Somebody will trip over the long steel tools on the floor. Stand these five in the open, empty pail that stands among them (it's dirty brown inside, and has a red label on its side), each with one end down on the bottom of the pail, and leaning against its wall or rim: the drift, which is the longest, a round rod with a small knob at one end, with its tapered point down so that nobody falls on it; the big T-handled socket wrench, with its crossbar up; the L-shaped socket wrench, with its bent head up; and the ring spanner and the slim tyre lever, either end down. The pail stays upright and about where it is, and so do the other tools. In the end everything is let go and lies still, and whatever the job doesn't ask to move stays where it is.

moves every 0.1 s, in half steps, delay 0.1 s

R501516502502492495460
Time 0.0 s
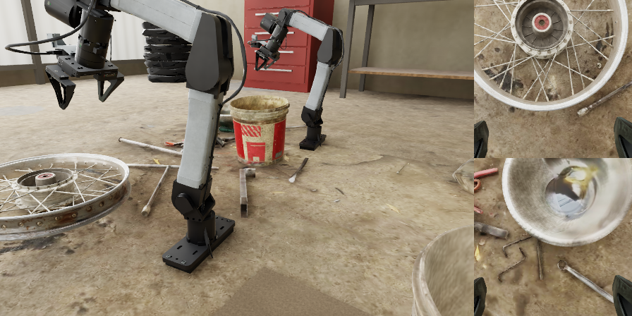C519 R525529647455587520544502590098 L412534437461589523549499587098

R504532503504486491460
R507558505507474484460
R509572508510464481467
R515586510514452476477
R517594514518444474493
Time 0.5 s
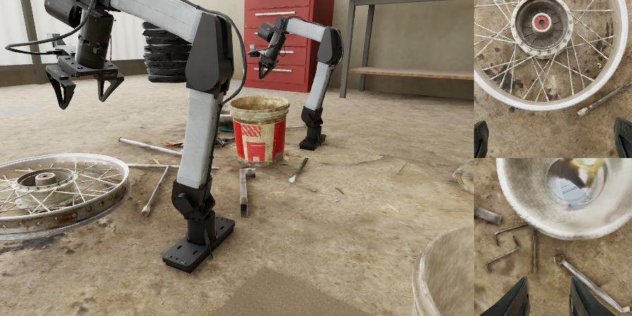C519 R527543648464592514531498595027 L412534437461589523549499587098

R522604515520436470500
R527606519520432470500
R533606523521430472500
R537608525519428473500
R543616528518428471500
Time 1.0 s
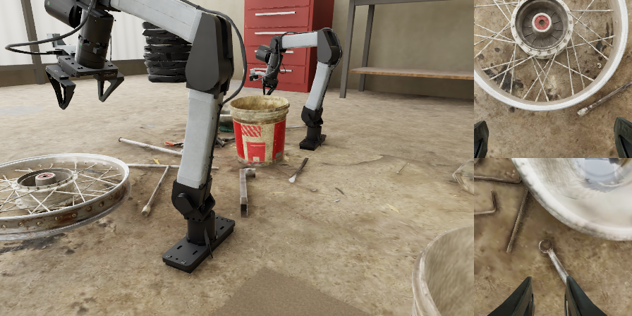C519 R532565649478597508496491599026 L412534437461589523549499587098

R545622532517428470500
R540618530515436473500
R535612529512444477500
R520586523510460485500
R509570520509472492500
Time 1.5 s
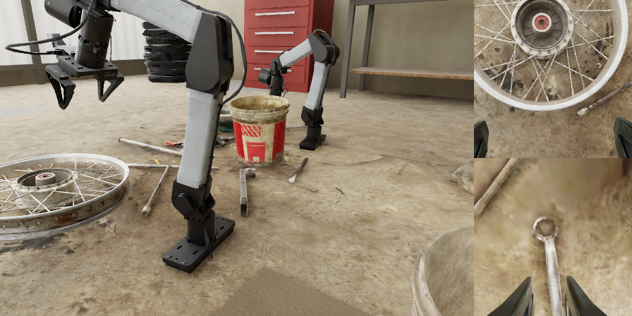C519 R542591652493599508457490590026 L412534437461589523549499587098

R502548515507484496500
R500536509505490497500
R503520505
R504512500
R507506496
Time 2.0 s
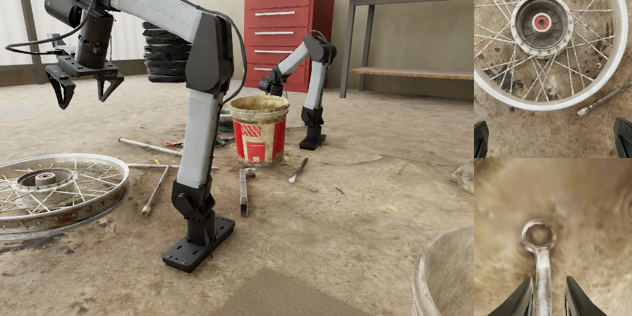C519 R541597655492599512452485586026 L412534437461589523549499587098

R509506492495498496500
R510508490494498494500
R512508489494498494500
R510508490494498494500
R509504492
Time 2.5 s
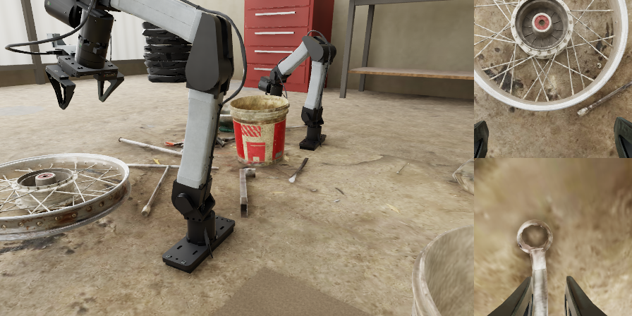C519 R541598655492599513451485586026 L412534437461589523549499587098

R508502493
R507502496
R503500498
hold
hold
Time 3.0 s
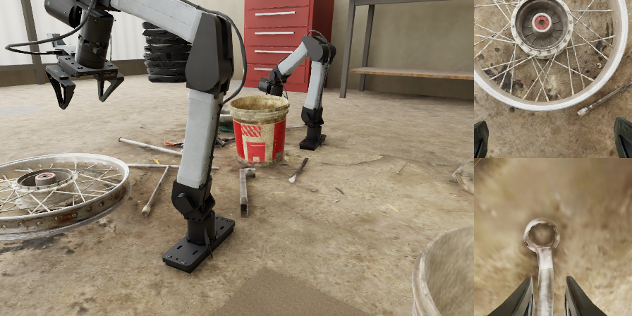C519 R542598654493599511451487586026 L412534437461589523549499587098

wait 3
R502508503
R504514507
R504526507
R502534508
R497532506
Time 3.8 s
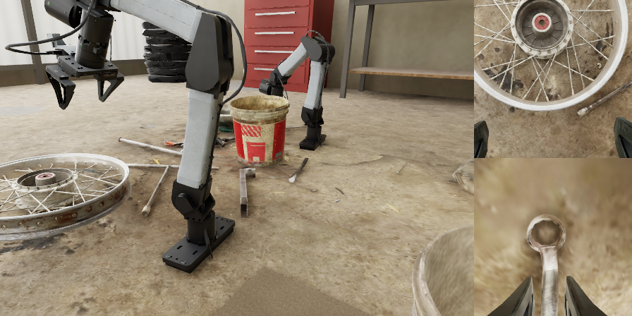C519 R543601654495599510451489586026 L412534437461589523549499587098

R493528508
R490520510506498506500
R492514509505498504500
R493508508505498504500
R492504507
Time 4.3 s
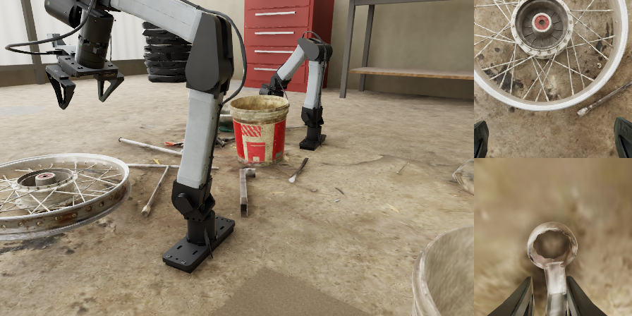C519 R544606655495599510450489586026 L412534437461589523549499587098

R494502506502500503473
R497502502502500503473
R498502501501500502487
R497502499501500502486
R497502499501500502486
R499484498
R501464497
R498432497
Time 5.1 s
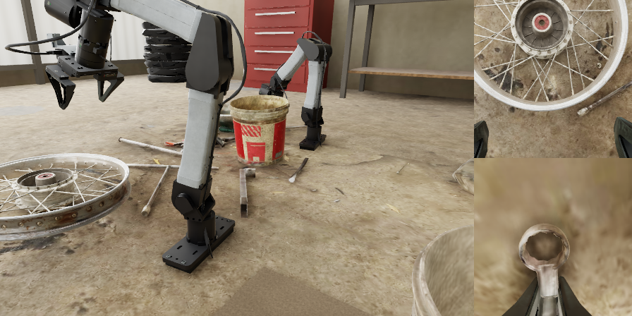C519 R543606655494599510450488586014 L412534437461589523549499587098

R494400497500500504490
R478368480499502514490
R467352454496506521490
R460354424487508526490
R451360404482510529490
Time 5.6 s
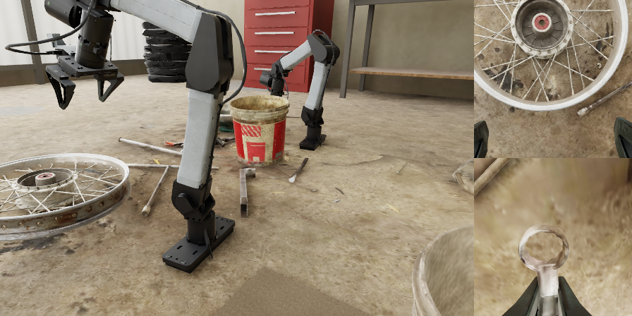C519 R540588652487599510452485586014 L412534437461589523549499587098

R442364402477514533490
R439364404477516536490
R434362407474518540490
R430360408475518542490
R428360409472518543490
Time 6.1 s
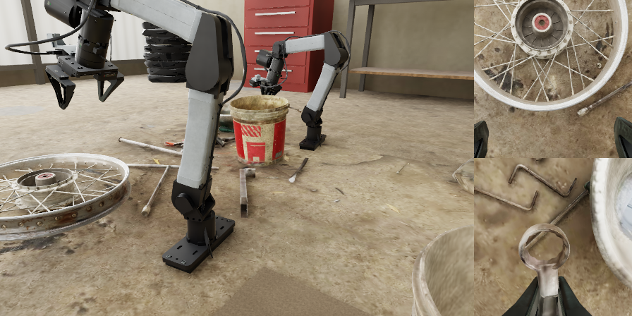C519 R528565635468595499457487589014 L412534437461589523549499587098

R427358410471518546490
R424354414469516547490
R421348413468516550490
R421344416468514550490
R417344418467514551490
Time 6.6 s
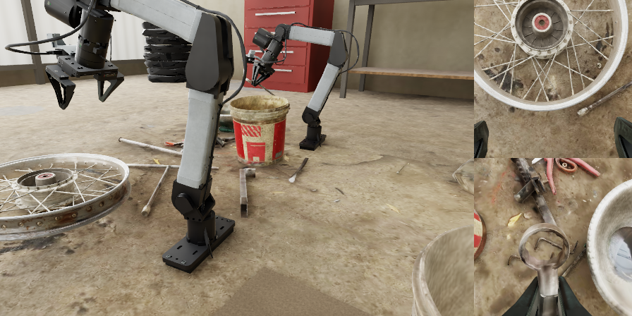C519 R514540617445583487465492593014 L412534437461589523549499587098

R413340423465512552490
R410336426465512552490
R410328426464510555490
R412322425465510556490
R414318424464508559490
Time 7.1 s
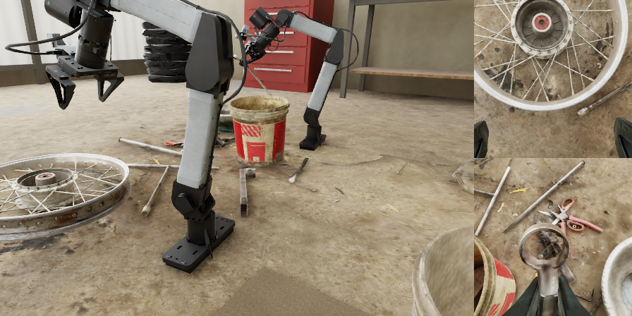C519 R499518603429566476470502595014 L412534437461589523549499587098

R416314428464510559490
R425322439467510555490
R434332448469510554490
R452354463475510549490
R465370471477508545490
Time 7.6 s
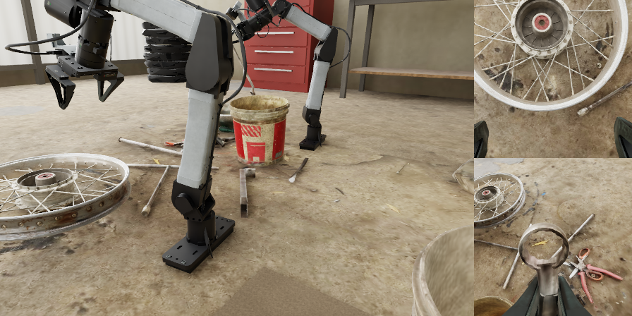C519 R486499590417547469471511595014 L412534437461589523549499587098

R480388484483506539490
R488400491487506535490
R494410494491504533490
R496414493493502532490
R499416494493502532490
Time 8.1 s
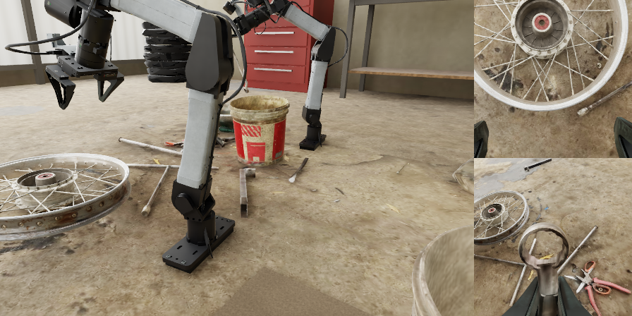C519 R484495589415543469473514595014 L412534437461589523549499587098

R498416492493502532490
R499422494493500529490
R500434496494500526490
R500454500496500518490
R502472499498500513490
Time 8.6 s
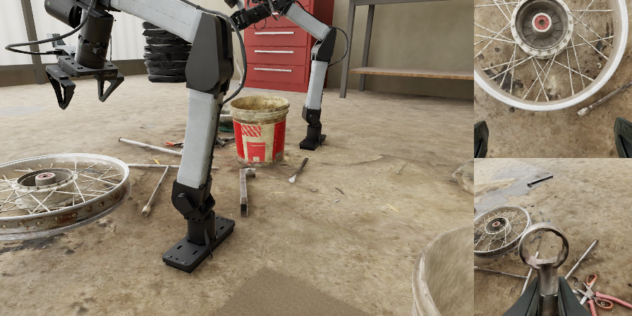C519 R483487588411533469472514595014 L412534437461589523549499587098

R504482500499500507490
R505488502
R504496500
hold
R500504500
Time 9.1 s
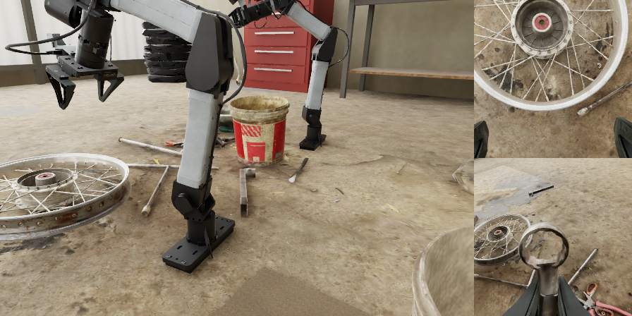C519 R483484588410530469472514595014 L412534437461589523549499587098

R500506500
R500506500
R500506500
R500506500
R500506500
R500506500
R500506500
R500506500
R500506500
R500506500
R500504500
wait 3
R503498477497498499490
R507496455493498499490
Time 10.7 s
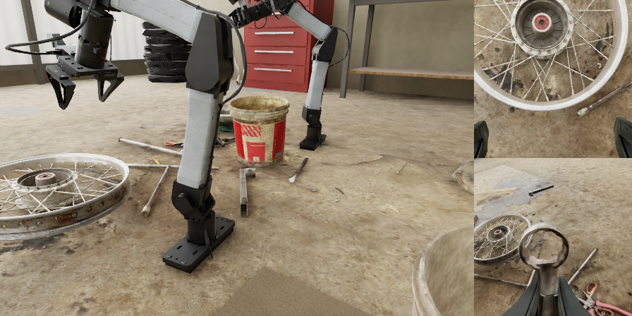C519 R483485588410530469472513595014 L412534437461589523549499587098

R515492416484496500490
R521490394478496501490
R523498386474498503490
R521506390472502504490
R511542425480506505490
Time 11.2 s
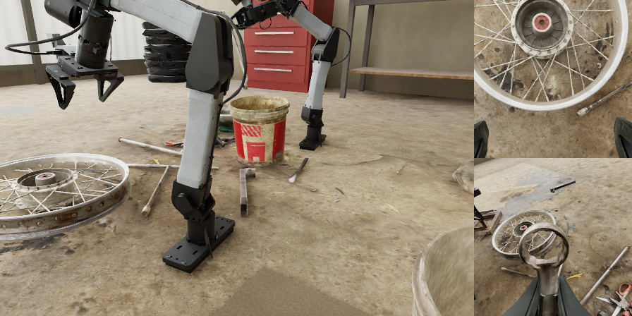C519 R489487566414530458462521590014 L412534437461589523549499587098

R502570455488508507490
R496594484496508509490
R493594495498506513490
R495584491498500517490
R498578485498496522490
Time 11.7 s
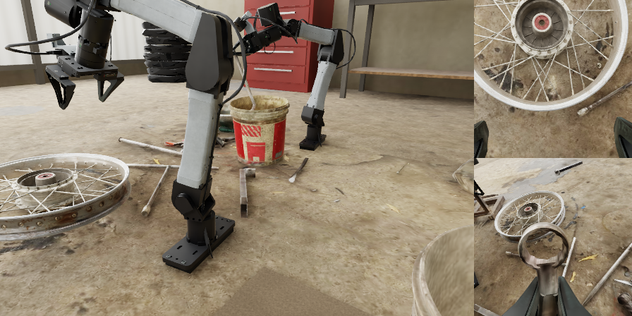C519 R493512557417534457463523590014 L412534437461589523549499587098

R500574484499494523490
R499576482501494522490
R497564483500494521490
R496552484500494521490
R493532488497496520490
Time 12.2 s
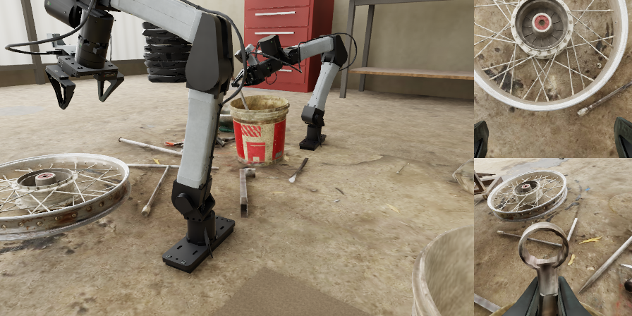C519 R495539555418536454458518589014 L412534437461589523549499587098

R490522487496496518490
R489510488495496516490
R489506488496498514490
R489506488499498510490
R489506488499498507490
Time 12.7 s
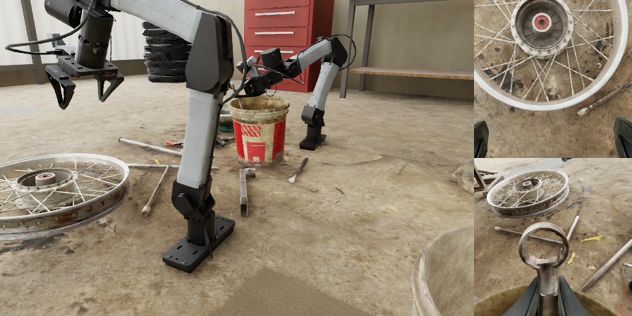C519 R496546554417531453456516588014 L412534437461589523549499587098

R491506492501498506490
R492504493
R492502493
R492502493
R492502493
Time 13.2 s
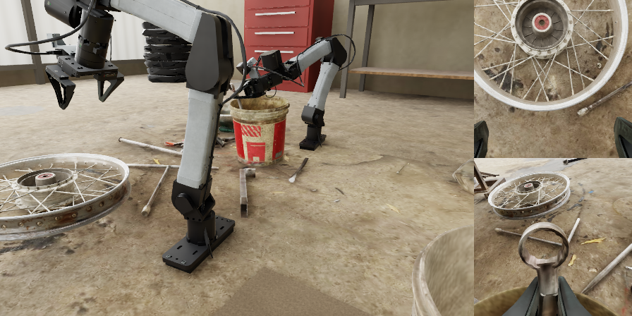C519 R495547553417529452455515588014 L412534437461589523549499587098

R493502495
R496500497
hold
hold
hold
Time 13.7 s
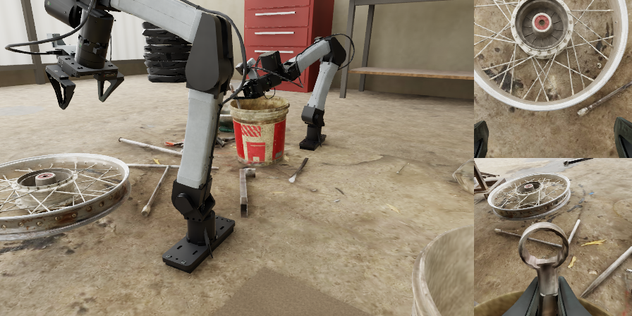C519 R494547553417529452454514588014 L412534437461589523549499587098

hold
hold
R500500500500500500530
R500500500500500500530
R500502500499500498523
R503514501503500494500
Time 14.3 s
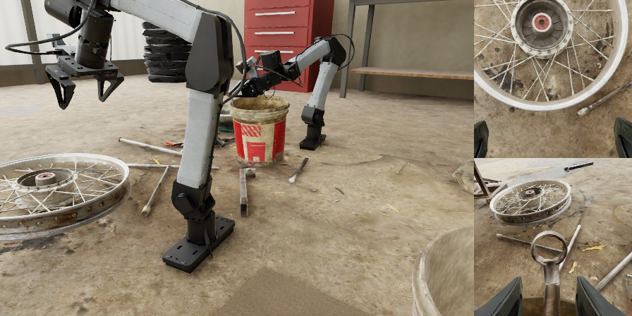C519 R494545552416525452454514588043 L412534437461589523549499587098

R504518503503500494500
R504518503503500494500
R520508512503500494500
R538496522503500494500
R567482525503494494500
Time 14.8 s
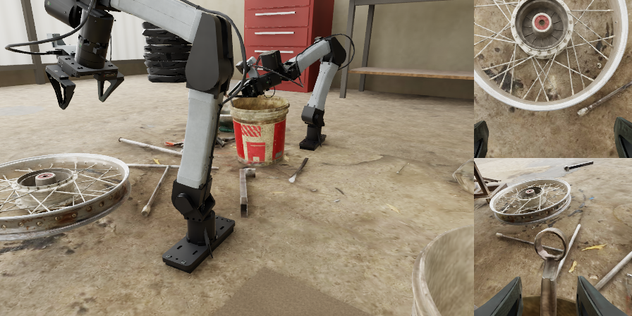C519 R495545553416527452454514588043 L412534437461589523549499587098

R591476522502488495500
R618500482510468490500
R634530445520452482500
R645550419533442477500
R645552416543442474500
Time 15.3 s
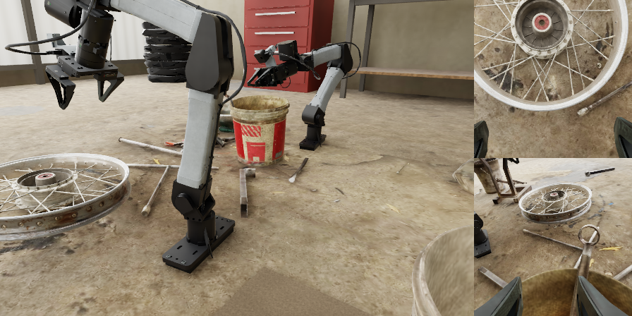C519 R517538548429528436436513576043 L412534437461589523549499587098

R649538430548450475500
R651524447552456478500
R637558478560466476494
R618596510570474474494
R586642543576484471500
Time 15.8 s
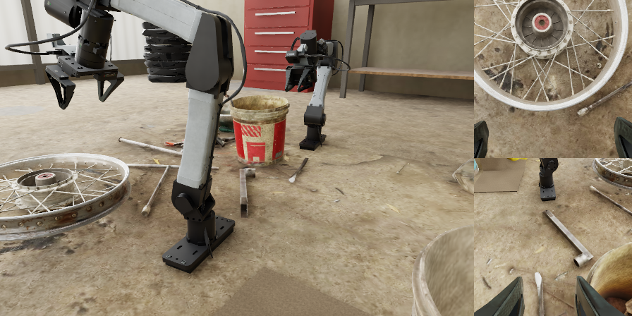C519 R549541532462555426413506549038 L412534437461589523549499587098

R567662566577488470500
R549670583575490470500
R546678589571488467500
R547682595571488467500
R545674596569486468500
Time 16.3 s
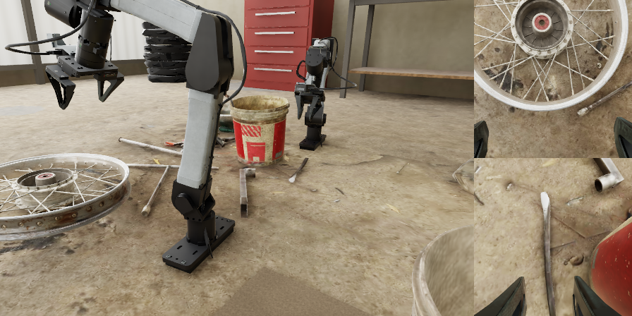C519 R558567541478584451410501543038 L412534437461589523549499587098

R536652585559490474500
R529634576550494479500
R521606554533496486500
R513586536522498490500
R506560519510498494500
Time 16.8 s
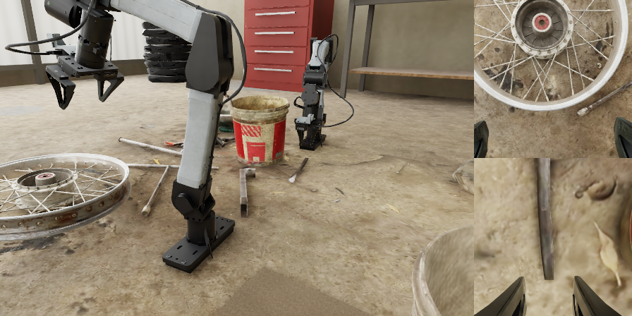C519 R564596555493598482408501539038 L412534437461589523549499587098

R504546511505498497500
R501530511
R503520514
R504516516507500496500
R506516522509500495500
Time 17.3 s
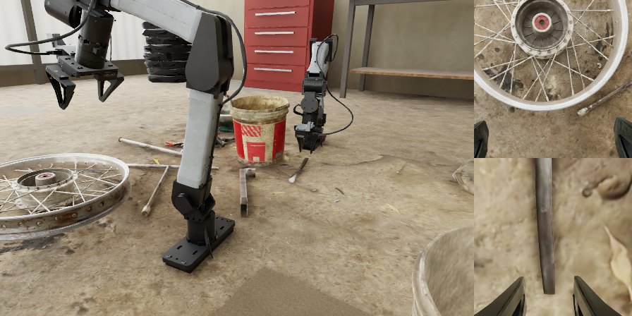C519 R564600553493598480408501539038 L412534437461589523549499587098

R507516524509500495500
R507516524510500494500
R506514522509500495500
R505508518507500496500
R505504513
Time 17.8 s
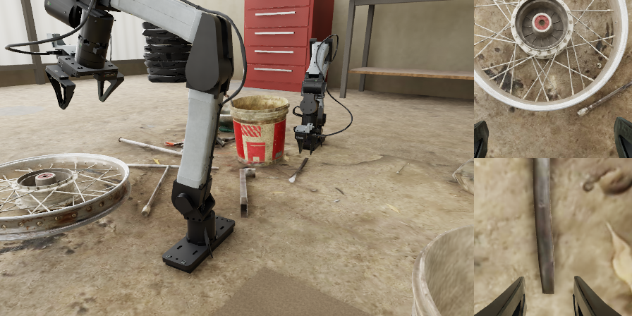C519 R564601555494598483408501539038 L412534437461589523549499587098

R504502507
hold
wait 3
R501510497500496500500
R502518495500494500500
R501532493500494500500
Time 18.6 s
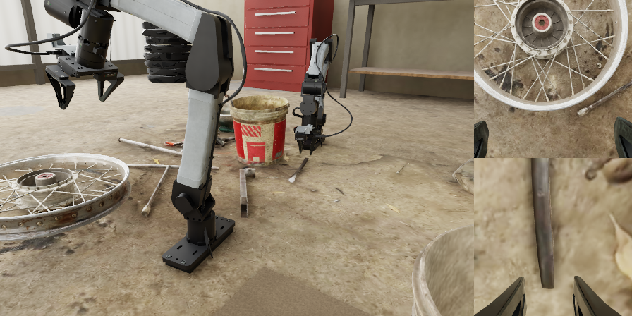C519 R565602556495599485408502538038 L412534437461589523549499587098

R499538489498494501500
R497536486495494503500
R496532484493496504500
R495522480492498502500
R495526482492500502500
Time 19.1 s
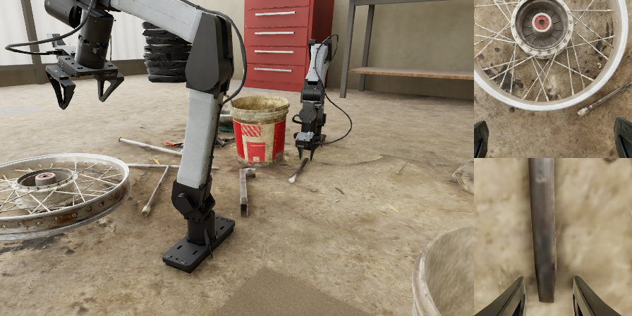C519 R565608558497599488407501536038 L412534437461589523549499587098

R494526481492500502500
R494522481490500503500
R495522480490500503462
R495522480490500503462
R500500500500500500500
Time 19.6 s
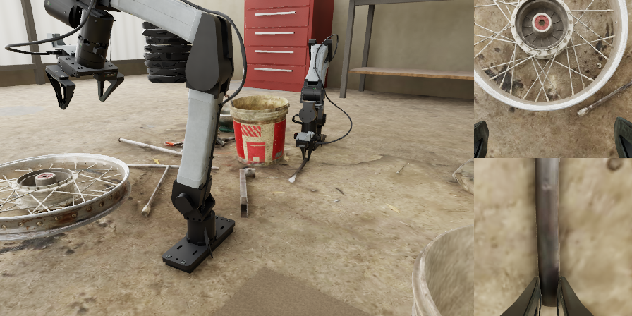C519 R566608556497599486406503535014 L412534437461589523549499587098

R500500500500500500504
R500498500
hold
hold
hold
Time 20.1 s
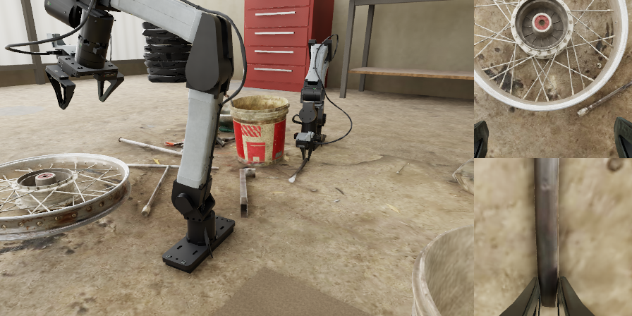C519 R566608556497599486406503535017 L412534437461589523549499587098

R499500498
hold
R499500498500500500483
R500502500500500500483
R500500500500500500486
R500500500500500500486
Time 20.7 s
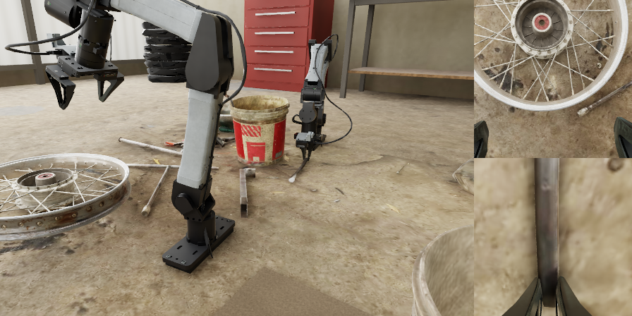C519 R566608556498599486406503535014 L412534437461589523549499587098

R500500500500500500486
R500486500
R500470500
R501438497
R502408495
R510374490493492508490
R521350488487486514490
R519340505489480522490
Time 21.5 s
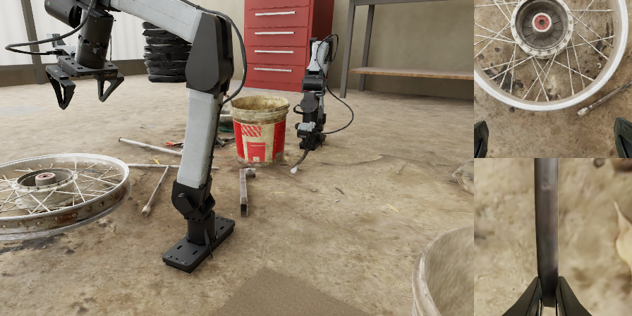C519 R568593557498599486405502531014 L412534437461589523549499587098

R509338525492482527490
R484344541496482534490
R468346550497480540490
R449352556499478547490
R439354559500474553490
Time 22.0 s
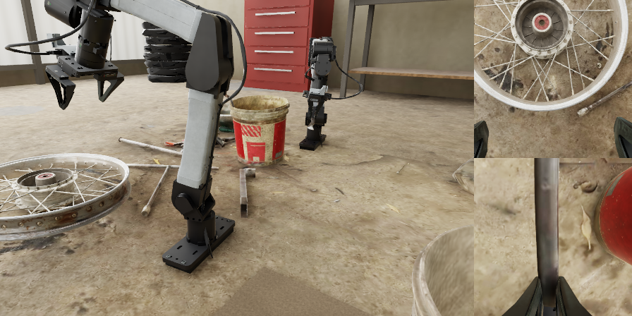C519 R569566561486597481402490518014 L412534437461589523549499587098

R425358563502474556490
R417360565504474560490
R407362568506478563490
R407362568509476566490
R405366567518480565490
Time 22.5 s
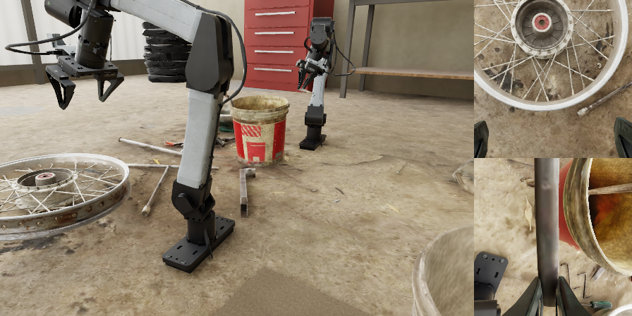C519 R557541573462590479408461503014 L412534437461589523549499587098

R407370566526484563490
R409374563536490560490
R411378562540494555490
R413382561546498550490
R415382561548502549490
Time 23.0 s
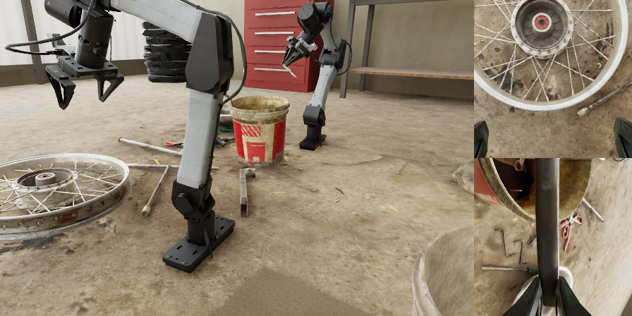C519 R542521588437577493424436487014 L412534437461589523549499587098

R427388555543504544490
R438394549539504540490
R450410537527506535490
R458420531518506531490
R469436518507506528490
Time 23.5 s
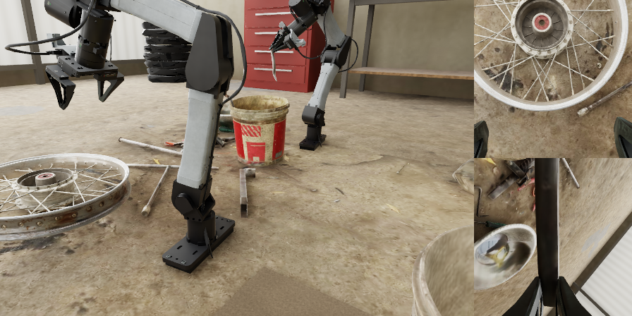C519 R532508597427567514433433468014 L412534437461589523549499587098

R477446508500504525490
R480454502493504525490
R485454502490506524490
R485456502489506525490
R485456502488508523490
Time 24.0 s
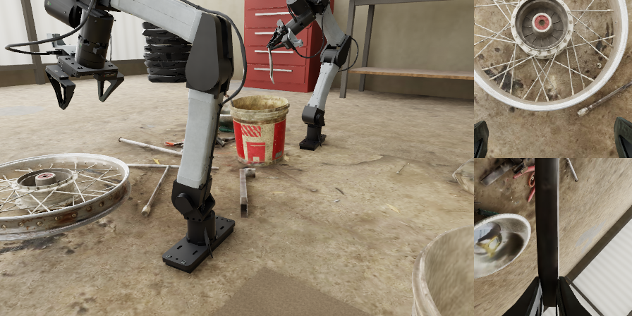C519 R530506598426564518434435462014 L412534437461589523549499587098

R487460501488506520490
R490470499489504518490
R492482498492504511490
R495494498496502505490
hold
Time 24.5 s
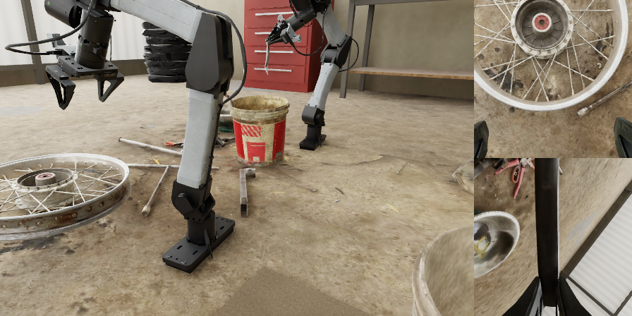C519 R528501599420557517440427467014 L412534437461589523549499587098

R499504498
R499504498
R500506500
R502504499
R501506497
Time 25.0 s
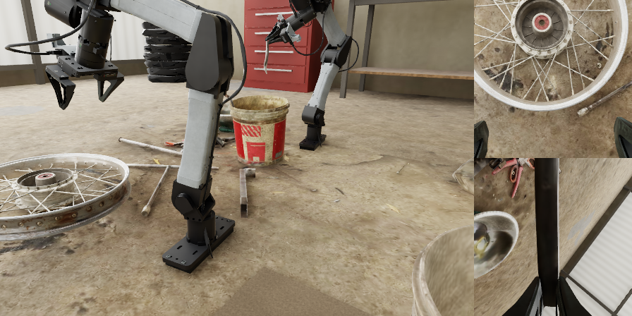C519 R528500599420557517441426468014 L412534437461589523549499587098

R501506497
R501506497
R501504497
R501504497
hold
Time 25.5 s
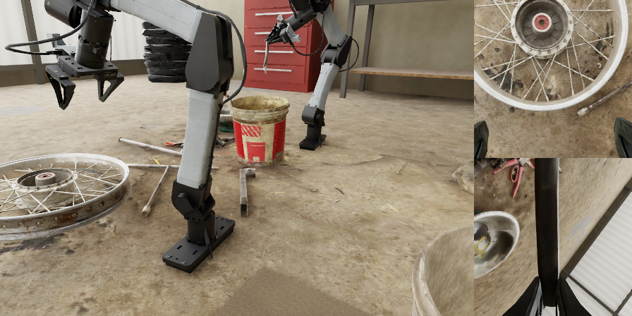C519 R528501599420557517440427468014 L412534437461589523549499587098

hold
hold
hold
hold
R494502506507502501490
R489504513516504500490
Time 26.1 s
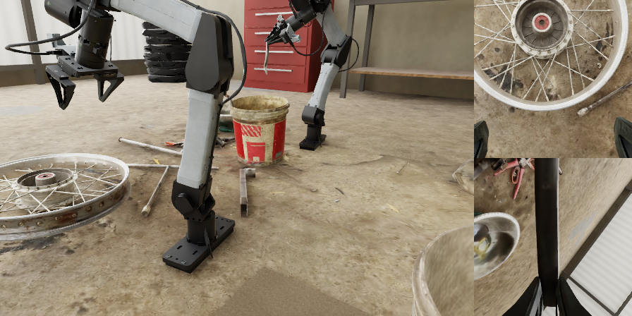C519 R528501598420558517440427468014 L412534437461589523549499587098

R475506521530506499490
R463504532542508502490
R454510524551508501490
R451516511557504500490
R454526487558498497490
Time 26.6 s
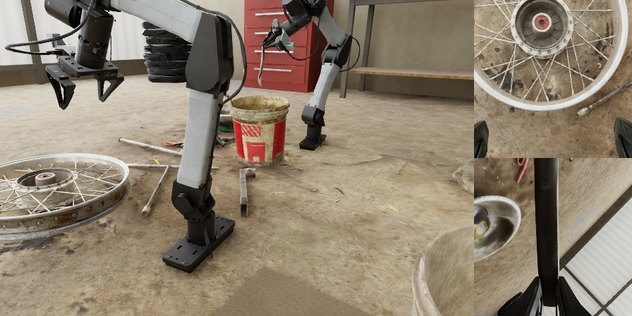C519 R523506601423556529437435458014 L412534437461589523549499587098

R457536472557492495490
R461544455557488495490
R464548452557488495490
R462552445557488495490
R463556443557488495490
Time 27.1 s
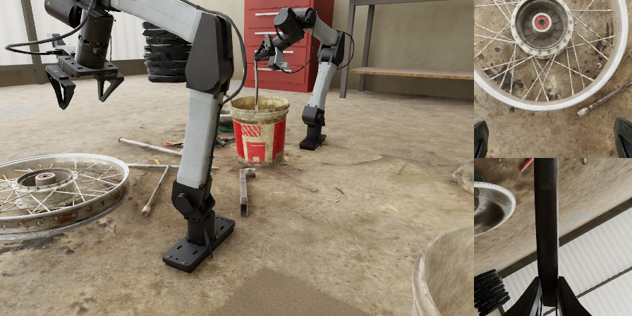C519 R515519591423551539438459433014 L412534437461589523549499587098

R463566443554488495490
R466574443554486495490
R468572456547488494490
R471566466541490495490
R475550480535492497490
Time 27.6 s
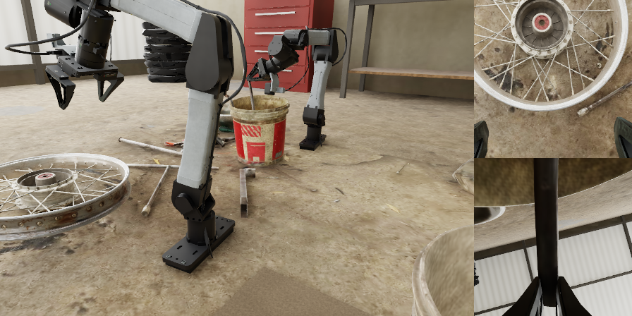C519 R509537579423548542443479420014 L412534437461589523549499587098

R480542488530494497490
R485530497529496498490
R488524502526496497490
R492516509524498498490
R495510512524498498490
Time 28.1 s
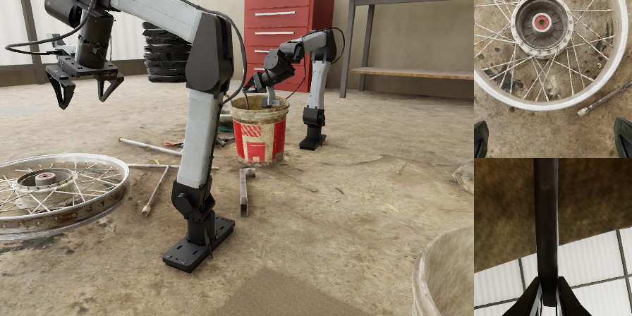C519 R505547575422547542447485417014 L412534437461589523549499587098

R498504513523500496490
R501500513523500496490
R502498515523500496490
R502496515521500497490
R502496515521502497490
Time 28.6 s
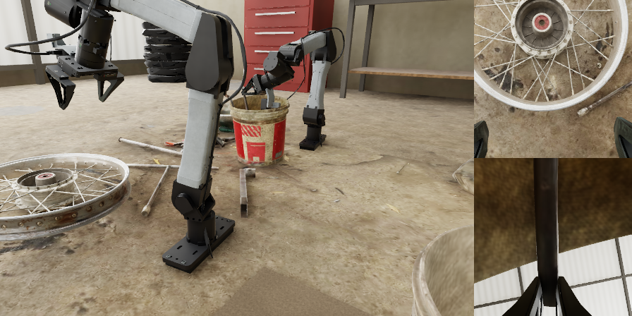C519 R505548574422546541447485416014 L412534437461589523549499587098

R503498517521502497490
R503498517521502497490
R503496514517502497490
R503496510511500499490
R503498505506500499490
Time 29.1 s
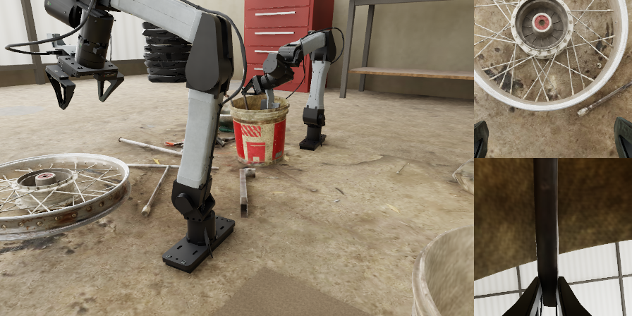C519 R505547576422543545447493416014 L412534437461589523549499587098

hold
hold
hold
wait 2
R500500500498500501521
R500500500497500499521
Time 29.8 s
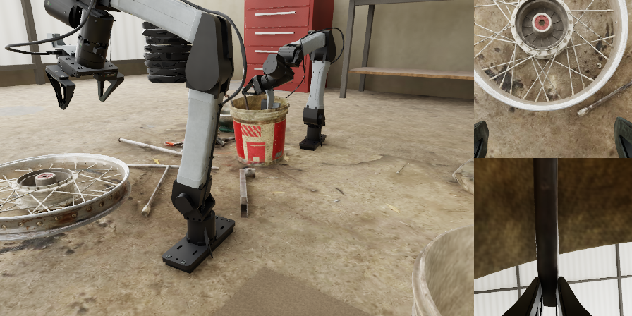C519 R505547576422543546447495415016 L412534437461589523549499587098

R499500498497500499517
hold
hold
hold
R508482493 L514508513498506497460
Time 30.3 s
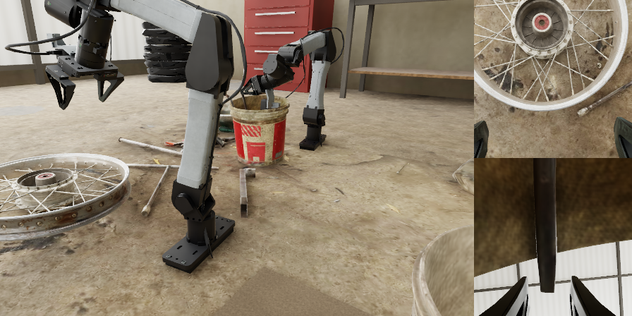C519 R505547576422542547447495416034 L412534437461589523549499587098

R516464488 L527516528496514493460
R526432485495502498500 L551530549493524488461
R536418487495504498500 L567540559490528483481
R530428517482516501500 L590550571488536479490
R523446553470530503500 L603556577486540476500
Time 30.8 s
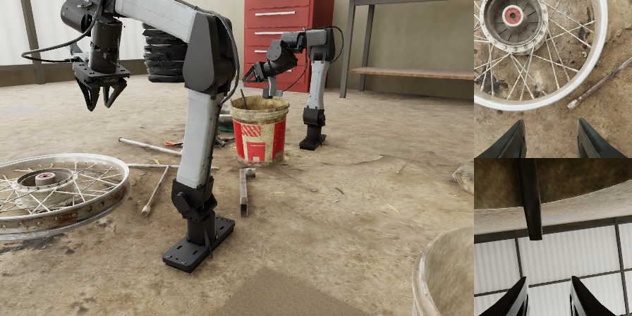C519 R508531573421543544446484417034 L420539449472593525564498576041

R516470581460540506500 L611562582487542473500
R511484588451544507500 L609564583487542473500
R511490585444544511500 L607566584487540473500
R512490578441544513500 L606570587487538473500
R512494574438544516500 L606570590487536473500
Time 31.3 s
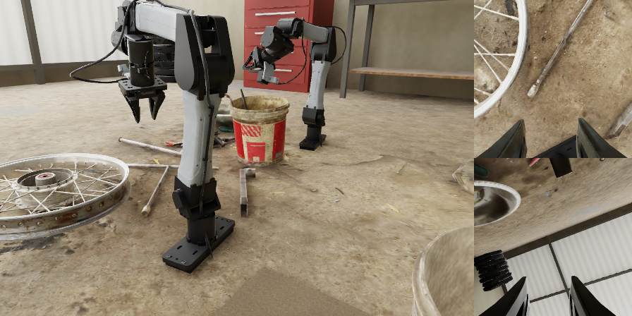C519 R508525590432550553427461443034 L443552467496598521586492550041

R509500569438544516500 L607570592491534475500
R509506566438544516500 L609568588492532477500
R510506563437544519500 L614570585492532477500
R510504559437544522500 L619570580493530479500
R511504556436544525500 L621570577493528479500
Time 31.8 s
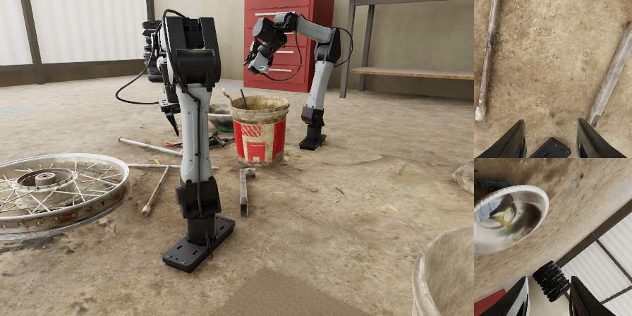C519 R509525606443560556421442481034 L464564483513598513595484528041

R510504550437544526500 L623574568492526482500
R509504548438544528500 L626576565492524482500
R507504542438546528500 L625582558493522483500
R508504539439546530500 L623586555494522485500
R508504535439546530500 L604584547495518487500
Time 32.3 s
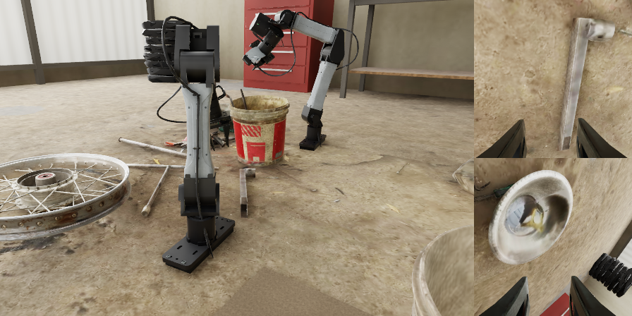C519 R513525623453571553433432532034 L491581497524597503597475506041

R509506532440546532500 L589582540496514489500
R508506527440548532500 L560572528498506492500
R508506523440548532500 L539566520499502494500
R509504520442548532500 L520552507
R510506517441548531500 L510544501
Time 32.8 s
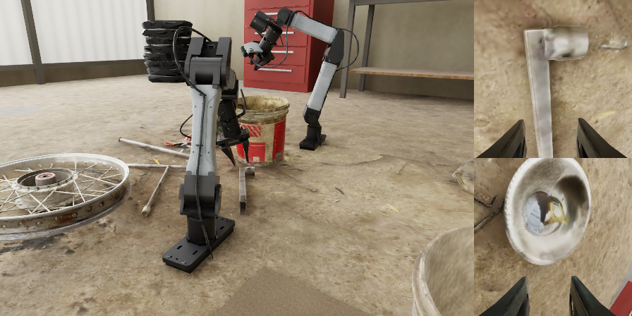C519 R517526633459578546459438567034 L502594503528596500596472499041

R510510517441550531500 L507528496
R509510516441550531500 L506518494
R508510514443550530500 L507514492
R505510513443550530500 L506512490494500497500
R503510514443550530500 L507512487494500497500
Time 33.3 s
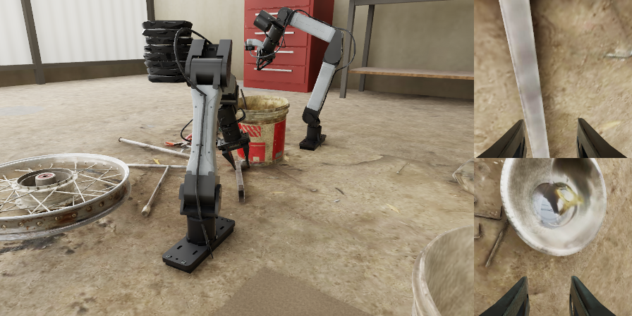C519 R523527642461584537502460592034 L503597504528596502596472499041

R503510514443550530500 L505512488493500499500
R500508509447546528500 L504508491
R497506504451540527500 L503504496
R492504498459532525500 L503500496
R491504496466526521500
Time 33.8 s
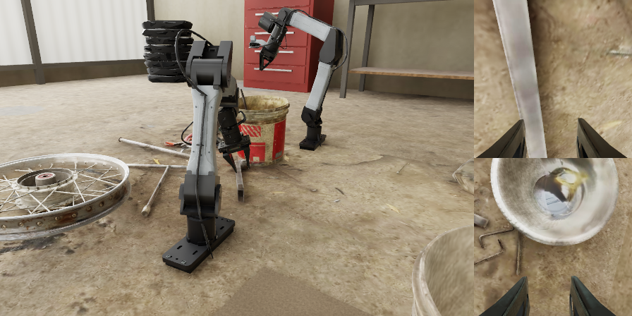C519 R527529648460587528534485593034 L503599503529596500596471500041

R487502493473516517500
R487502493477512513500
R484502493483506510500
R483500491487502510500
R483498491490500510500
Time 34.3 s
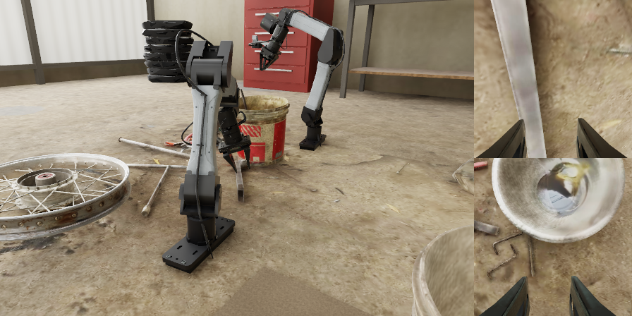C519 R527530649459588524544497590034 L503599503529596499596471500041

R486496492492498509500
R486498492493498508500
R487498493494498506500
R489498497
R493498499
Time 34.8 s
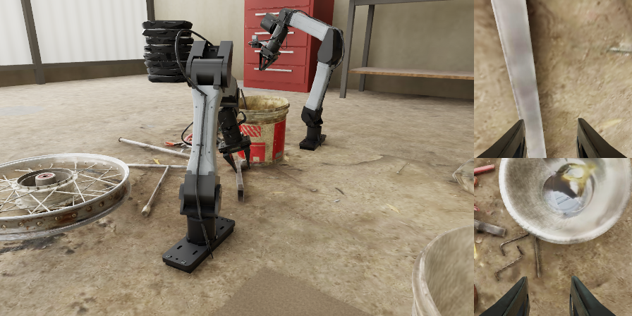C519 R526530647456588521544501590034 L503599502529596499596471500041

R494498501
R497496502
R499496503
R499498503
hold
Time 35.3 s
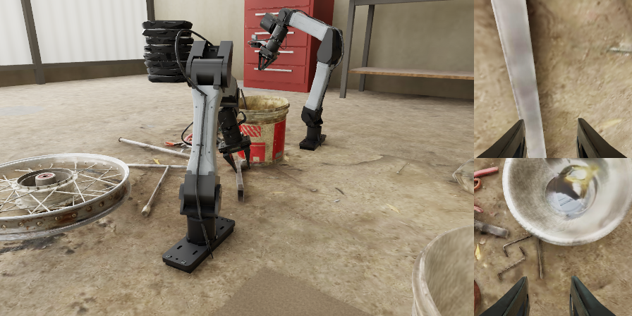C519 R526529647455587520544502590034 L503599502529596499596471500041

hold
L494500494501498513500
L489504485501494527500
L485510477500492541500
L476514470500490548500
L472520475501490543500
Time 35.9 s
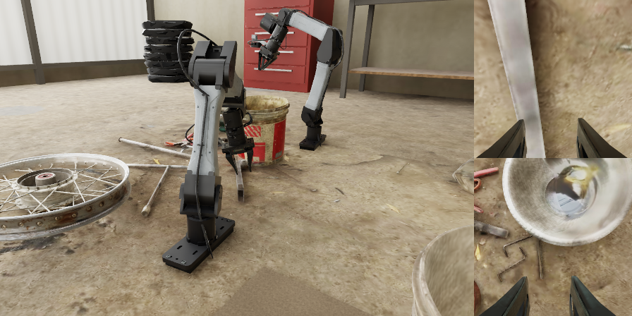C519 R525529647455587520544502590034 L504601500518598498598482500041

L469524481503490535500
L472524491504492523500
L475528491503494517500
L475530491500494512500
L476530490499496510500
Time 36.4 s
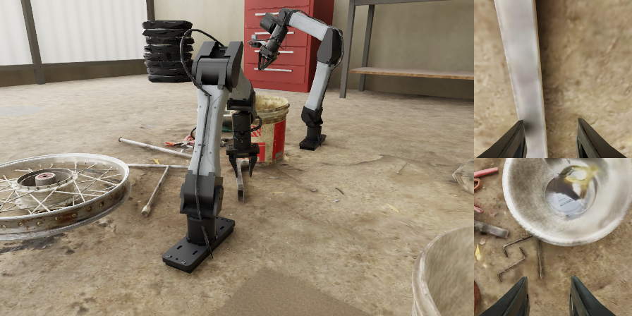C519 R525529647455587520544502590034 L504603498504600500600496502041

L479530491498496508460
L478530489498496508460
L490528490497498502483
L494528490
L493528488
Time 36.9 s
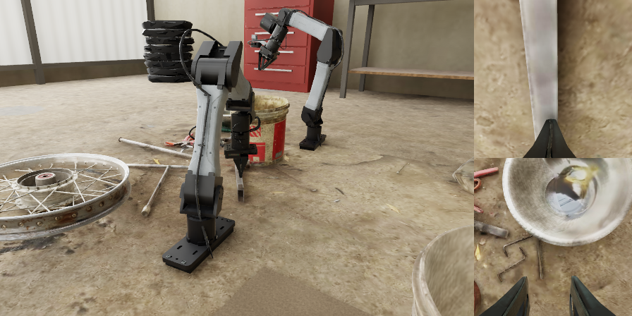C519 R525529647455587520544502590034 L501603499500600501600500504000

L493528488
L493526472
L493524456
L495524418
L498522382490498503500
L497524348484500504500
L496526342482498505500
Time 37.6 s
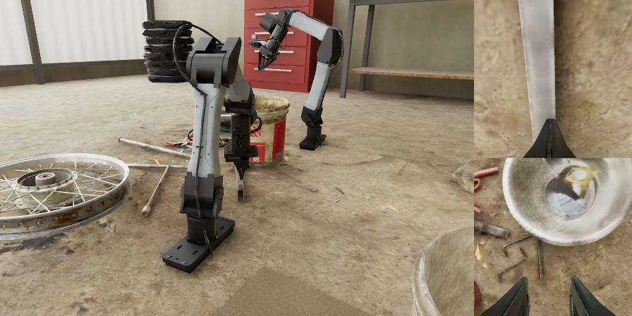C519 R525529647455587520544502590034 L502603488501600507600498503000

L493526366484496504500
L490528389484496504500
L487526424484496504500
L487524443481496504500
L486524451481496504540
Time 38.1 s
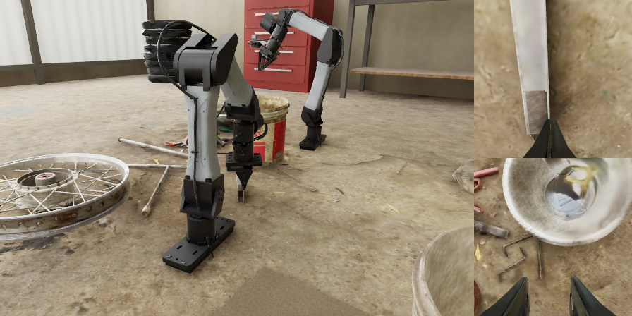C519 R525529647455587520544502590034 L503603476502600508600498503000

L487524452481498504540
L480526452482498508526
L472526454481496511500
L475526455481498511500
L475526455481498511500
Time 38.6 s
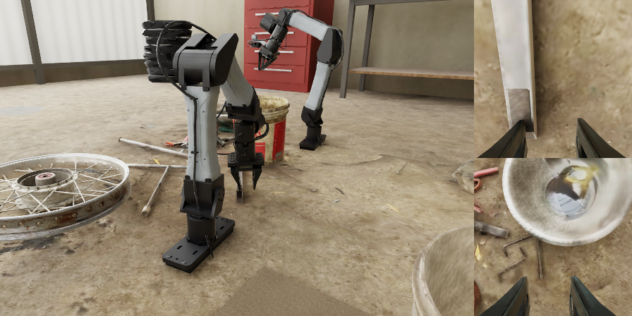C519 R525529647455587520544502590034 L505603475505600508600495502040

L473526456481498511500
L472522475481496511500
L472520495481498511500
L469516536481498511500
L469512572487498510500
L470512597496500509500
L500500500500500500500
L500500500500500500500
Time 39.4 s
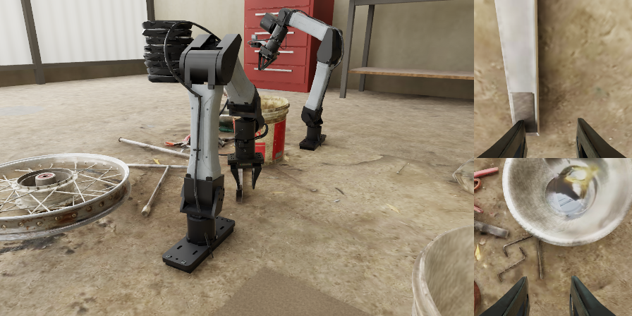C519 R525529647455587520544502590034 L504603478501600492600499506040

L505500472514504497500
L503498477512502498500
L502500492
L503500505
L503500505
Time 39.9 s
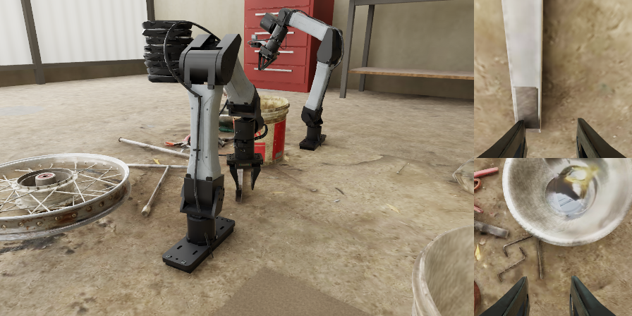C519 R525529647455587520544502590034 L504603475501600497600499504040

L503488505
L503476505
L501470522505502497518
L498466542506504499518
L493468582511506499510
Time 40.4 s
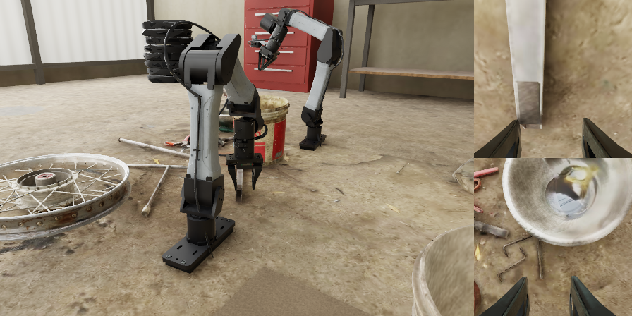C519 R525529647455587520544502590034 L504601475501600496600499504058

L486480606509508500500
L477496607507508501500
L477500598506510503500
L481502573506512503500
L486504556506510503500
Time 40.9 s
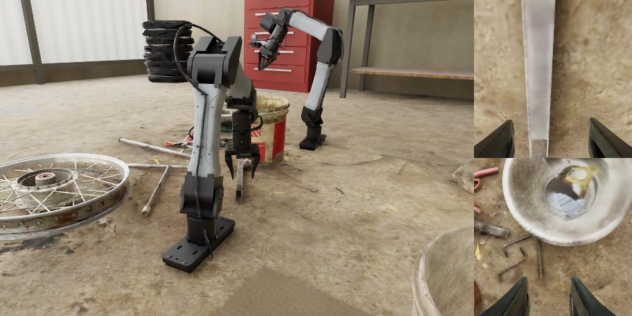C519 R525529647455587520544502590034 L502601491502600499600498503058

L487512535505508502500
L490518526505506502500
L491522525507504501500
L493528525509504500500
L490528519507502501500
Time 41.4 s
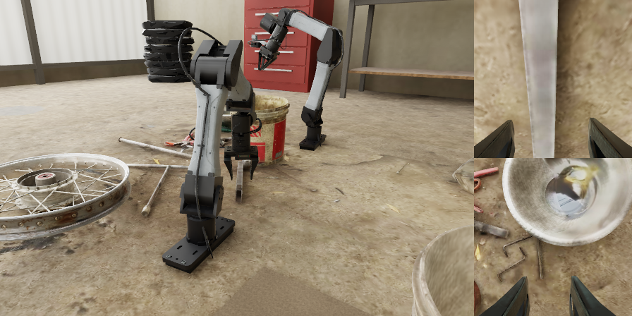C519 R525529647455587520544502590034 L502604495501600499600499499058

L491522517505502502500
L491512521507502501460
L493506520507502501460
L492504518507502501460
L495504516506502499481
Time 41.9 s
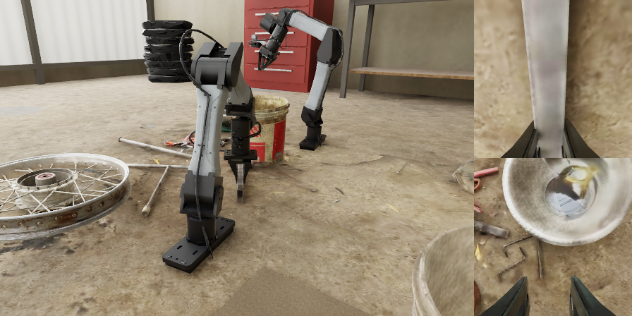C519 R525529647455587520544502590034 L501607495500600499600500499019

L495504516506500499483
L495504516506500499483
L496504514504500500483
L495502496
L495500480
L493498439
L494496404
L492498376
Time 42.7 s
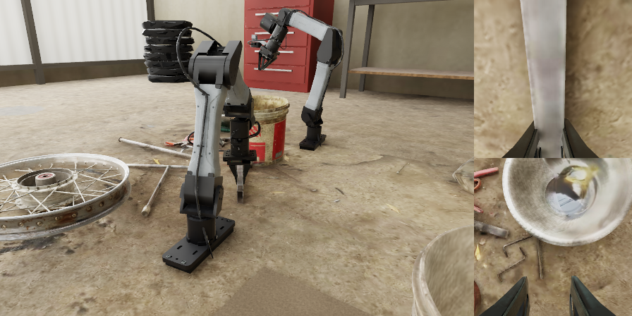C519 R525529647455587520544502590034 L500607490502600504600498499018

L496500367
L500500500500500500490
L500500500
L502504549494500501490
L504500555
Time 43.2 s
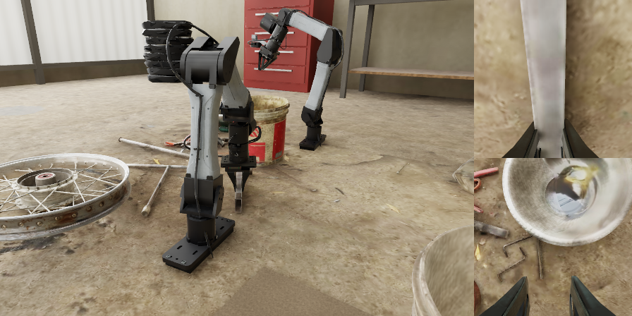C519 R525529647455587520544502590034 L500607483501600499600499498018

L502500536506500499490
L501500530508500498490
L501500530508500498490
L500492528508500498490
L500482528507500501490
L500472521507500501490
L502462515509500500490
L501458493509500500490
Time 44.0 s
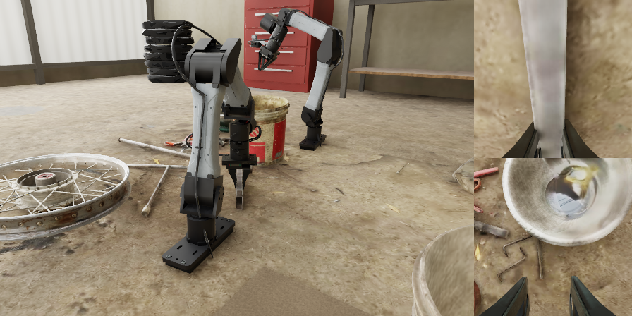C519 R525529647455587520544502590034 L500607484501600498600499498018

L499454470509500500490
L499460450509500500490
L501468444511500499490
L506484462511500499490
L507494480512498498490
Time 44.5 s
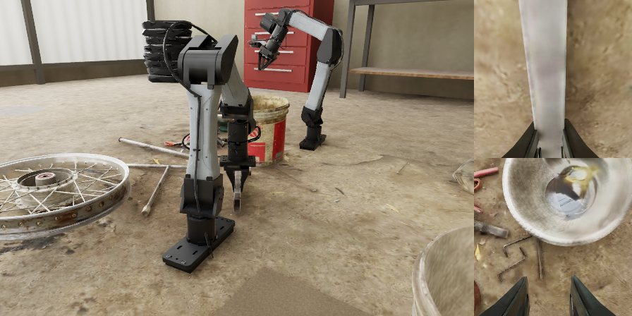C519 R525529647455587520544502590034 L498605472500600496600500498018

L507498505514498497490
L509500516514498497490
L509498516512498498490
L509500516511498499490
L508498514509500500490
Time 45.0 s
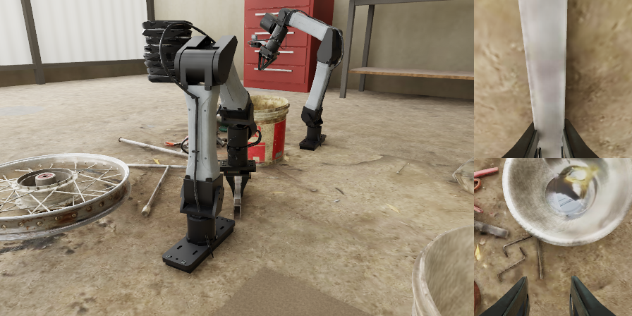C519 R525529647455587520544502590034 L499607471500600498600500498018

L506498510508500498490
L506498510508500498525
L507498512508500498525
L506496510506500499521
L505494509
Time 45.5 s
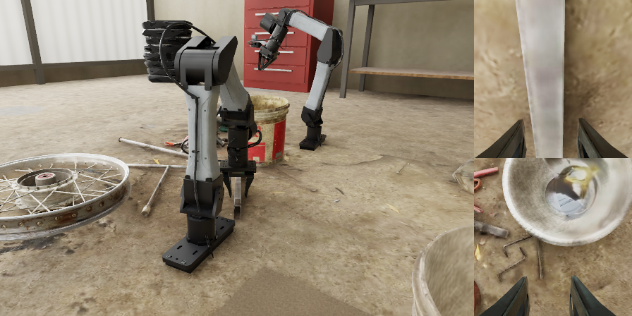C519 R525529647455587520544502590034 L499607472501600500600499498042

L503494505
L503494505
L502480503
L502468503
L501450527
L501438547
L499448581
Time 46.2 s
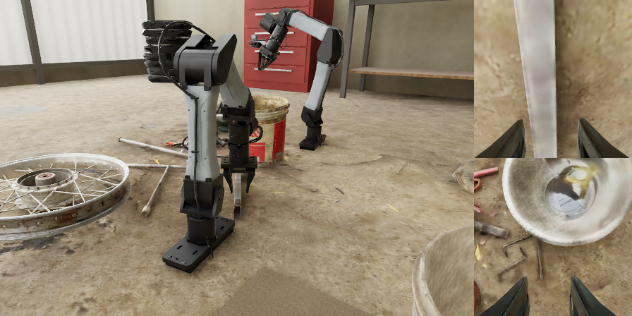C519 R525529647455587520544502590034 L500603475502600503600498498042

L494472595
L487498595490500503500
L486508586490502503500
L489508561490504503500
L491506546492504502500
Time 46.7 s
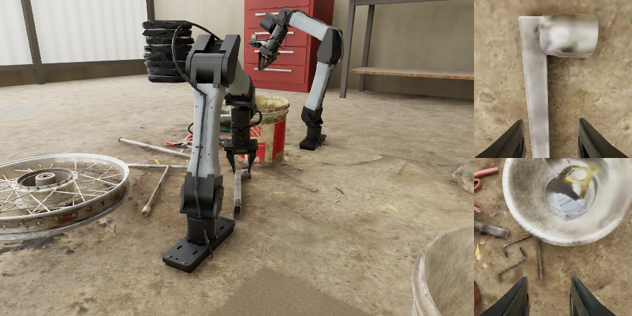C519 R525529647455587520544502590034 L502598497502600505600498500042

L490506519492504502500
L489506504492504502500
L486504496492502502500
L487504498494502501500
L488504500
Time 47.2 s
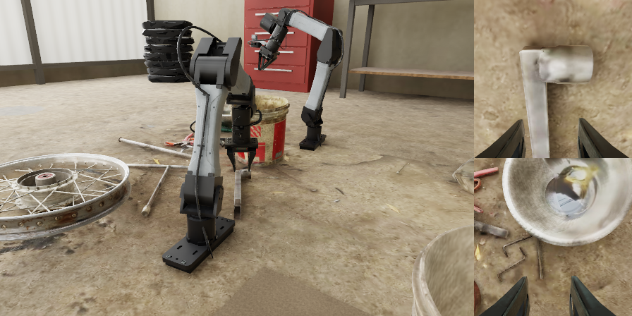C519 R525529647455587520544502590034 L502598499502600504600499499042

L489504501
L491504500
L497504499
L499502498
hold
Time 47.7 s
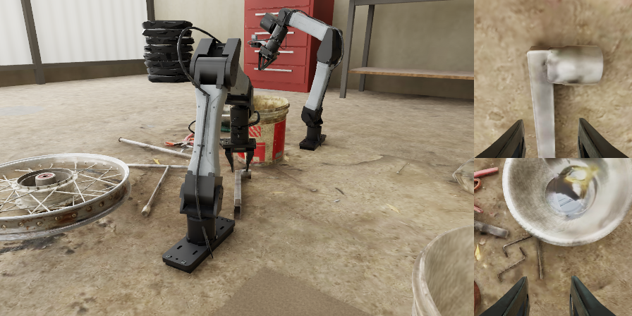C519 R525529647455587520544502590034 L500599500501600502600499498042

hold
hold
L499502510500498496500
L495502519500498491500
L492504527500498488500
L492506527501498486500
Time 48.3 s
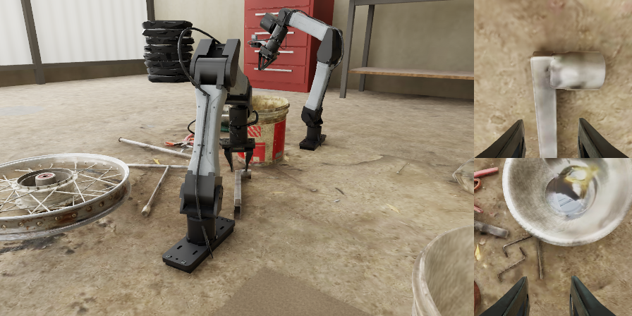C519 R525529647455587520544502590034 L499599502503600502600497500042

L501514518500500488500
L506520510501502493500
L508528507502502495500
L508536507504502495500
L506540503
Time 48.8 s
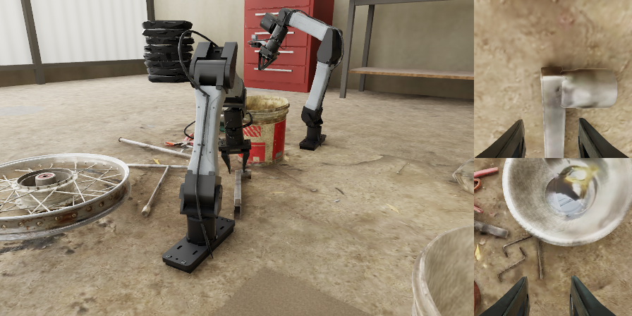C519 R525529647455587520544502590034 L498602504507600501600493500042

L503544498
L503538498
L503534501
L503526505
L504518507
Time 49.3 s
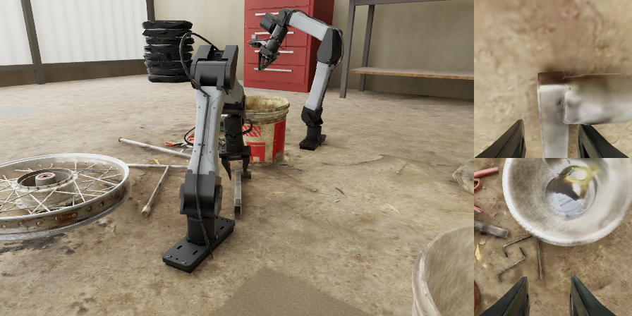C519 R525529647455587520544502590034 L499607503508600499600492499042

L502516508504500500460
L502514508504500500460
L501514506504498500480
L501514506504500500482
L501514506504500500482
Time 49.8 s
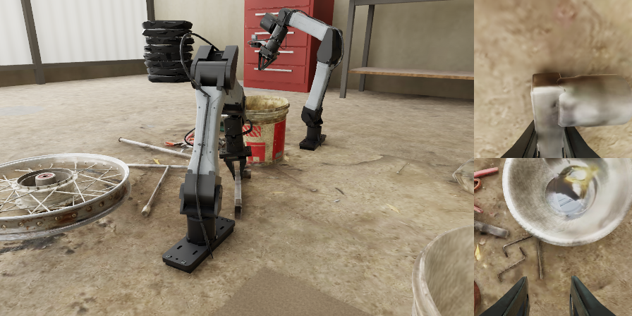C519 R525529647455587520544502590034 L499607503509600500600491499020

L501514506504498500482
L501498506
L500482504
L500452504
L500420504
L497374502515500498490
L494336494522502494490
L493310488532504491490
L495300491540506489490
L501306506545506486490
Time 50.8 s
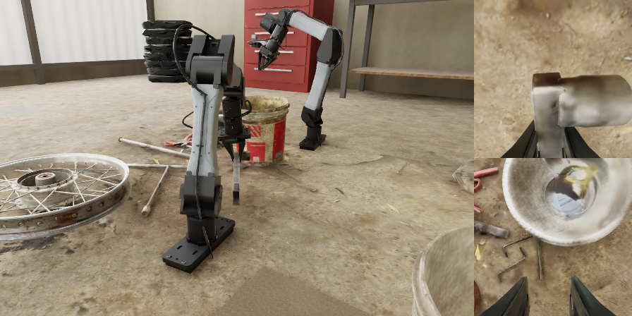C519 R525529647455587520544502590034 L498585505510598514599490497019

L508316514548508484490
L515322526554510481490
L519322533558512481490
L522318543564512480490
L526310554569514480490
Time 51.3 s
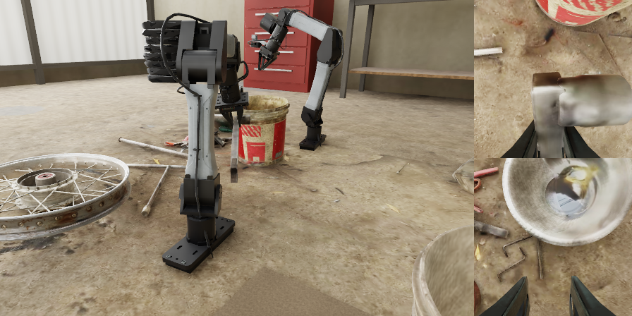C519 R525529647455587520544502590034 L498560510517591538598485490019

L525302561575514478490
L526294566579514476490
L527284568581512477490
L528272567584512478490
L530262566588514478490
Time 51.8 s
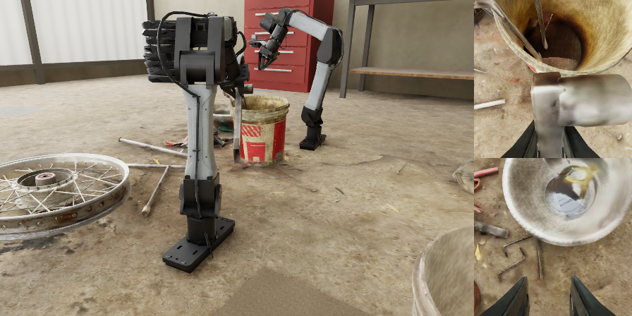C519 R525529647455587520544502590034 L501540521526576560597482481019

L530262566588514478490
L527264565588514478490
L527264565588512481490
L527278556583512481490
L525286544580512483490
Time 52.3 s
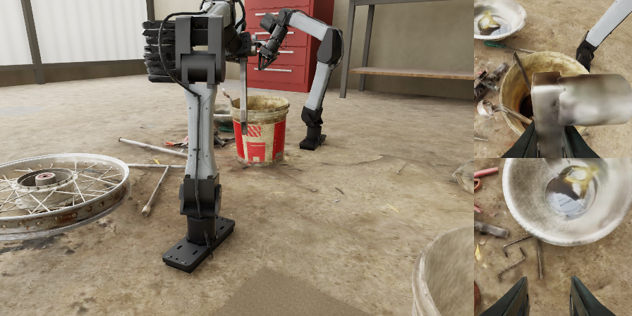C519 R525529647455587520544502590034 L505511535535546582594482470019

L521308525571510483490
L516320512563508485490
L511344499555506487490
L508360491549506489490
L507372484544506489490
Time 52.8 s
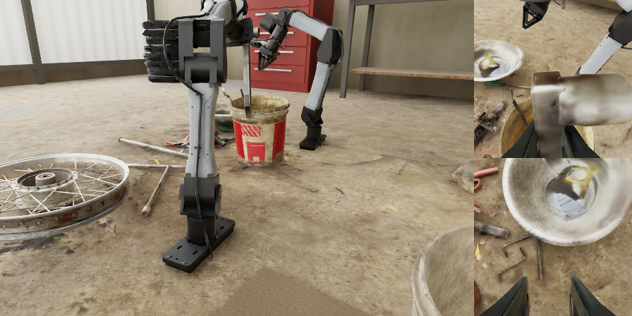C519 R525529647455587520544502590034 L507501541538533586592484465019

L506378483541506491490
L506378483541504491490
L505378481541504491490
L505386484538504490490
L503402485535504492490
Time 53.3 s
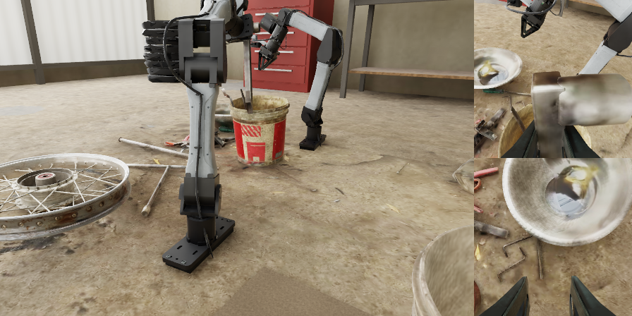C519 R525529647455587520544502590034 L507497541540528587592485463019

L501422486527502494490
L499440487521500497490
L499456489515500498490
L499472494511498499490
L499490498
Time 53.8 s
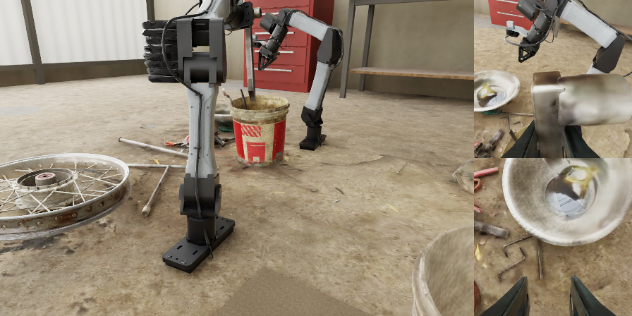C519 R525529647455587520544502590034 L508485539542515590591487460019

L499504503
L498514505
L499518507
L499518507
L498518505
L501518506
L501518506
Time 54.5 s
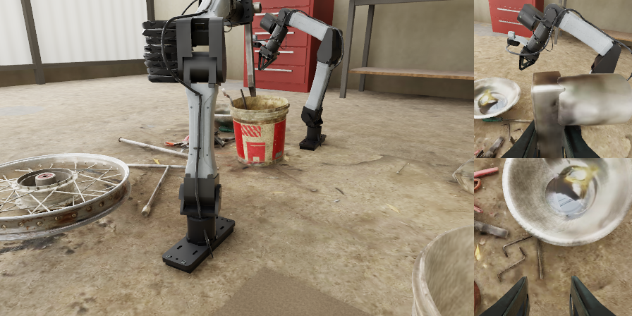C519 R525529647455587520544502590034 L508484539542513590591487460019

L502514503
L501510502
L501508502
L501504502
hold
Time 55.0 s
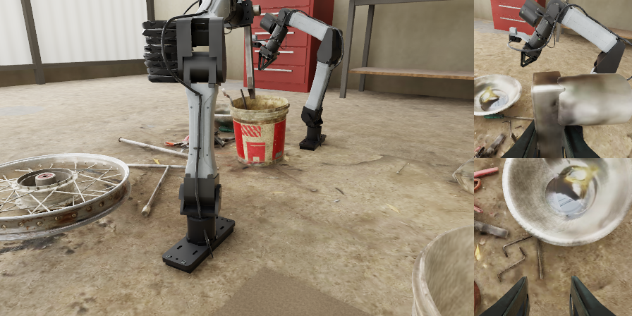C519 R525529647455587520544502590034 L507485539541514590591487461019

hold
L508498523504502500490
L516496544509502500490
L529494589519502496490
L538490625529502495490
L551502639534504495490
L555514634534504495490
L547544600522506499490
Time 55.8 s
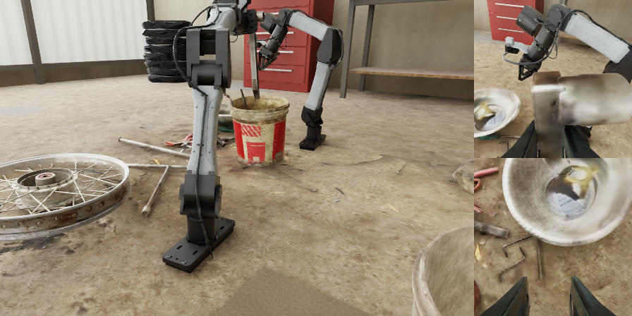C519 R525529647455587520544502590034 L514492562543506590590489458019

L542560570515508503490
L538576543508512507490
L539592537505514509490
L545614539502516512490
L549632539499518514490
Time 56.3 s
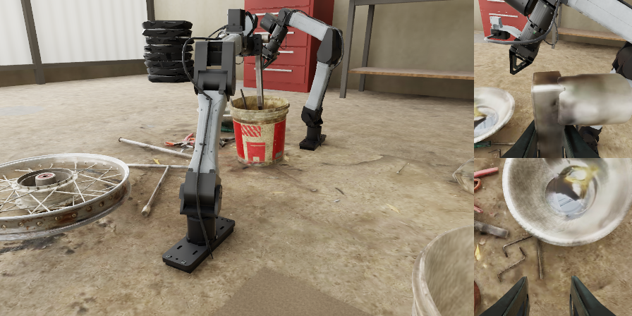C519 R525529647455587520544502590034 L519510572546507588588491454019

L551642538497520515490
L551644533497520515490
L547624526501520513490
L544606521504518511490
L540580514508516509490
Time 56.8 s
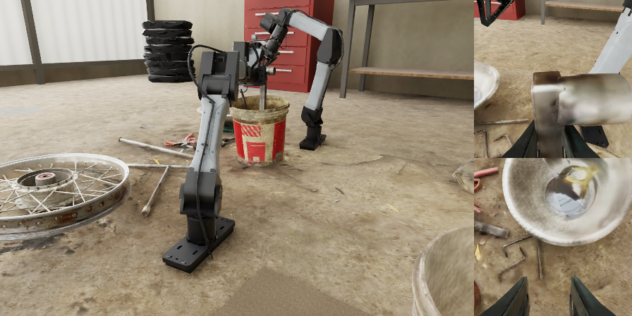C519 R525529647455587520544502590034 L526539578553519583585493447019

L536564512509516508490
L532548507508514507490
L529540507508512507490
L524542505506510506490
L524546505504510507490
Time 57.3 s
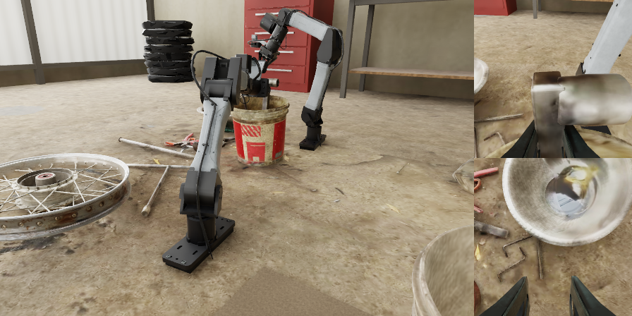C519 R525529647455587520544502590034 L528545579556519581583495444019

L524546505504510507490
L524546505503510505490
L522546506503510505490
L524546505501508506490
L523546503501508506490
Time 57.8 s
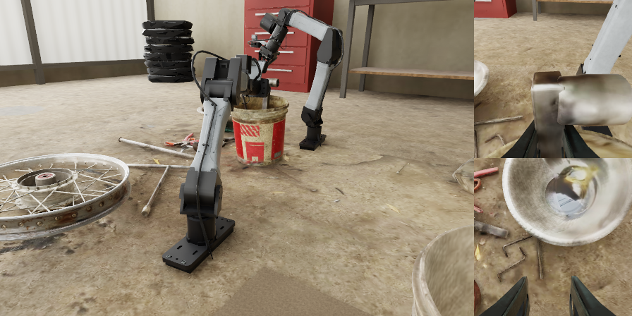C519 R525529647455587520544502590034 L529545579556518581583496444019

L523546503501508506490
L520546503499508507490
L519546501497506506490
L517546497492506507490
L517546497491506505490
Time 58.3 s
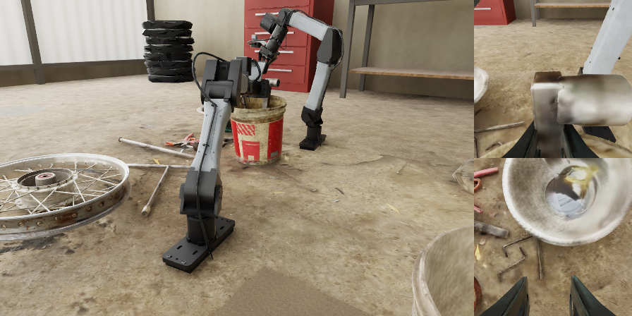C519 R525529647455587520544502590034 L529545580557514581582499442019

L516546496491506505490
L516546496491506505490
L514546497490504506490
L514546497489504504490
L514546497489504504490
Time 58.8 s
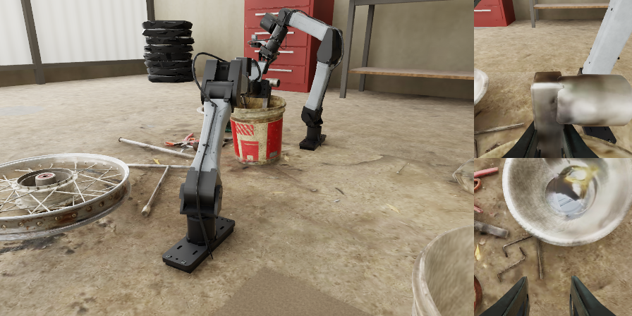C519 R525529647455587520544502590034 L530545580558513581581499442018

L508524498494502501490
L500500500500500500490
L500502500500500500521
L500502500500500500521
L500502500499500498518
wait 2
L497504499
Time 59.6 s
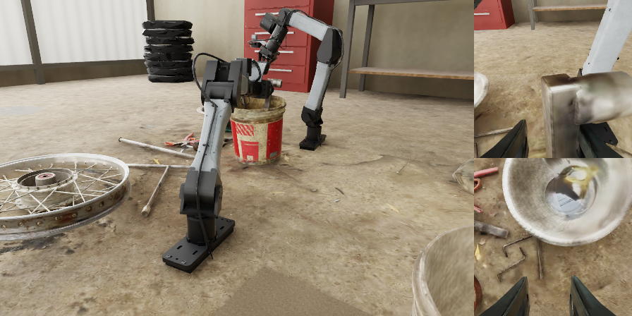C519 R525529647455587520544502590034 L530545580558512580581501441038

L487496482
L474490466
L453472444491498500500
L431442431492494502500
L395408428487486505500
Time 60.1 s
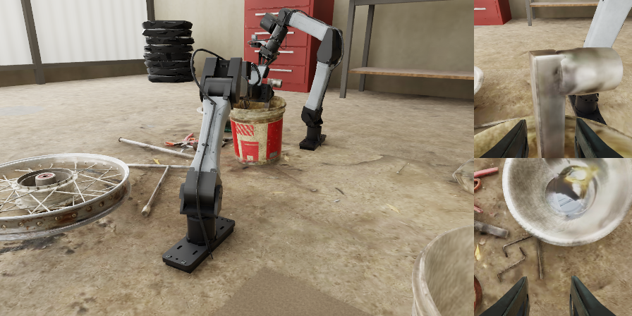C519 R525529647455587520544502590034 L529545574560514579580500440038

L363404432480476509500
L338432440464470513500
L330478439446466514500
L333528436432466513500
L336558425423466514500
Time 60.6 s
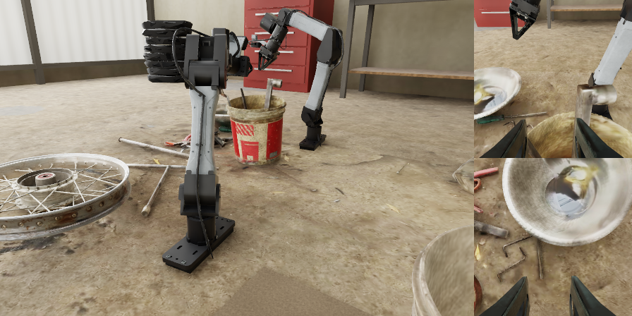C519 R525529647455587520544502590034 L502523565546521586588499453038

L350596408417468512508
L362618394415470511508
L381638383416474513505
L393646379418476514500
L397650379419478516500
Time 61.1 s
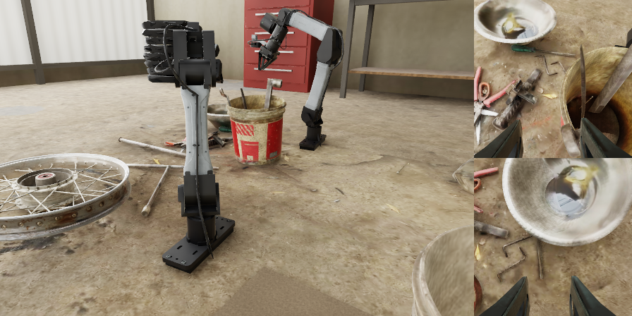C519 R525529647455587520544502590034 L476539553529556578595490472046

L397654379420480517500
L394652381419480518500
L390660383414480519500
L393674383407482518500
L395674382404482517500
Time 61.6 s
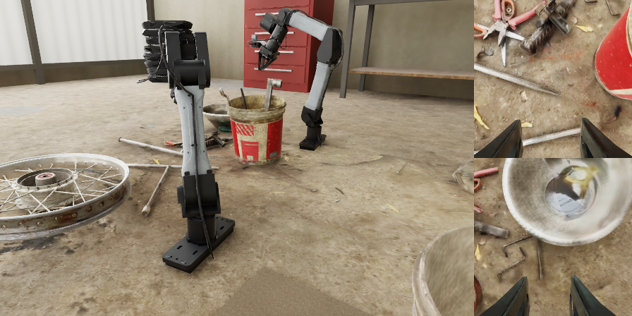C519 R525529647455587520544502590034 L457563540513583554599492488046

L402664379408486515500
L409652375411488513500
L425634379423490509500
L438620386430492507500
L458596400445494504500
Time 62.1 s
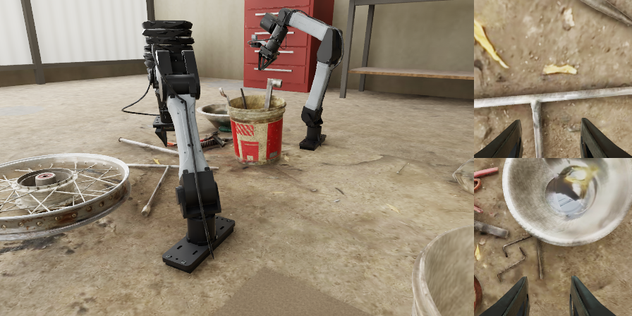C519 R525529647455587520544502590034 L440591529502598519600498499046

L473584412454496500500
L488568422462498498500
L494556432469500497500
L496540440473500497500
L497530442473498497500
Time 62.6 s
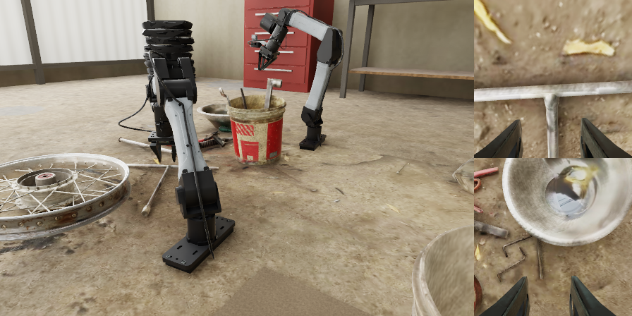C519 R525529647455587520544502590034 L438600525499599511600501499046

L499526441472498495500
L500524438472498495500
L500524438472498495500
L501524437472498495500
L501522440472498495500
L505518447475498493500
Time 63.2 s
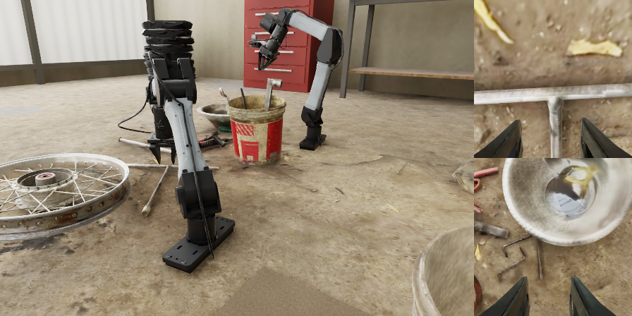C519 R525529647455587520544502590034 L436602524499600509600501500046

L508508457481500495500
L510500469485500494500
L509496479491500496500
L508496489
L503496498
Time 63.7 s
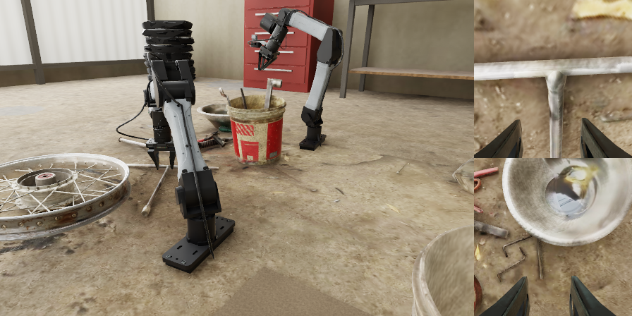C519 R525529647455587520544502590034 L437604518501600500600499501046

L501494502
L500496504
L498496505
L499496507
L499496507
L499496507
L498496505
L499496507
L498496505
L500496504
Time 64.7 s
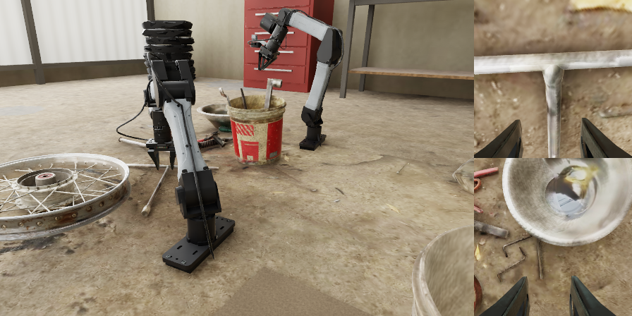C519 R525529647455587520544502590034 L437604518501600499600499501046

L500498504
hold
L503502501
L506504499
L507512496
L508518491
L508526491
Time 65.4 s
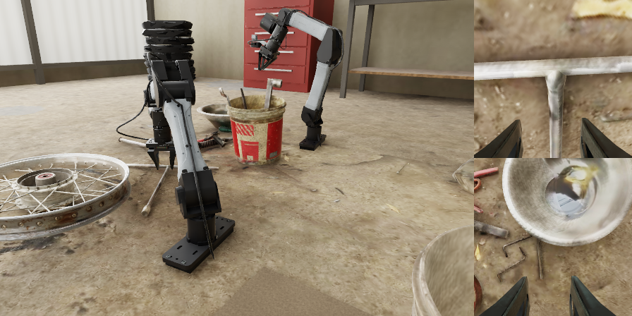C519 R525529647455587520544502590034 L437604518501600500600499501046

L508528493
L505528497
L505528497
L505526497
L506526494
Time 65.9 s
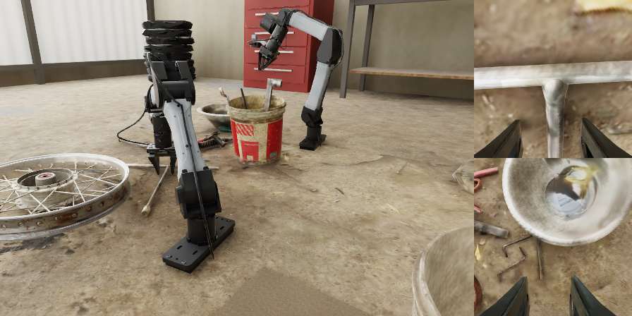C519 R525529647455587520544502590034 L437609518500600501600500501046

L505522493
L507518492
L508518491496500497460
L508520489496500497460
L509518488496500497474
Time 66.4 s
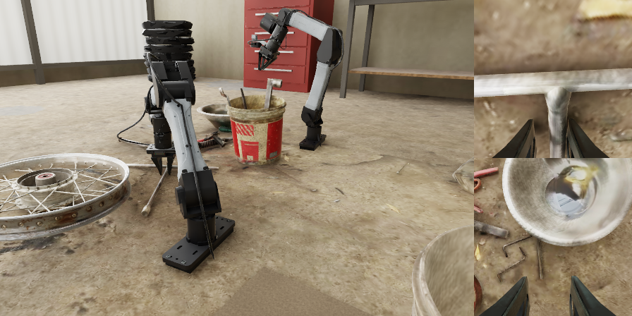C519 R525529647455587520544502590034 L437609519501600502600499500014

L504518486494500501487
L502518487494500501487
L502518487494500501487
L502496487
L501474486
L502442483
L501410481495498498490
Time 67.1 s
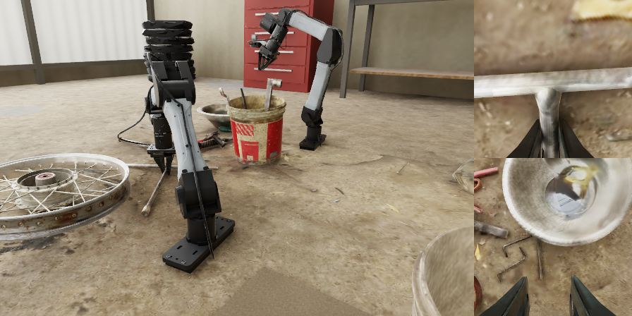C519 R525529647455587520544502590034 L437609519501600502600499500014

L506364467503496498490
L511328455512494498490
L527300450525494500490
L535284453532494500490
L549290465539496501490
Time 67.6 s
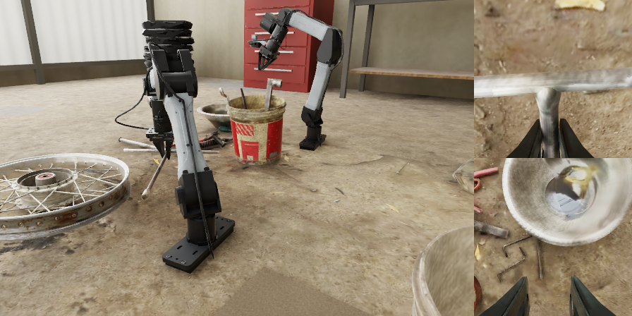C519 R525529647455587520544502590034 L440586515501599510600499502014

L562308479544498501490
L574326493547500501490
L586330507552502503490
L594330516557504503490
L592324524562502504490
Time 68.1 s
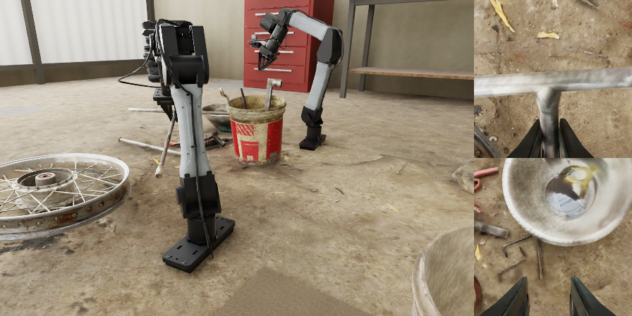C519 R525529647455587520544502590034 L453556513500594535600500501014

L587320532568500507490
L583312538574498509490
L579302543581498509490
L576290545588496510490
L574276546592494508490
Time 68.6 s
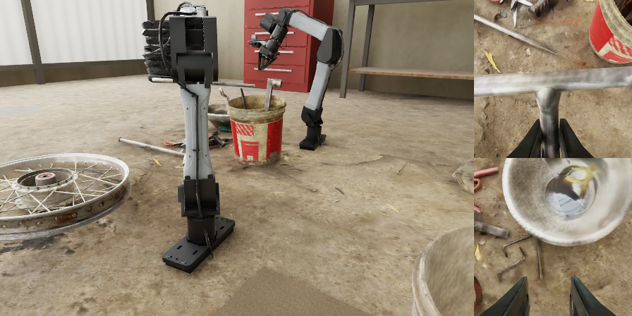C519 R525529647455587520544502590034 L470538517500583556600503496014

L573264544597494505490
L573254544599494501490
L571246540605492498490
L571234536608492497490
L569224532611492493490
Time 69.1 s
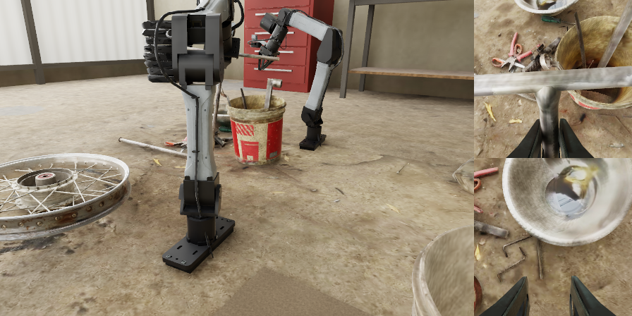C519 R525529647455587520544502590034 L491516525500557582599509494014

L555226524607492490490
L542236522603490488490
L525274516589490487490
L515306510578490488490
L501336497563492490490
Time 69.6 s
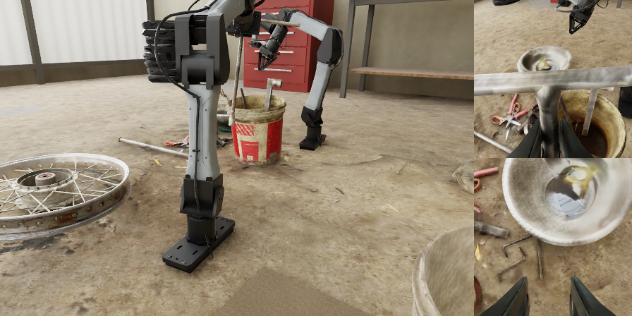C519 R525529647455587520544502590034 L504494532501528596599511496014

L491346489556492489490
L487352482553494488490
L486352478552494487490
L487354477552496487490
L489356476550496488490
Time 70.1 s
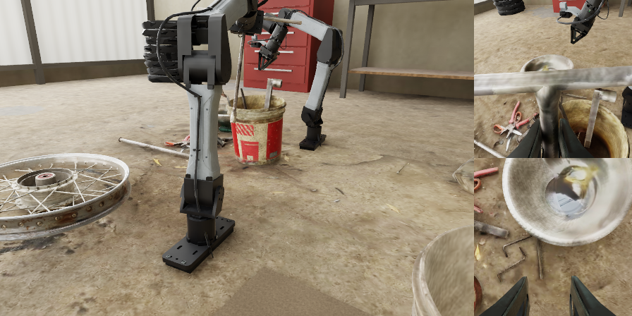C519 R525529647455587520544502590034 L504492533499524597599512498014

L489362476548496487490
L492376477543498487490
L495404482535498489490
L498432488527500492490
L500456496519500494490
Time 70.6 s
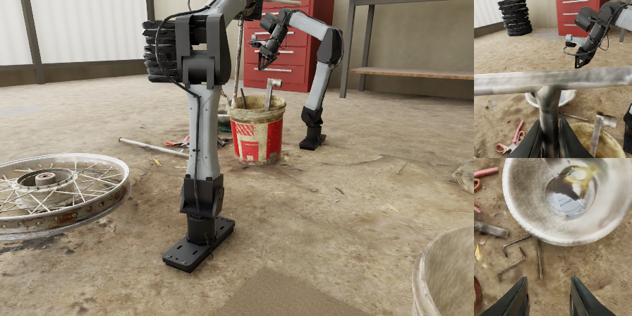C519 R525529647455587520544502590034 L503478531498509600600508502014

L503474501511502496490
L503490505505502497490
L505500504
L503504505
L503506505
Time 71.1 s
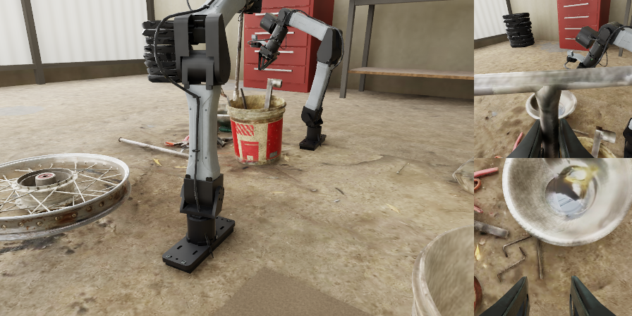C519 R525529647455587520544502590034 L502474530498503600600506502014

L503506505
L502506503
L502508503
L518500520504502500490
L536494535510502497490
L567492566519504496490
L595494591525506495490
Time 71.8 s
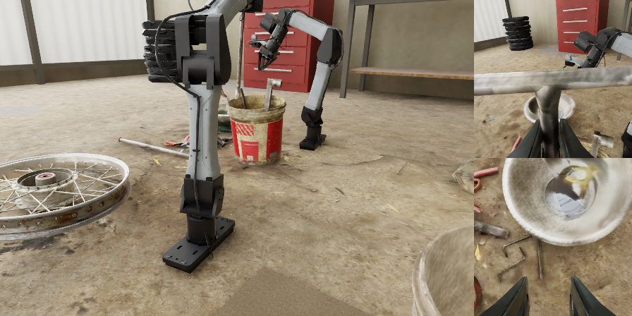C519 R525529647455587520544502590034 L505472532499500600600505501014

L602518599522504499490
L597540595519502501490
L573572573508498507490
L552588556503494510490
L538606543495492512490
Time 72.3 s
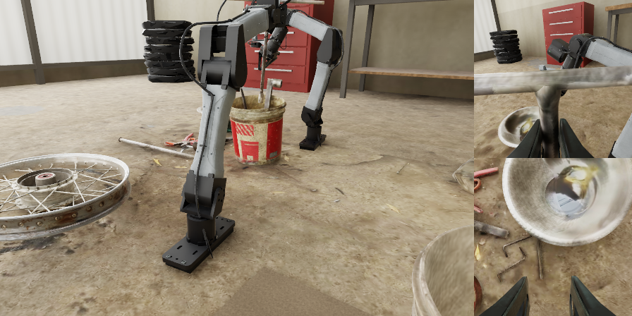C519 R525529647455587520544502590034 L525482550505491599600506496014

L536622544492492514490
L541640548488492516490
L545654551486494517490
L546660550485496518490
L546660545485498518490
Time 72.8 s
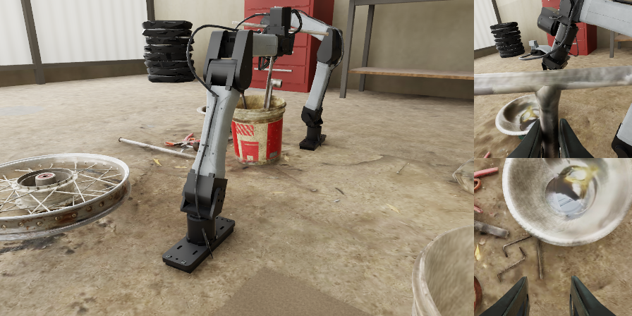C519 R525529647455587520544502590034 L532504557503496600599513498014

L538640536488498516490
L532622528490498515490
L525598520493498513490
L519580517497498511490
L514566513497498511490
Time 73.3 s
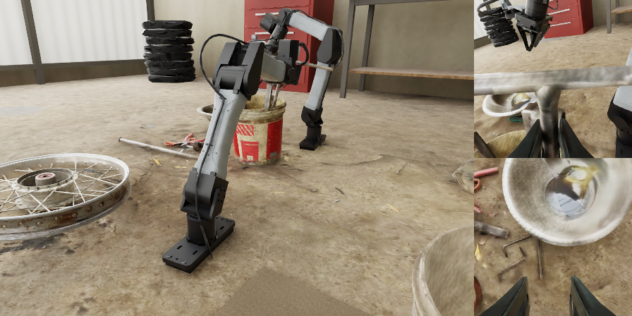C519 R525529647455587520544502590034 L540529563504504600598521495014

L513562511496496509490
L509556508496496509490
L507552505495496507490
L505546504493498508490
L501542502492498507490
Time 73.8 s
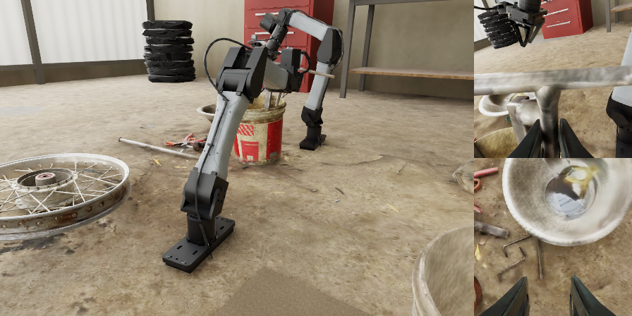C519 R525529647455587520544502590034 L542532565504503600597523495014

L501538502492498507490
L501538502492498507490
L501540502492498507490
L501540502492498507490
L501538502494498506490
L501530502494498506490
L501518502
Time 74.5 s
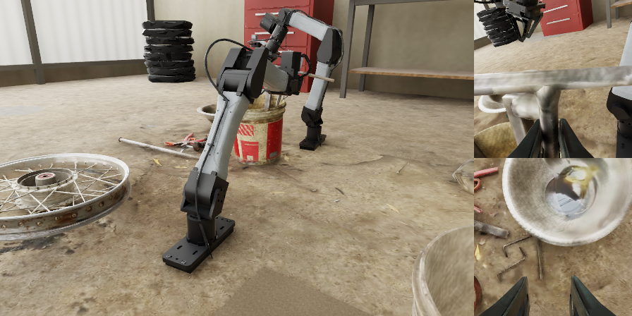C519 R525529647455587520544502590034 L542535565504505600597524495014

L498512501
L498512501
L498512501
L498512501
L498512501
L498512501
L498512501
L498512501
L498512501
L498512501
L498510501
L498510501
L498510501
L498510501
L498510501
L498510501
L501506502499500503490
L503500501501502502490
L503500501501502502531
L503500501501502502531
L503502501501502502524
L504506500
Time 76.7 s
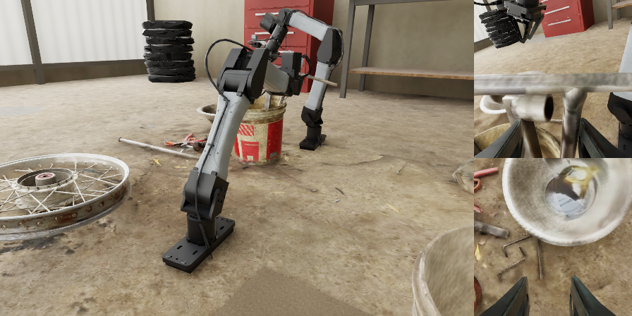C519 R525529648455587520544502590034 L542535565503504600597525496044

L504508500
L504510500
L503506480
L501500461
L481488442496498497500
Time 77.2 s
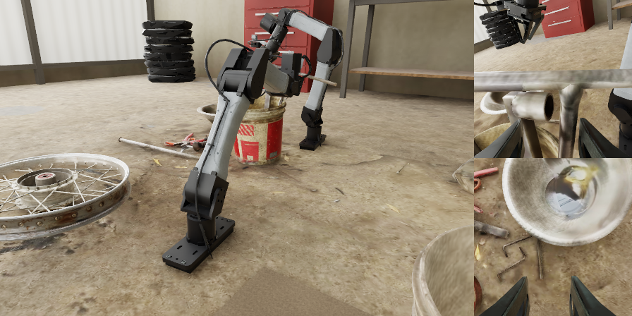C519 R525529648455587520544502590034 L542537564503505600597526496044

L465448426501494490500
L414416450503480477500
L371410479500468468500
L344434505494462464500
L321466520486458467500
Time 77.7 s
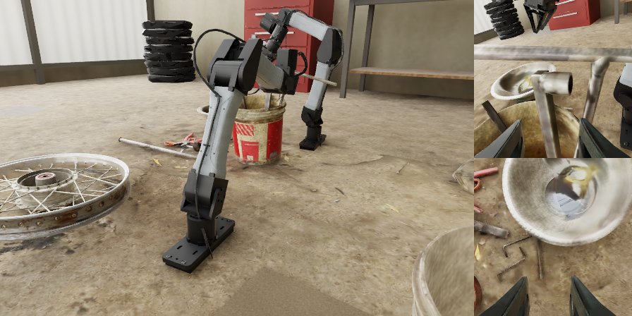C519 R525529648455587520544502590034 L532534556497508600598520502044

L322476522481462467500
L334470515482466464500
L341466507484470463500
L344468500485472460500
L347486494481474458500
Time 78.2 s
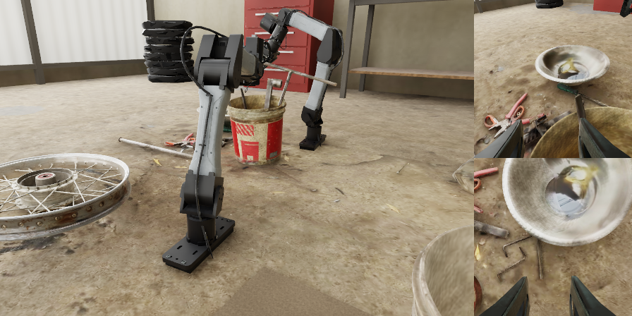C519 R525529648455587520544502590034 L492531564471522593596502529044

L348498491480474456500
L356528489476472454500
L363560490473470451500
L387614495467468450500
L404648497464466449500
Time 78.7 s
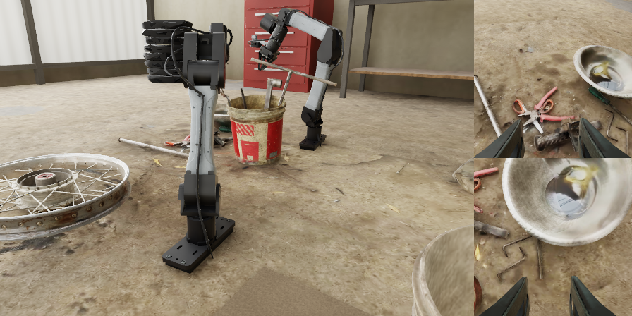C519 R525529648455587520544502590034 L463530564461536585587483547044

L432668497464466452500
L449668499465464453500
L464662497468464459500
L472656495470462462500
L476658490470464464500
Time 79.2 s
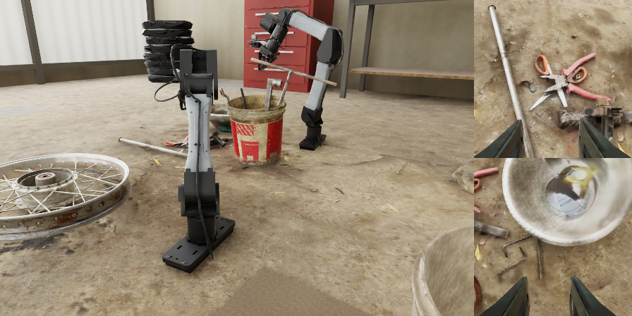C519 R525529648455587520544502590034 L450562567458563566569476568044

L477658488471466466500
L480644481476470470500
L484628479479474475500
L488598479486482483500
L492574486490486487500
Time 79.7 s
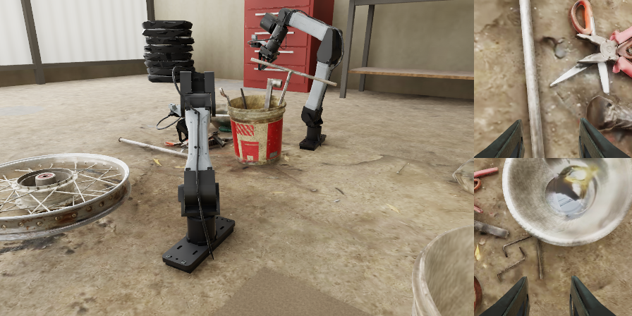C519 R525529648455587520544502590034 L447593566460578548553477582044

L493548488495490491500
L492540491497492495500
L491534489496494497500
L491526489496494497500
L491520489496494497500
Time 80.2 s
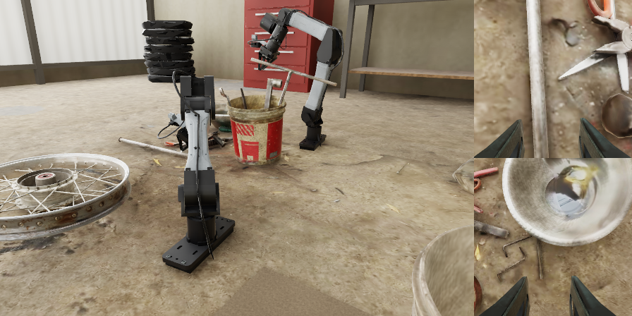C519 R525529648455587520544502590034 L447600566462580546550476583044

L491516489496494497500
L492518486494494497500
L491518484494496497500
L492516486494496497500
L495516487493498499500
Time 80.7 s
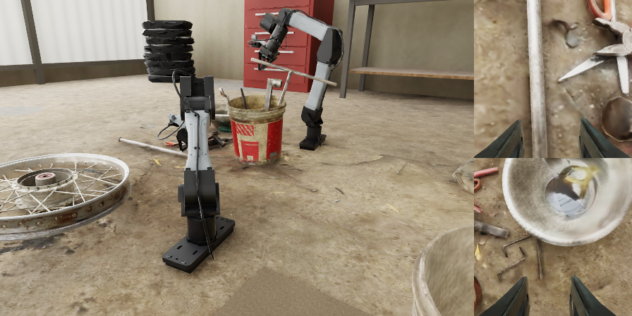C519 R525529648455587520544502590034 L447600566461580546549475584044

L499510489
L503506494
L503502496
hold
hold
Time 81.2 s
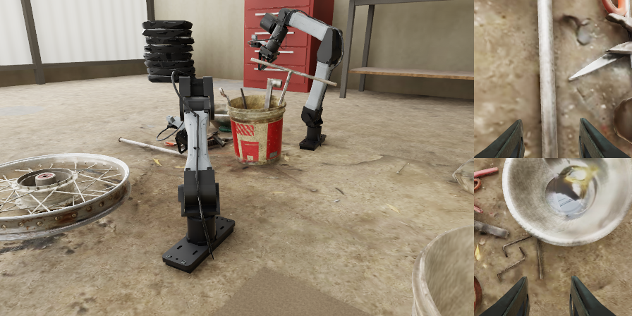C519 R525529648455587520544502590034 L446602565462581544548477585044

hold
hold
L503506505500498500500
L506514510
L504522511
L501522511
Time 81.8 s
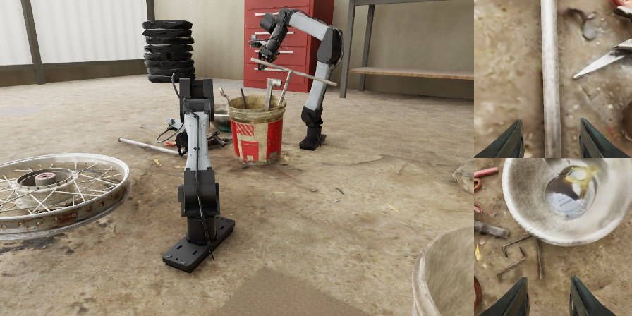C519 R525529648455587520544502590034 L446605565462582542547479586044

L501514511505498502500
L501512513508498502500
L500514512508498502500
L502520508
L504520503
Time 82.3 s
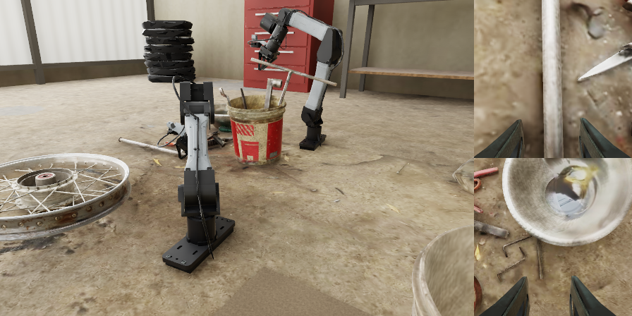C519 R525529648455587520544502590034 L446608566460581543546477586044

L506520499
L507524496498502497486
L509528495495502496486
L510526497497502495463
L511524499497502495470
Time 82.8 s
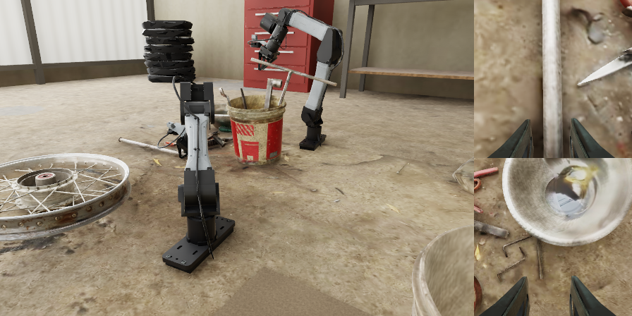C519 R525529648455587520544502590034 L445608567459580544546477586013

L507522496497502495488
L509522495497500495488
L509522495497500495488
L509506495
L509490495
L504470491
L502452487
L498436467
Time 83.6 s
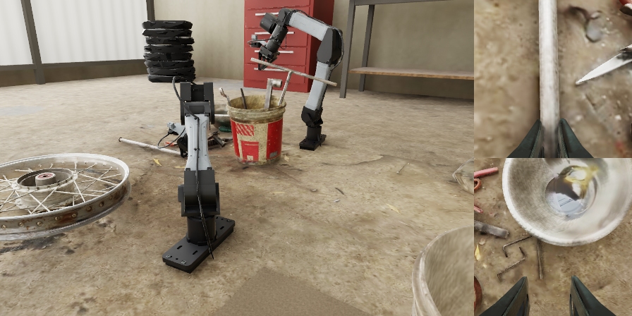C519 R525529648455587520544502590034 L445608566459580543547478586014

L496422447
L496418411
L494414391507498496490
L507420381514496497490
L518424385520494498490
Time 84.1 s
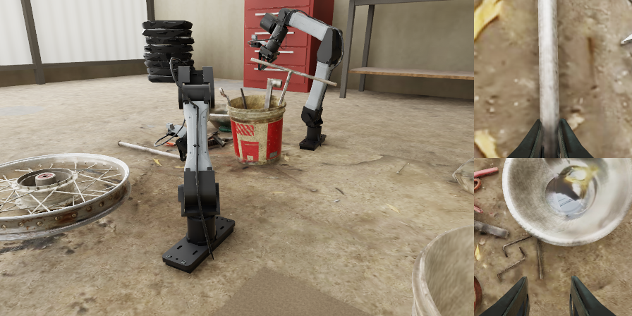C519 R525529648455587520544502590034 L448607548462585536549486586014

L540424400525492500490
L559424414528492500490
L578428431529492502490
L593432441530494504490
L592442455531494503490
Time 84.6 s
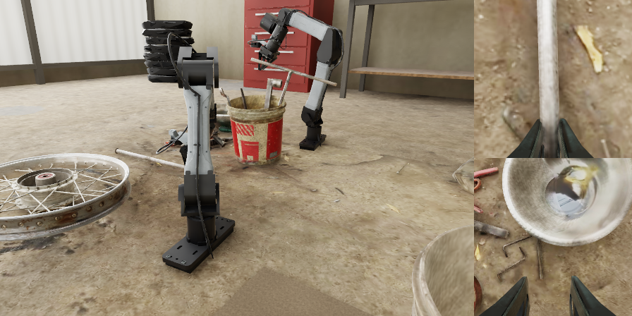C519 R525529648455587520544502590034 L461606517464587532549488587014

L582450466532492505490
L558458486533490506490
L542464497532488507490
L522468511531488506490
L513474515528488505490
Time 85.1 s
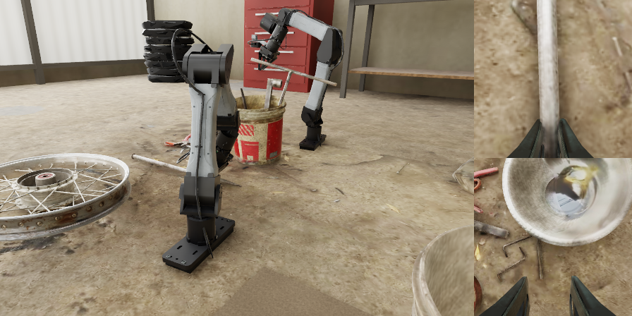C519 R525529648455587520544502590034 L475608508464586535550486586014

L504480516524492505490
L503488517520492503490
L503492517519494501490
L503494517518494499490
L503496517515494498490
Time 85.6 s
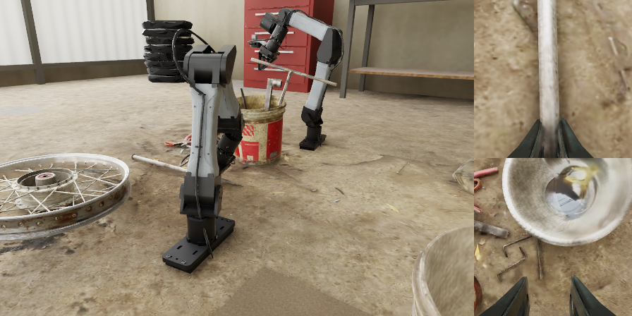C519 R525529648455587520544502590034 L476608508460583539548483586014

L503498517514494497490
L503498517514496497490
L504498516514496497490
L503498517514496497490
L504498516514496497490
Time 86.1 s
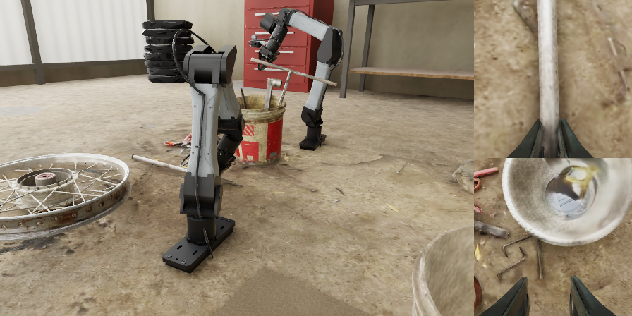C519 R525529648455587520544502590034 L476608508460583539548483586014

L504498516513496495490
L504498516513496495490
L504498516513496495490
L505498518513496495490
L505498509506498499490
L503498501501502502490
L501498502501502502524
L501498502503502501524
L501496502503500501519
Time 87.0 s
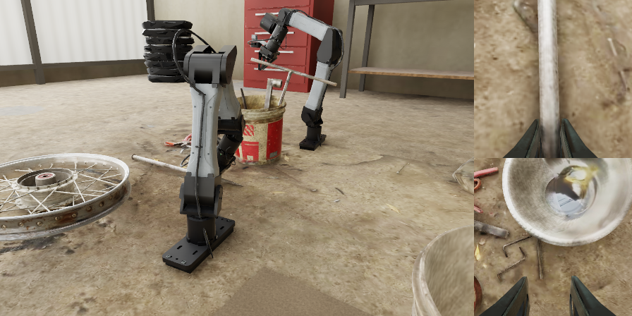C519 R525529648455587520544502590034 L476608508460582540548482586027

hold
L499500494
L499500494
L499482494
L499462494
L486438508494500497508
L475412525489500492508
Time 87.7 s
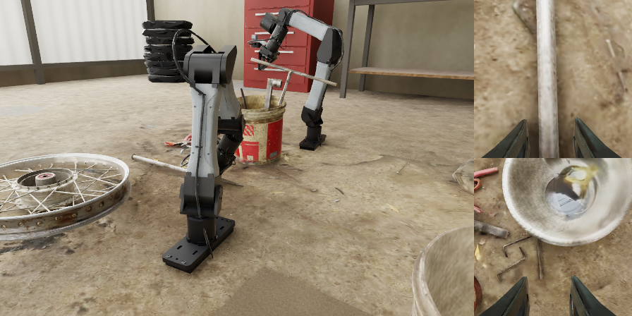C519 R525529648455587520544502590034 L475608507459583538548484586038

L447412564479500480505
L418428578468500468500
L395472566454506459500
L396510540444516453500
L417528508446522452500
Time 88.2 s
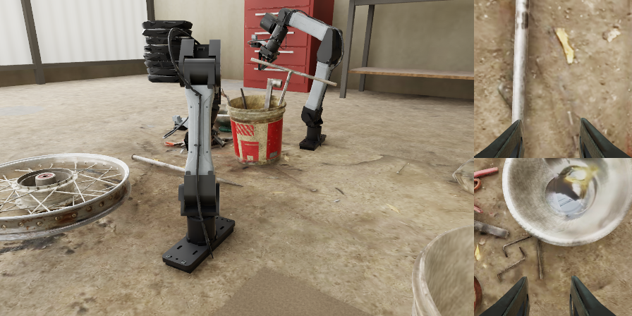C519 R525529648455587520544502590034 L455595526471593524541489591044

L439524493454524450500
L464520481465522458500
L478518480472518463500
L493516479480516472500
L501512486486512478500
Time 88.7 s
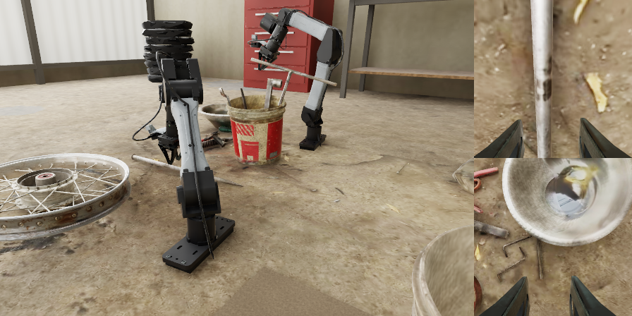C519 R525529648455587520544502590034 L442602526494600504546499589044

L506502490492508486500
L505492497497506490500
L502488499501504493500
L499488503502502495500
L499490503
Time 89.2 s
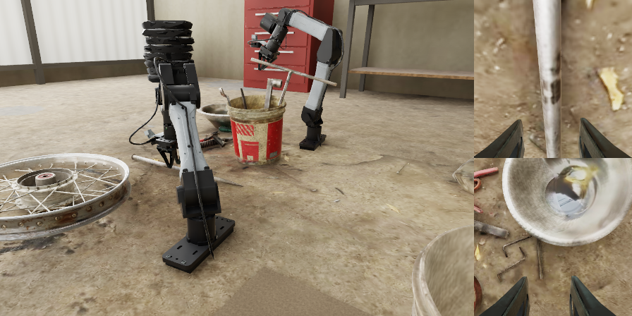C519 R525529648455587520544502590034 L443603524498600500549501587044

L497490504
L497492504
L498496501
hold
hold
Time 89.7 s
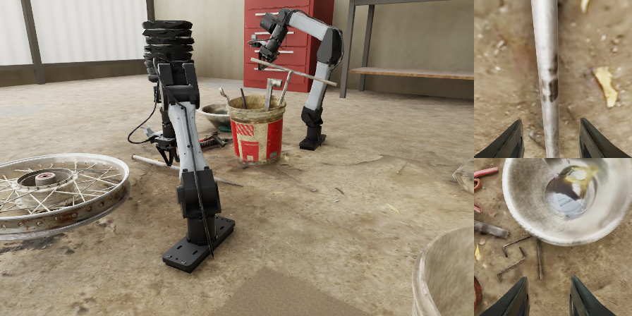C519 R525529648455587520544502590034 L443602525500600501549500587044

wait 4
L500510500
L500520500500498500500
L501532502
L500546500500496500500
L501548502
L499546503
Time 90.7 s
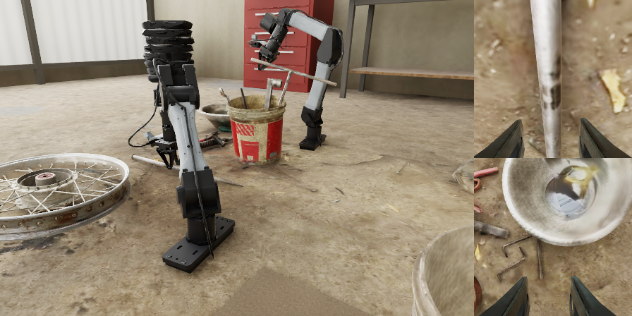C519 R525529648455587520544502590034 L443606524501600499550501587044

L499534507
L499526507
L498518505
L500514504
L500514504503496501460
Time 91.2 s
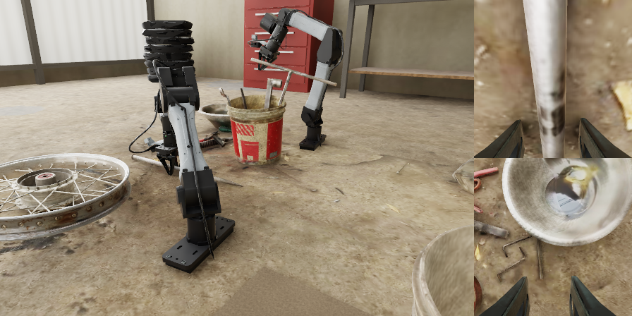C519 R525529648455587520544502590034 L443610524500600499550500587044

L500514504503496501460
L500514504503496501477
L500514504503498501488
L501512502502498499488
L503512501502498499488
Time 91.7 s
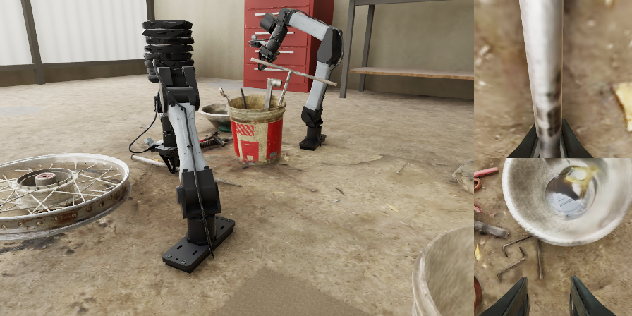C519 R525529648455587520544502590034 L443610524500600499549501587014

L503492501
L501472502
L502440503
L501410506504500503490
L508364509516502507490
L517330514527506512490
L526304513541510516490
L532274516554512522490
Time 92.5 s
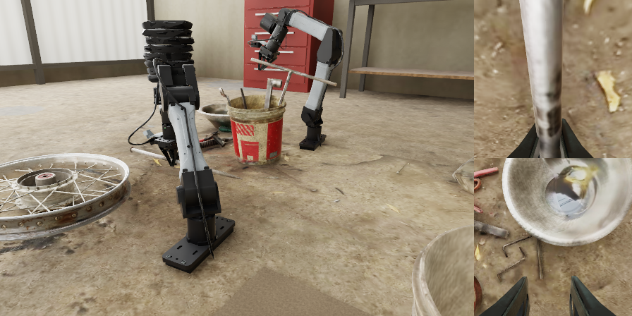C519 R525529648455587520544502590034 L443598525499600503549498587014

L540264519563516526490
L541274523569516528490
L539292524569516528490
L535302529571516529490
L533302530574516530490
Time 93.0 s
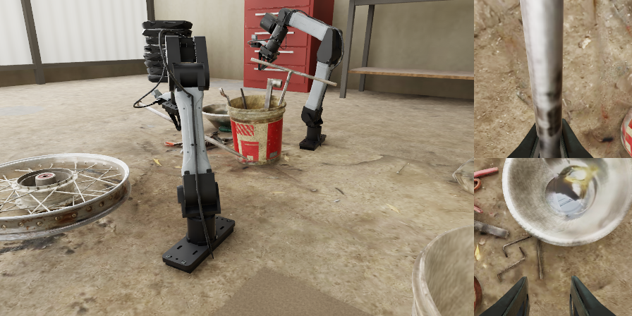C519 R525529648455587520544502590034 L452566526489594532558480579014

L533294530578516529490
L535282529584514531490
L536274528587514532490
L537268525589512532490
L536264523591512531490
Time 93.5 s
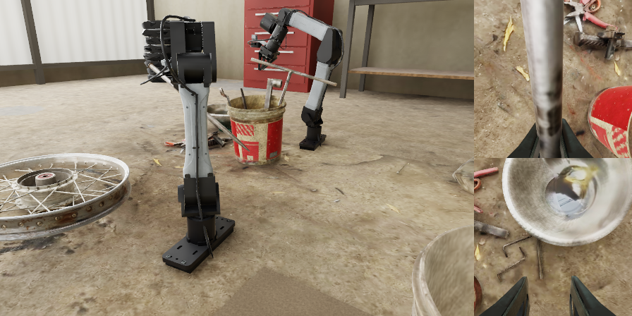C519 R525529648455587520544502590034 L460543527483579559570467564014

L536258519595512529490
L536252514597512530490
L537242509601512528490
L538234502603512527490
L535240497601510524490
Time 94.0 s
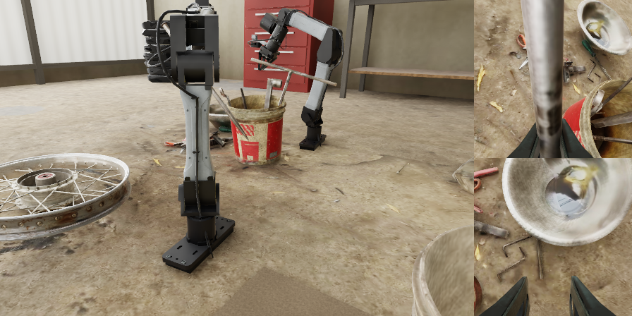C519 R525529648455587520544502590034 L468523528482557580580461546014

L529248491597508521490
L522272486588506517490
L516290480579504513490
L510316476568500507490
L505332472562500504490
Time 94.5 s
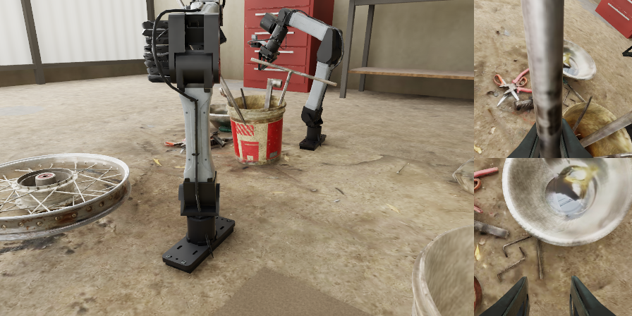C519 R525529648455587520544502590034 L473507531484535592587460530014

L504338470559498503490
L501340469558498502490
L503342469558498502490
L504342470557500500490
L502348471556500501490
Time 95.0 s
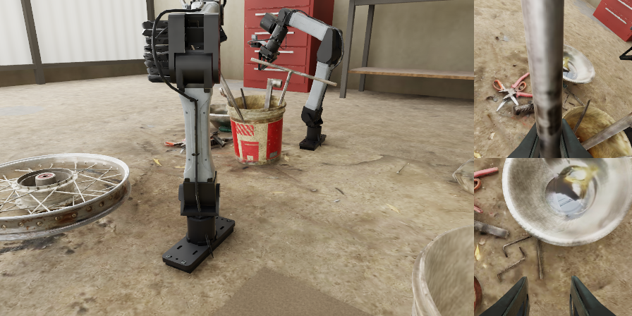C519 R525529648455587520544502590034 L473503530484531594587460528014

L502368478550500499490
L500396491541500500490
L500426504531500498490
L502454512521500500490
L502468512515500498490
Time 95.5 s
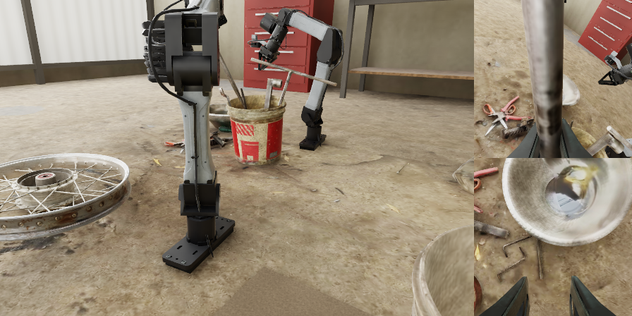C519 R525529648455587520544502590034 L473489526483515597587456522014

L502476512511500499490
L501484511507502501490
L501496511
L501506506
L500510504
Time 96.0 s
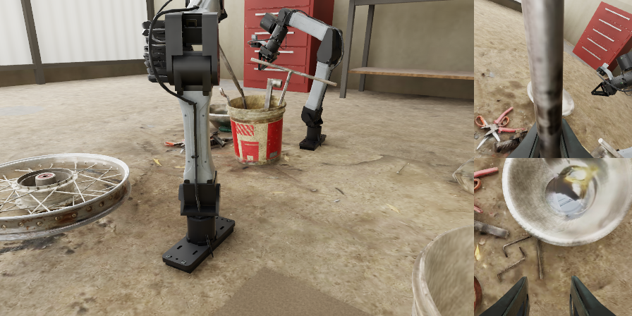C519 R525529648455587520544502590034 L473485527483509598587455519014

L499508503
L498508501
L500506500
L500506500
L502506499
L513496515504500500490
L525486532510502501490
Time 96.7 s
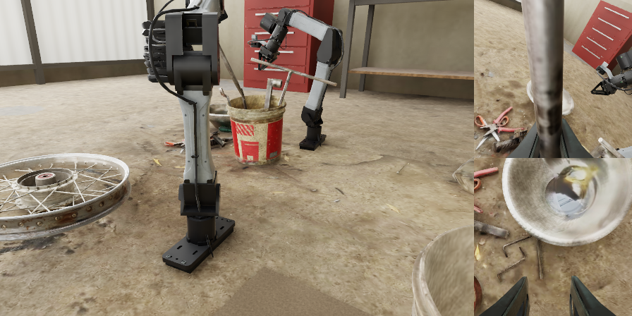C519 R525529648455587520544502590034 L474485528484509598587455519014

L549480562522502506490
L571470582534504511490
L580494570536508519490
L579520550533508523490
L569552521526508526490
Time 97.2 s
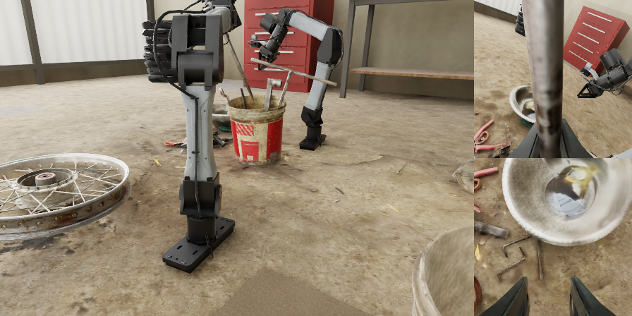C519 R525529648455587520544502590034 L487488541490499600591459508014

L564572508521508529490
L564580499519508530490
L563576490522510531490
L565566484526512529490
L564564483527514528490
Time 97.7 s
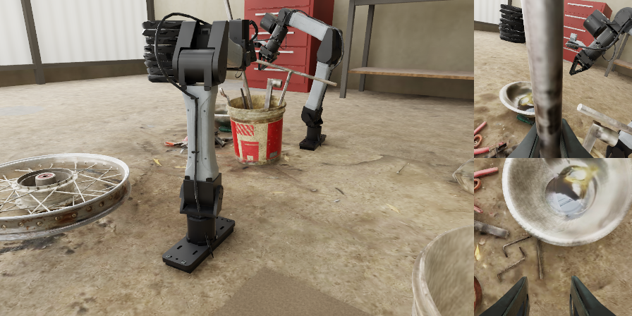C519 R525529648455587520544502590034 L502512543501492600598480497014

L566570483527514528490
L570580481524516530490
L564576480522516527490
L557566479521514525490
L546546479520512519490
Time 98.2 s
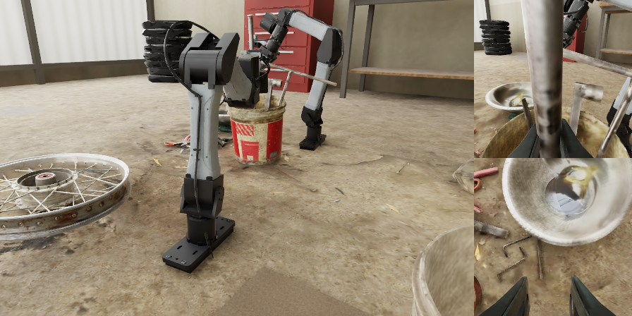C519 R525529648455587520544502590034 L514530541512487598599497487014

L537532479519510514490
L528520480518508511490
L523518480514506508490
L516516484510506506490
L514516485507504505490
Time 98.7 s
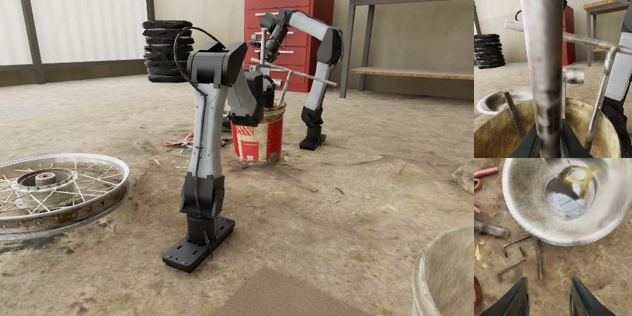C519 R525529648455587520544502590034 L520538540519480596598507482014

L509514488505504504490
L508514489
L506514490
L506516490
L507518492
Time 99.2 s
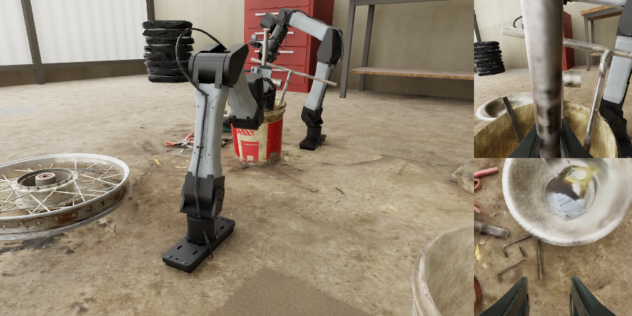C519 R525529648455587520544502590034 L520537539520477595598509482014

L506518494
L505510497
L502504499
hold
hold
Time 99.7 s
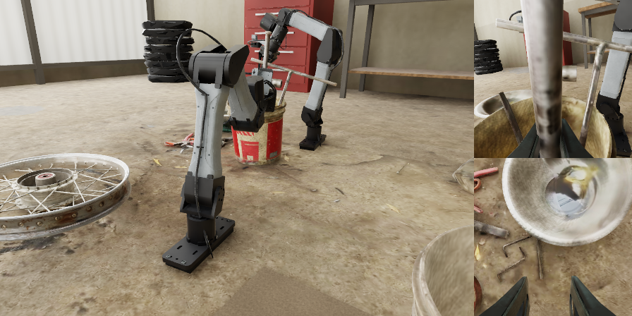C519 R525529648455587520544502590034 L521539538521478595598510481014

hold
L500506500
L500510500
L500512500
L500512500
L498508501497500499535
L498508501497500499535
L499514503494500501526
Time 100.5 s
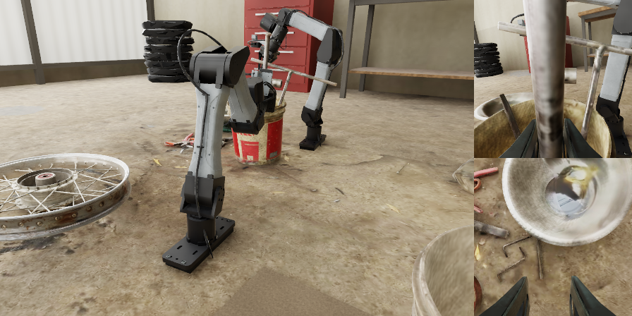C519 R525529648455587520544502590034 L521538537521473594598509481034

L503538510484500504500
L503552514479498507500
L502552515477498508500
L498552497477498508500
L493550476479498507500
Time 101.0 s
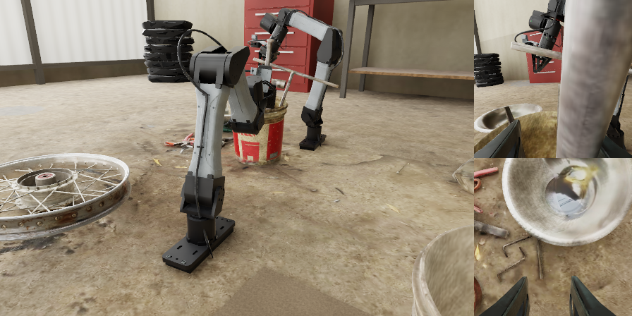C519 R525529648455587520544502590034 L521535536521469593598508481047

L493552442481500506500
L495550418482500505500
L492540413485500506500
L487530416489500504500
L475522431490496503500
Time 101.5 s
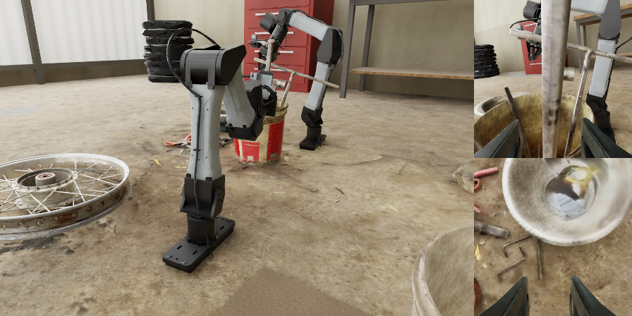C519 R525529648455587520544502590034 L520539522524475594597508478047

L472524442491494505500
L476528461491494505500
L481534474490494506500
L490536490488494507500
L496536497488496507500
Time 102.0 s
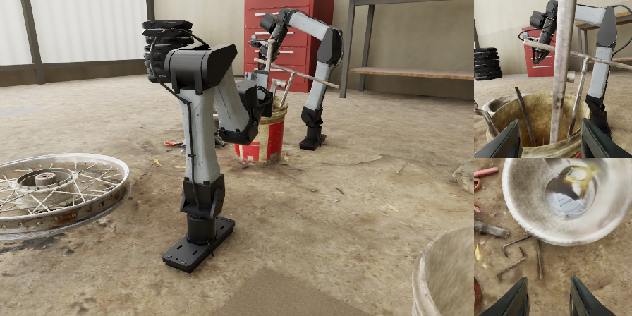C519 R525529648455587520544502590034 L516537512522472594598507479047

L498536501488496507500
L498536501489498509500
L498536501489498509500
L498536501486498508500
L499532503488498507500
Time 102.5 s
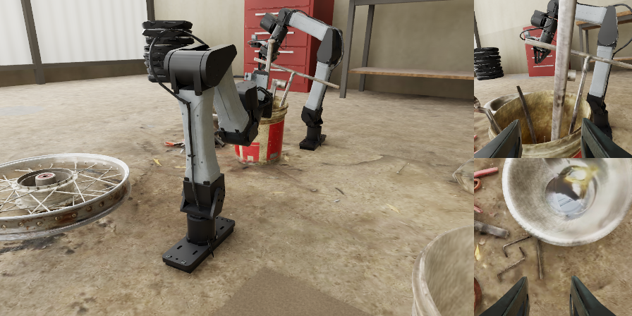C519 R525529648455587520544502590034 L516538511521473594598507480047

L499526503490498506500
L499518503493498504500
L501512502
L501504502
hold
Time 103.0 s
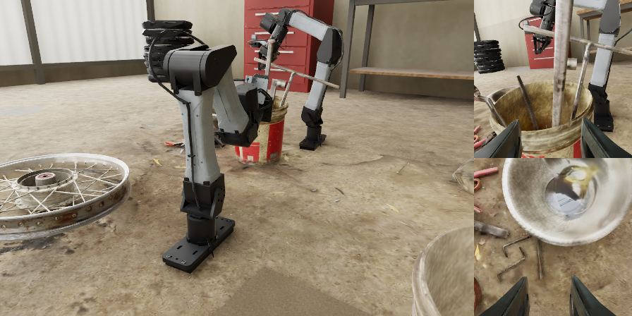C519 R525529648455587520544502590034 L516542512521478595598509481047

hold
hold
hold
hold
hold
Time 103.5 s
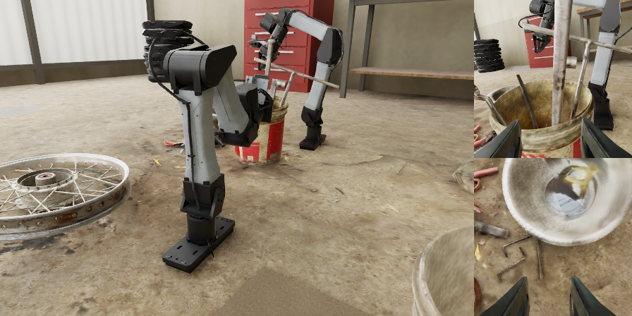C519 R525529648455587520544502590034 L516542512521479595598509481047

hold
hold
hold
hold
hold
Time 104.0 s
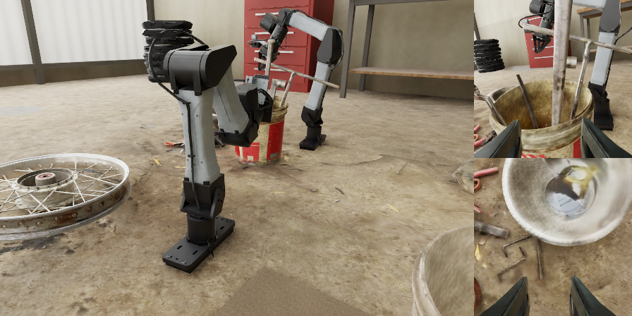C519 R525529648455587520544502590034 L516542512521479595598509481047

hold
hold
hold
hold
hold
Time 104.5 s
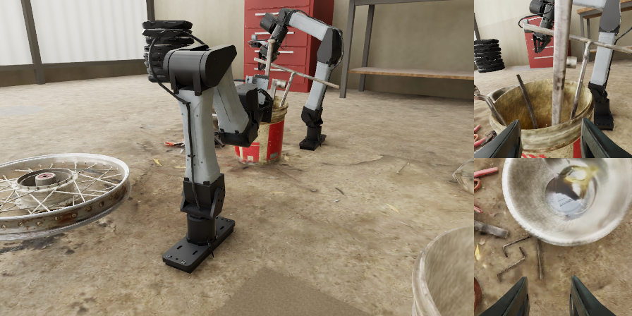C519 R525529648455587520544502590034 L516542512521479595598509481047

done
